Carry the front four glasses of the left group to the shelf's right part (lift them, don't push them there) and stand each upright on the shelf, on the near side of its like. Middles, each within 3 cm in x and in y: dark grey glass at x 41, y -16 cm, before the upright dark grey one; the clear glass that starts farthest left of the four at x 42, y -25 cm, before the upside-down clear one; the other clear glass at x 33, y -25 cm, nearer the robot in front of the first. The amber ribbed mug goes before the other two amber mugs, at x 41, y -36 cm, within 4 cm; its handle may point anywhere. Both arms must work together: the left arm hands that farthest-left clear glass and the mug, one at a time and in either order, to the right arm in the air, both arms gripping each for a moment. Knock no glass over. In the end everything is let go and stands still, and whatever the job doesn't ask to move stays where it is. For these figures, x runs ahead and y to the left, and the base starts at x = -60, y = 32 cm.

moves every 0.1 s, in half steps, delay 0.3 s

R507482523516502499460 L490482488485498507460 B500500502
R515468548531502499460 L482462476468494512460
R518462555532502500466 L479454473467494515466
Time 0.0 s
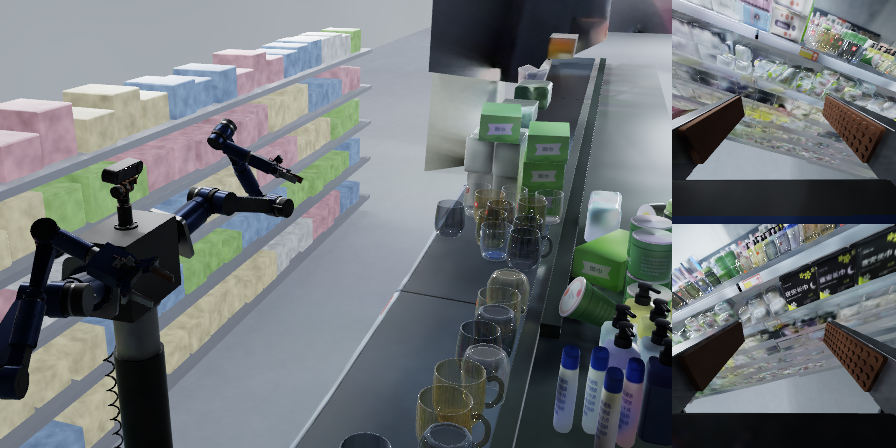C520 R402689639589536473460534415076 L471688858589535472482472406076 E500508

R517462553532502500486 L479454473469494516486
R515462554532504500500 L479454473469494516500
R515462554532504502500 L481454473467494515500
R518462555533504504500 L481454473468492517500
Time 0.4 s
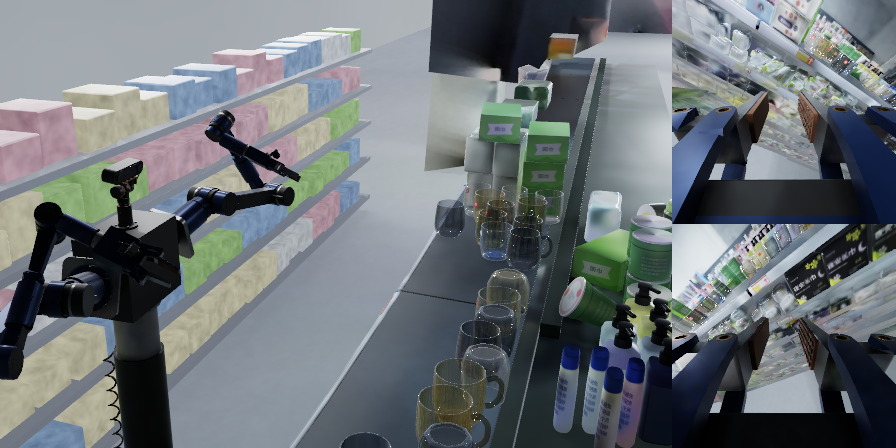C520 R405682648590539479460554426030 L467682854587538468490451413031 E500508

R518464555533504504500 L479456473470492518500
R517464553531506505500 L478456471470492518500
R515462554533506506500 L478454471468492519500
R516462556533506506500 L479454473468490519500
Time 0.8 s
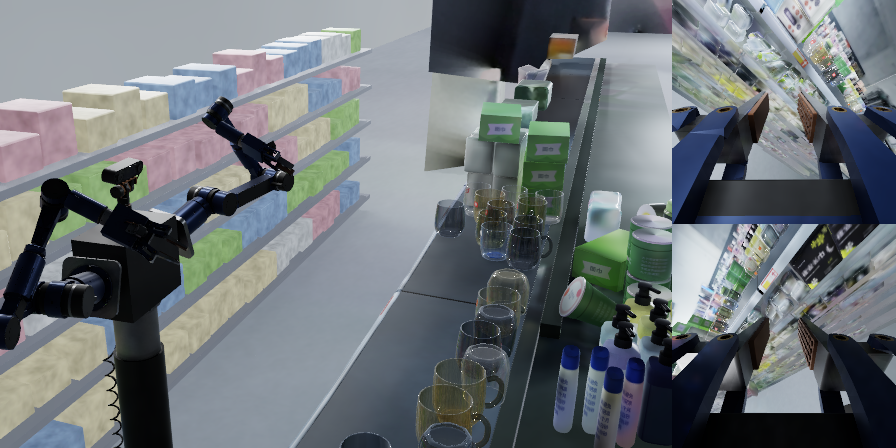C520 R409672660589544487457571445030 L462674848583542464503431428030 E500508

R517464553532508507500 L479456473470490518500
R517464553530508509500 L478456471471490520500
R518464555532508509500 L478454471471490520500
R518464555532510509500 L479454473473490519500
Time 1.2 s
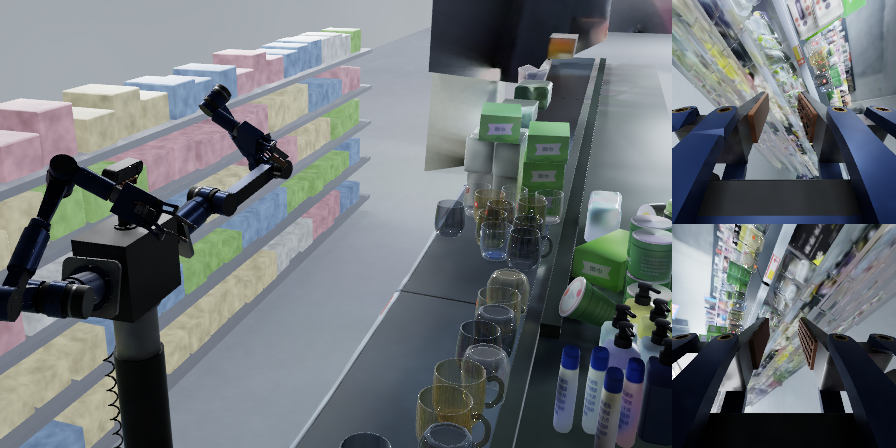C520 R412663671587549495452582467030 L457665842580545460520417447030 E500508

R515464554531510511500 L477456474471490522500
R516464556531510511500 L476456472471488522500
R518464555531510511500 L478454471473488521500
R517464553530512514500 L478454471473488521500
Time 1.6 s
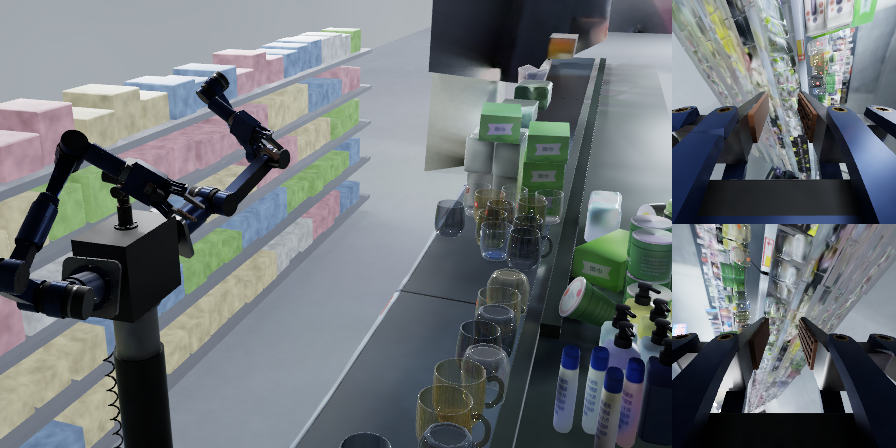C520 R416654683584554501446584492030 L453657836576548456537413469030 E500508

R517464553530512514500 L479456473474488523500
R516464556528512514500 L479456473474488523500
R516464556528514514500 L478456471474486523500
R518464557528514514500 L478456471476486522500
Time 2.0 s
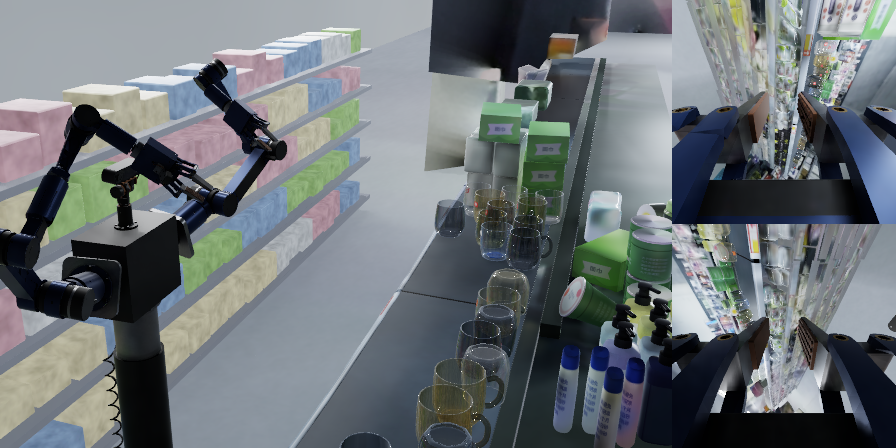C520 R419645694580560508440578517030 L448648830571552453555417491030 E500508

R518464555528514516500 L478454471476486524500
R516464556526516517500 L476454472476484524500
R516462556526516517500 L476456472476484524500
R516462558526516517500 L478456471476484524500
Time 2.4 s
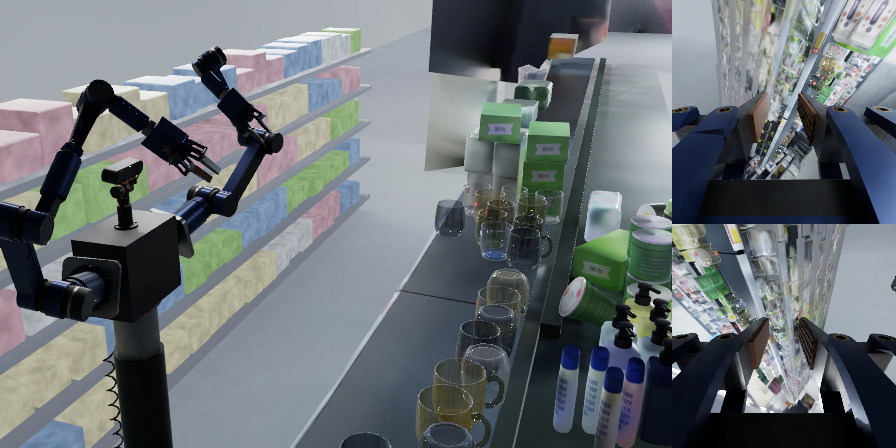C520 R423636706574565514436565540030 L443639824566556450569429513030 E500508

R518464557524516517500 L479456473476484524500
R516464558523516520500 L479456473478484524500
R517464560523518520500 L478456471479484526500
R519466565523520518500 L476456472479482526500
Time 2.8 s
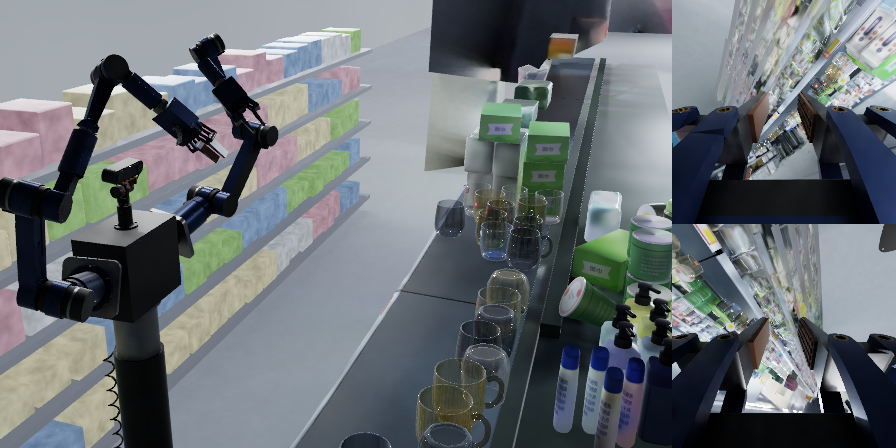C520 R426627717568571518435547561030 L438631818562559448578448534030 E500508

R517466560525518511500 L477452474481482525500
R510478537511510513500 L486468483490490514500
R510476531512510511500 L489468485490490514500
R509476522508508512500 L493474490491492511500
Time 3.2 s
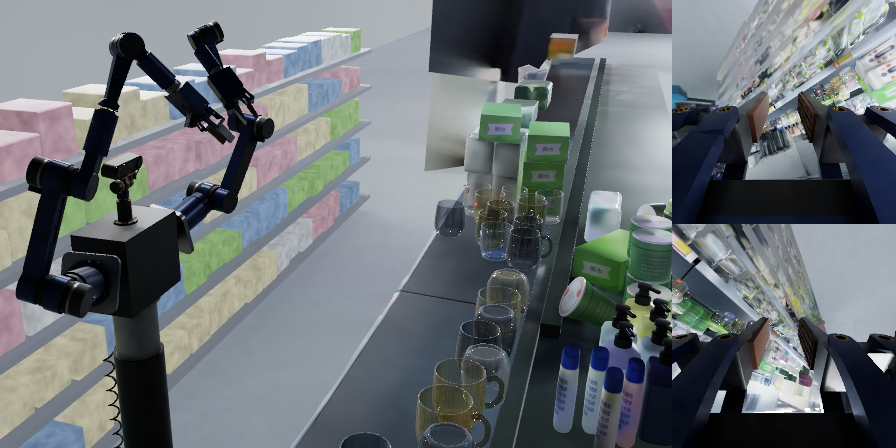C520 R429619729562575523441526576030 L434623812556563447581471551030 E500508

R509476529512510511500 L489470485488490514500
R510478524509508514500 L491474490489492512500
R509476529512510511500 L487468485490490514500
R509478522506510513500 L493474490491490511500
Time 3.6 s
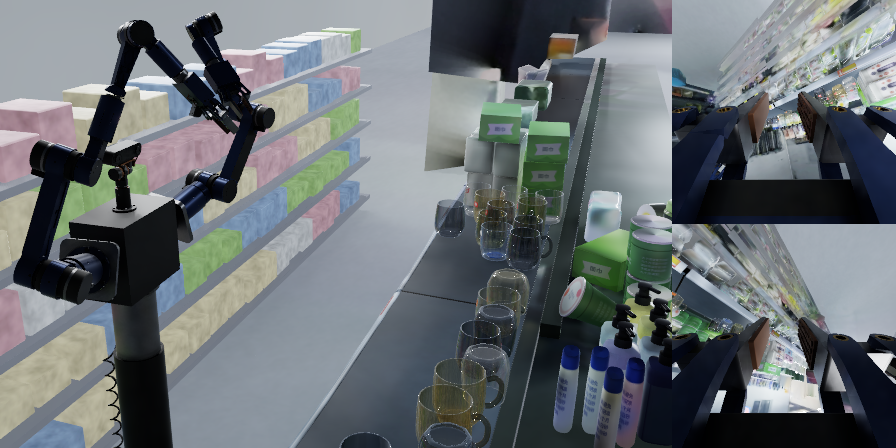C520 R431615735558577525446514583030 L431618809553565446579484559031 E500508

R509476529512510511500 L489470485490490514500
R508478525506508513500 L493474490491492511500
R502490508497500509500 L497486497
R503496501 L501492502
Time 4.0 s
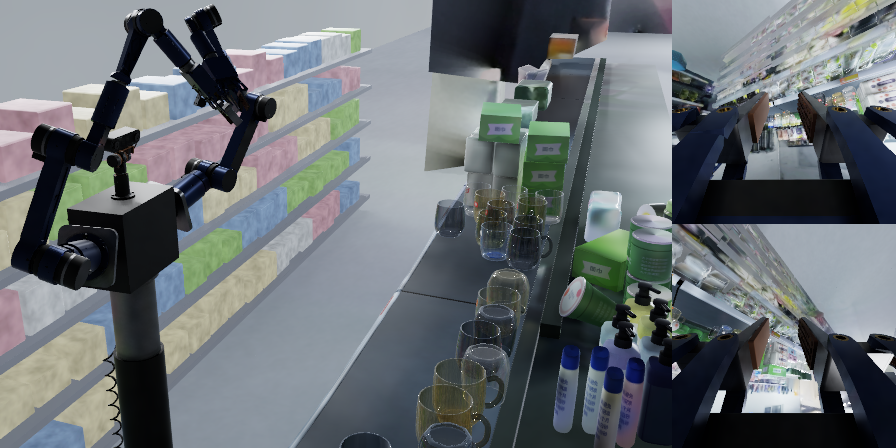C520 R433609742554580527454501589030 L428613806550567446574499567031 E500508

L503492501
L500494500
L500494500
hold
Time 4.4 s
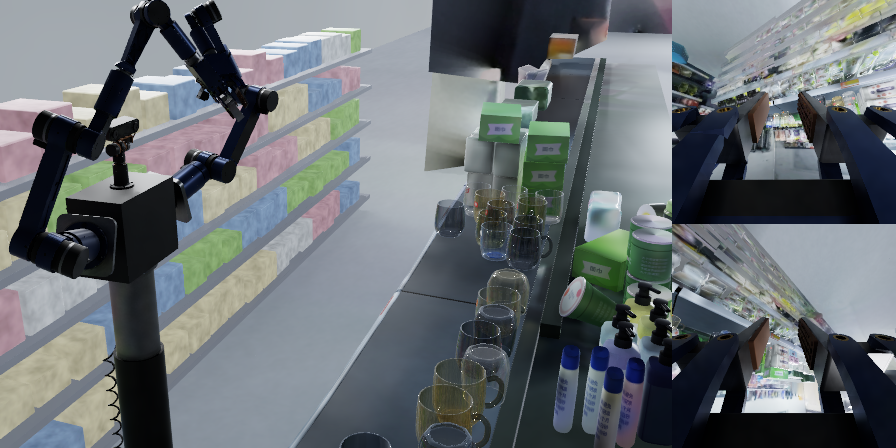C520 R434608743551582526454501589030 L428612805550568446574500567031 E500508

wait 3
B505502500
B509503501
B514505501
B517506501
B518507502
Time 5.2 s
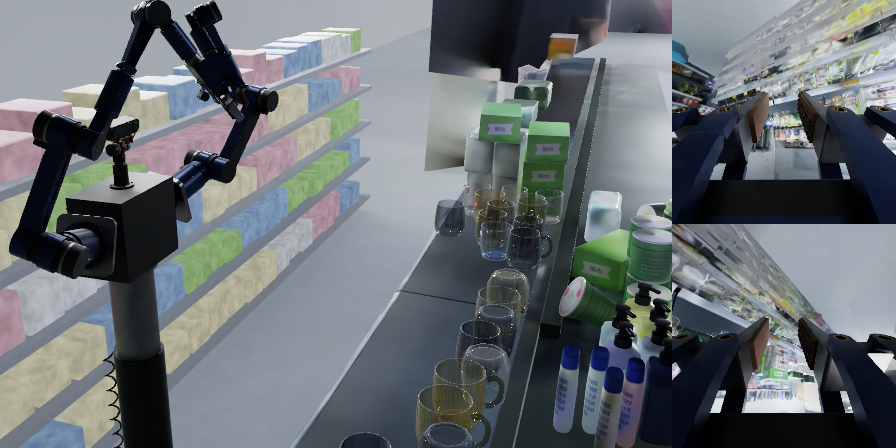C520 R434608743551582526454500589030 L428612805550567445574500567031 E500508

B518507502
B518507502
B518507502
B518507502
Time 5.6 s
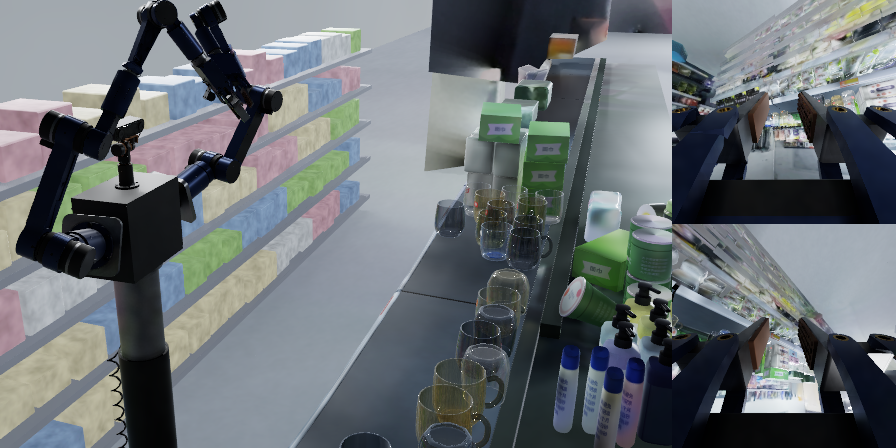C520 R439608744551582526454500589030 L433612806550567445574500568031 E500508

B518506502
B518506502
B518506502
B518507502
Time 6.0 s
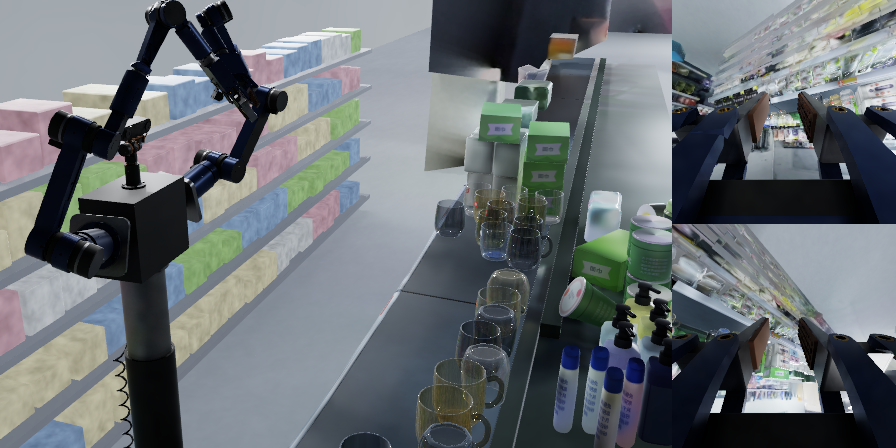C520 R443608744551582526453500589030 L437612806550567446573500568031 E500508

B518507502
B518507502
B518507502
B518507502
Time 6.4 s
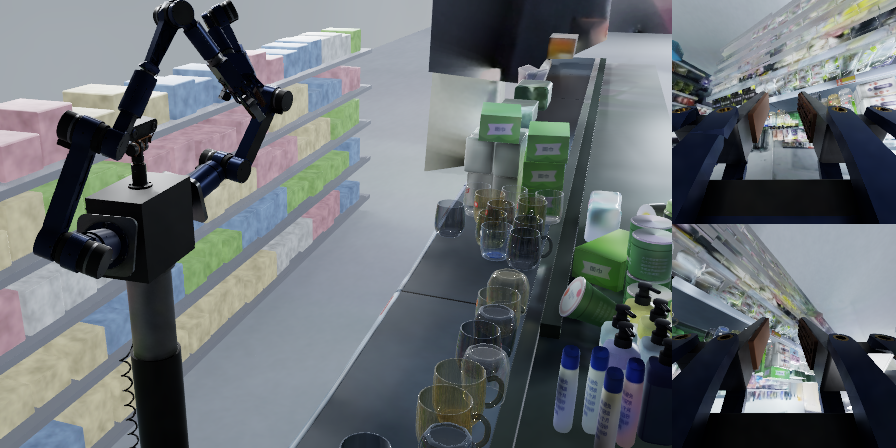C520 R448608744551582526453500588030 L442612806550567446573500568031 E500508

B518507502
B518507502
B518507502
B518507502
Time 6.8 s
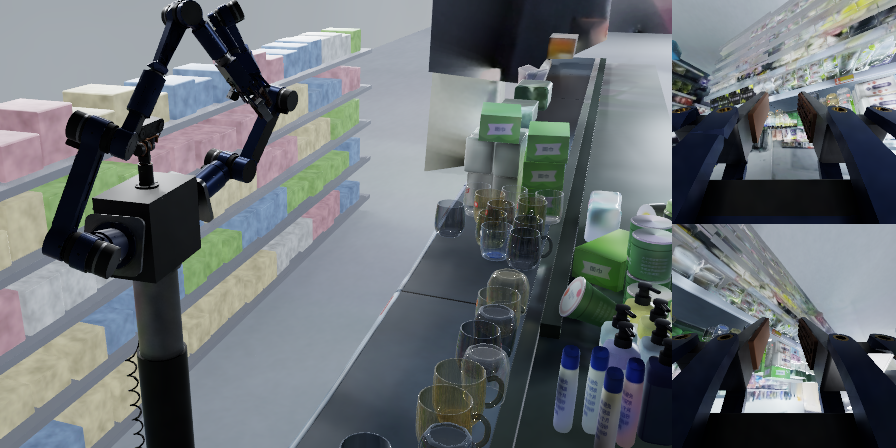C520 R453608745550582527453500588030 L447612807550567446573500568031 E500508

B518506501
B518506502
B518506502
B518507502
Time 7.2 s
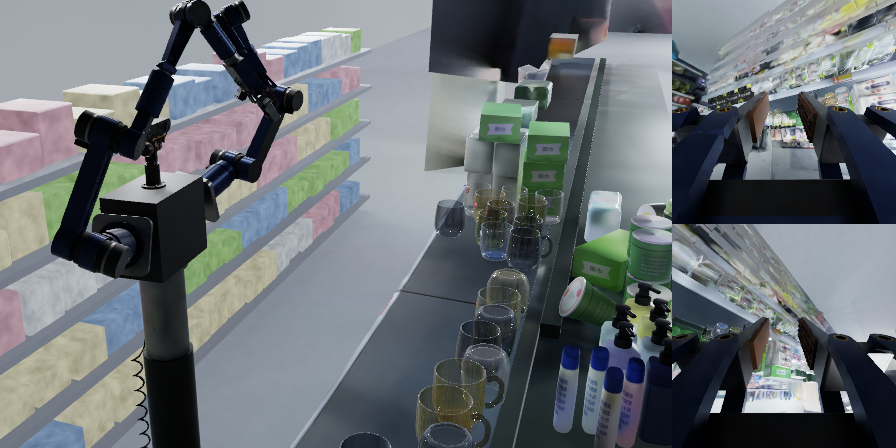C520 R459608746550582527452500588030 L452612807551567446573500569031 E500508

B518507502
B518507502
B518507502
B518507502
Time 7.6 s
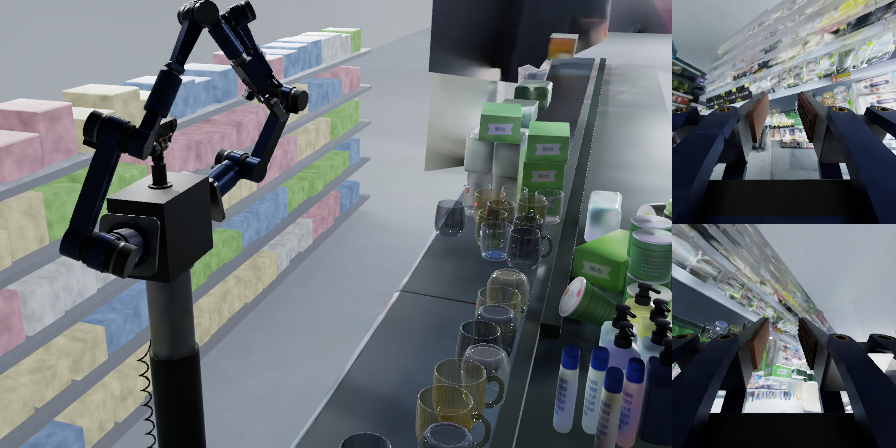C520 R463608746550582527452500588030 L456612808551567446572500569031 E500508

B518507502
B518507502
B518507502
B518507502
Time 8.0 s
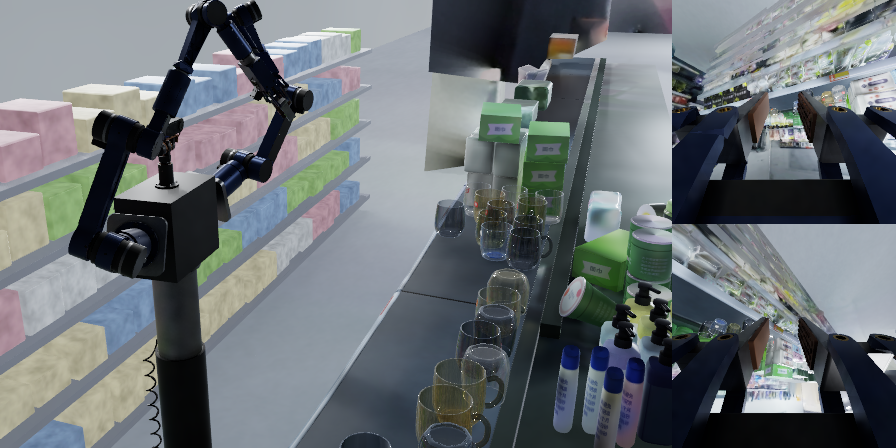C520 R468608746550582527452500588030 L461612808551567446572500569031 E500508

B518506502
B518506502
B518506502
B518507502
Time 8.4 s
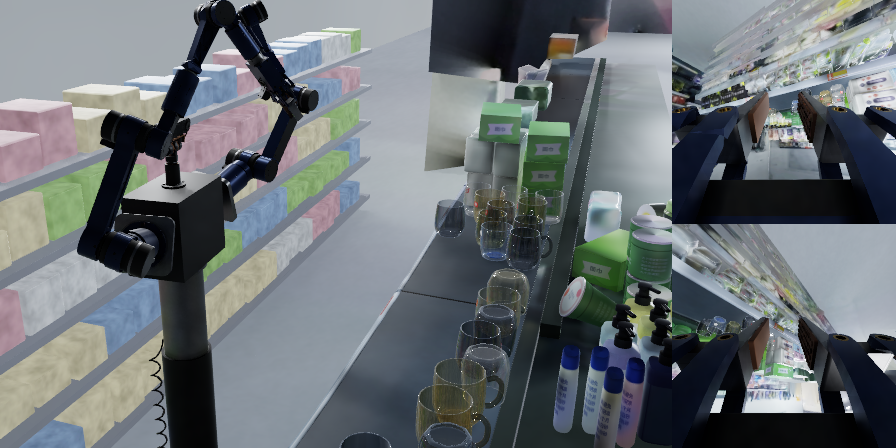C520 R473608747550582527452500587030 L466612809551567447572500569031 E500508

B518507502
B518507502
B518507501
B518507501
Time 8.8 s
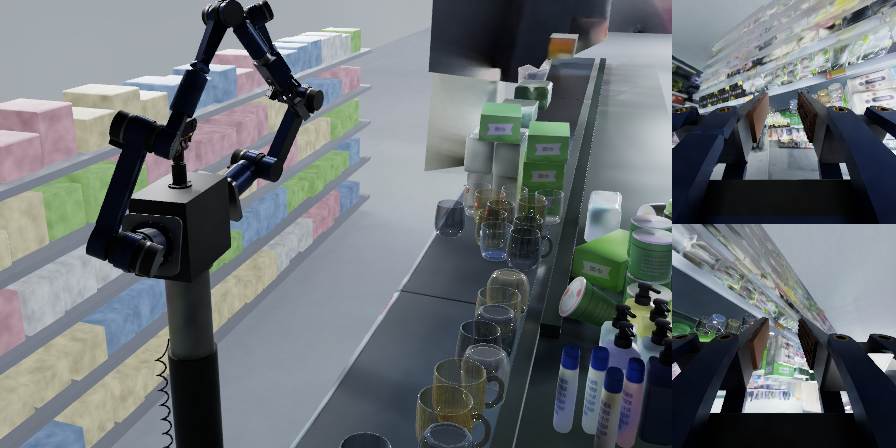C520 R478608748550582528451500587030 L471612809551567447572500570031 E500508

B518507502
B518507502
B518507502
B518507502
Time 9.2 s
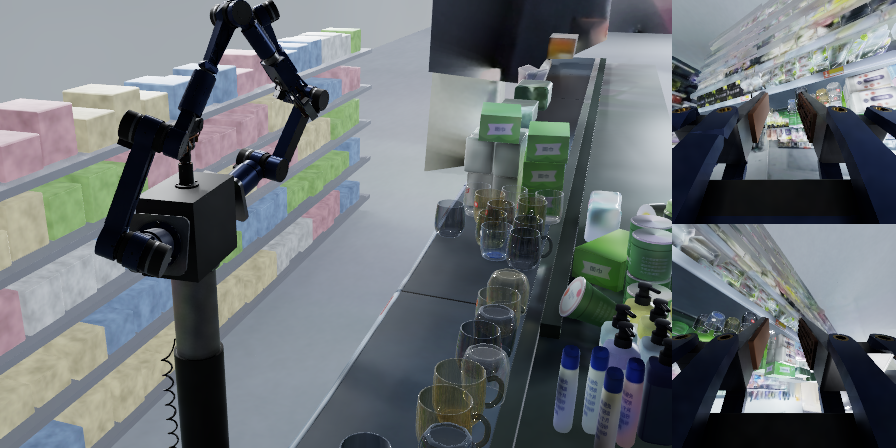C520 R484608748550582528451500587030 L476612810552567447571500570031 E500508

B518506502
B518506502
B518506502
B518507502
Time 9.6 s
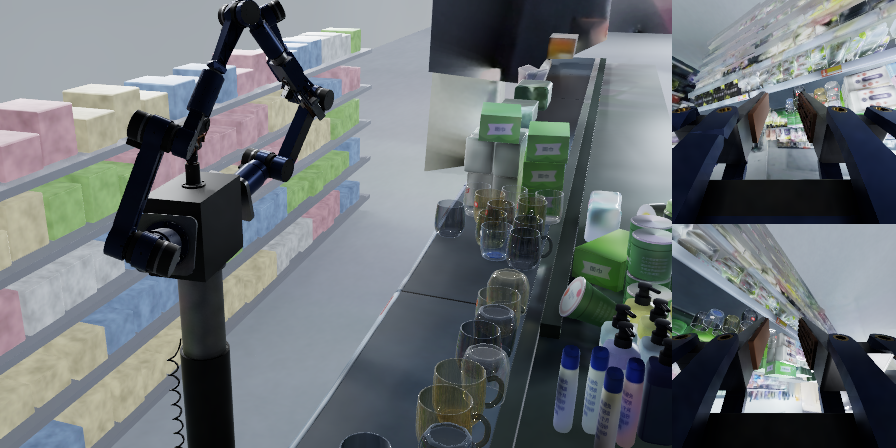C520 R488608749550582528451500587030 L480612811552567447571500570031 E500508

B518507502
B518507502
B518507502
B518507502
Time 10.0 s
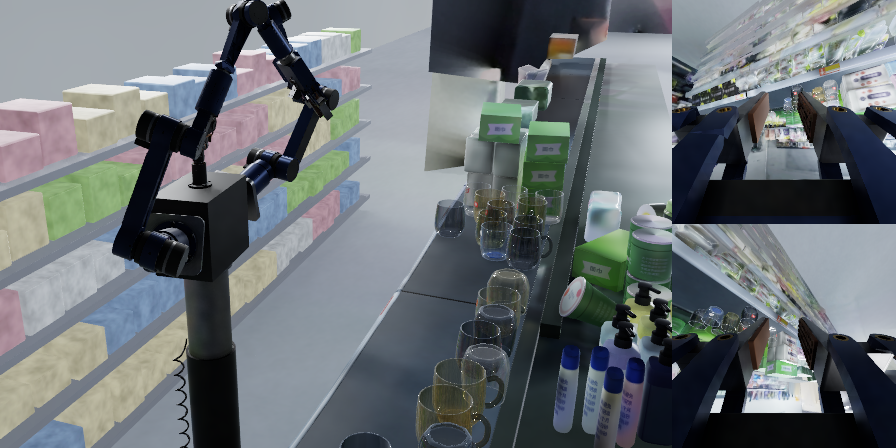C520 R493608749550582528450500587030 L485612811552567447571500570031 E500508

B518507502
B518507502
B518507502
B518507502
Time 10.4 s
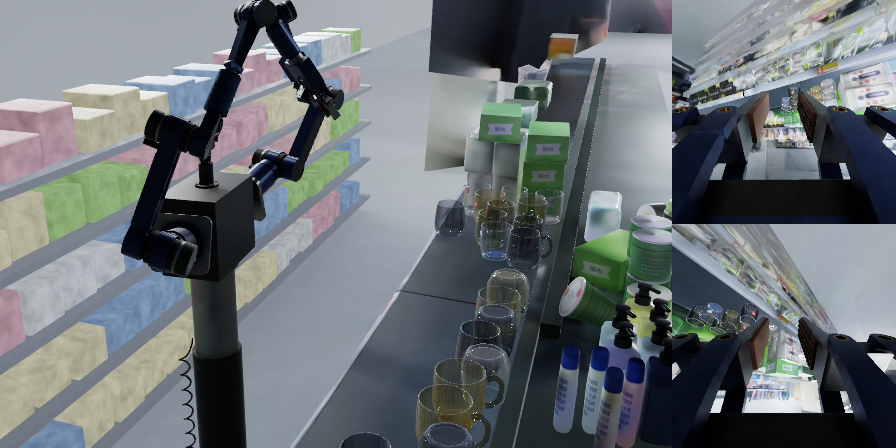C520 R498608750550582528450500587030 L490612812552567448571500571031 E500508

B518506502
B518506502
B518506502
B518507502
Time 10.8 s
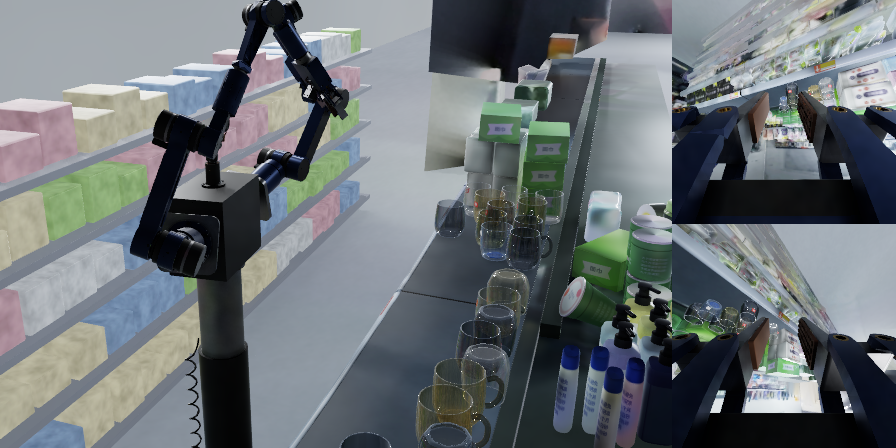C520 R503608751549582528450500586030 L494612812552567448570500571031 E500508

B518507502
B518507502
B518507502
B518507501
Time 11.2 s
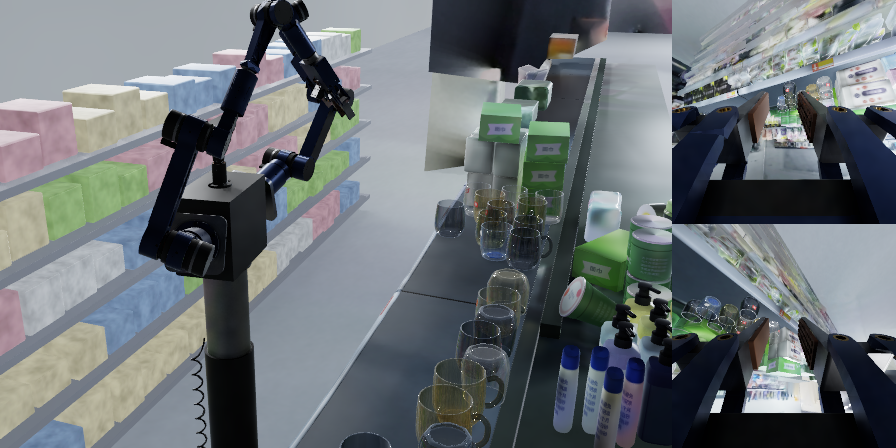C520 R508608751549582529449500586030 L499612813552567448570500571031 E500508

B518507501
B518507502
B518507502
B518506502
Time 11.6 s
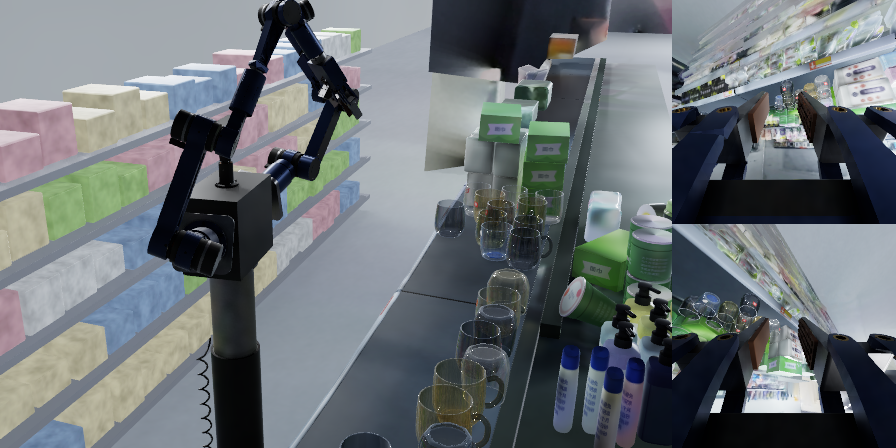C520 R513608752549582529449500586030 L504612814553567448570500571031 E500508

B518506502
B518506502
B518507502
B518507502
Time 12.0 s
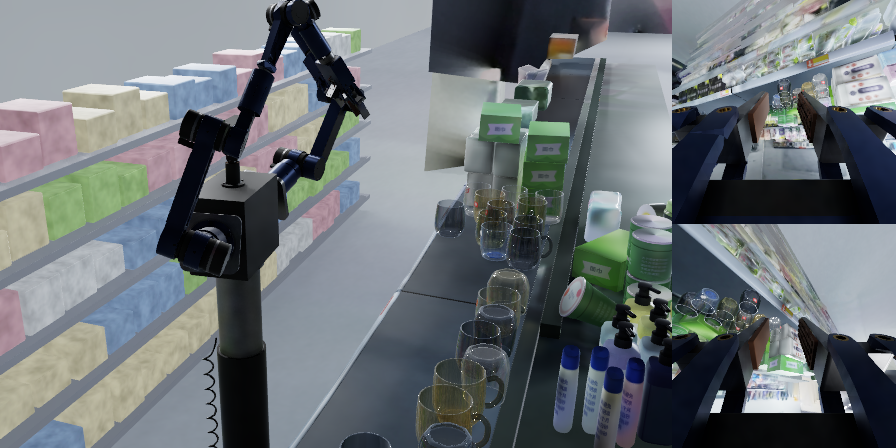C520 R519608753549582529449500586030 L509612814553567448570500572031 E500508

B518507502
B518507502
B518507502
B518507502
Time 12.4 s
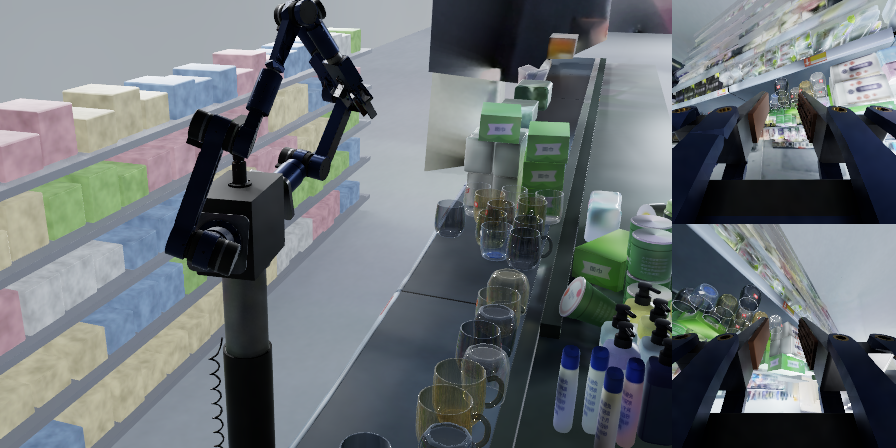C520 R523608754549582529449500586030 L513612815553567448569500572031 E500508

B518507502
B518507502
B518507502
B518506502
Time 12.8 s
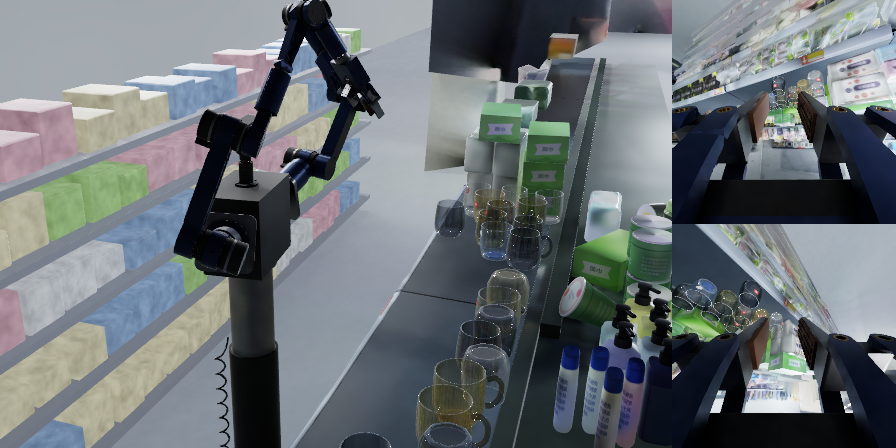C520 R528608754549582529448500586030 L518612816553567449569500572031 E500508

B518506502
B518506502
B518507502
B518507502
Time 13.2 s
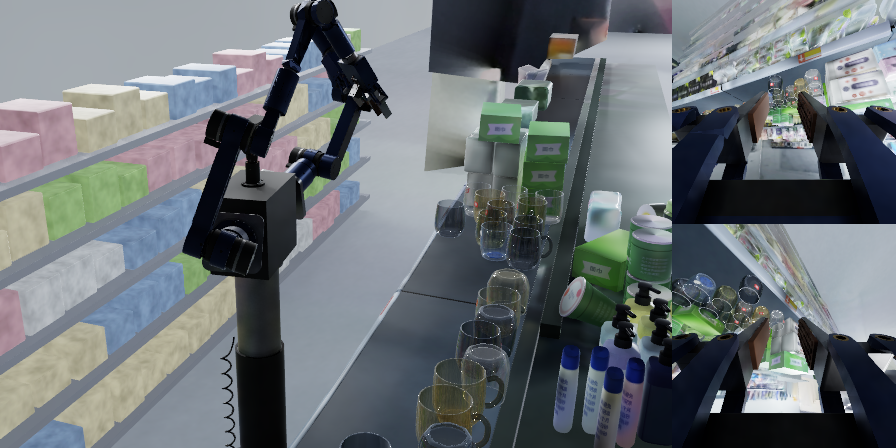C520 R533608755549582529448500585030 L523612817553567449569500572031 E500508

B518507502
B518507501
B518507501
B518507502
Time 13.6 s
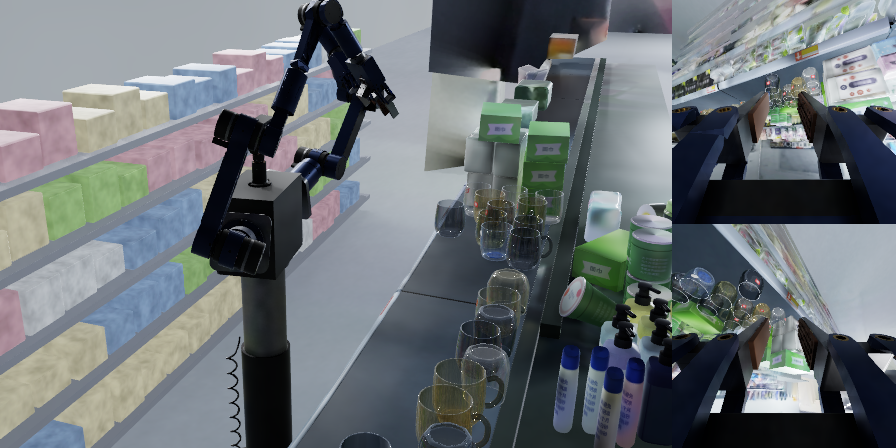C520 R538608756549582530448500585030 L528612817554567449569500573031 E500508

B518507502
B518506502
B518506502
B518506502
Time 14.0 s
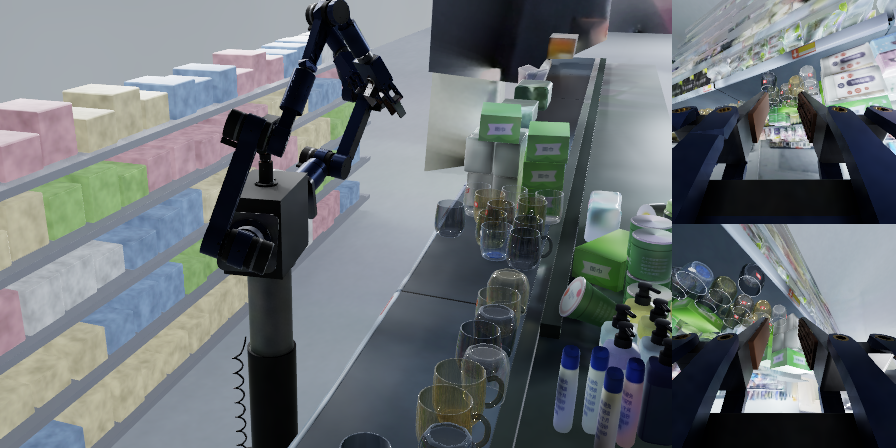C520 R543608757549582530447500585030 L532612818554567449568500573031 E500508

B518507502
B518507502
B518507502
B518507502
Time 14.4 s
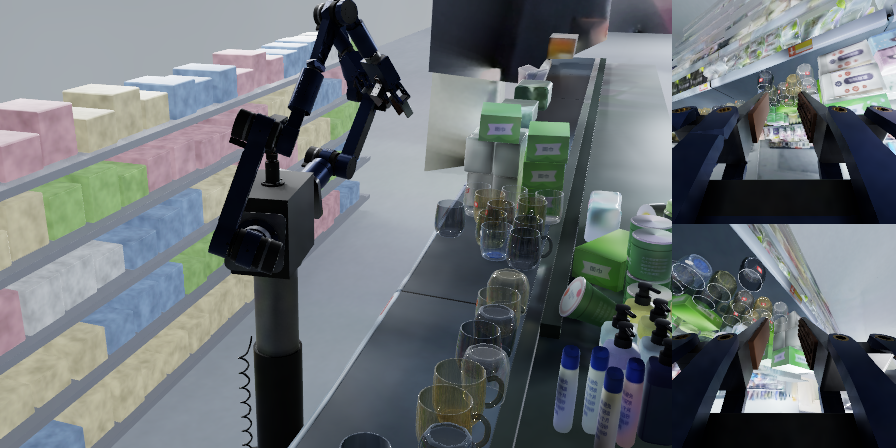C520 R548608758549582530447500585030 L537612819554567449568500573031 E500508

B518507502
B518507502
B518507502
B519507502
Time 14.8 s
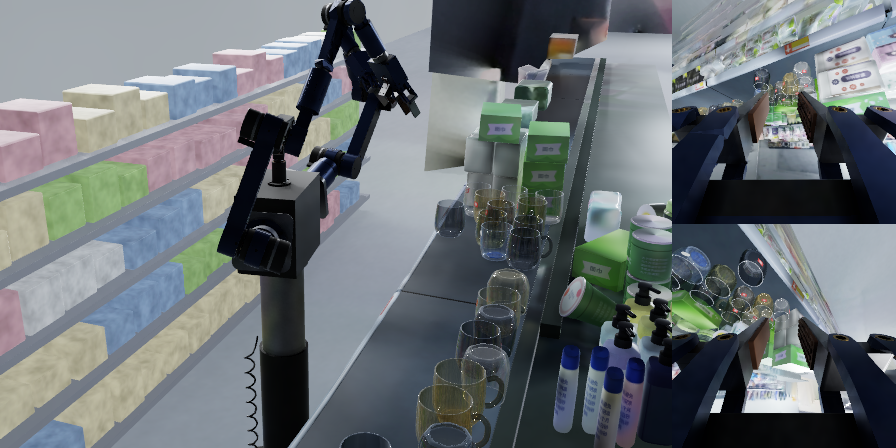C520 R553608758548582530447500585030 L542612820554567450568500573031 E500508

B518506502
B519506502
B518506502
B518507502
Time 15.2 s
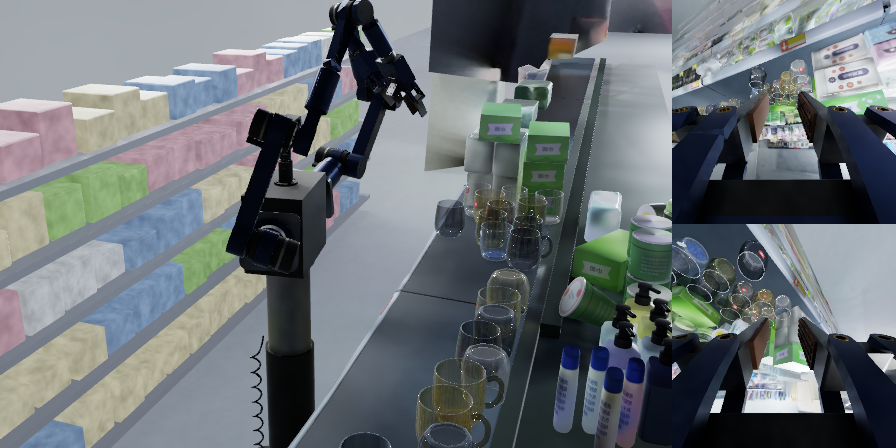C520 R558608759548582530446500584030 L547612821554567450568500574031 E500508

B518507502
B518507502
B518507502
B518507502
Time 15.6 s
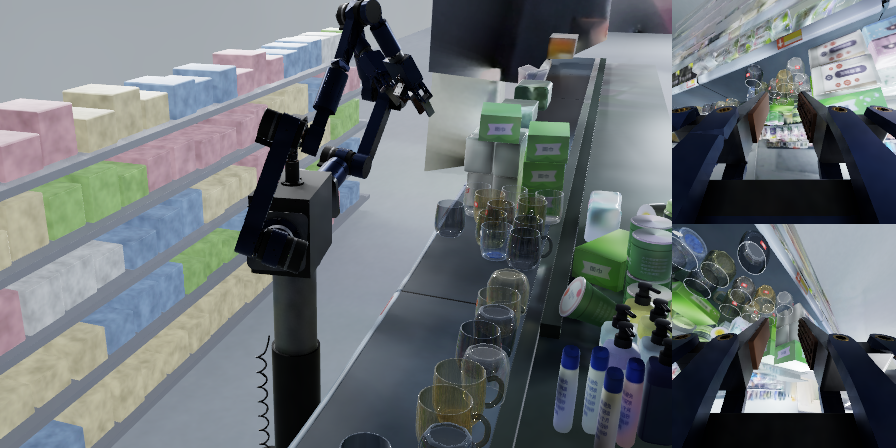C520 R563608760548582530446500584030 L551612821554567450567500574031 E500508

B513505501
B509504501
hold
hold
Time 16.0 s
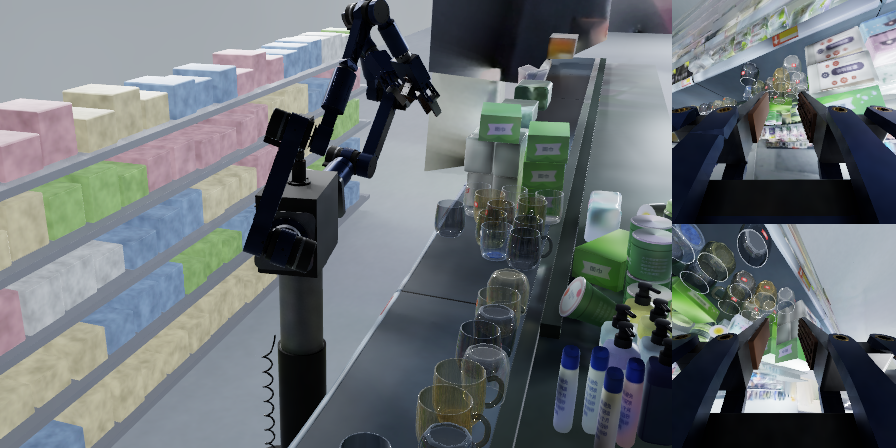C520 R568608761548582531446500584030 L556612822555567450567500574031 E500508

hold
hold
hold
R502500498
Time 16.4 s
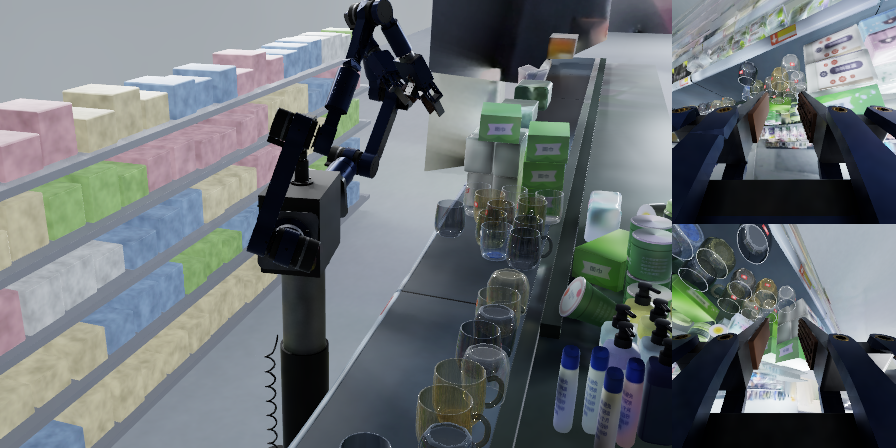C520 R569608761548582531446500584030 L558612823555567450567500574031 E500508

R509504494500502498500
R518510490
R527516482498502498500
R536524478
R540532475496504499500
R540538469
R540546469496502499500
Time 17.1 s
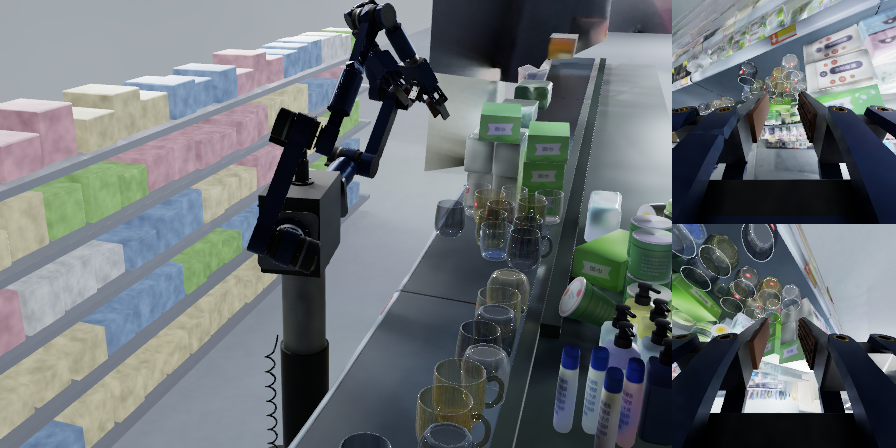C520 R574611760549582529447502584030 L558612823555567450567500574031 E500508

R540554465495502497500
R536562466
R531568463498500498500
R523574464
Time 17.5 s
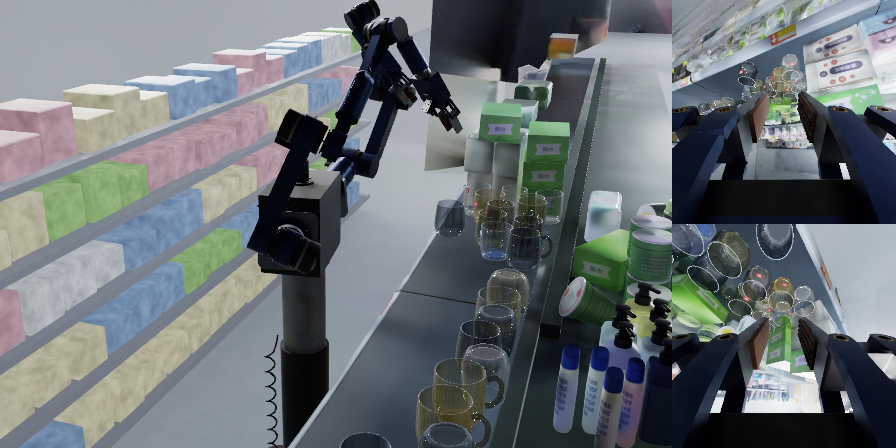C520 R582620754551582526448505585030 L558612823555567450567500574031 E500508

R515576466498498498500
R510578469498496498500
R504578472
R497574474498496500500
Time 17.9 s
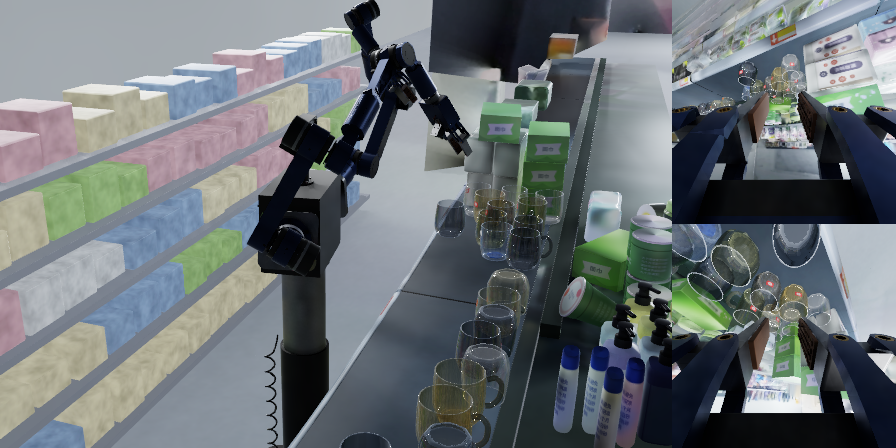C520 R588635748552582524448508585030 L558612823555567450567500574031 E500508

R491568479
R490560484500496500500
R489550486
R491536488
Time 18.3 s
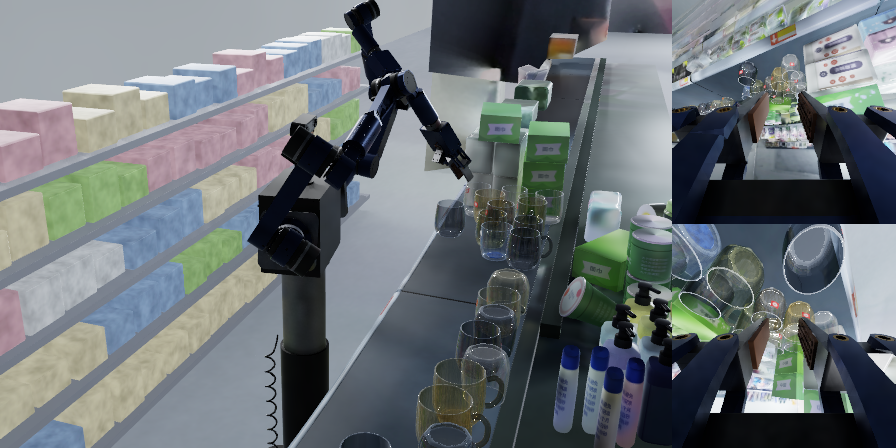C520 R588652743552582525446509583031 L558612823555567450567500574031 E500508

R494520493
R500506498
hold
hold
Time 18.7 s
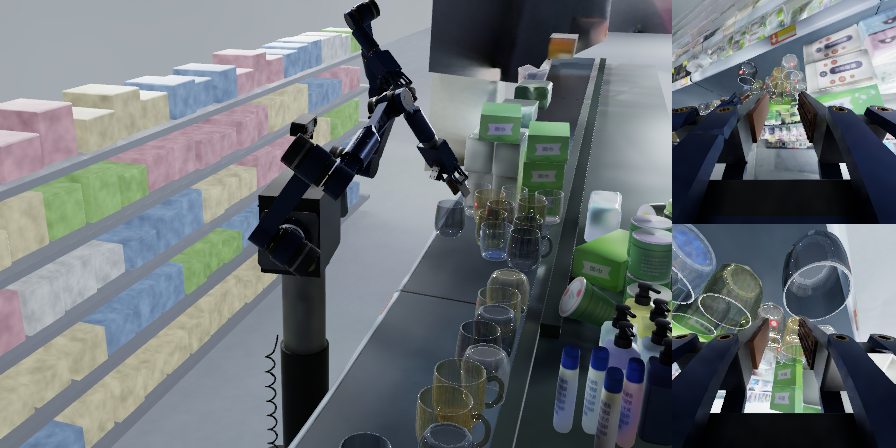C520 R586661740552582526444509583031 L558612823555567450567500574031 E500508

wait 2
R500512498
R500524500500498500500
R500528500
R500528498
R500528498
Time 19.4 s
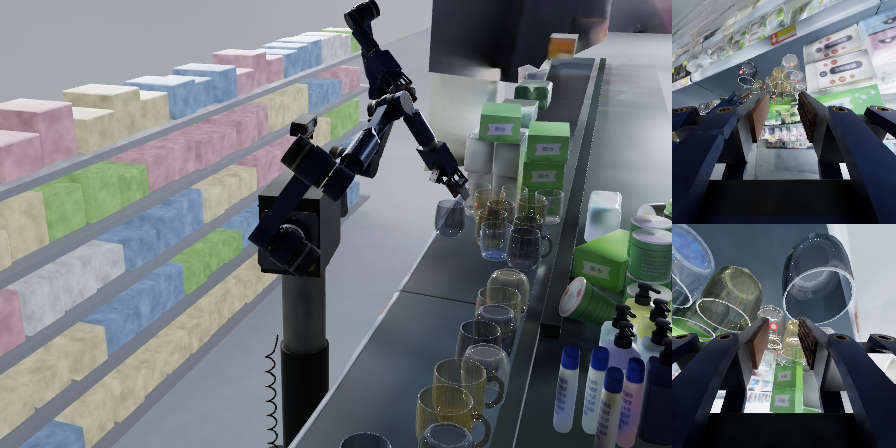C520 R587663740552582526444509582031 L558612823555567450567500574031 E500508

R500528500
R500524500
R500524498
R500526498
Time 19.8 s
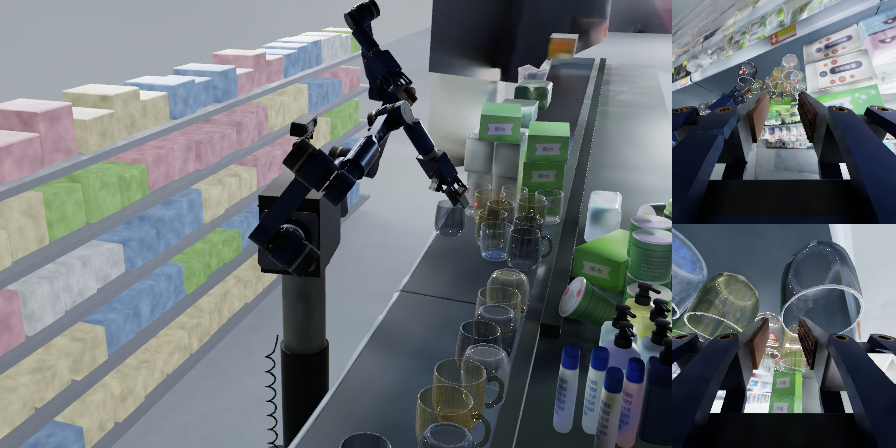C520 R587669740552582526444509582031 L558612823555567450567500574031 E500508

R500516500
R500504500498500500469
R500500500498500500469
R500498500500500500481
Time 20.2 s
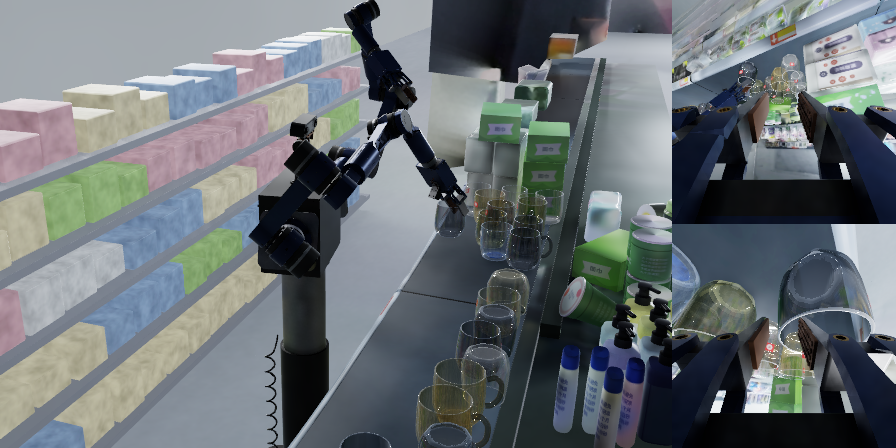C520 R586674740552582526444509582031 L558612823555567450567500574031 E500508

R500498500500500500493
R500500500500500500493
R500500500500500500493
R500490500
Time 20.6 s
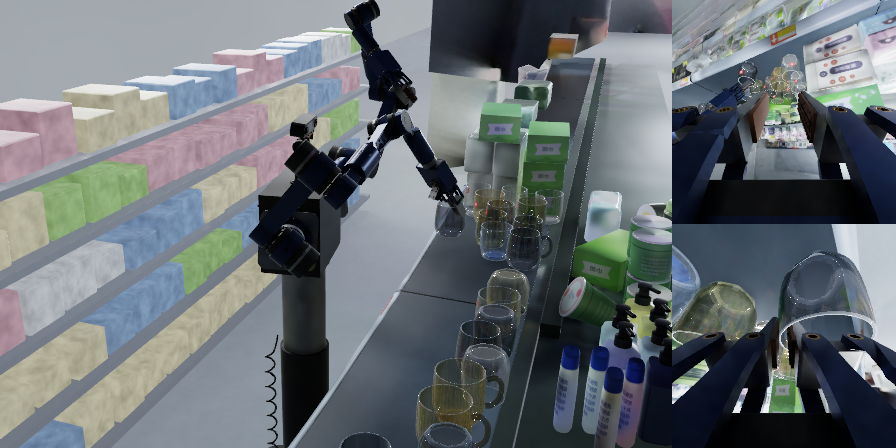C520 R587674740552582526444510582008 L558612823555567450567500574031 E500508

R500482500
R487468495
R473454489
R471448488
R471446488
R484468493
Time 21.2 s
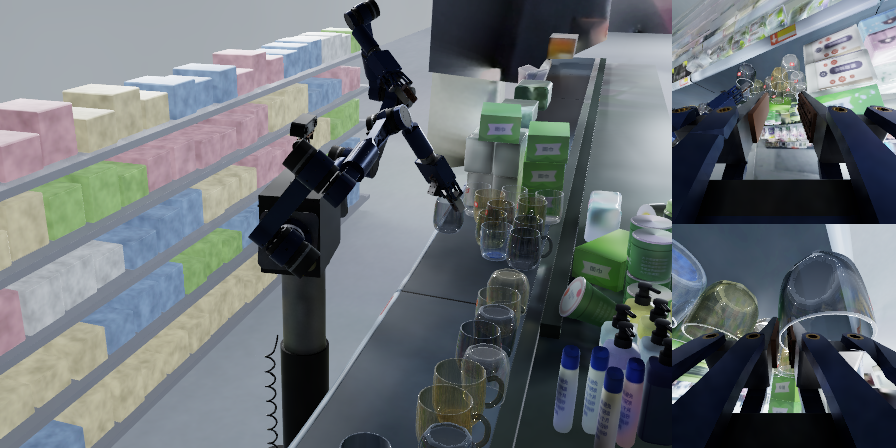C520 R584670739551582525443510582008 L558612823555567450567500574031 E500508

R498490498
hold
hold
R505488487499500496493
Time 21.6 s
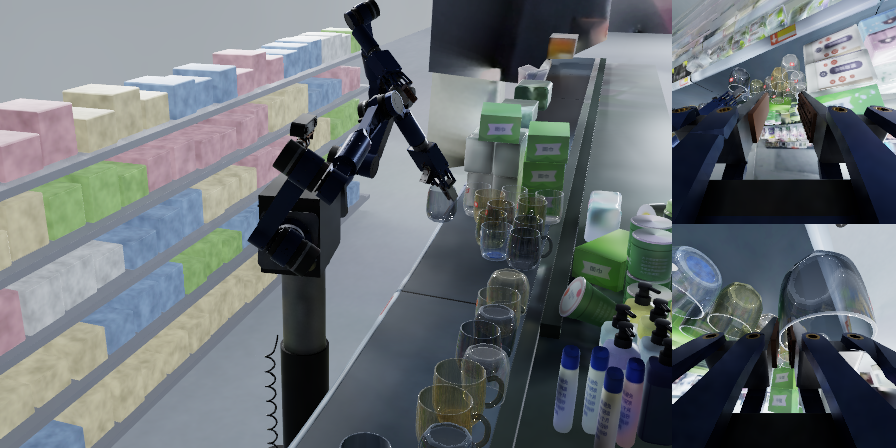C520 R580662737551582525443510582008 L558612823555567450567500574031 E500508

R523460446498504490493
R542426389499512484493
R550398332497520478493
R544386276497528474493
R524390227497534476493
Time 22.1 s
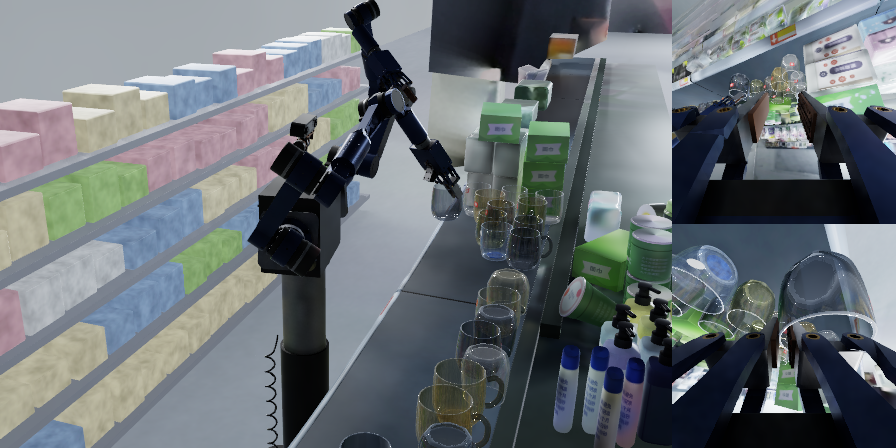C520 R583657729556580523446514583008 L558612823555567450567500574031 E500508

R493410189498540482493
R456444168500544490493
R419488165504546497493
R387536185509546504493
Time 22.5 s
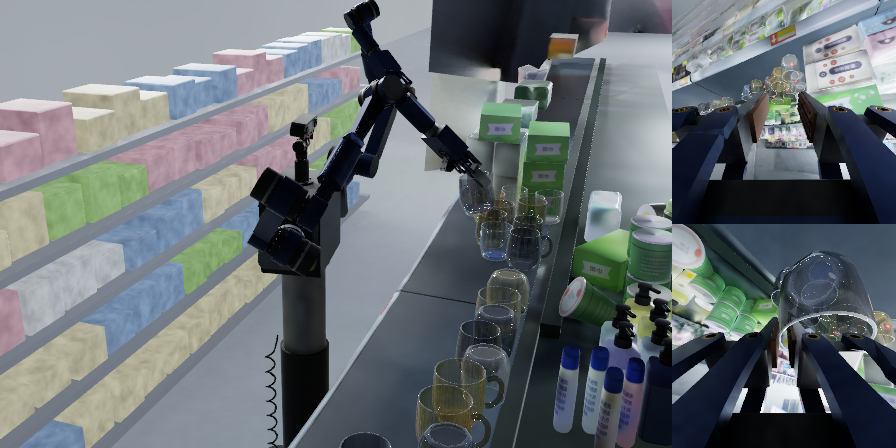C520 R591635677572569506468526591008 L558612823555567450567500574031 E500508

R365580220514542509493
R357610266519536514493
R360622319520528516493
R379616372520522516493
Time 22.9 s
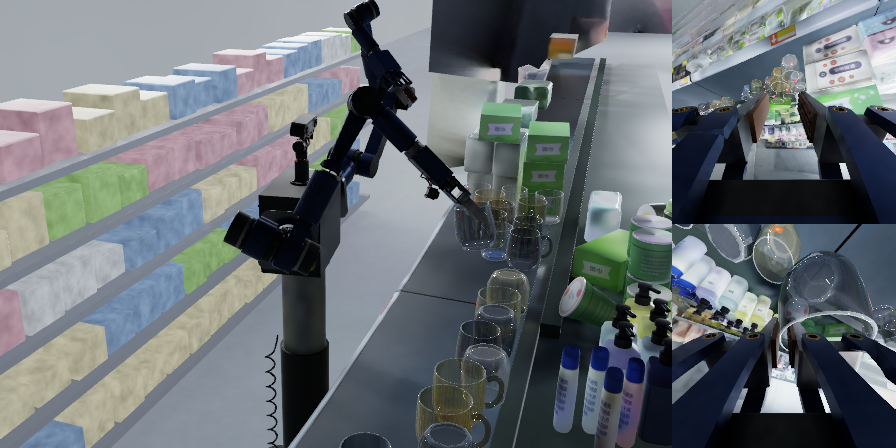C520 R572636609569570483499524597008 L558612823555567450567500574031 E500508

R409594419517516513493
R448558458510508508493
R481522486
R496504499
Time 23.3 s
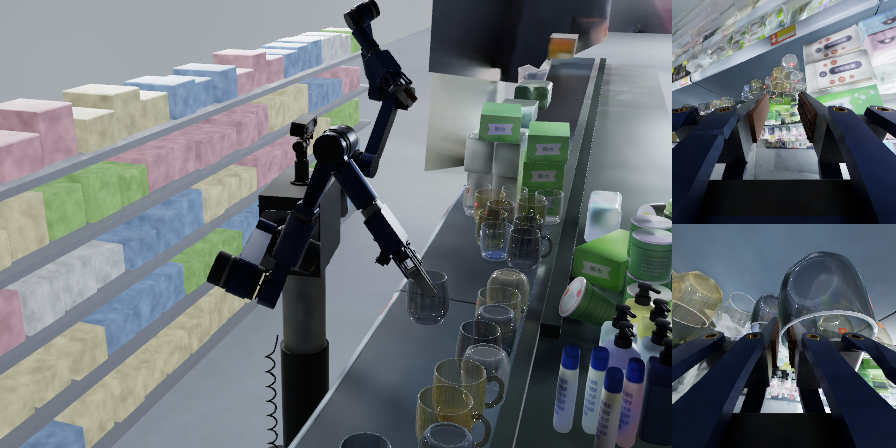C520 R543660573556580481517512598008 L558612823555567450567500574031 E500508

hold
hold
hold
R507510496
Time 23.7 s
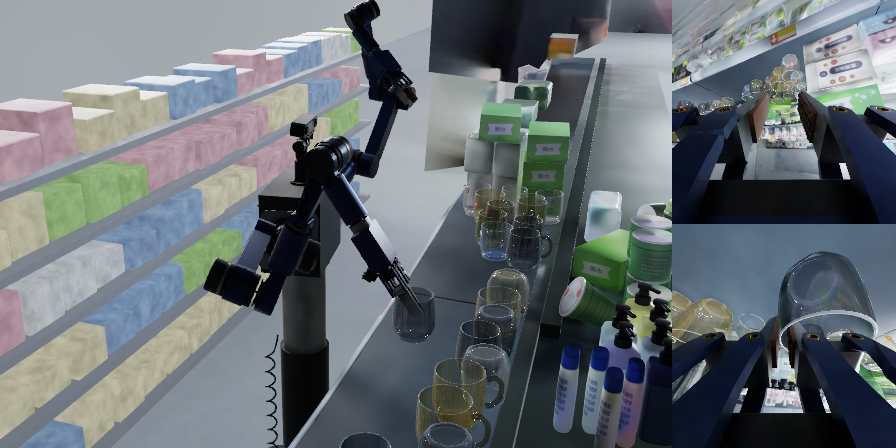C520 R539665570554582482519509598008 L558612823555567450567500574031 E500508

R513520495
R513524493
R513524493502500500493
R513524493
R513524493
R507514496
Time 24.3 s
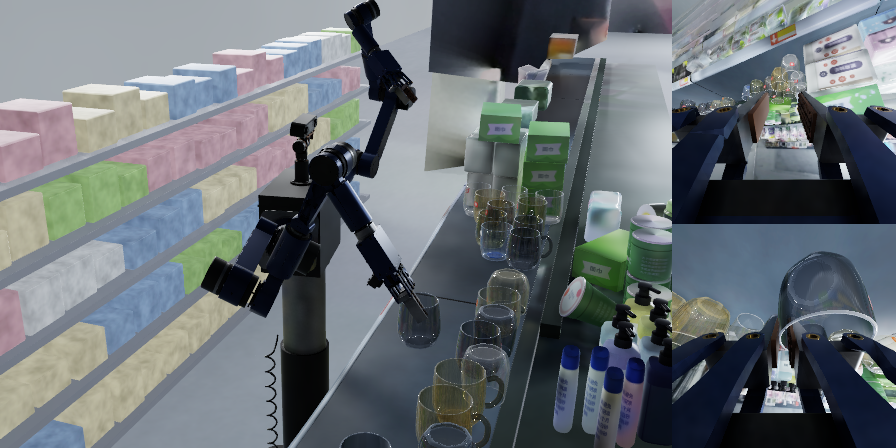C520 R542669569555582482519509598008 L558612823555567450567500574031 E500508

R502510500
R500512500
R500510500
R500506500
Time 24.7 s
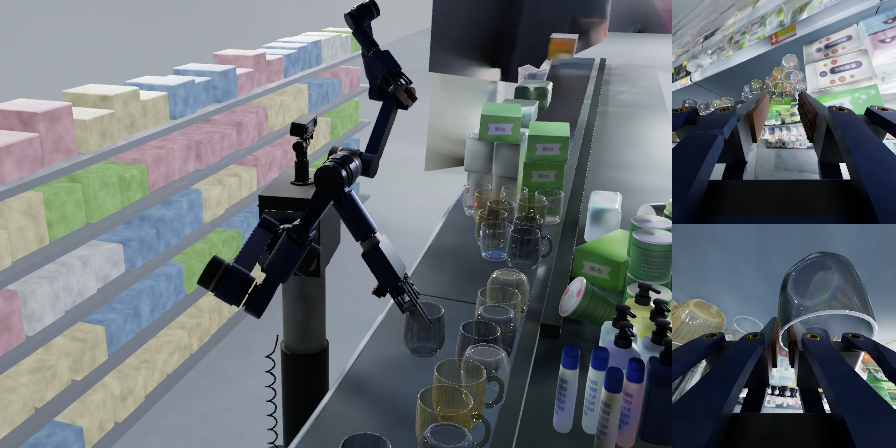C520 R544673568555582482519509598008 L558612823555567450567500574031 E500508

R500502500500502498525
R500500500500502498525
R500500500500500500521
R500500500500498500505
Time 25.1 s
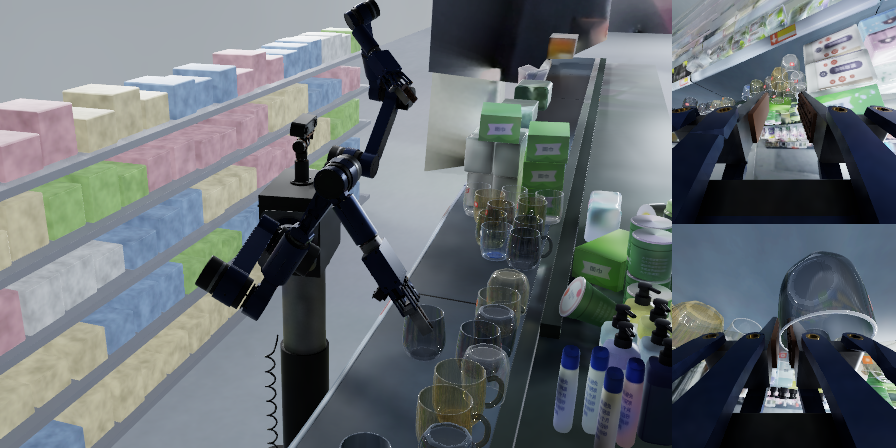C520 R544674568555582482519509598010 L558612823555567450567500574031 E500508

hold
hold
hold
R500450500
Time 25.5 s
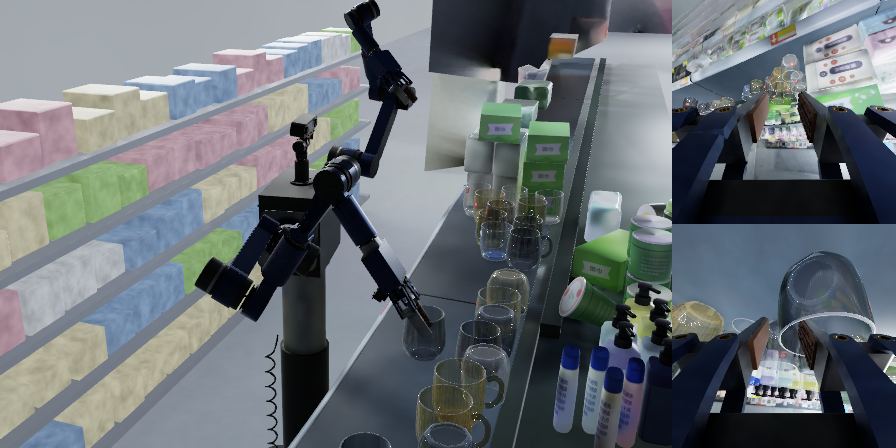C520 R544674568555582482519509598031 L558612823555567450567500574031 E500508

R500400500
R505402503
R505424503
R502462502
R502488502
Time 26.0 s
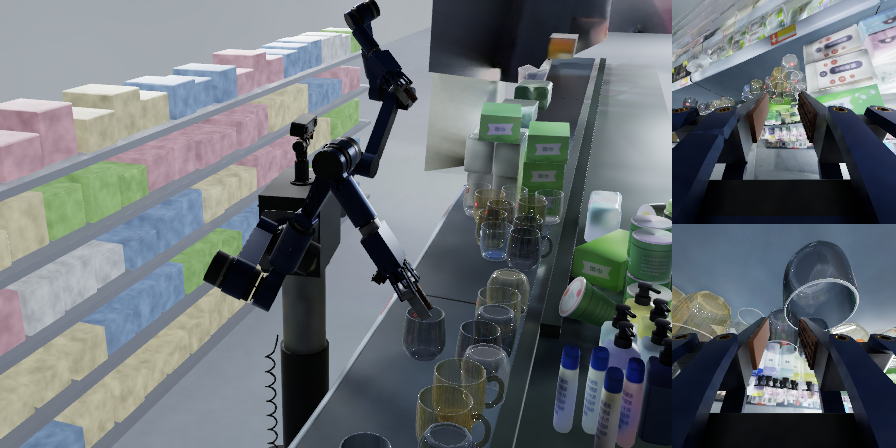C520 R543663568555582482519508598031 L558612823555567450567500574031 E500508

hold
hold
L506502491502502500500
L521510465507508503500
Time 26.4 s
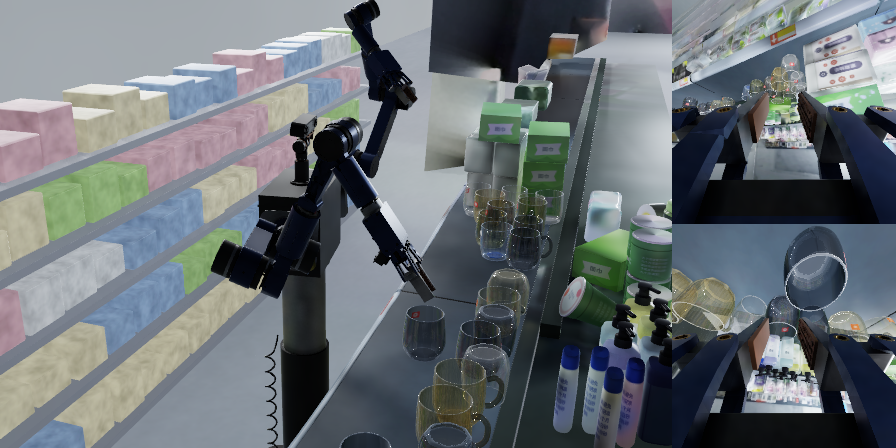C520 R544656568555581482519509598031 L558612823555567450567500574031 E500508

L543522434511518506500
L564540405516526507500
L580560385516530509500
L592580374517532511500
L600600373515534511500
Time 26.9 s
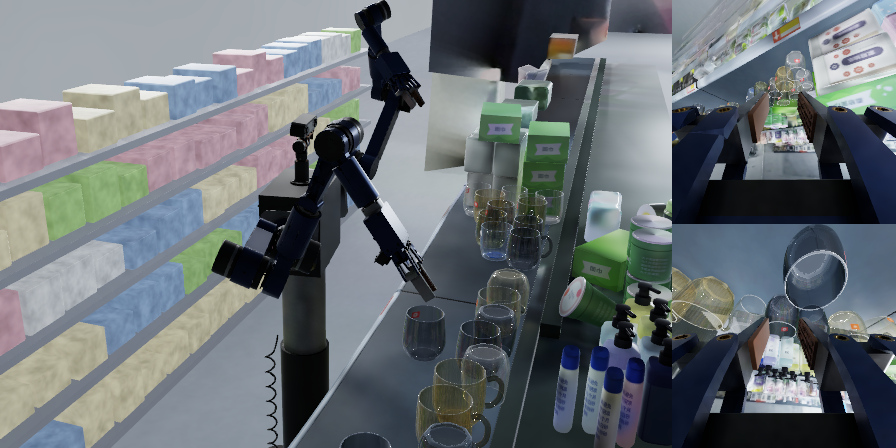C520 R545656568555581482518509598031 L564615813549571449574497567031 E500508

L600616375511534512500
L595626386507530513500
L583628401504526511500
L569616422504520507500
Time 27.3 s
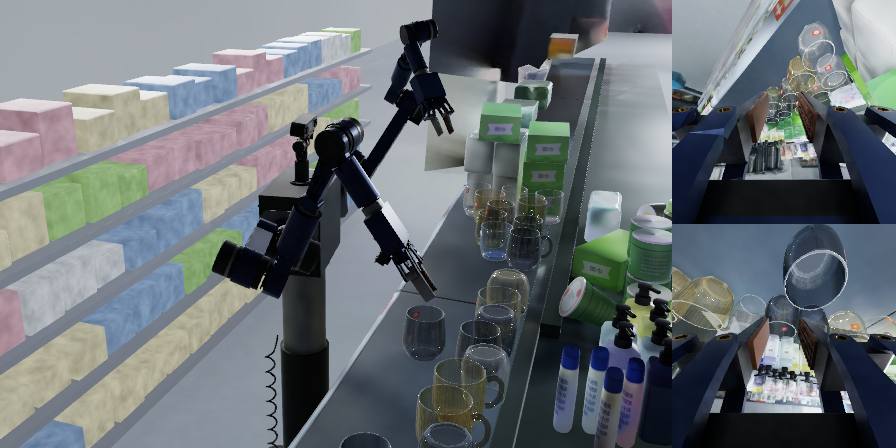C520 R545656568555581482518509598031 L583632786530579446589496545031 E500508

L550594445501514506500
L528558468501508504500
L510524490
L502504498
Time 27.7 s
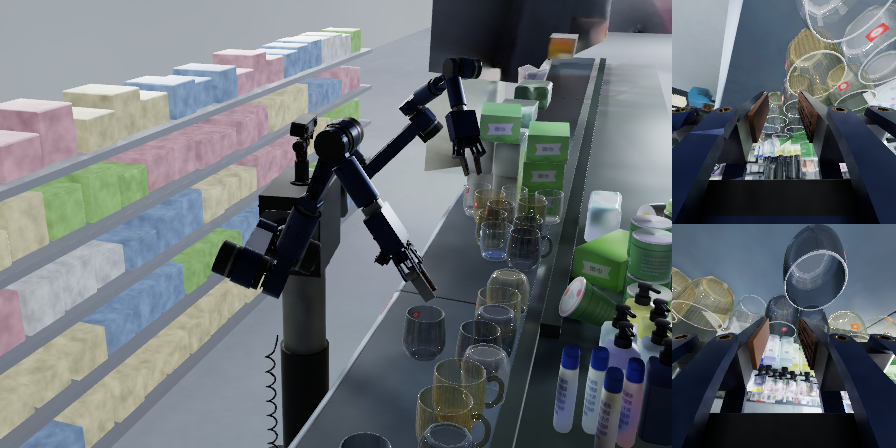C520 R545656568555581482518509598031 L600657767515582444596501528031 E500508

hold
hold
hold
L500510498
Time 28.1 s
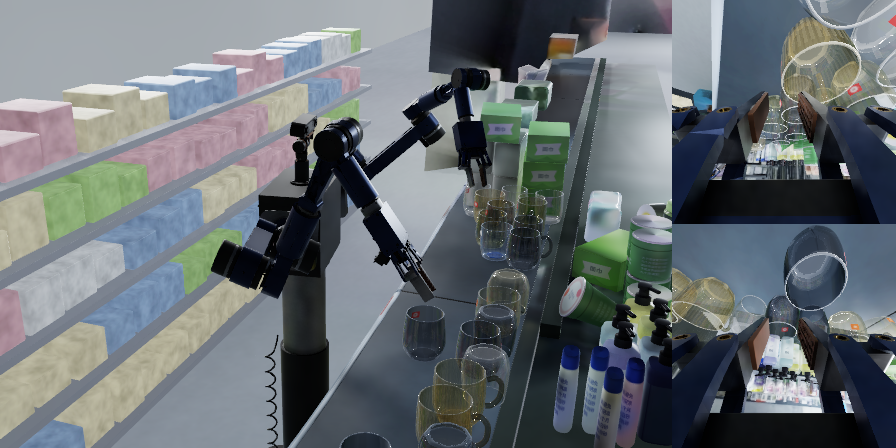C520 R544656568555581482519509598031 L602662764513582444597502526031 E500508

L502524498
L502528498
L502528498
L502528498500502502500
L502522498
L502522500
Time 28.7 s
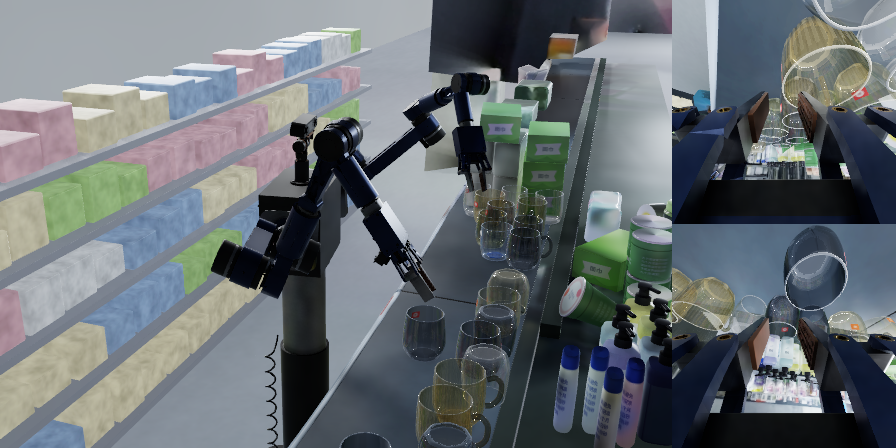C520 R544656568555581482519509598031 L602666763513582444597502525031 E500508

L500526500
L500516500500500500469
L500504500500500500469
L500500500500500500480
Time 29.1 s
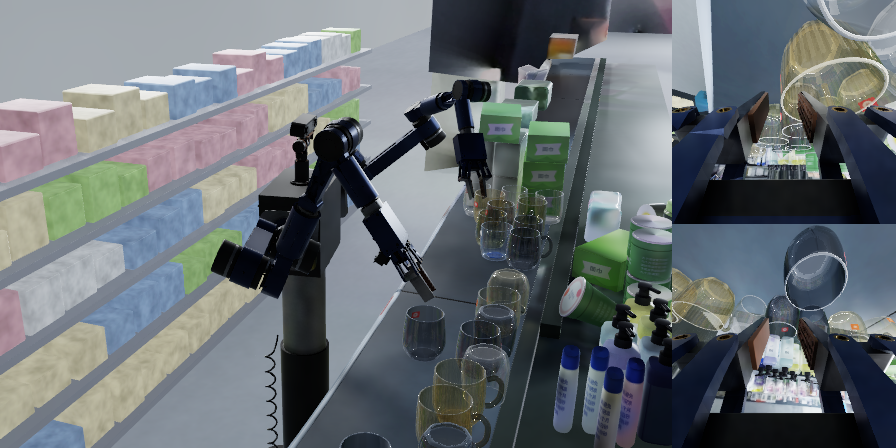C520 R544656568555581482519509598031 L602671762512582444597503524031 E500508

L500500500500500500493
L500500500500500500493
L500500500500500500493
L505492503
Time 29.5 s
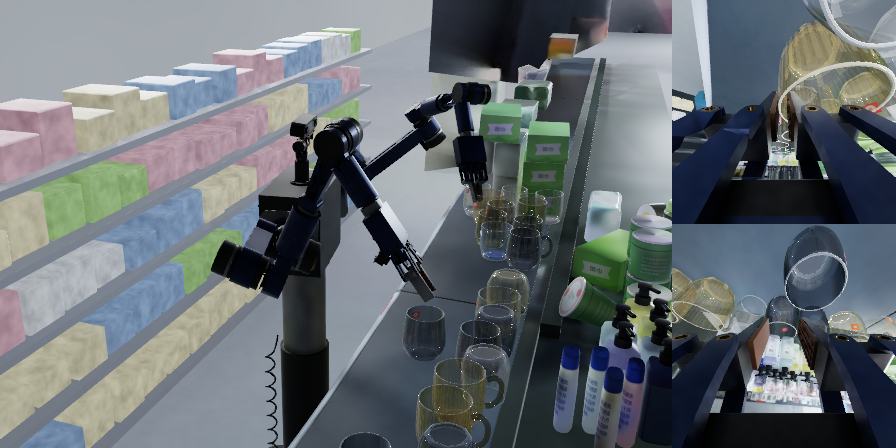C520 R544656568555581482519509598031 L602672762512582444597503524008 E500508

L507484505
L505444503
L500408500
L499394496
L499396496
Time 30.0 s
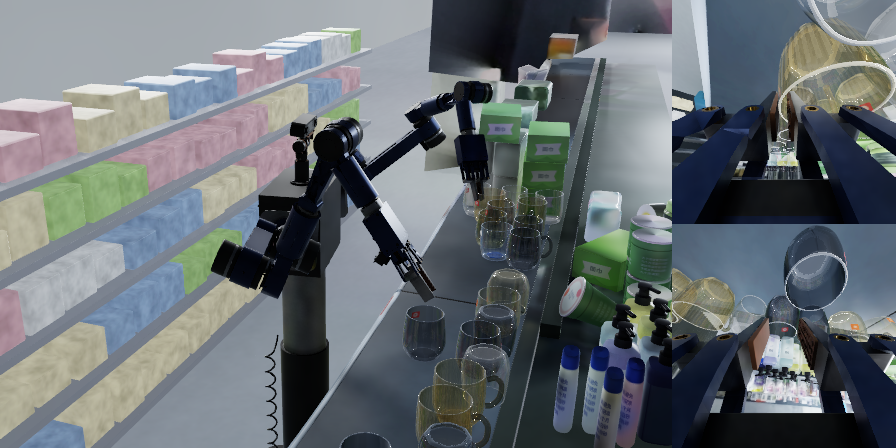C520 R544656568555581482519509598031 L604670764511582445597503525008 E500508

L499440496
L499482496
hold
hold
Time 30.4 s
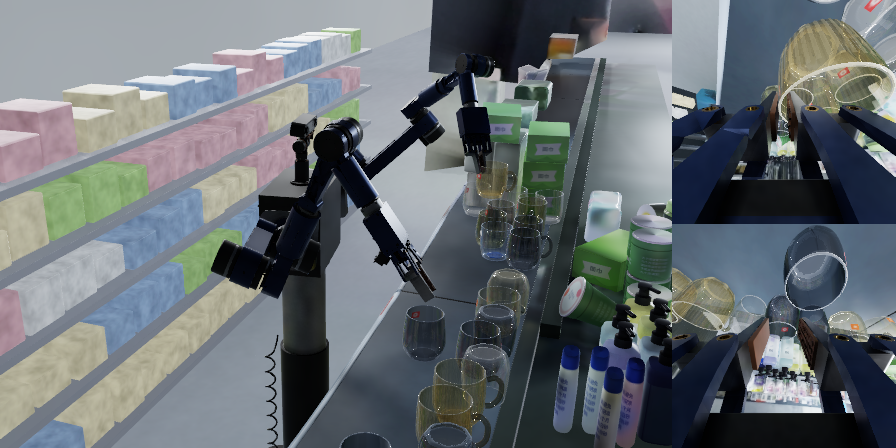C520 R544655568555581482519509598031 L604650764512582444597503525008 E500508

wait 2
L448504476500516498493
L331520436500550498493
L245538425500572500493
L288536455502558502493
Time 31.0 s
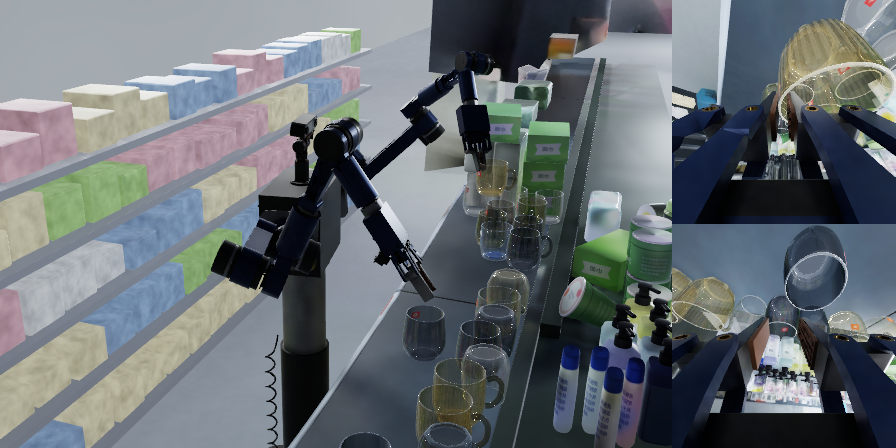C520 R544655568555581482518509598031 L600650761509582443598503520008 E500508

L408518489502524500493
L484504499
hold
hold
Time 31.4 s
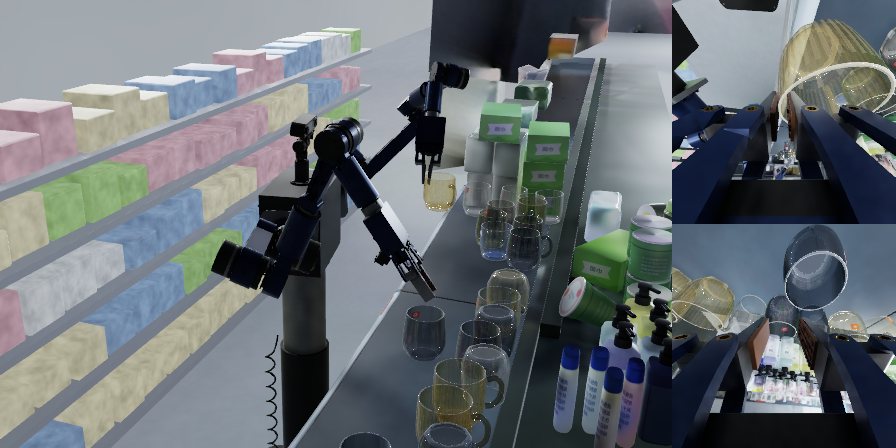C520 R544655568555581482518509598031 L561656751488582445598503483008 E500508

hold
R506492507498498500500
R529474529496490499500
R555452558493478497500
R581434591489466496500
R599424626485456497500
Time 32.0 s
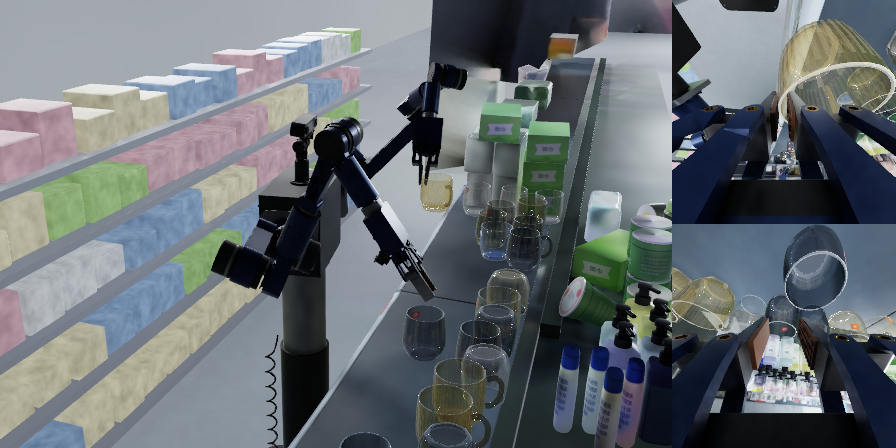C520 R545654569556581482517509598031 L560656751488582445598503482008 E500508

R611422664485448497500
R614428699487444497500
R609440732488438501500
R596458760491434504500
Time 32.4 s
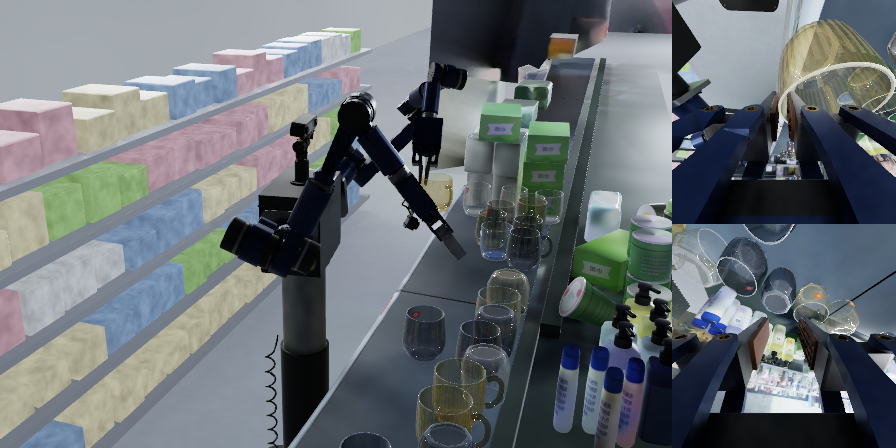C520 R563640592562578492490518598031 L560656751487582445598503482008 E500508

R578480780493434506500
R554500789496434509500
R529520788501436512500
R506534779505440513500
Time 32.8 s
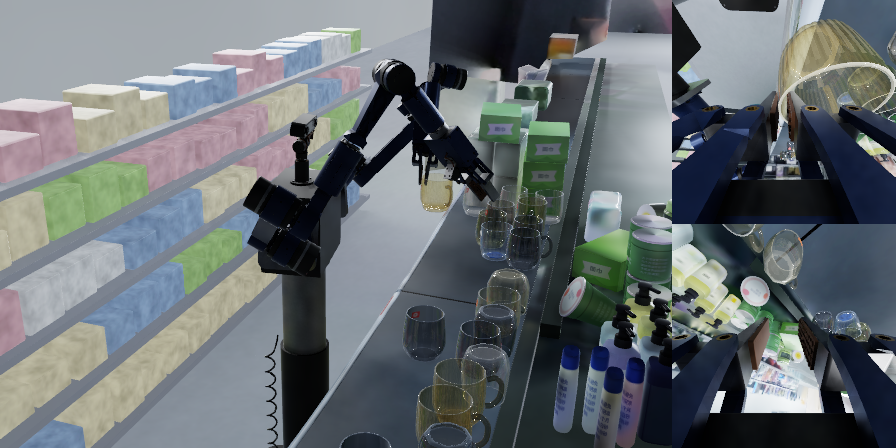C520 R585629643560578516446524581031 L560656751487582445598503482008 E500508

R483544757506446517500
R467548728506452517500
R459546693508458517500
R459538652507468515500
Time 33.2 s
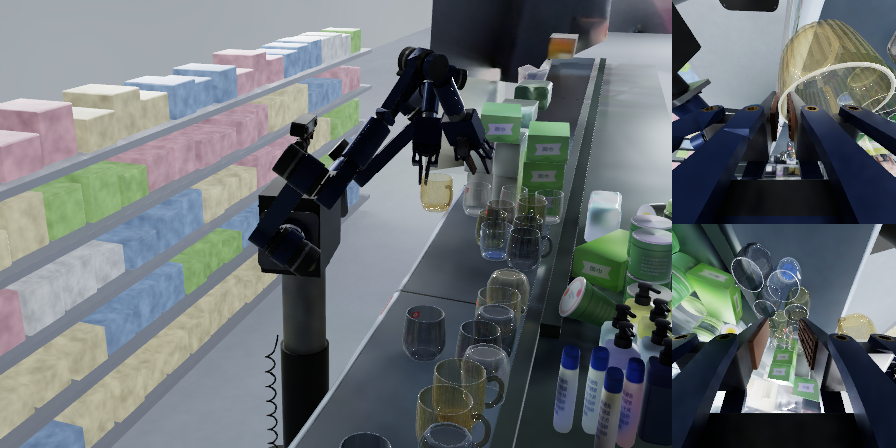C520 R590633703539582542414517548031 L560656751488582445598503482008 E500508

R466530611504478511500
R479518564504488507500
R492508522
hold
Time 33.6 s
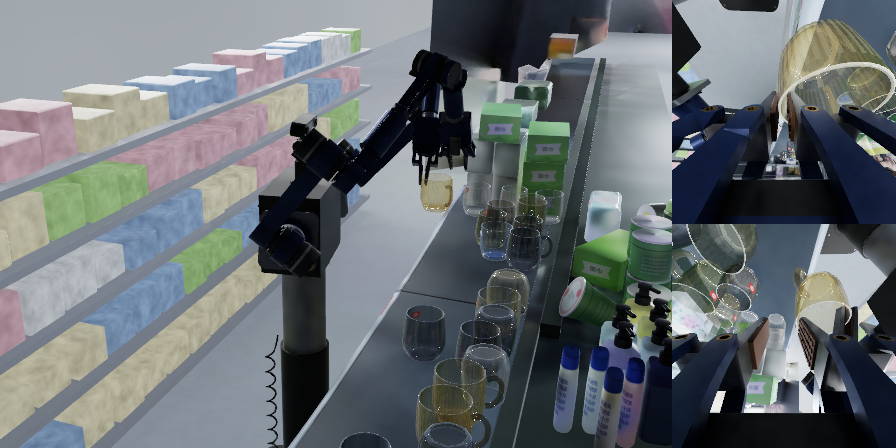C520 R582641741517582554403505522031 L560656751488582444598503482008 E500508

hold
hold
hold
R502516508
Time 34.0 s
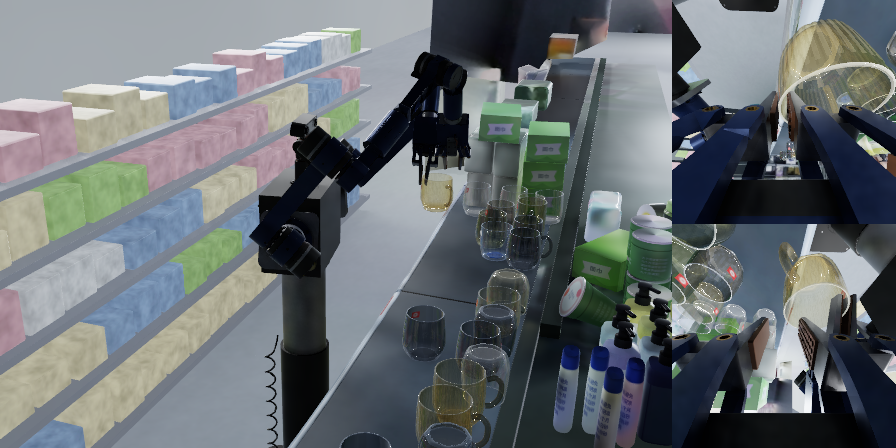C520 R580643747513582556402502519031 L561656751488582444598503482008 E500508

R505554523
R501584535
R497572525
R498532509
R500506500
hold
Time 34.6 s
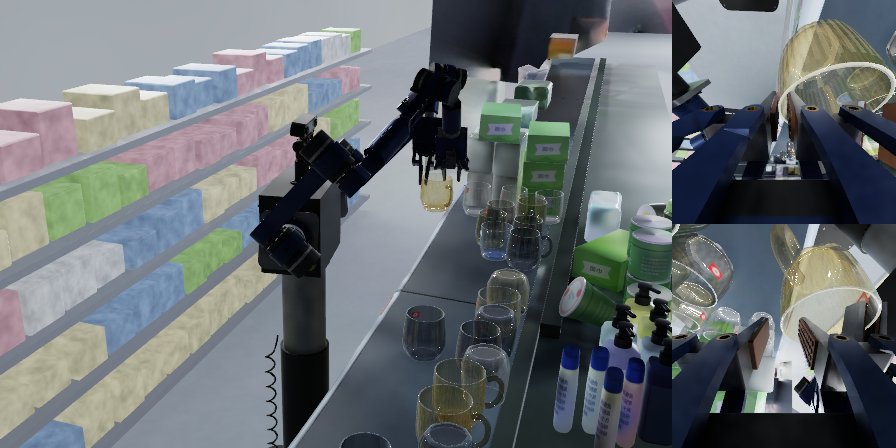C520 R580655753512582556402502518031 L561656751488582444598503482008 E500508

hold
hold
R500498500500500500469
R500500500498500500469
R500500500500500500481
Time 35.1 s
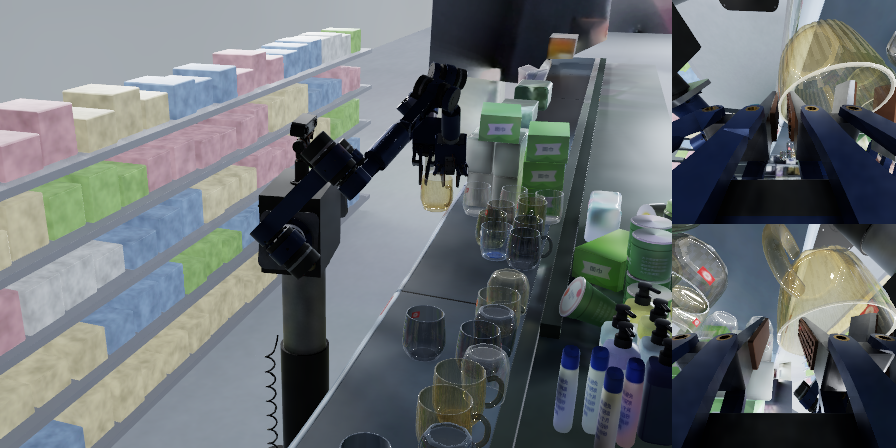C520 R580658753512582556402502518031 L561656751488582444598503482008 E500508

R500500500500498498492
R498500500500498498493
R500498502500498500493
hold
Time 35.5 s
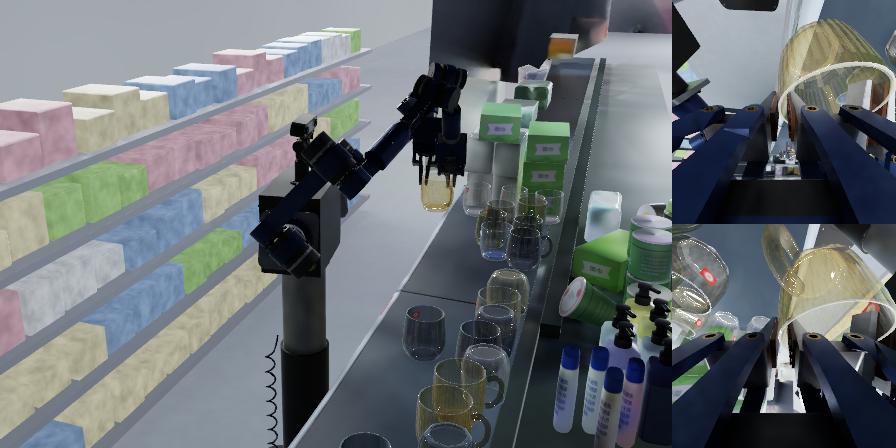C520 R580657753512582556402502520008 L561656751488582444598503483008 E500508

hold
hold
hold
hold
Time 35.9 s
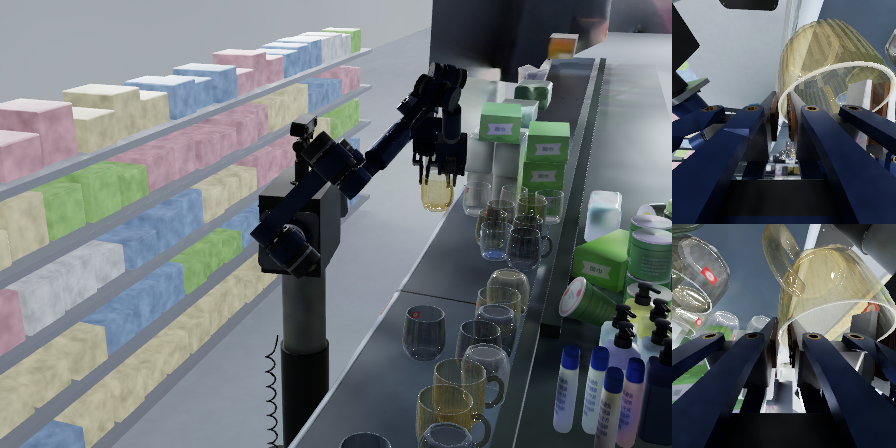C520 R581657753512582556402502519008 L561656751488582444598503483008 E500508

hold
L500498500500500500525
L500498500500500500525
L500500500500500502520
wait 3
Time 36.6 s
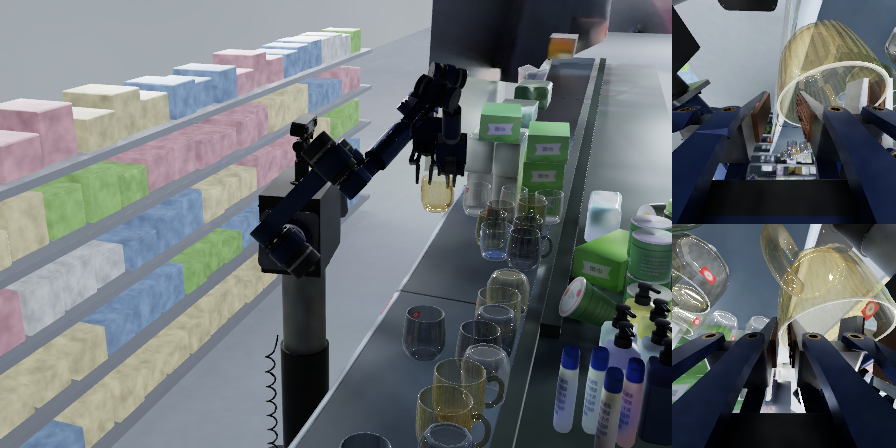C520 R580657753512582556402502517008 L561656751488582444598502482029 E500508

hold
L505468522
L509438541
L512426547
L512426547
L506456527
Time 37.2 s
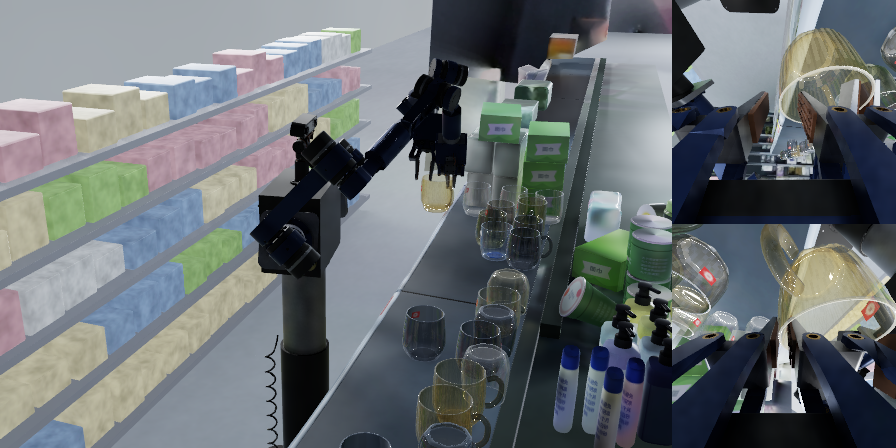C520 R580657753512582556402502518008 L561652754487582445598503482031 E500508

L501488506
hold
hold
hold
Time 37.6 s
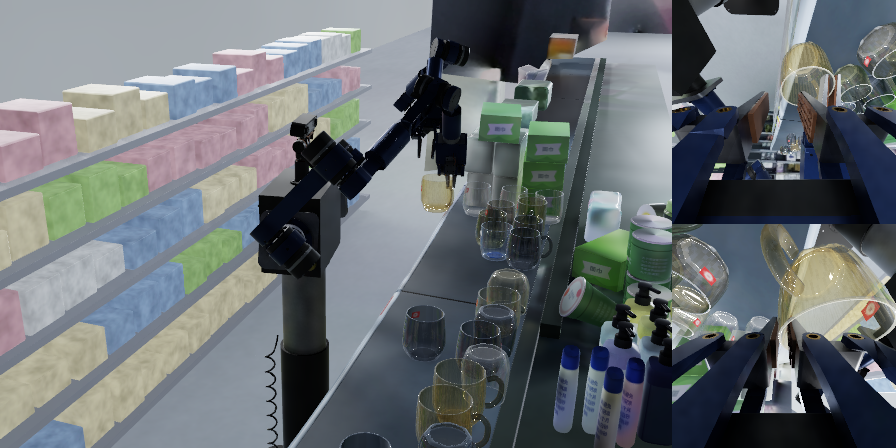C520 R580657753512582556402502518008 L563640762488582444598502482031 E500508

R503498493500502498493
R515490474499506494493
R532478446496514491493
R548466418496520489493
R557454392495526485493
R563444364494534481493
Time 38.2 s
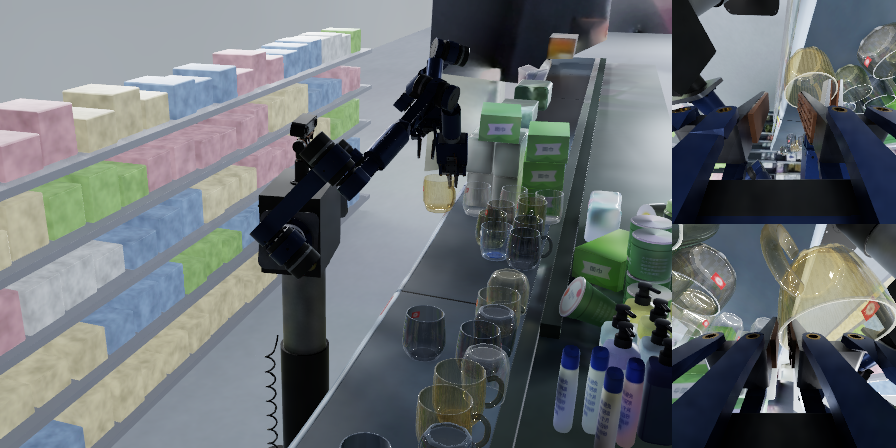C520 R583656749516582554402505521008 L563640762488582444598503482031 E500508

R564434337494538479493
R558428310494544479493
R547424284496550480493
R529424261498556480493
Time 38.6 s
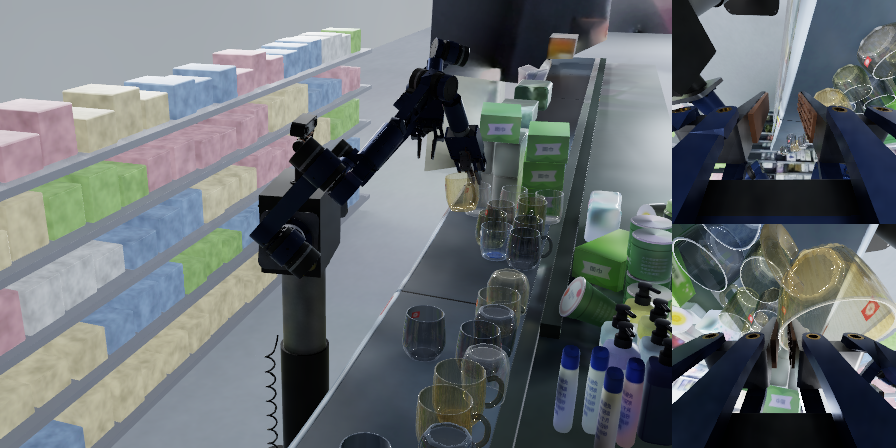C520 R595646724537582544411518541008 L563640762488582444598502482031 E500508

R509428243500560480493
R486436229502564481493
R460448220507568482493
R430466216509568486493
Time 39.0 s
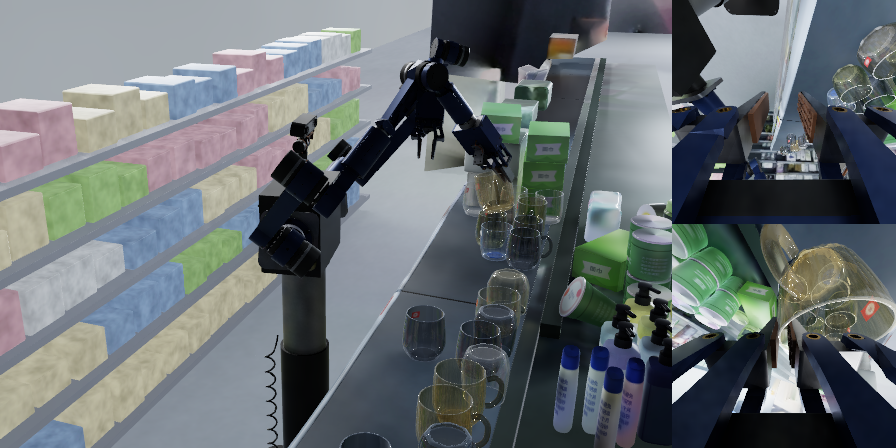C520 R604631676562576521437531571008 L563640762488582444598502482031 E500508

R402488220512570489493
R381510233514570489493
R362532251517568492493
R348554270520568496493
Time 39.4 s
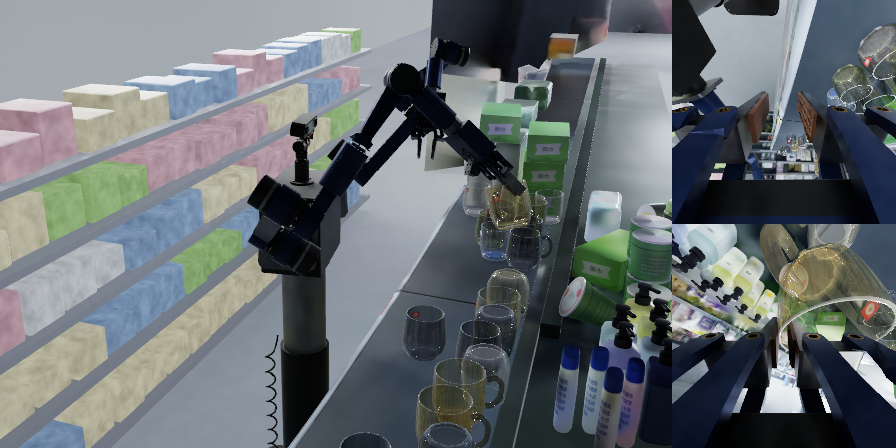C520 R593622616573568489484532593008 L563640762488582444598502482031 E500508

R341570298520566496493
R337586328522562497493
R339596358522558499493
R349600385521552502493
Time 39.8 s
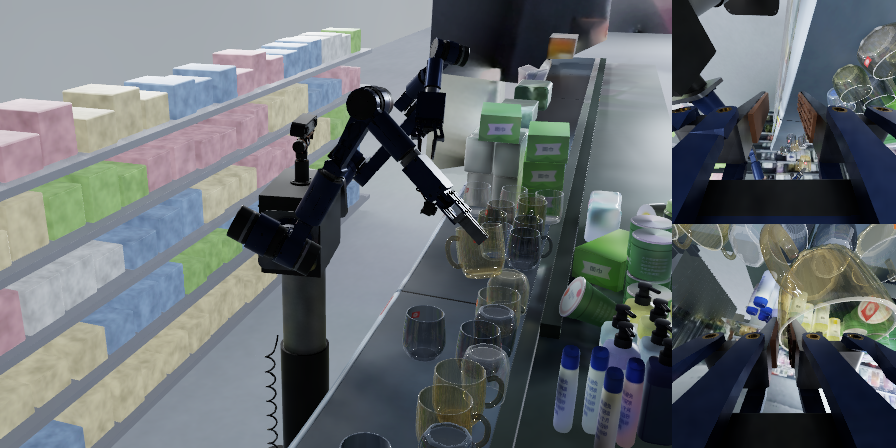C520 R563630563562568461535520591008 L563640762487582444598502482031 E500508

R361598413521546502493
R378592436519540502493
R398582452517534503493
R418566468513528503493
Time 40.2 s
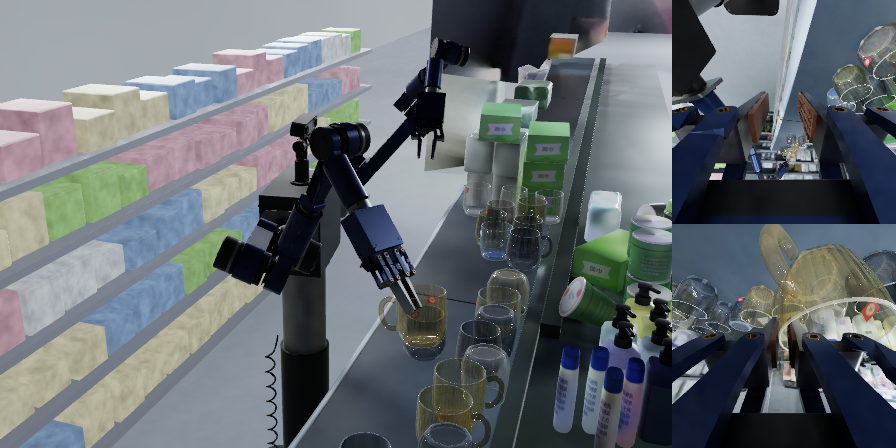C520 R530650534543575450570507571008 L563640762487582444598502482031 E500508

R443548481509520502493
R469528490506510501493
R489510496
hold
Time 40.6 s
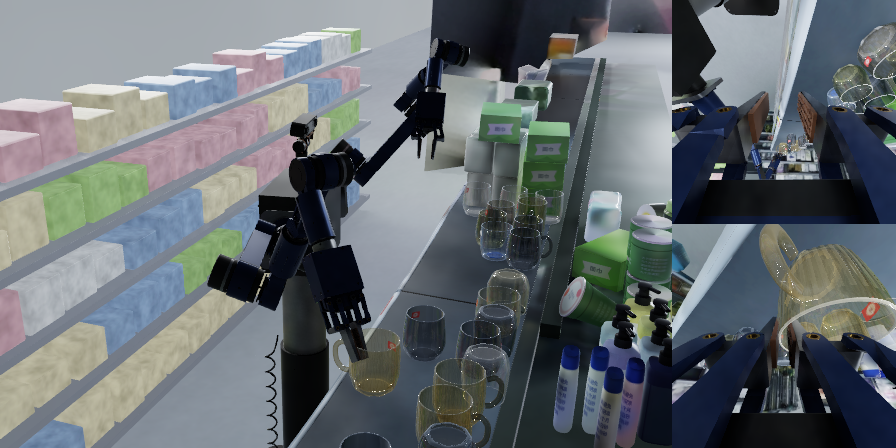C520 R509666525529581450585502552008 L563640762487582444598502482031 E500508

hold
hold
hold
R509502496
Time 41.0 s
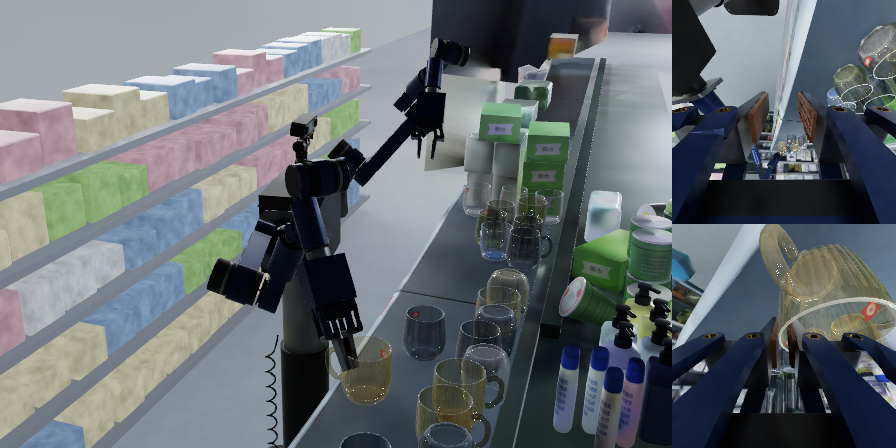C520 R506669524527583451587501550008 L563640762487582444598502481031 E500508

R521506492
R525506491
R525508491
R525508491
R513504493
R513504495
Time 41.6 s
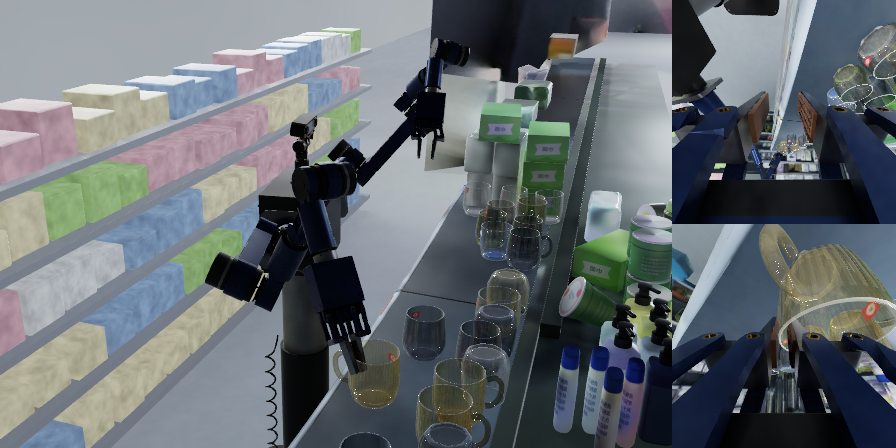C520 R510670522528582450587501550008 L563640762487582444598502481031 E500508

R521506492
R525506491
R525506491498500502493
R525506491
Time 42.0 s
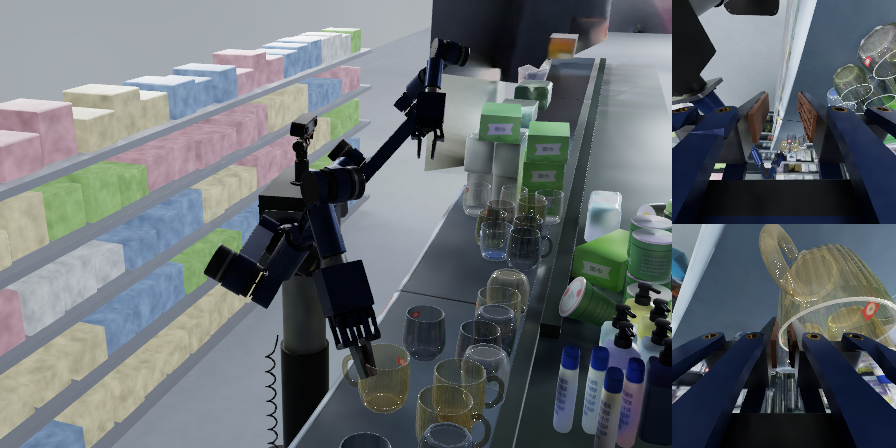C520 R514671521528582450587501550008 L563640762487582444598502481031 E500508

R513506493
R502508498
R500512500
R500510500
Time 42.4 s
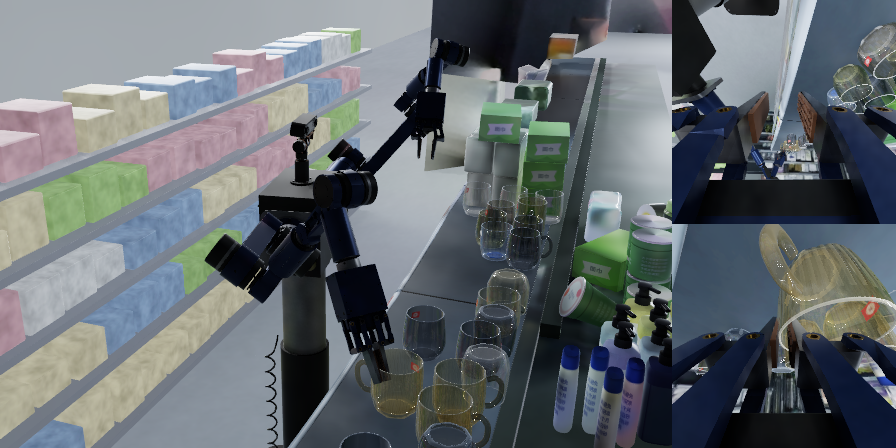C520 R520672519527582450587502550008 L563640762487582444598503481031 E500508

R498506500
R500502500500500500525
R500500500500500500525
R500500500500500500521
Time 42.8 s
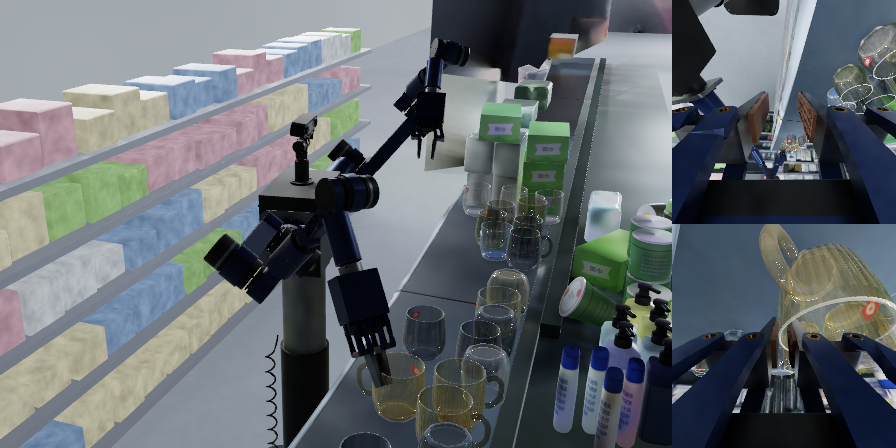C520 R520673519527582450587502550008 L563640762487582444598503482031 E500508

hold
hold
hold
hold
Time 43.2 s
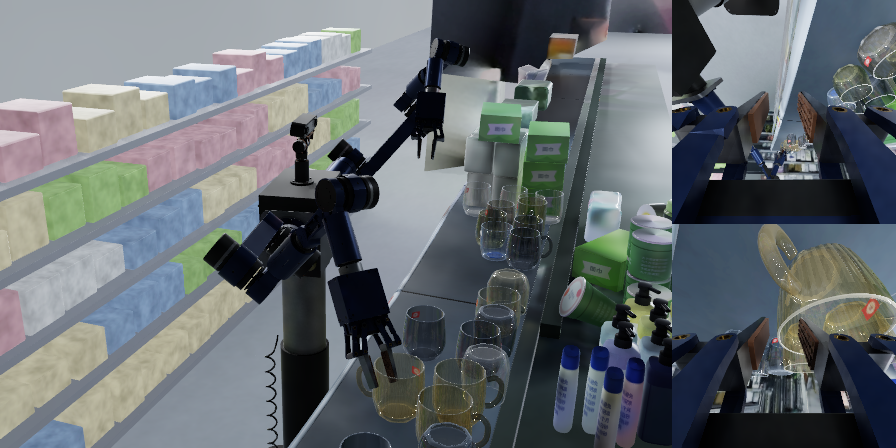C520 R520674519527582449587502550031 L563640762487582444598503482031 E500508

R500450500
R500402500
R509402502
R507424503
R504460501
R505488503
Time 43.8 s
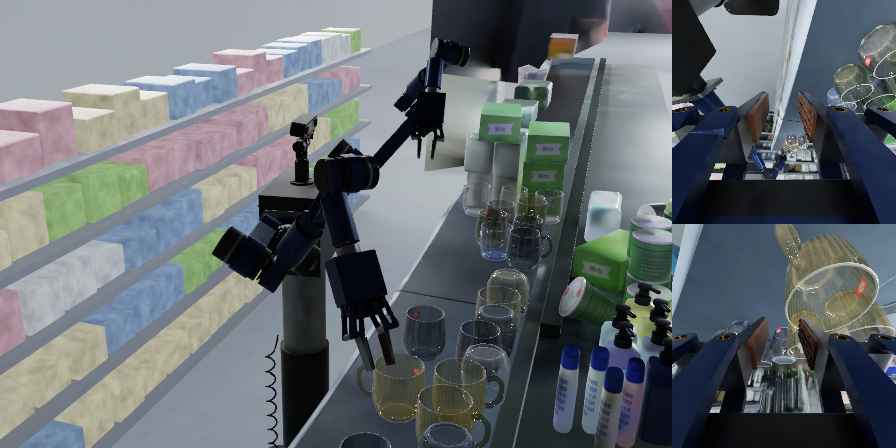C520 R519662519526582450587502550031 L563640762487582444598503481031 E500508

R500498502
hold
hold
L504502501500496500500
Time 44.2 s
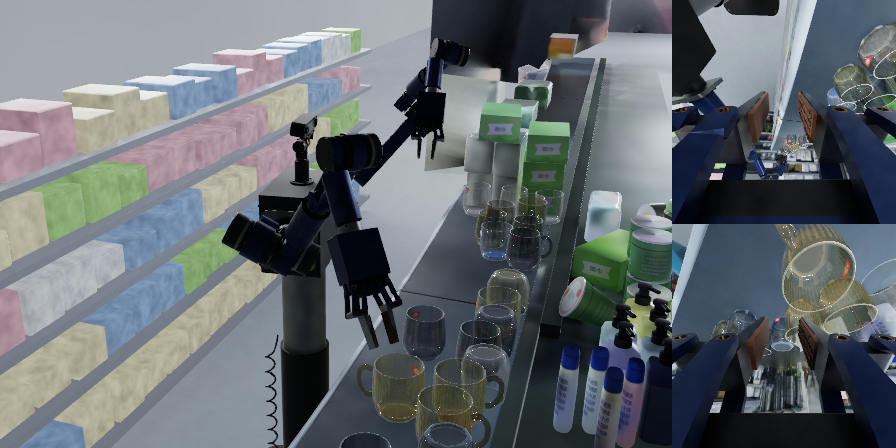C520 R520655519527582449587502550031 L563640762487582444598503481031 E500508

L513510503502488502500
L529520510505478503500
L542530516507470503500
L554536521507462503500
L560538524507456503500
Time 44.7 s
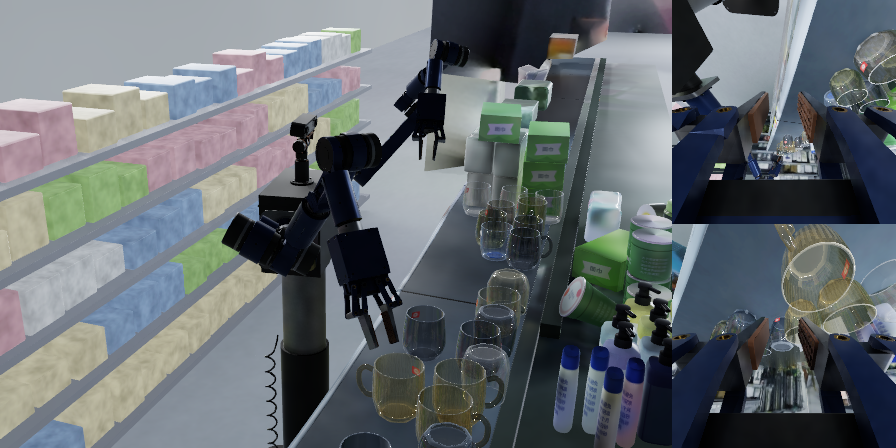C520 R520655519527582449587502550031 L565642762490583445599504488031 E500508

L565540529505452503500
L568542532502450502500
L571540536500448500500
L569534536498450500500
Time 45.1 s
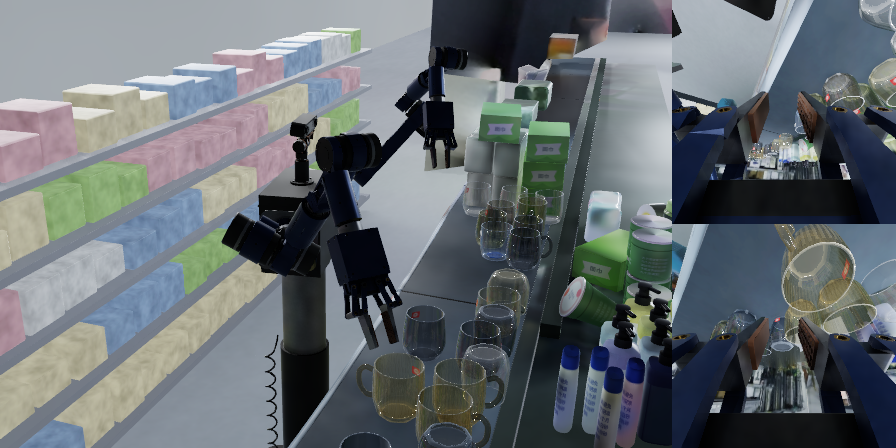C520 R520655519527582449587502550031 L577649767505585448598506519031 E500508

L562530534496454499500
L558524533493458497500
L549520530493464497500
L540516524493470497500
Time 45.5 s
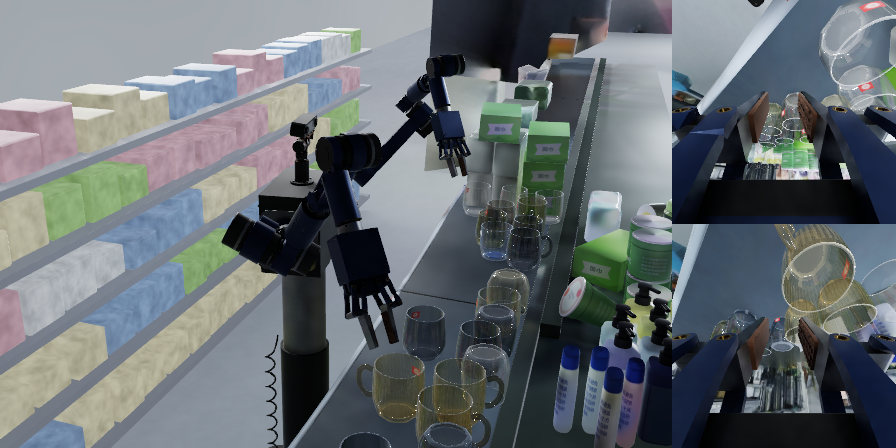C520 R520655519527582449587502550031 L592658774524585453583507555031 E500508

L530510518495478497500
L517506511498488498500
L505502503
hold
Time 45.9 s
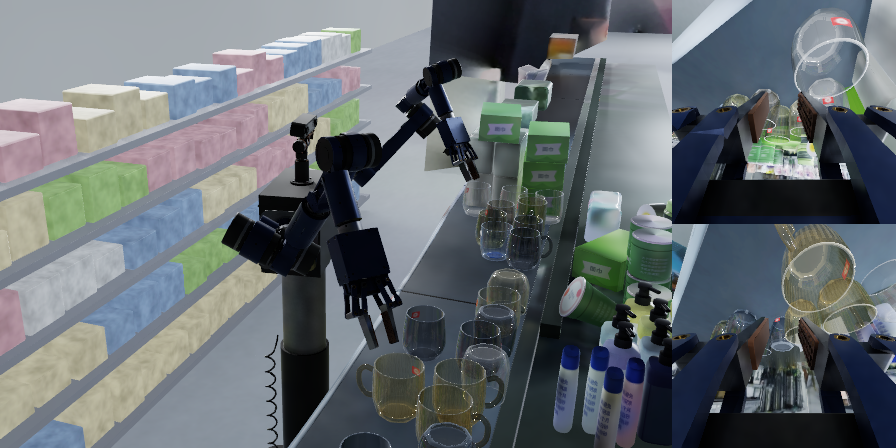C520 R520655519527582449587502550031 L602662780538582457565509575031 E500508

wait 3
L500510502
L501522504
L501528506
L501530506498502500500
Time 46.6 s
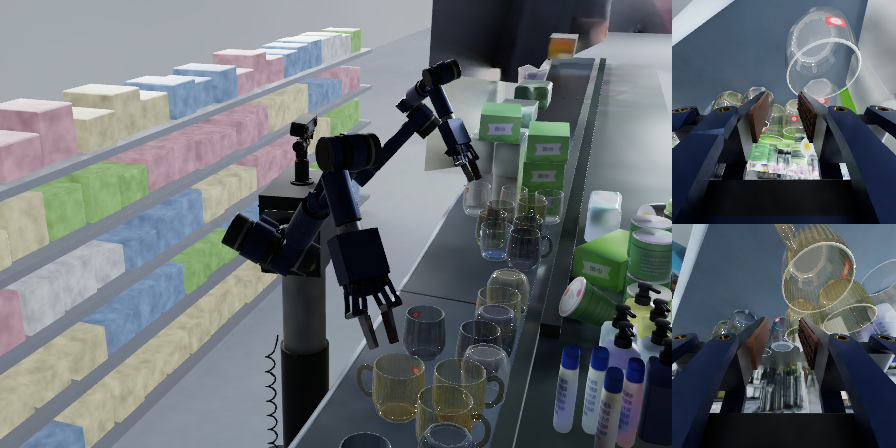C520 R520655519527582449587502550031 L603662780539582458564509576031 E500508

L501528504
L501526506
L501526504
L500528502
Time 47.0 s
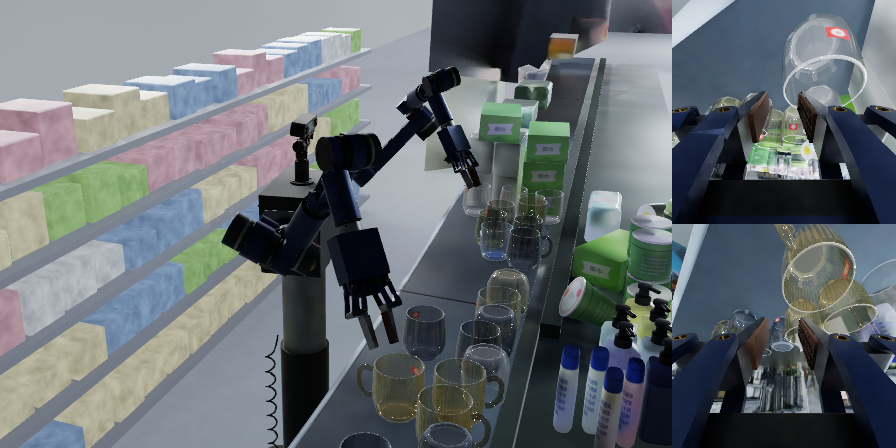C520 R520655519527582449587502550031 L603668781539581457564510576031 E500508

L500518500
L500506500500500500469
L500498500500500500469
L500498500500500500481
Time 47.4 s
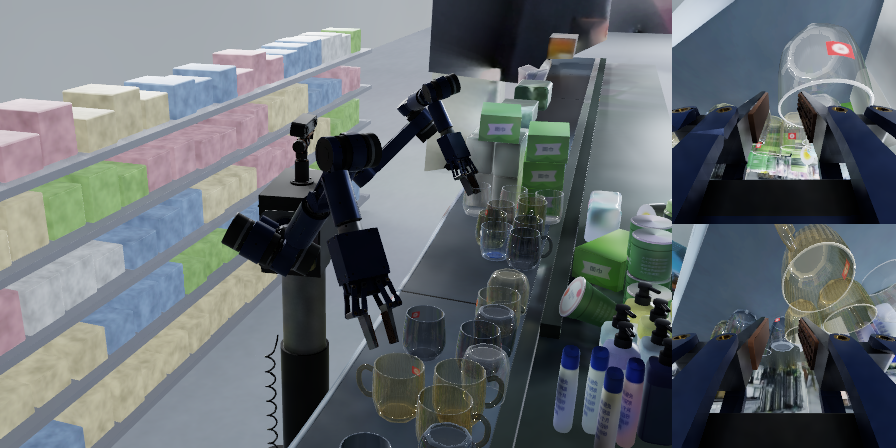C520 R520655519527582449587502550031 L603673781539581457564510576031 E500508

L500500500500500500490
L500500500500500500490
L500500500500500500490
L500492500
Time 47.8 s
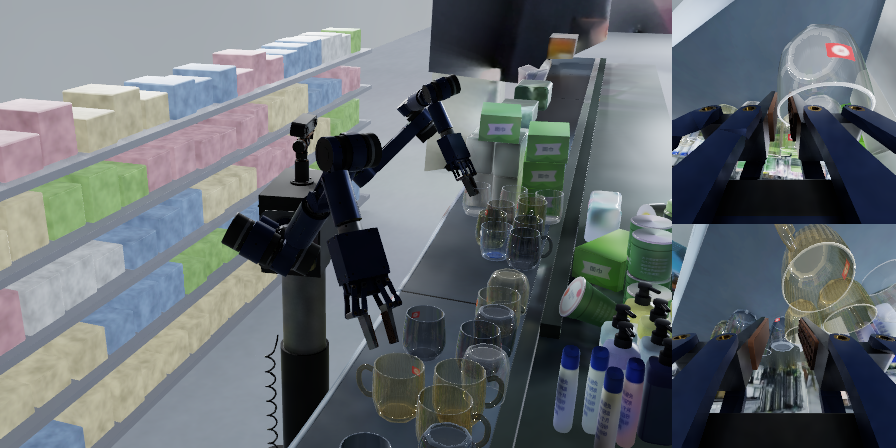C520 R520655519527582449587502550031 L603674781539581457564510576010 E500508

L500484500
L500446500
L500412500
L502442498
L499484496
hold
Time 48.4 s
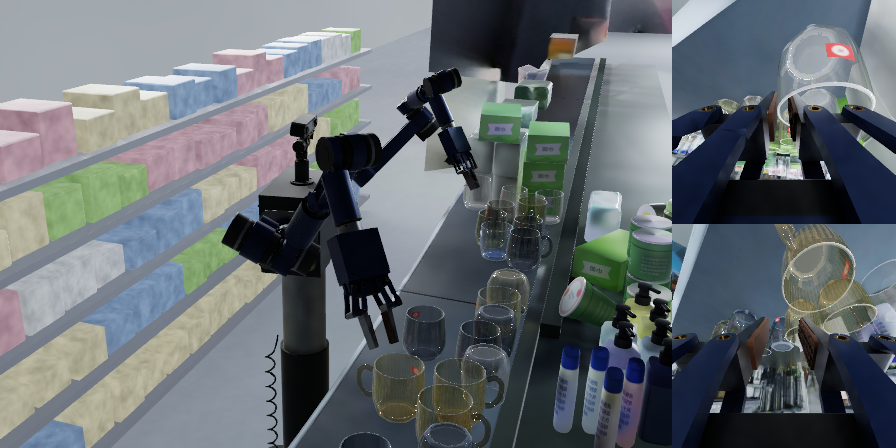C520 R520655519527582449587502550031 L604666782538582457564510576010 E500508

hold
hold
hold
hold
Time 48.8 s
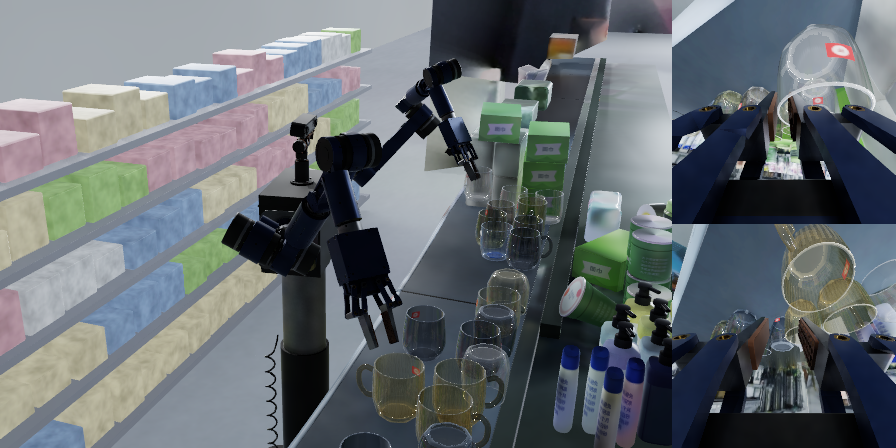C520 R520655519527582449587502550031 L604662782539582457564510576010 E500508

L495498495500502502490
L482496481502512502490
L464494465504524501490
L446488450505534503490
L431484437505542503490
L420480431505548503490
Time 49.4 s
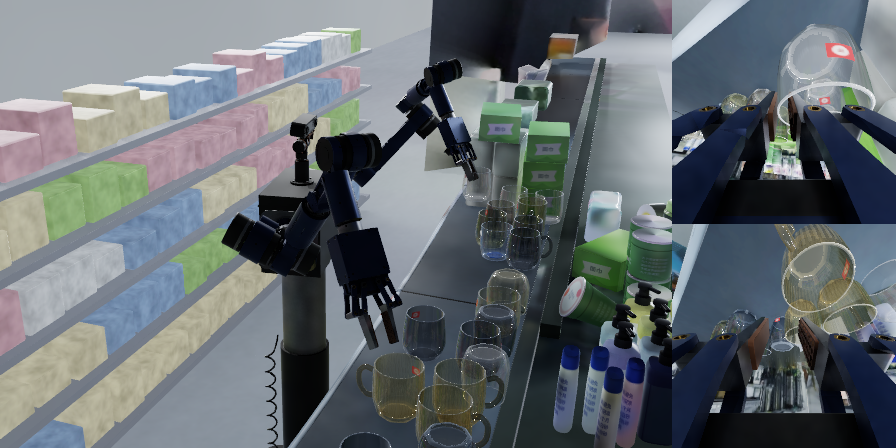C520 R520655519527582449587502550031 L601661779535583456569509572010 E500508

L413478429502550502490
L411474429498550502490
L414472434496550501490
L422472441496544499490
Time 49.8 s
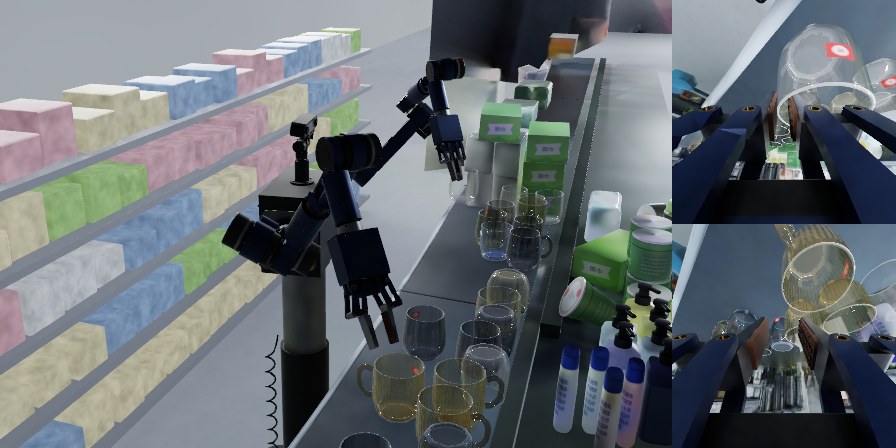C520 R520655519527582449587502550031 L585657766517585449589509545010 E500508

L432474451494536499490
L447480464494528501490
L469490480498516500490
L490496492
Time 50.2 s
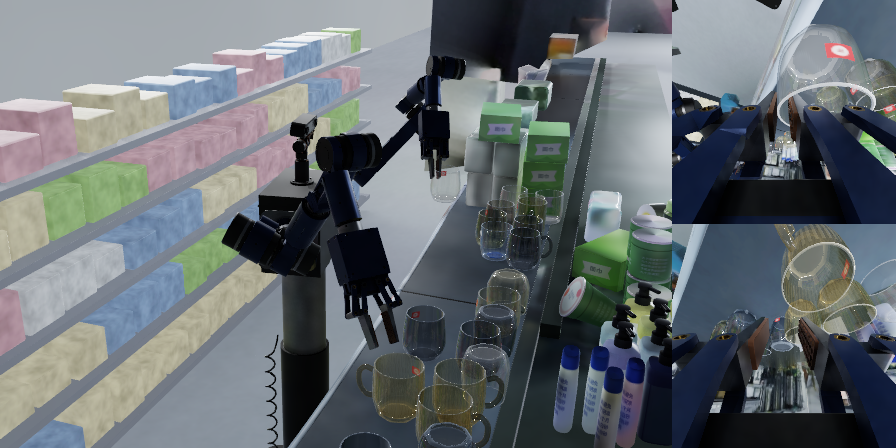C520 R520655519527582449587502550031 L568652753498583444599510511010 E500508

hold
hold
hold
hold
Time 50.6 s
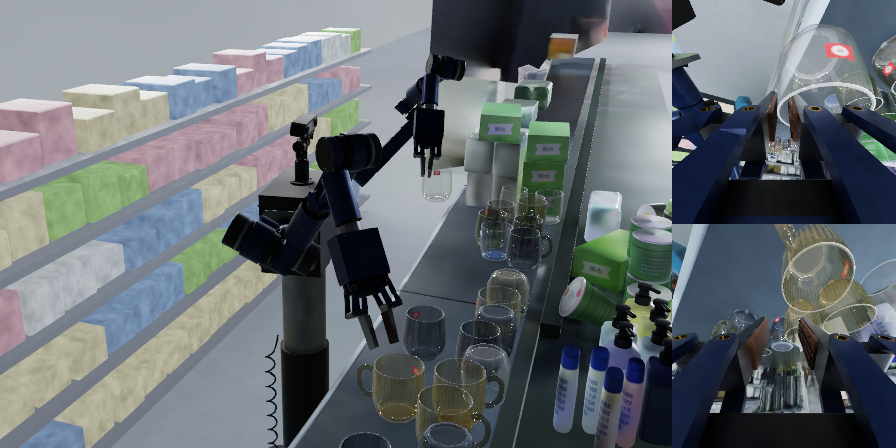C520 R520655519527582449587502550031 L562650749492582443599510501010 E500508

R507496503
R525486513498492500500
R551472526496482499500
R577458543495474497500
R597446561493466497500
R616436582491458496500
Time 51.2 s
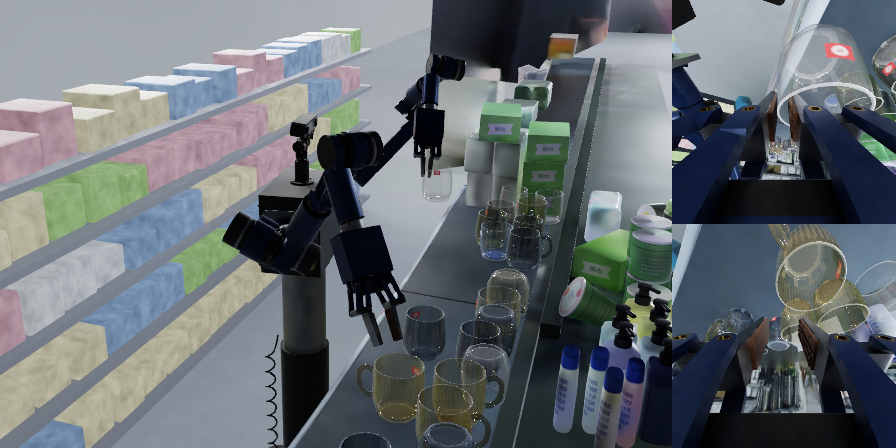C520 R525653522530581451583502555031 L562650749492582443599510501010 E500508

R630430601489452496500
R639428626487448499500
R645428651487442499500
R644430676487436499500
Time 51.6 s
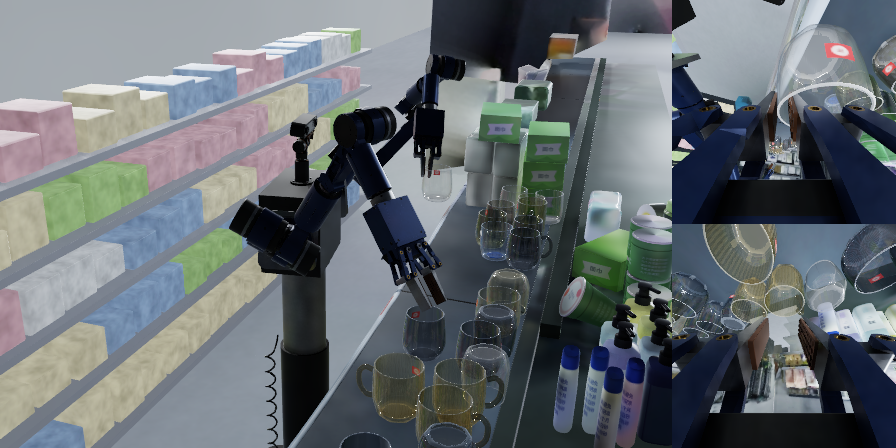C520 R545642536545578456567504575031 L562650749492582443599510501010 E500508

R639438701486434501500
R630448724486430501500
R615460741486428503500
R596474756487428505500
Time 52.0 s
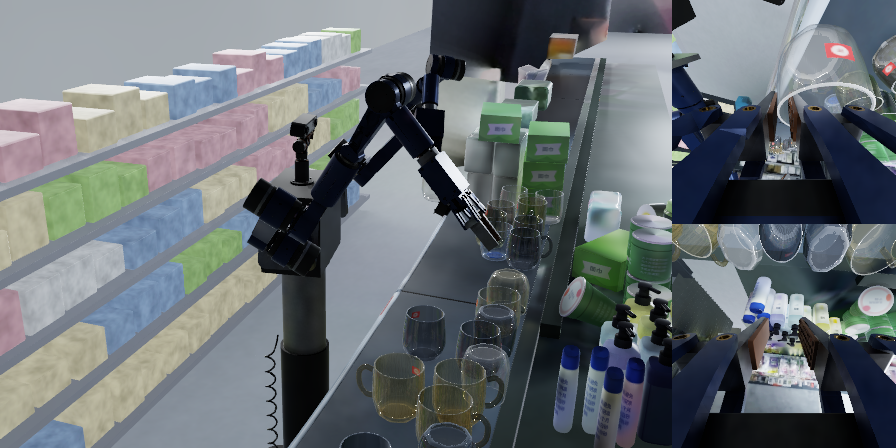C520 R576627570562574474527511596031 L562650749492582443599510501010 E500508

R573488767487426505500
R549500770489426506500
R527512768491428508500
R505522761493430508500
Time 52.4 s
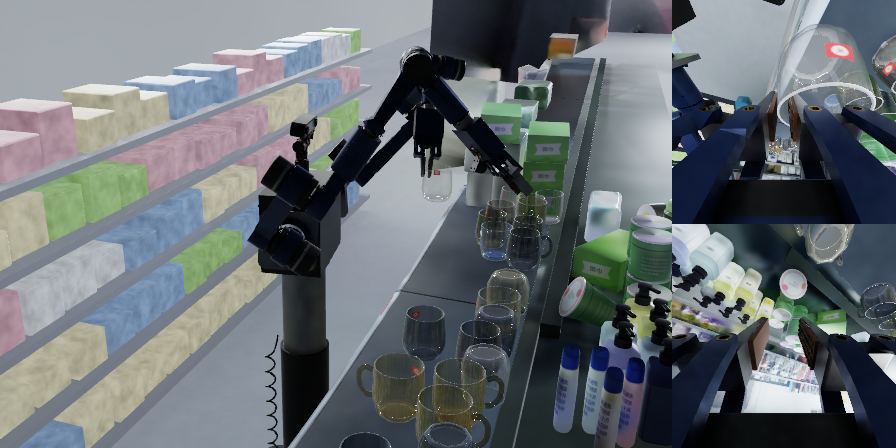C520 R599619623567574503473521594031 L562650749492582443599510501010 E500508

R483532747496432509500
R465536730496436511500
R453540710498440511500
R444540688500446510500
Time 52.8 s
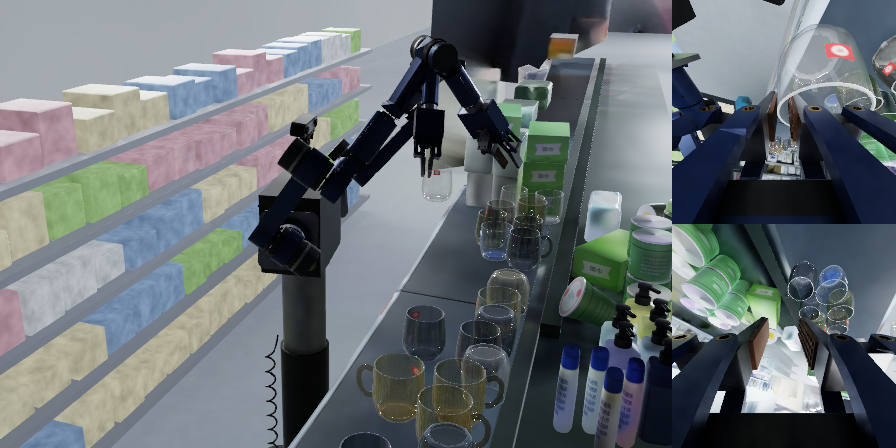C520 R603622679553578532427523565031 L562650749492582443599510501010 E500508

R438538660502452510500
R437534638502458510500
R442528611502464510500
R451522586502472508500
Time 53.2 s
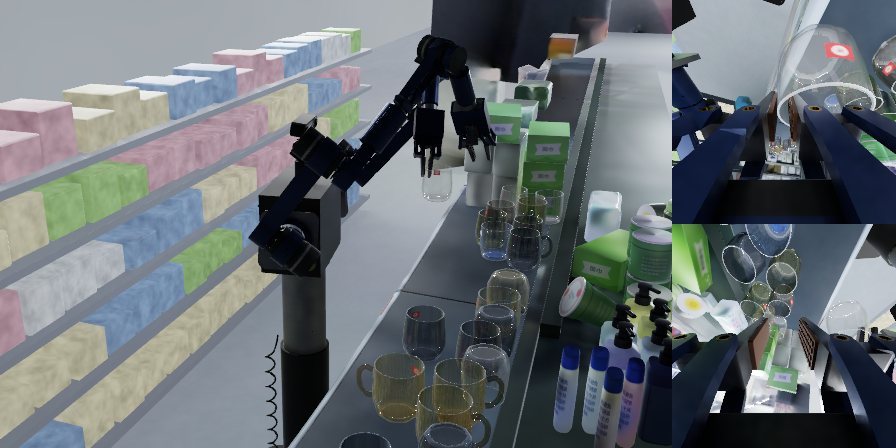C520 R592630723529581550405517528031 L562650749492582443599510501010 E500508

R464516561501480506500
R478510533501488504500
R492504512
hold
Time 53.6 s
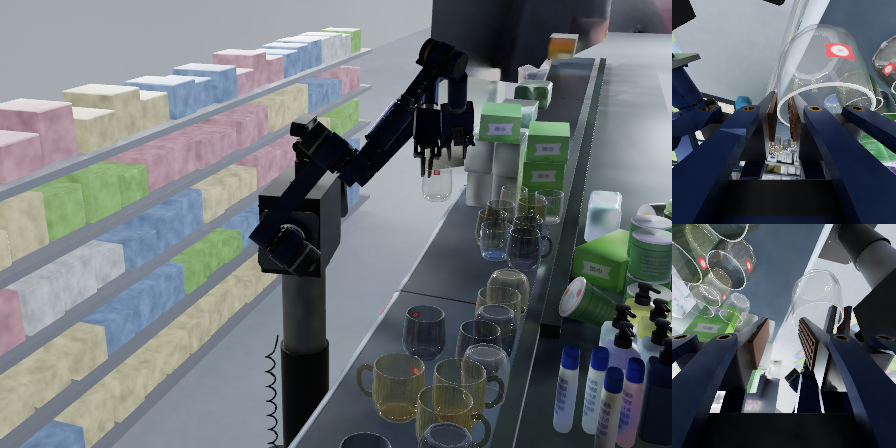C520 R581635744511582556401511504031 L562650749492582443599510501010 E500508

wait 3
R502516508
R505552523
R501578533
R497566523
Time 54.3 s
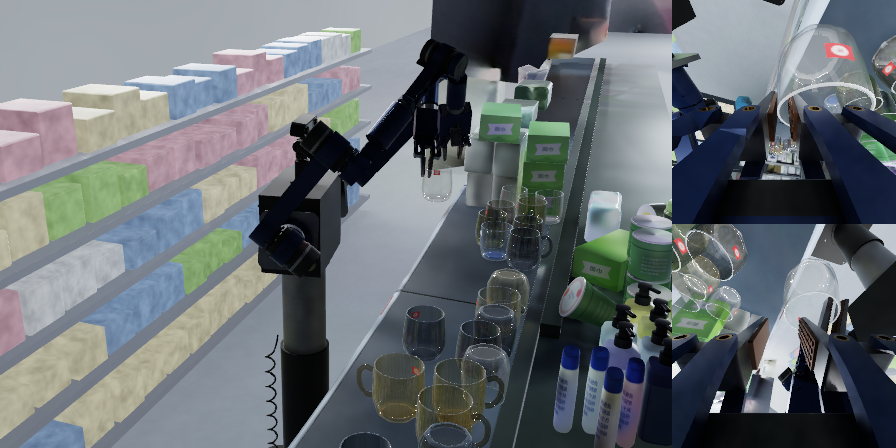C520 R579637748508582557400510500031 L562650749492582443599510501010 E500508

R497530507
R500506500
hold
hold
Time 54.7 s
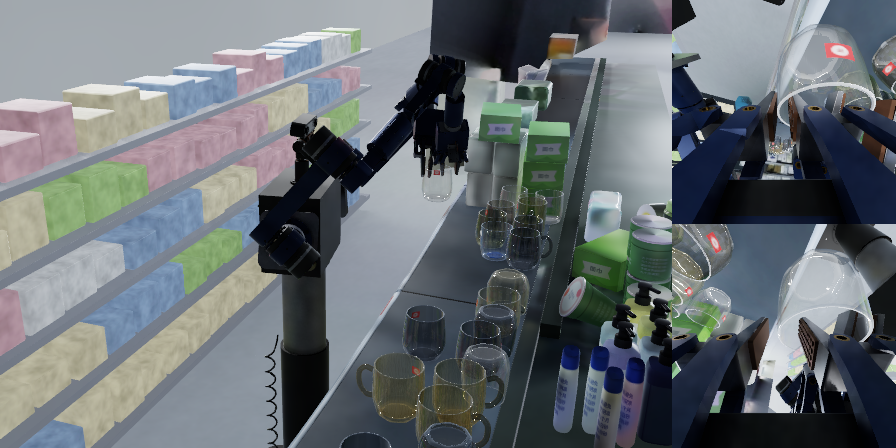C520 R579649754507582557400509499031 L562650749492582443599510501010 E500508

hold
R500500500500500500469
R500500500500500500469
R500500500500500500480
R500500500500502500491
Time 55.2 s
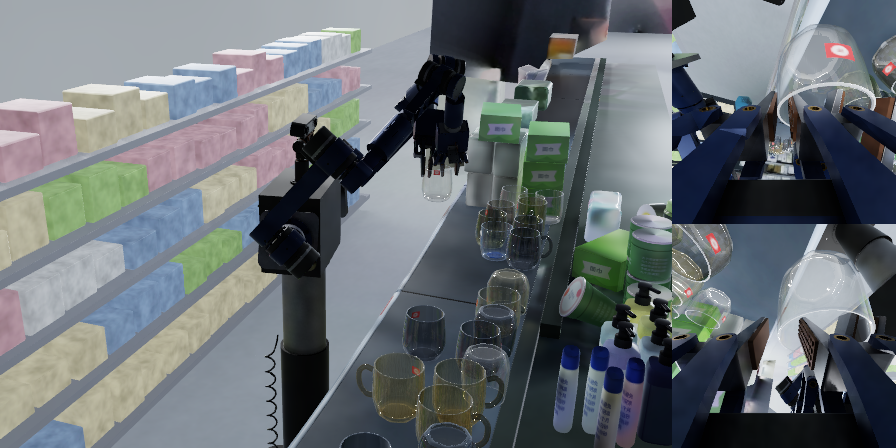C520 R579650754507582557400509500020 L562650749492582443599510501010 E500508

R500500500500502500491
R500498500500500500491
hold
hold
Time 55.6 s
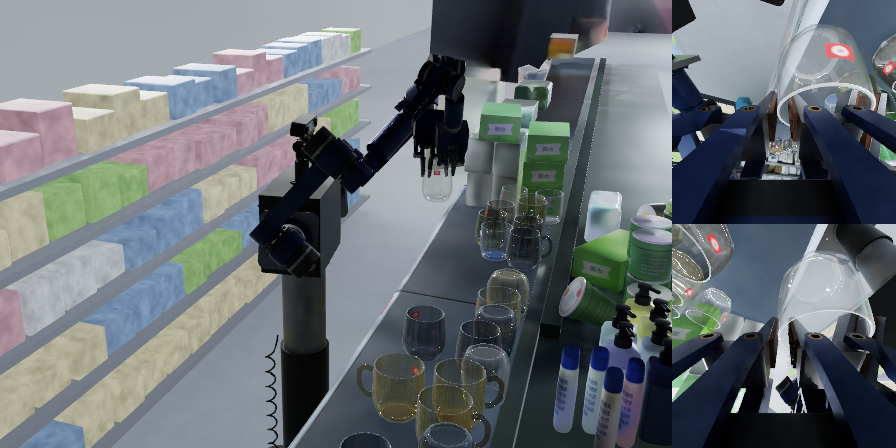C520 R579650754508582557400510500010 L562650749492582444600510500010 E500508

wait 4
L500500500500500500522
L500500500500500500522
L500500500500502498519
hold
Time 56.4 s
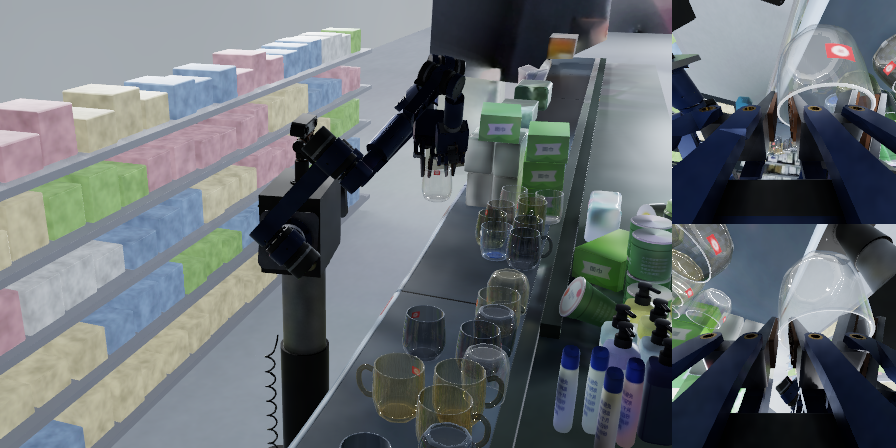C520 R579650753508582557400510500010 L562650749492582443599510500011 E500508

hold
hold
hold
L503468522
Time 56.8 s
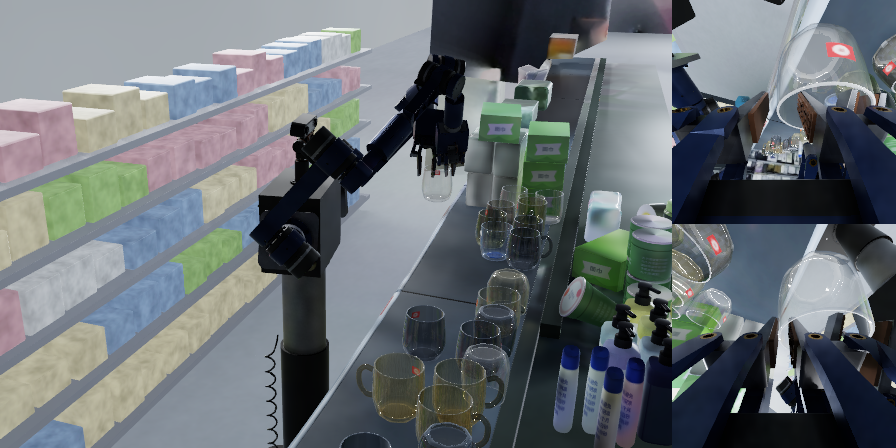C520 R579650753508582557400510500010 L562649749492582443599510500030 E500508

L505438544
L506426548
L506426548
L504456528
L501488506
hold
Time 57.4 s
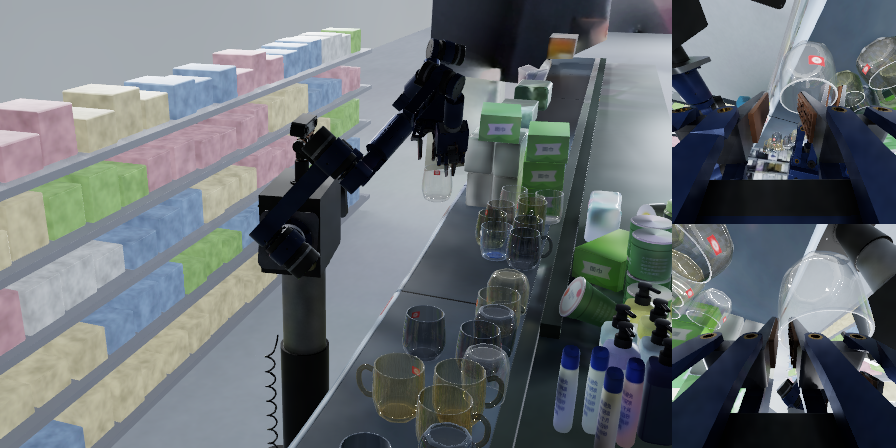C520 R579650753508582557400510500010 L563637757492582443600510500030 E500508

hold
hold
hold
R503500493500502500491
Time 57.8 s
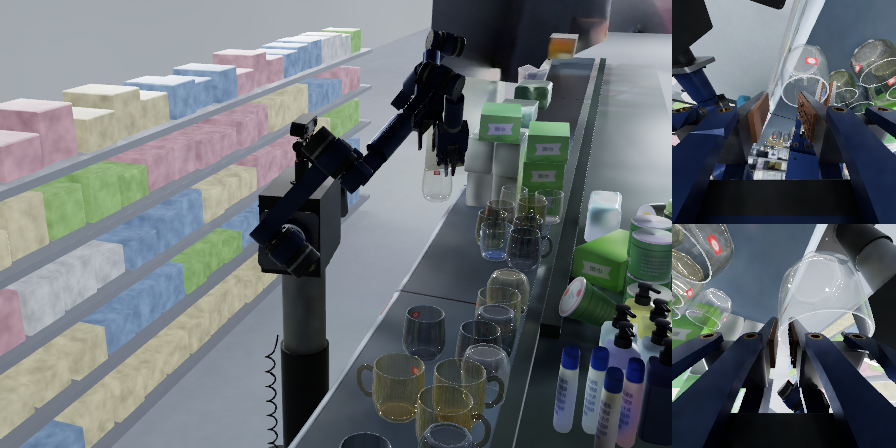C520 R579650753508582557400510500010 L563634760492582443600510500030 E500508

R513498477498508498491
R528494451495516497491
R543490423493524495491
R552486399493534495491
R557482375491540496491
R560478350491546496491
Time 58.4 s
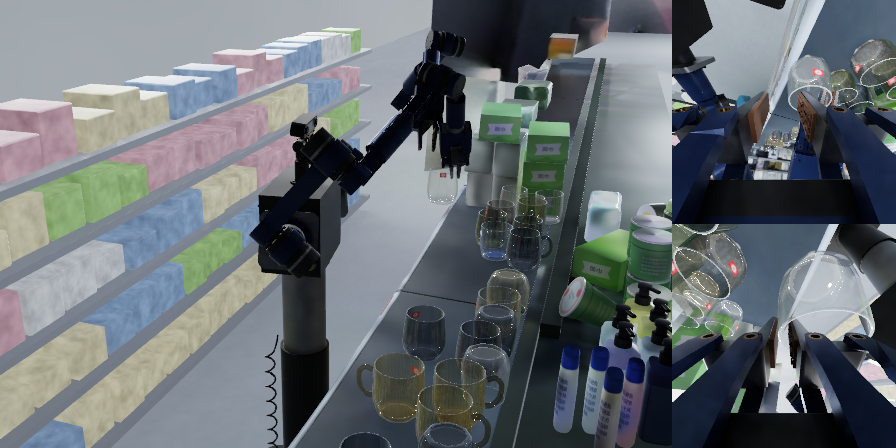C520 R583650746514583554401511508010 L563634760492582443600509500030 E500508

R559476328492554493491
R551474307492560493491
R539472289494566493491
R526472274496570493491
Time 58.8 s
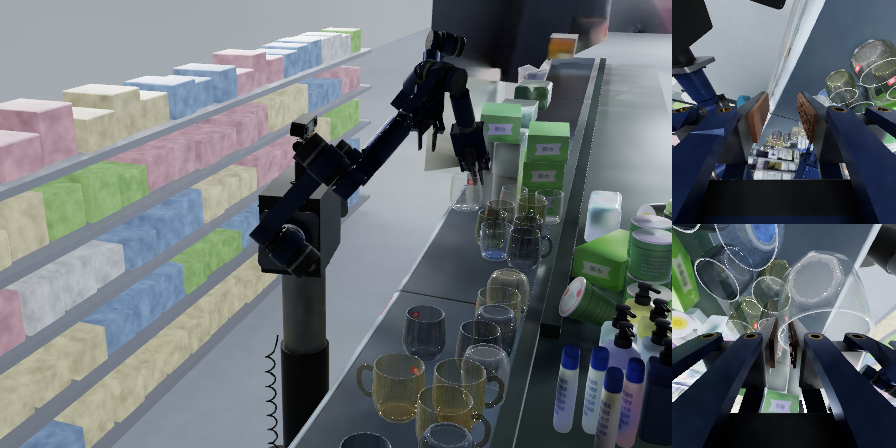C520 R596646717532586540409516539010 L563634760492582443600509500030 E500508

R507474261499572494491
R485478256501576494491
R462484253501580494491
R440490257503580493491
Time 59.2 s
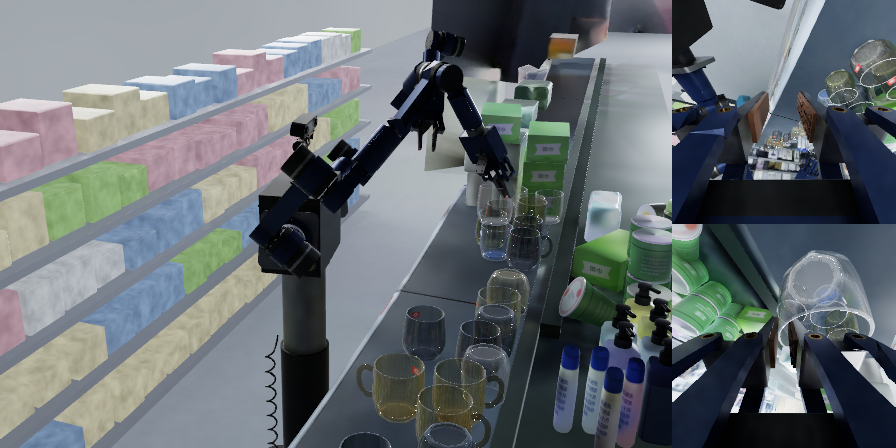C520 R603640671550585515441522577010 L563634760492582443600509500030 E500508

R422496267505580493491
R402502279507578492491
R388510297507576492491
R377516315507574492491
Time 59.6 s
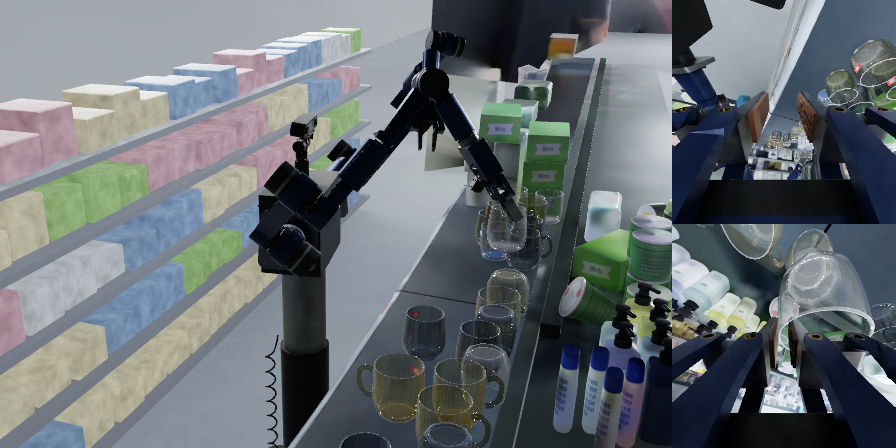C520 R594637618554583483497522597010 L563634760492582443600509500030 E500508

R374520339507570492491
R373524363505564493491
R378526385505558495491
R388526405505552495491
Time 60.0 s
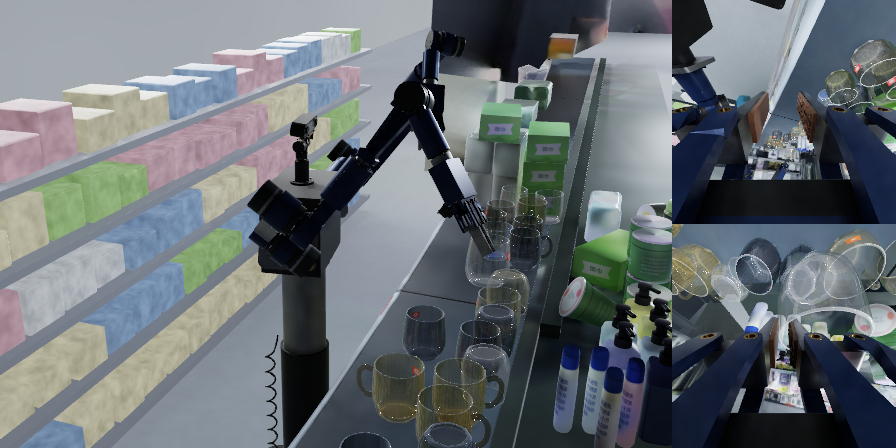C520 R570640576541581459551516584010 L563634760492582443600509500030 E500508

R403524427503544495491
R419520448503536497491
R442514465502526498491
R469508480500514498491
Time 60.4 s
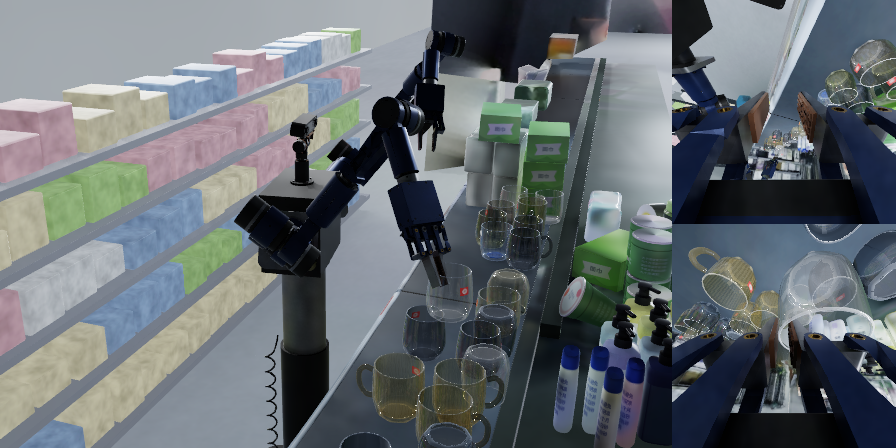C520 R542645551523581447584511553010 L563634760492582443600509500030 E500508

R488504492
hold
hold
hold
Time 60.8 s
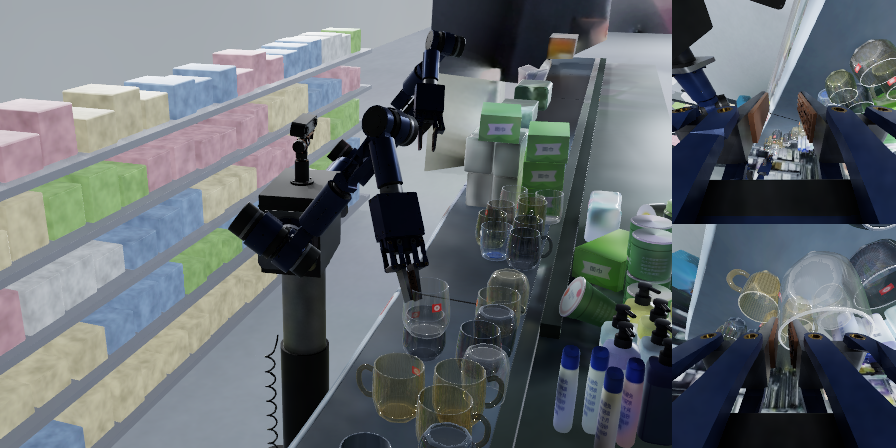C520 R534647546517582445590509542010 L563634760492582443600509500030 E500508

hold
R500512500
R500524500
R500528500
R500528500
R498528498
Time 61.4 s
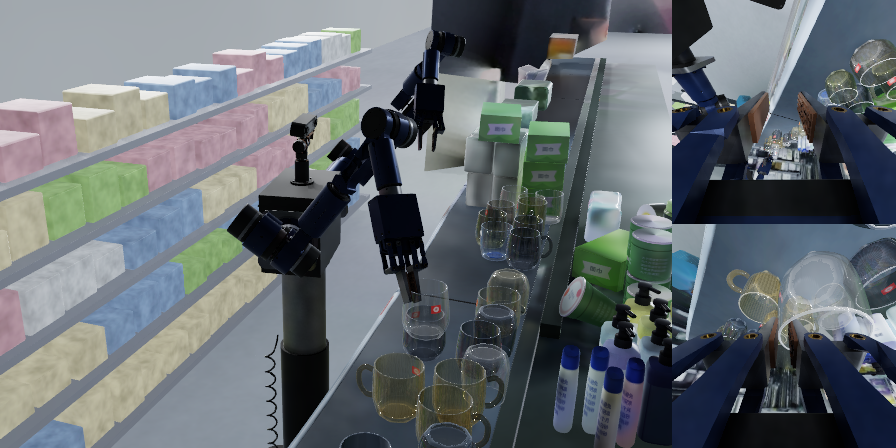C520 R534649546517581445590509542010 L563634760492582443600509500030 E500508

R498522498
R500522500
R500526500
R498528498
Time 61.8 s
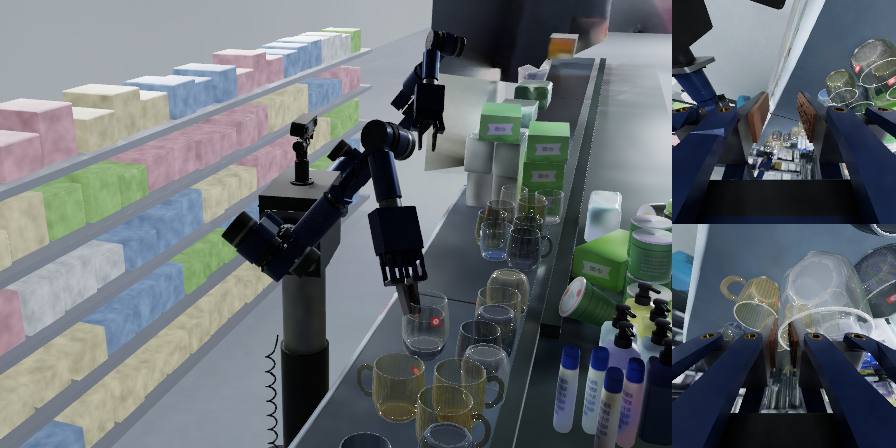C520 R534655546517582445590509542010 L563634760492582443600509500030 E500508

R498528498
R498530498
R498522498
R498522500
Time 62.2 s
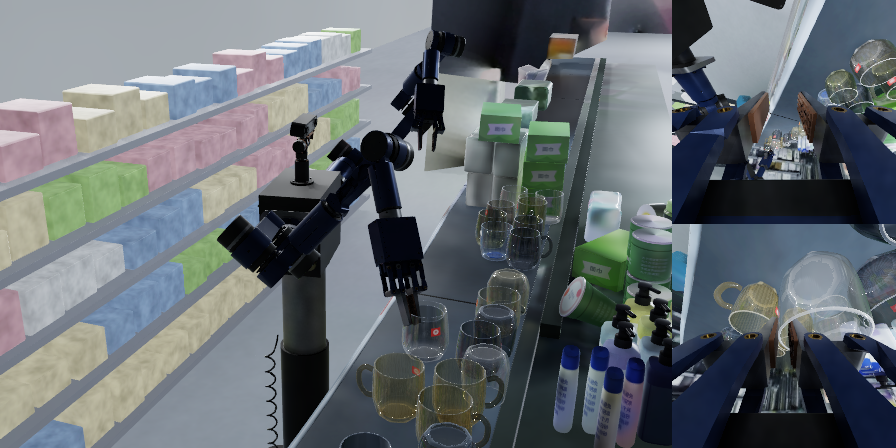C520 R534660546517582445590509542010 L563634760492582443600509500030 E500508

R500526500
R498528498
R498528498
R498530500
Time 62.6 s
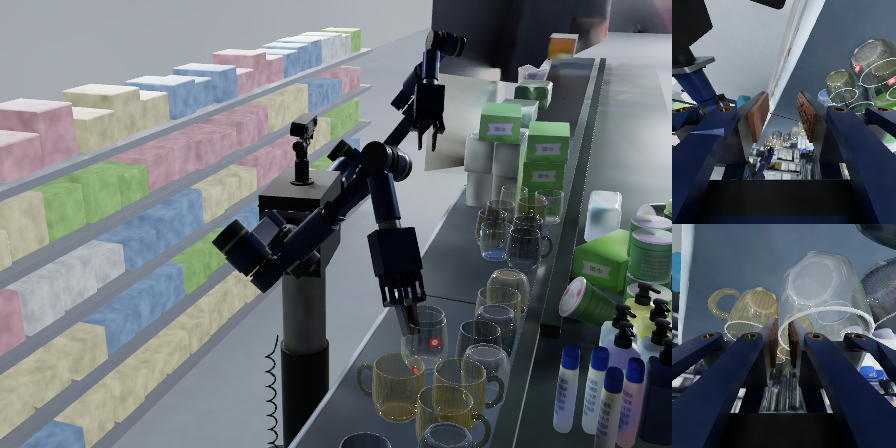C520 R534665546517581445590509542010 L563634760492582443600509500030 E500508

R498522500
R498516498
R500514500
R500510500
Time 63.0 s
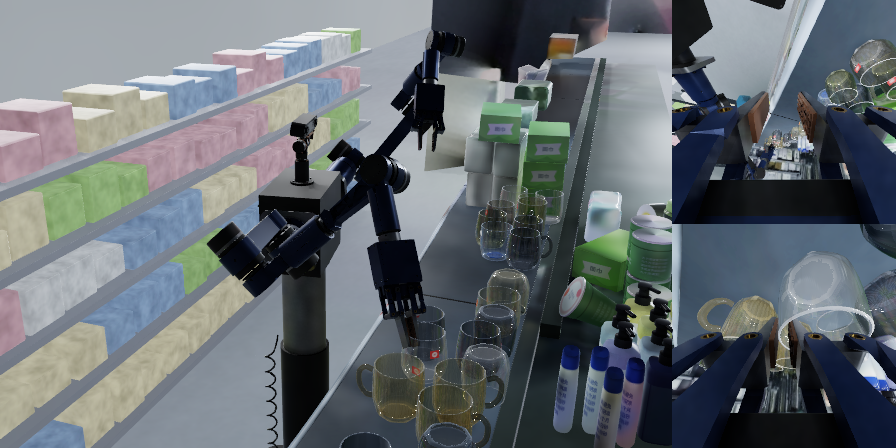C520 R534671546517582445590509542010 L563634760492582443600509500030 E500508

R500506500
R500502500502500500523
R500500500502500500523
R500500500500500500520
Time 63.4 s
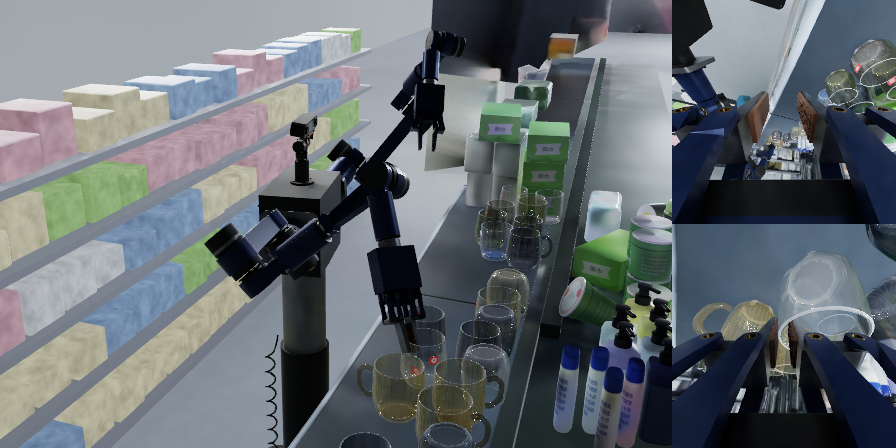C520 R534673546517582445590509542010 L563634760492582443600509500030 E500508

hold
hold
hold
hold
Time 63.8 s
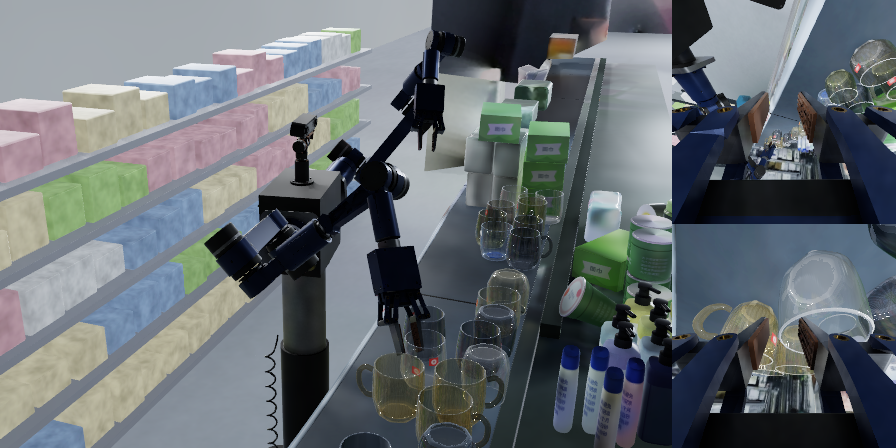C520 R534674546517582445590509542031 L563634760492582443600509500030 E500508

R500450500
R500402498
R507404503
R507426503
R504462501
R502490502
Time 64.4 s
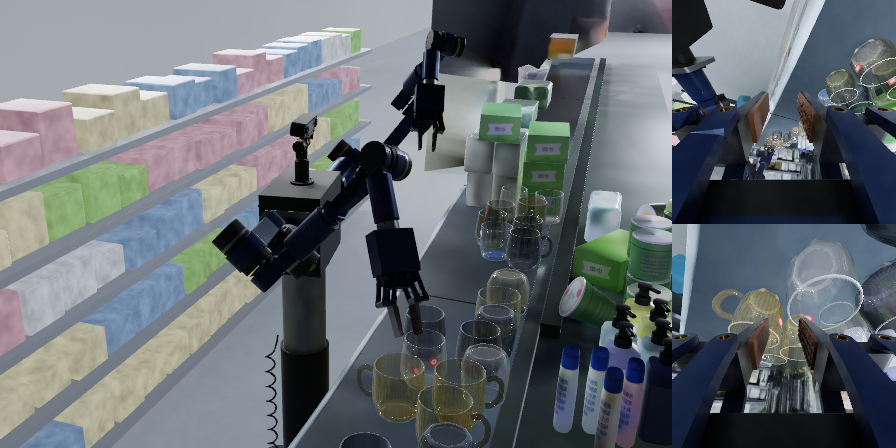C520 R533662545517582445591509541031 L563634760492582443600509500030 E500508

hold
hold
L502498510
L509496535502494500500
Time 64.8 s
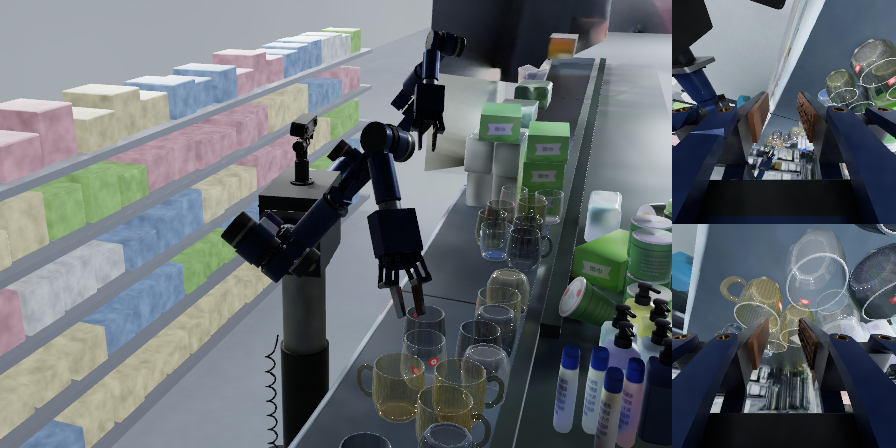C520 R534655545517582445591509542031 L563634760492582443600509500030 E500508

L517494570502486498500
L522494602503480495500
L525498626503476493500
L523506636501474494500
L522514641501472494500
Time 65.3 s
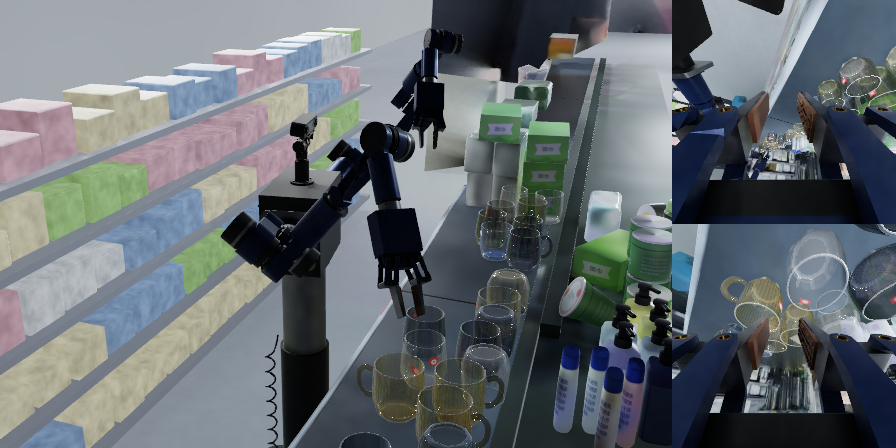C520 R533655545517582445591509542031 L567634773499583445599508509030 E500508

L519522635499472494500
L513528620497474495500
L509530600497476495500
L506526574499482494500
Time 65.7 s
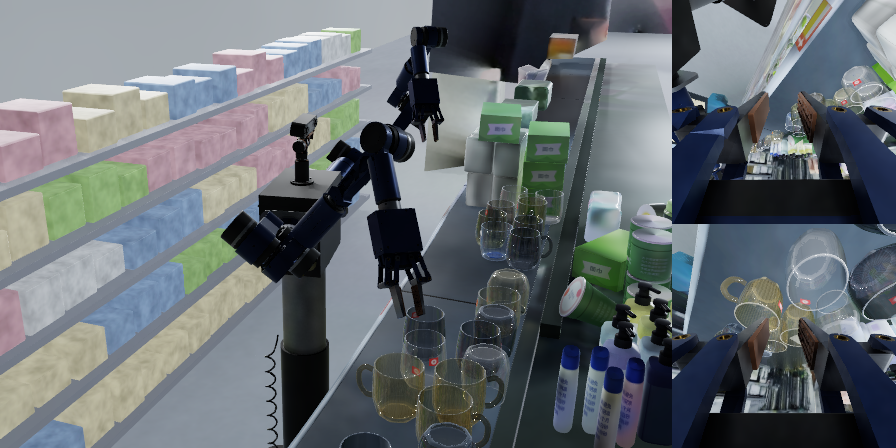C520 R534655545517582445591509542031 L571637802514584447595503530030 E500508

L503516542499490496500
L501506516
hold
hold
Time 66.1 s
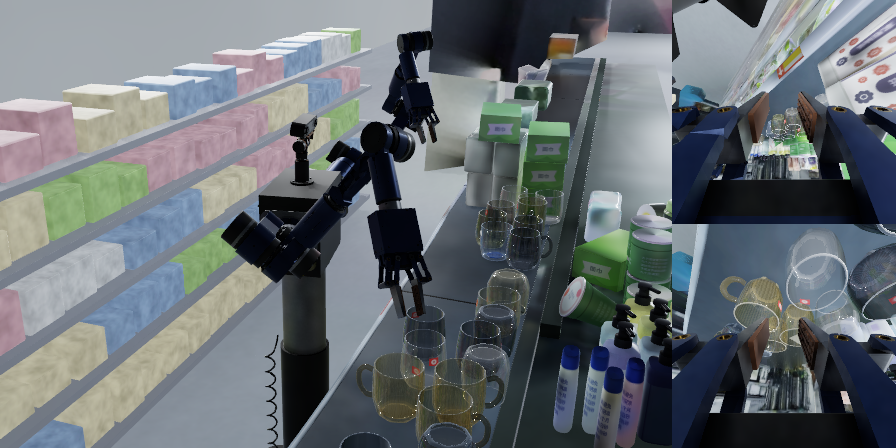C520 R534655546517582445590509542031 L572643817523583448591500542030 E500508

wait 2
R514492507500496500500
R555476527495486497500
R608454557492474493500
R655436594490462492500
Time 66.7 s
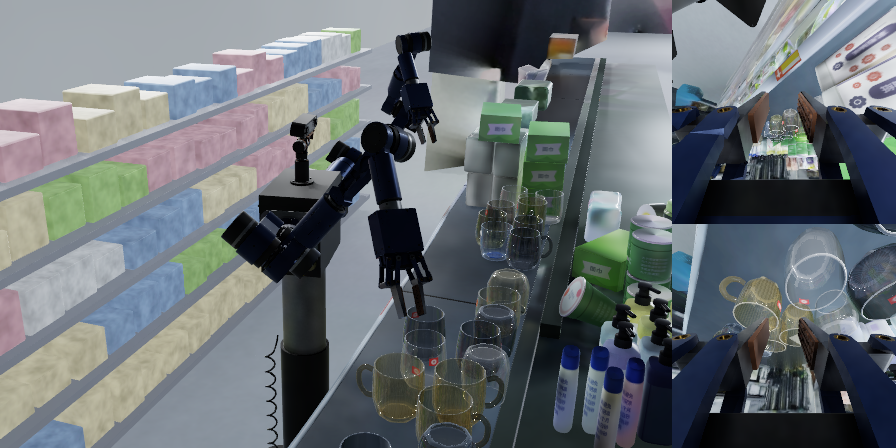C520 R534655546517582445590509542031 L572643818524582448591500542030 E500508

R689424639488450490500
R711426690488440492500
R718436742490434492500
R710456790494430493500
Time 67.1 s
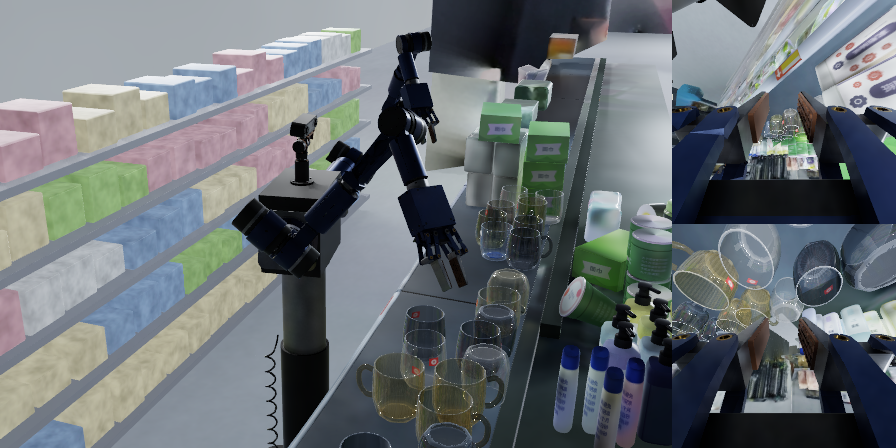C520 R560644561534577447579507561031 L572643818524582448591500542030 E500508

R614480680498460498500
R596496700498458500500
R621512816502438502500
R570514716500460502500
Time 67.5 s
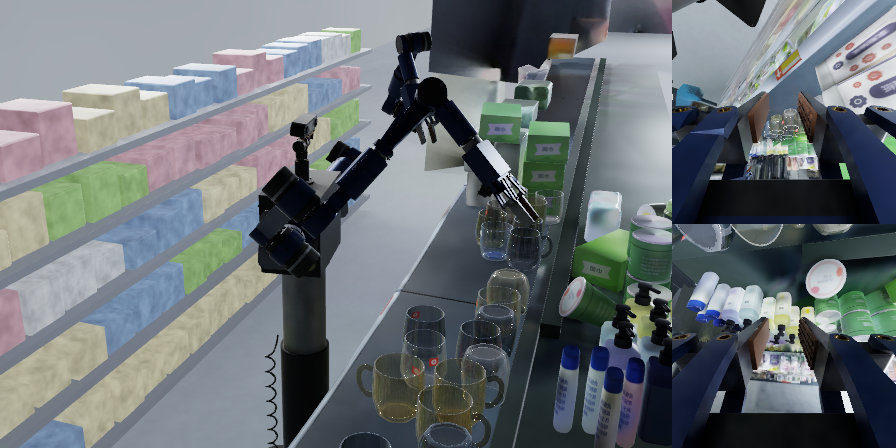C520 R603633611560572465544508590031 L572643818524582448591500543030 E500508

R545530717503460505500
R541556816508444509500
R520542710504464507500
R496550691504468509500
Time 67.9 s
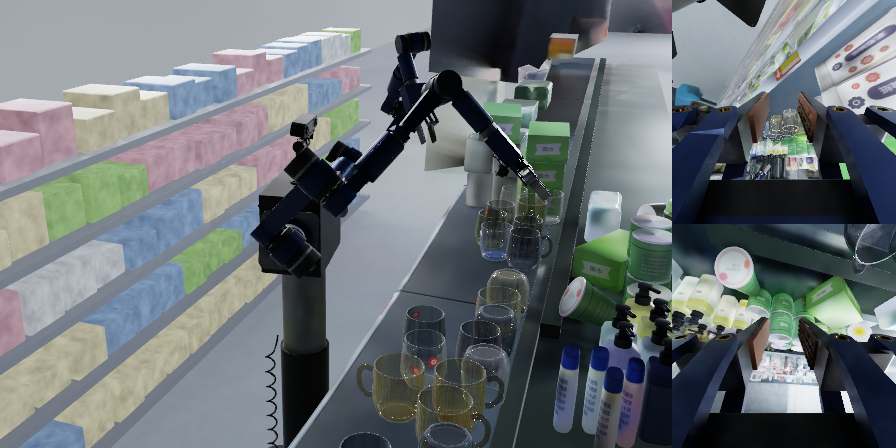C520 R621635660567573488512506599031 L572643818524582448590500543030 E500508

R479574762511456512500
R457588771510456516500
R449578711508466517500
R455560653505476513500
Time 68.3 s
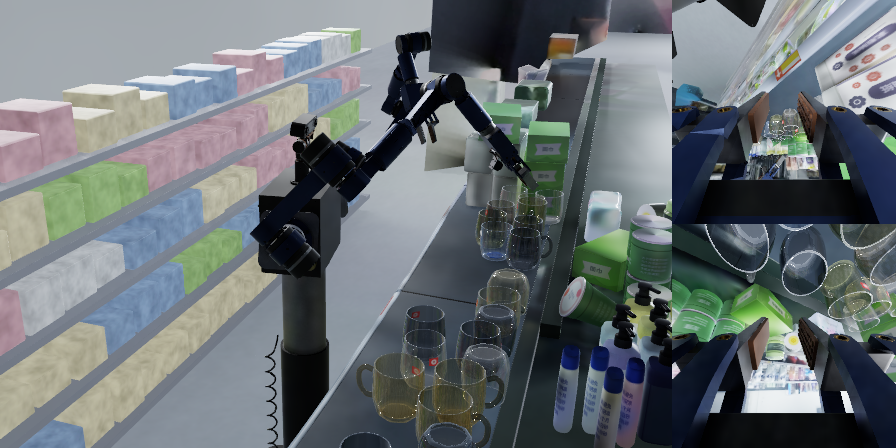C520 R624646712563577513480500598031 L572643818524582448591500542030 E500508

R471536586504488507500
R488514531
R499502504
hold
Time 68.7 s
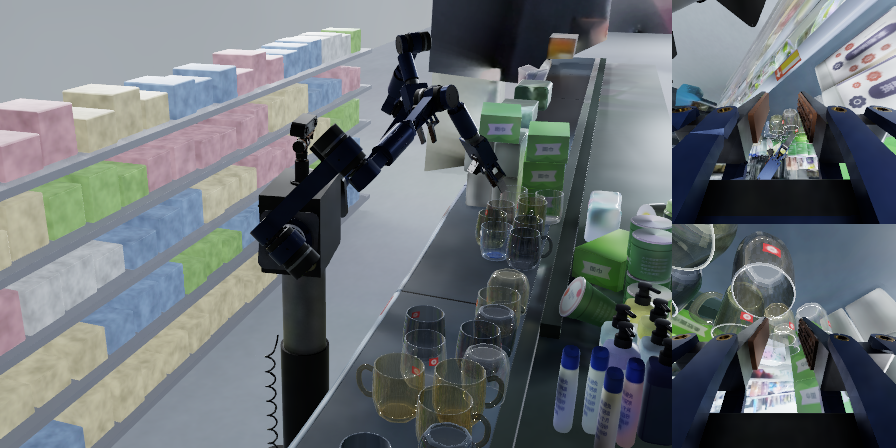C520 R614660753550581530459491591031 L572643818524582448591500542030 E500508

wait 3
R500512498
R500524498
R501528496
R501528496498500500500
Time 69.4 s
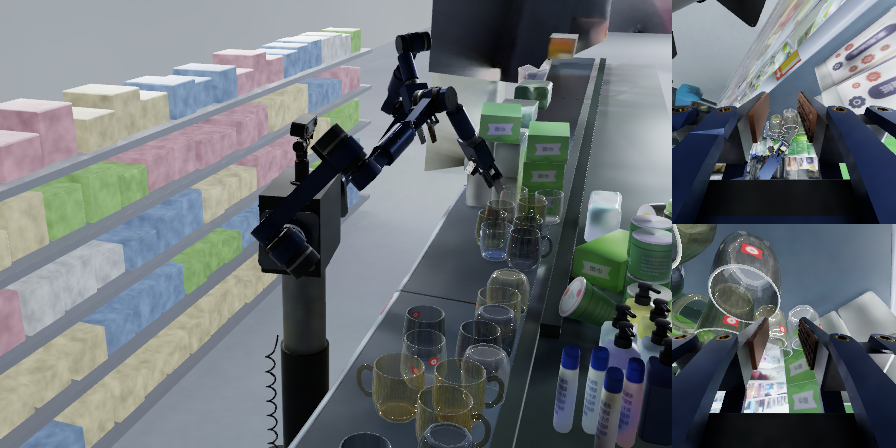C520 R613662756549582531458491590031 L572643818524582448590500543030 E500508

R501528496
R500528498
R500526498
R502526498
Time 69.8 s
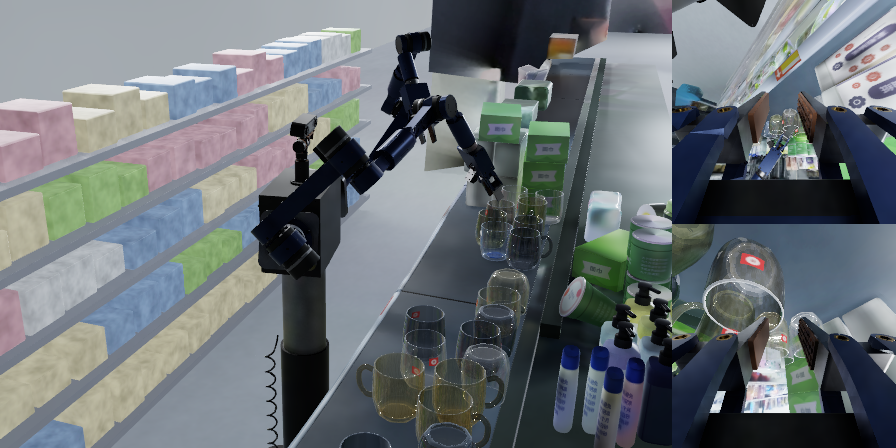C520 R614668755549582531458491590031 L572643818524582448590500543030 E500508

R502528498
R500516498
R500504498500498500469
R500500500500500498469
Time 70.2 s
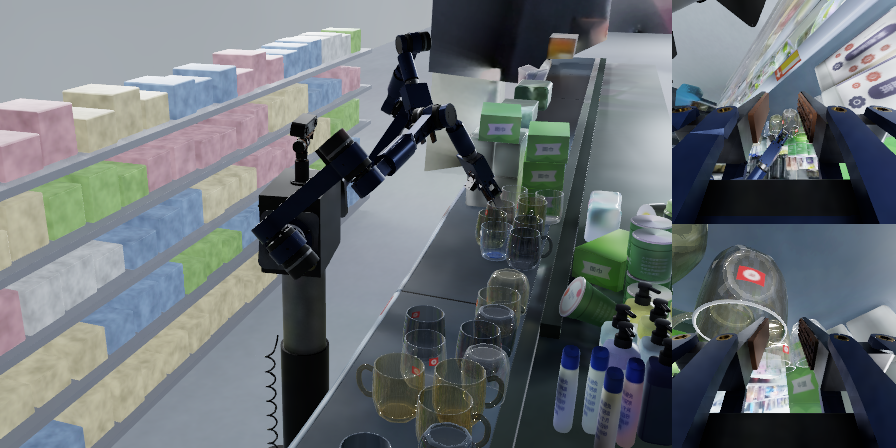C520 R614673755549582531458491590031 L572643818524582448590500543030 E500508

R500500500500500500480
R500500500500500500491
R502498500500500500491
R500498500500500500491
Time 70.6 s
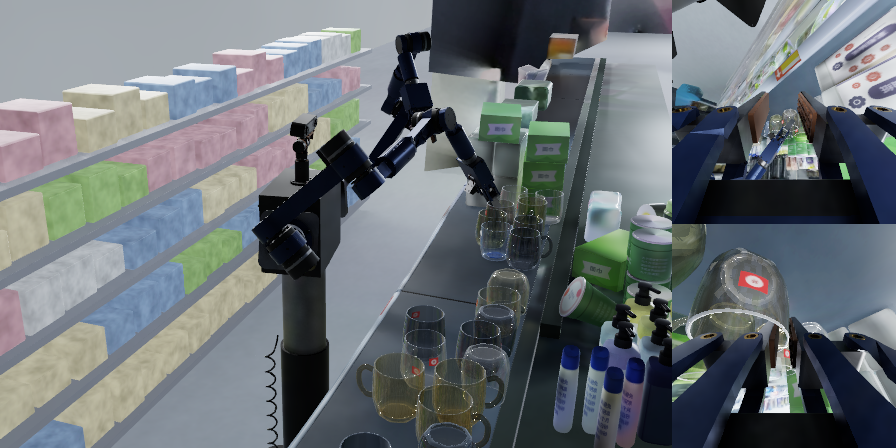C520 R614675755549582531458492590009 L572643818524582448590500543030 E500508

R496492501
R492484502
R481444508
R472408512
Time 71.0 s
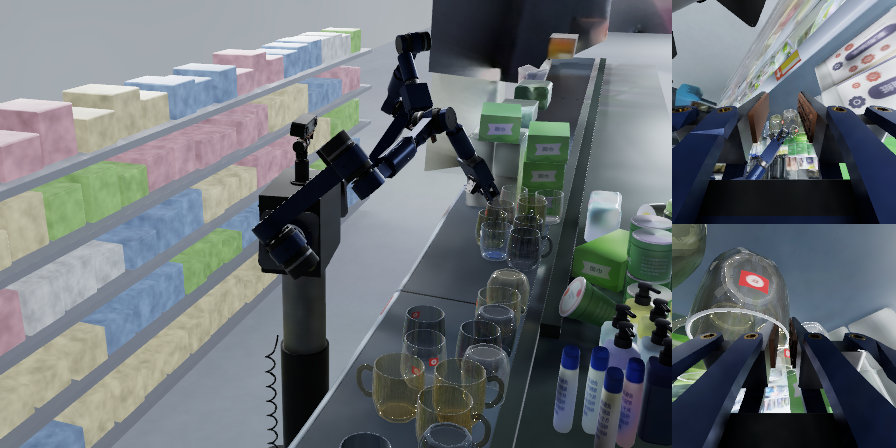C520 R614674754549582531458491590009 L572643818524582448590500543030 E500508

R467394517
R467394517
R480438512
R495482505
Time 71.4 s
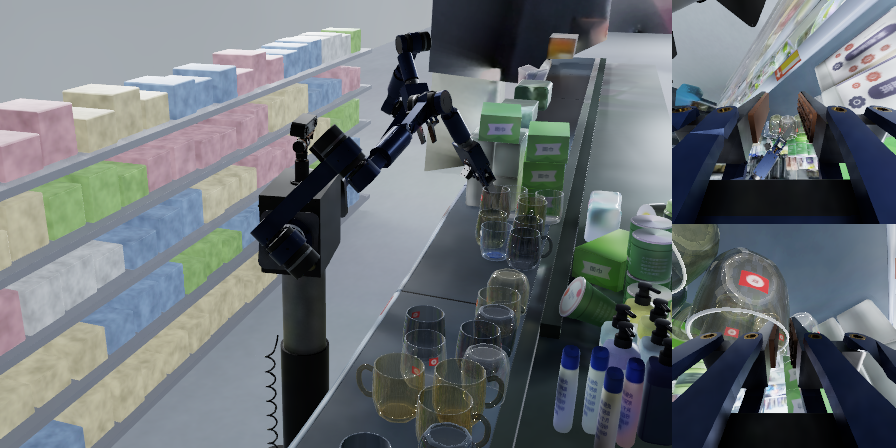C520 R609661755549582530458491591009 L572643818524582448590500543030 E500508

hold
hold
hold
hold
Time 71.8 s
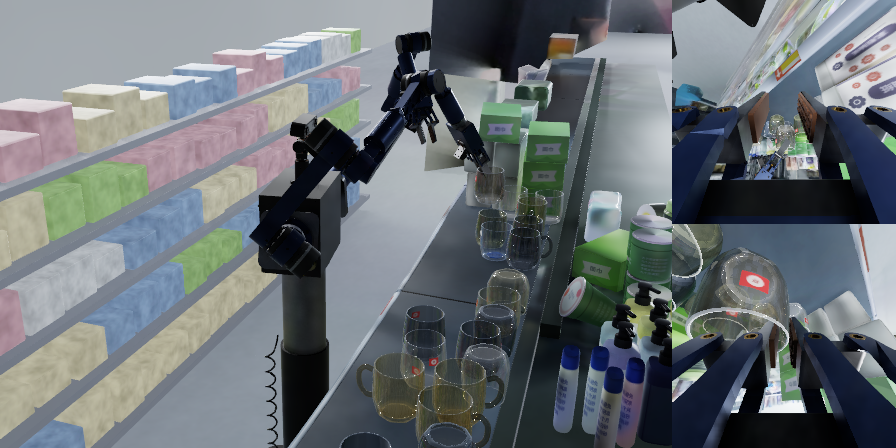C520 R606651757549582531458491590009 L572643818524582448590500543030 E500508

R502494491
R507480466497504495491
R511460428494508491491
R513440389493512487491
R514426354492518483491
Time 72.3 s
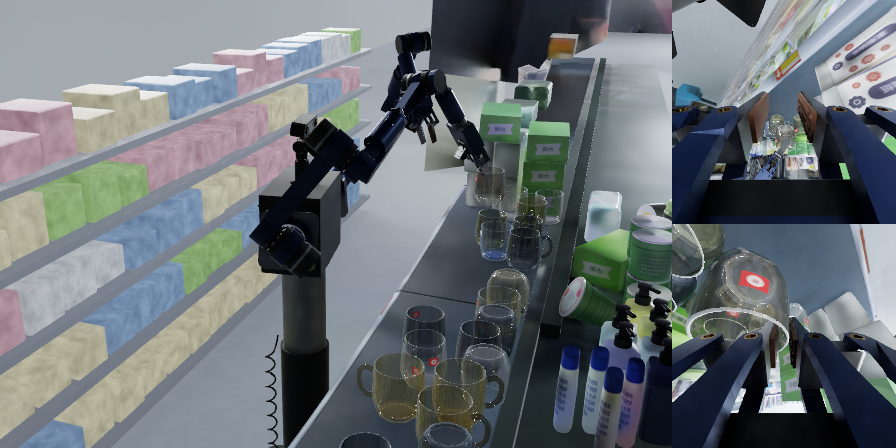C520 R606650754550581529459493591009 L572643818524582448590500543030 E500508

R508416323492522481491
R496410295492526481491
R480408269492532481491
R462416251492536483491
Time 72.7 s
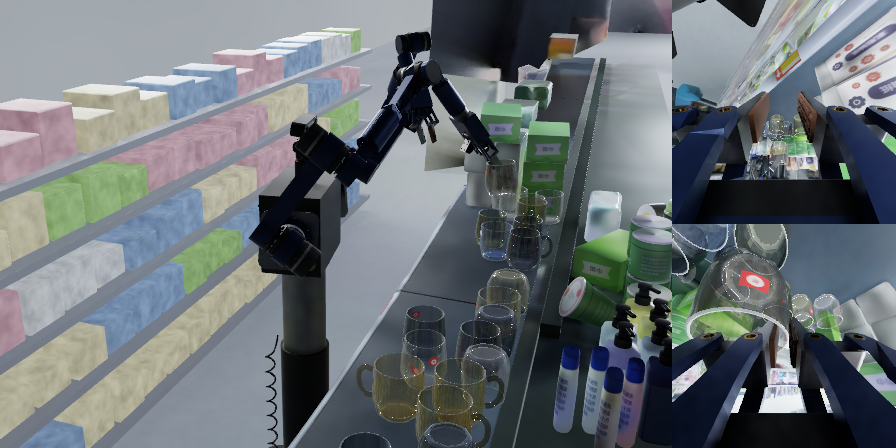C520 R609635724562577517470503595009 L572643818524582448590500543030 E500508

R441428239495538485491
R417446231497542486491
R396470230499544488491
R378498240504544491491
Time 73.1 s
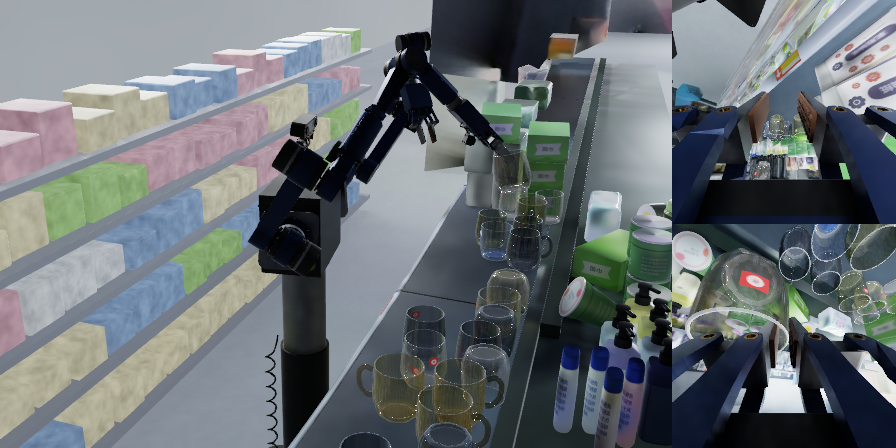C520 R601618672572569494496512599009 L572643818524582448590500543030 E500508

R362526253509546494491
R355552275512546498491
R350578301514542499491
R352598331516540501491
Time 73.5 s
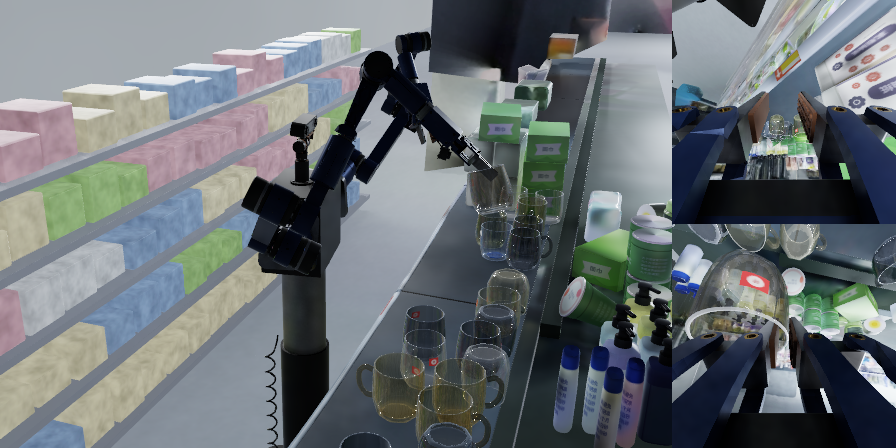C520 R580616622571565473526511596009 L572643818524582448590500543030 E500508

R358612360521538504491
R369618391522534506491
R383618418522530506491
R400612441520524506491
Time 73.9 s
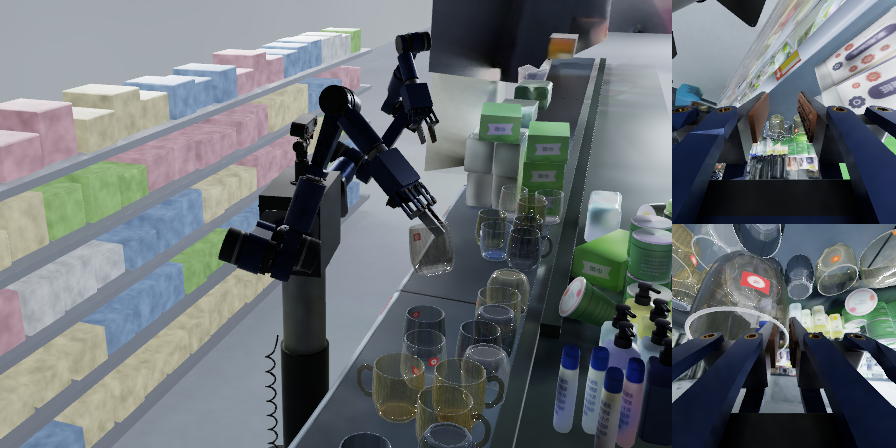C520 R547634582559569459555502583009 L572643818524582448590500543030 E500508

R416600462518520506491
R436582477515516505491
R456560487513510501491
R476534493508506500491
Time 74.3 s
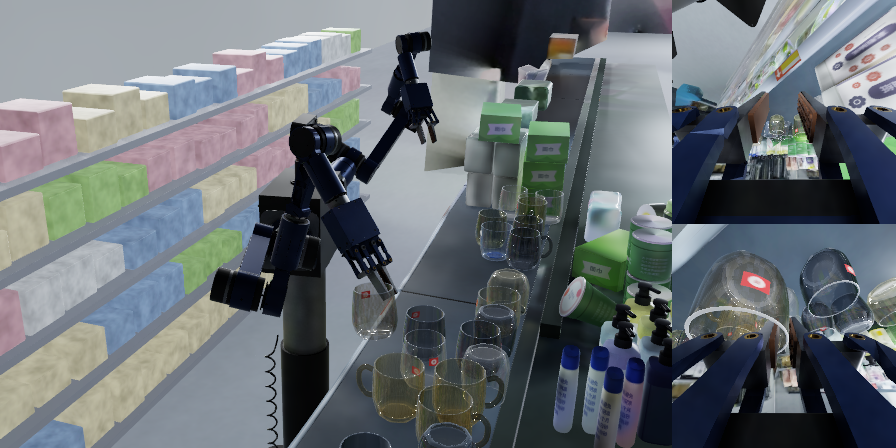C520 R523658566547578459572494570009 L572643818524582448590500543030 E500508

R491512498
hold
hold
hold
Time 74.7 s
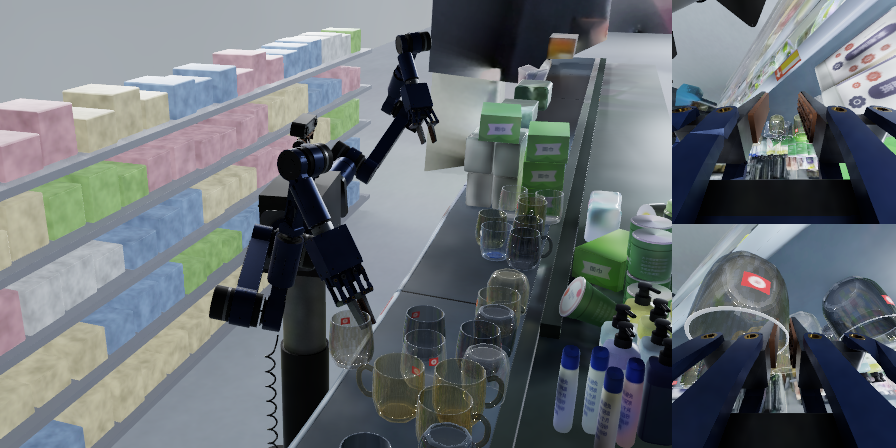C520 R515669563543582462576490564009 L572643818524582448591500543030 E500508

hold
R511504502
R523508503
R525510503
R525510501
R525510501
R525510503
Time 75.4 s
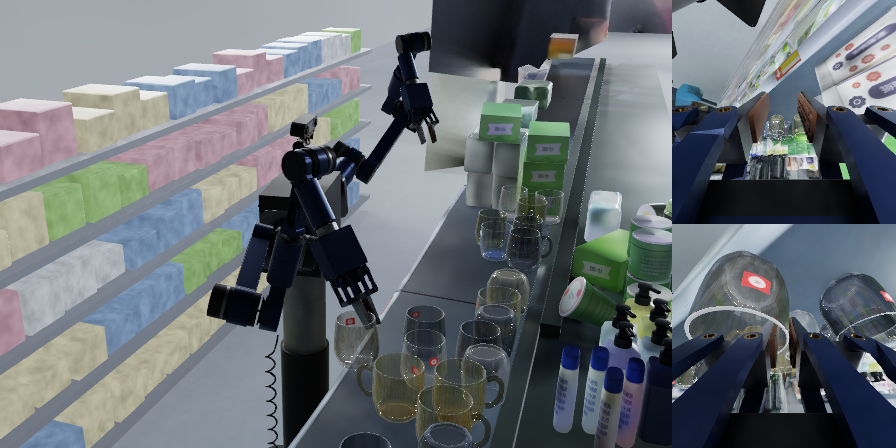C520 R518669563543582461576490564009 L572643818524582448591500543030 E500508

R525510503498500502491
R523508501
R511512502
R500514500
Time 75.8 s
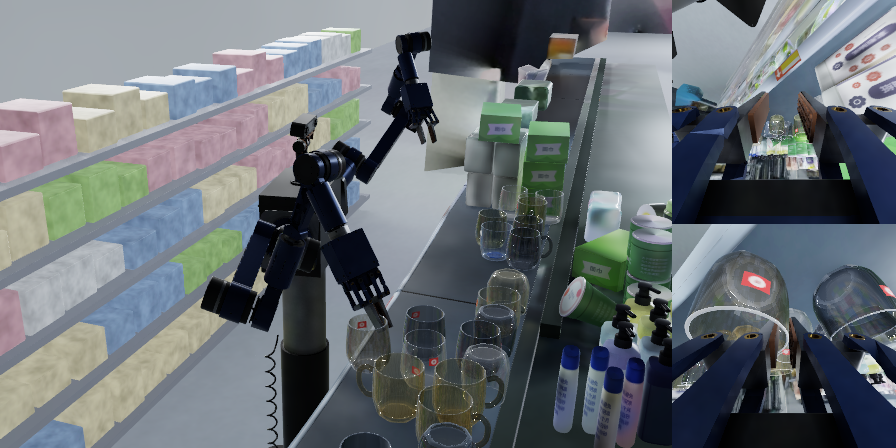C520 R524671564543582461576490564009 L572643818524582448591500543030 E500508

R500510498
R500506500
R500504500500500500523
R500500500500500500523
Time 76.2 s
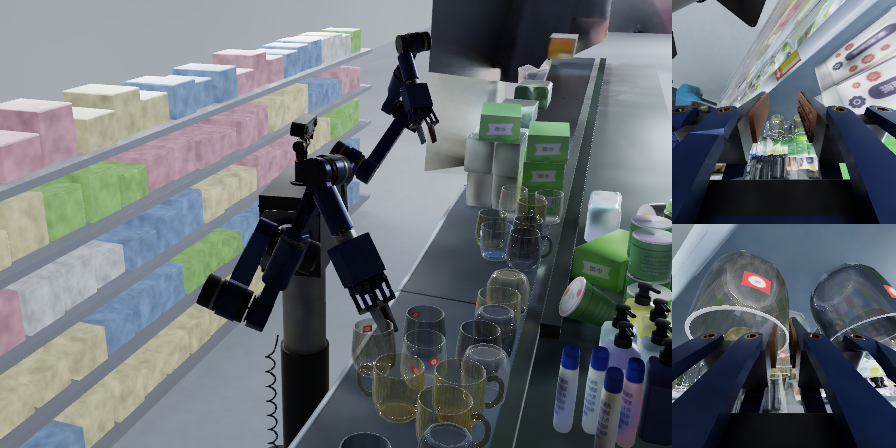C520 R526674564542582461577491564009 L572643818524582448591500543030 E500508

R500500500500500500520
R500500500500500500505
hold
hold
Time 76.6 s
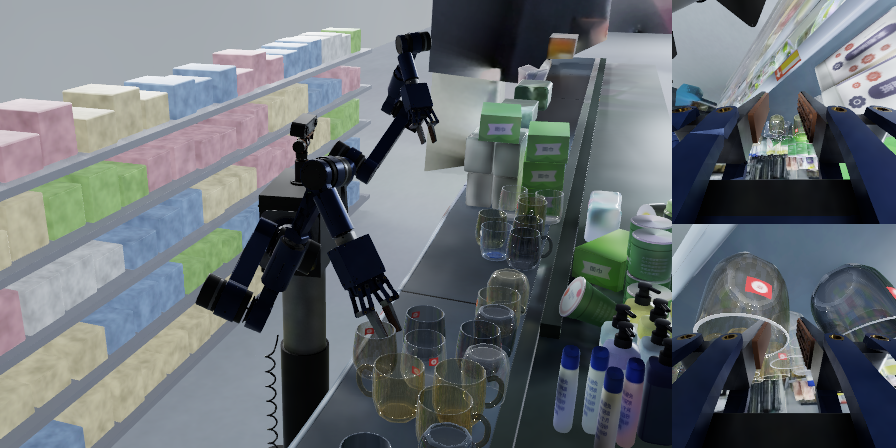C520 R526674564542582461577491564029 L572643818524582448591500543030 E500508

hold
R500474500
R500450500
R502440502
R502440502
R502416502500500498529
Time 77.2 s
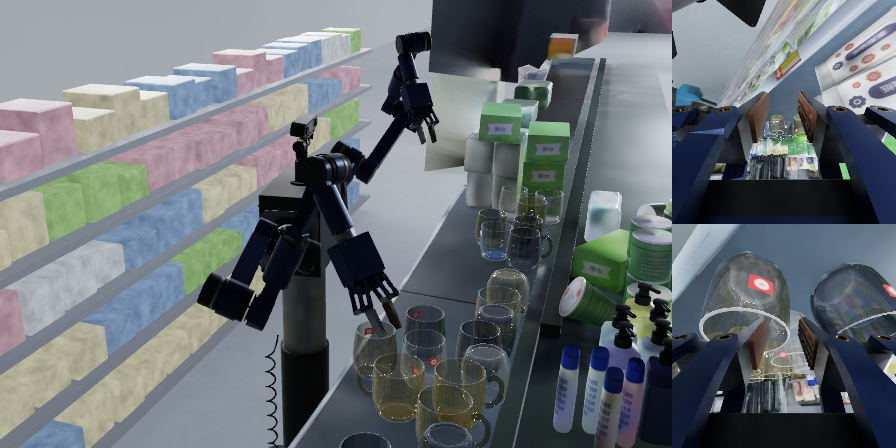C520 R526671564542582461577491564031 L572643818524582448591500542030 E500508

R502392502500500498529
R502430502498500500519
R503478503
hold
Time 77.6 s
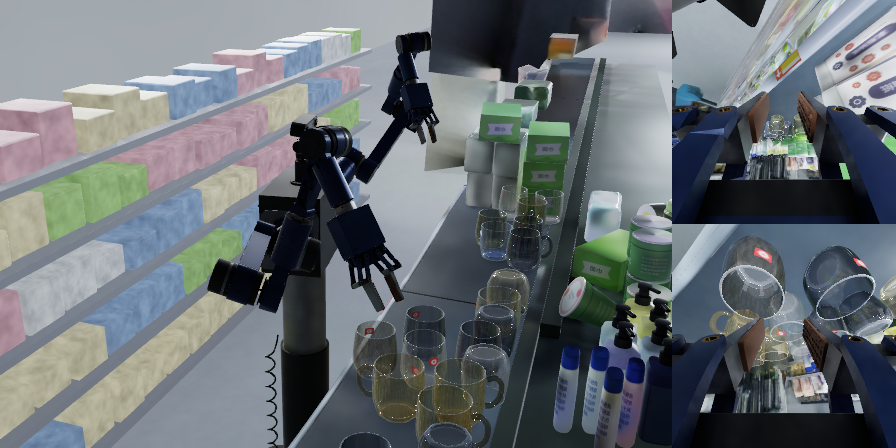C520 R526656564542582461577491564048 L572643818524582448591500542030 E500508

hold
hold
hold
hold
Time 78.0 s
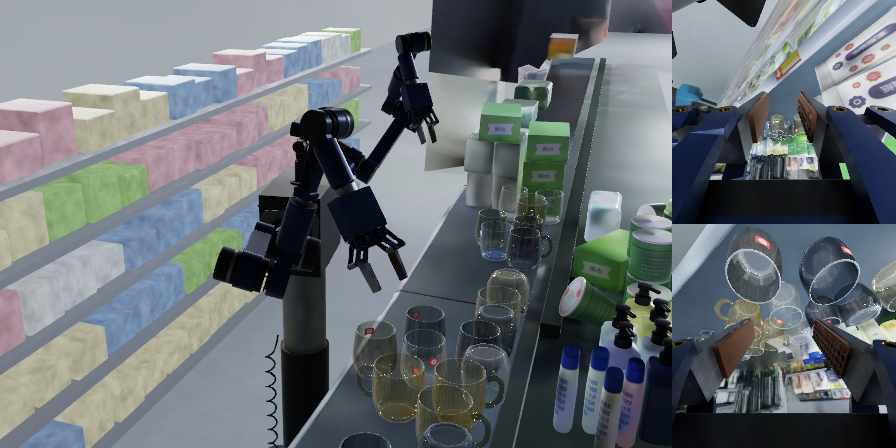C520 R526650564542582460577491564059 L572643818524582448591500543030 E500508

hold
hold
hold
hold
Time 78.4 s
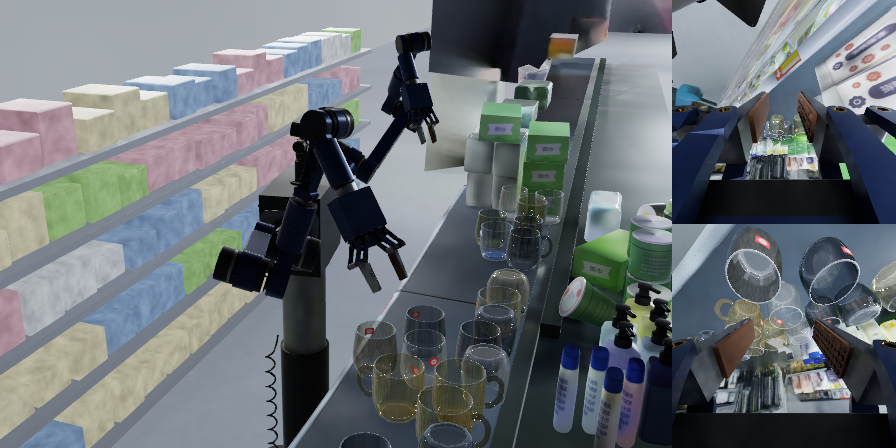C520 R526650564542582460577491564059 L572643818524582448591500543030 E500508

hold
hold
hold
hold
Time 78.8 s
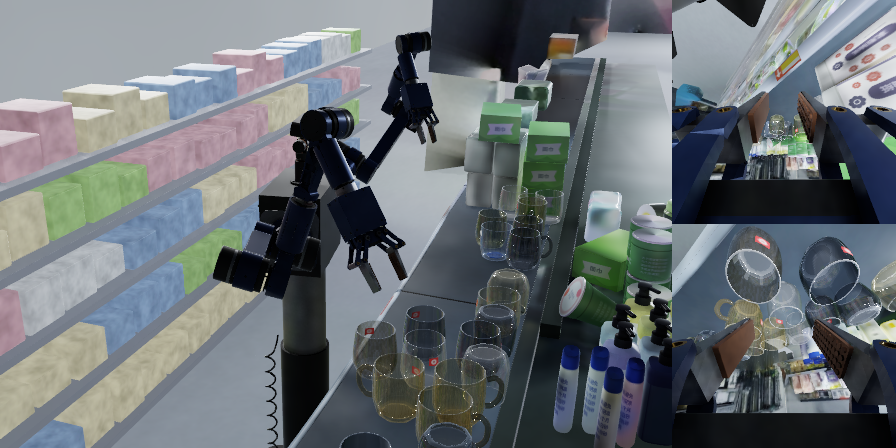C520 R526650564542582460577491564059 L572643818524582448591500543030 E500508

done
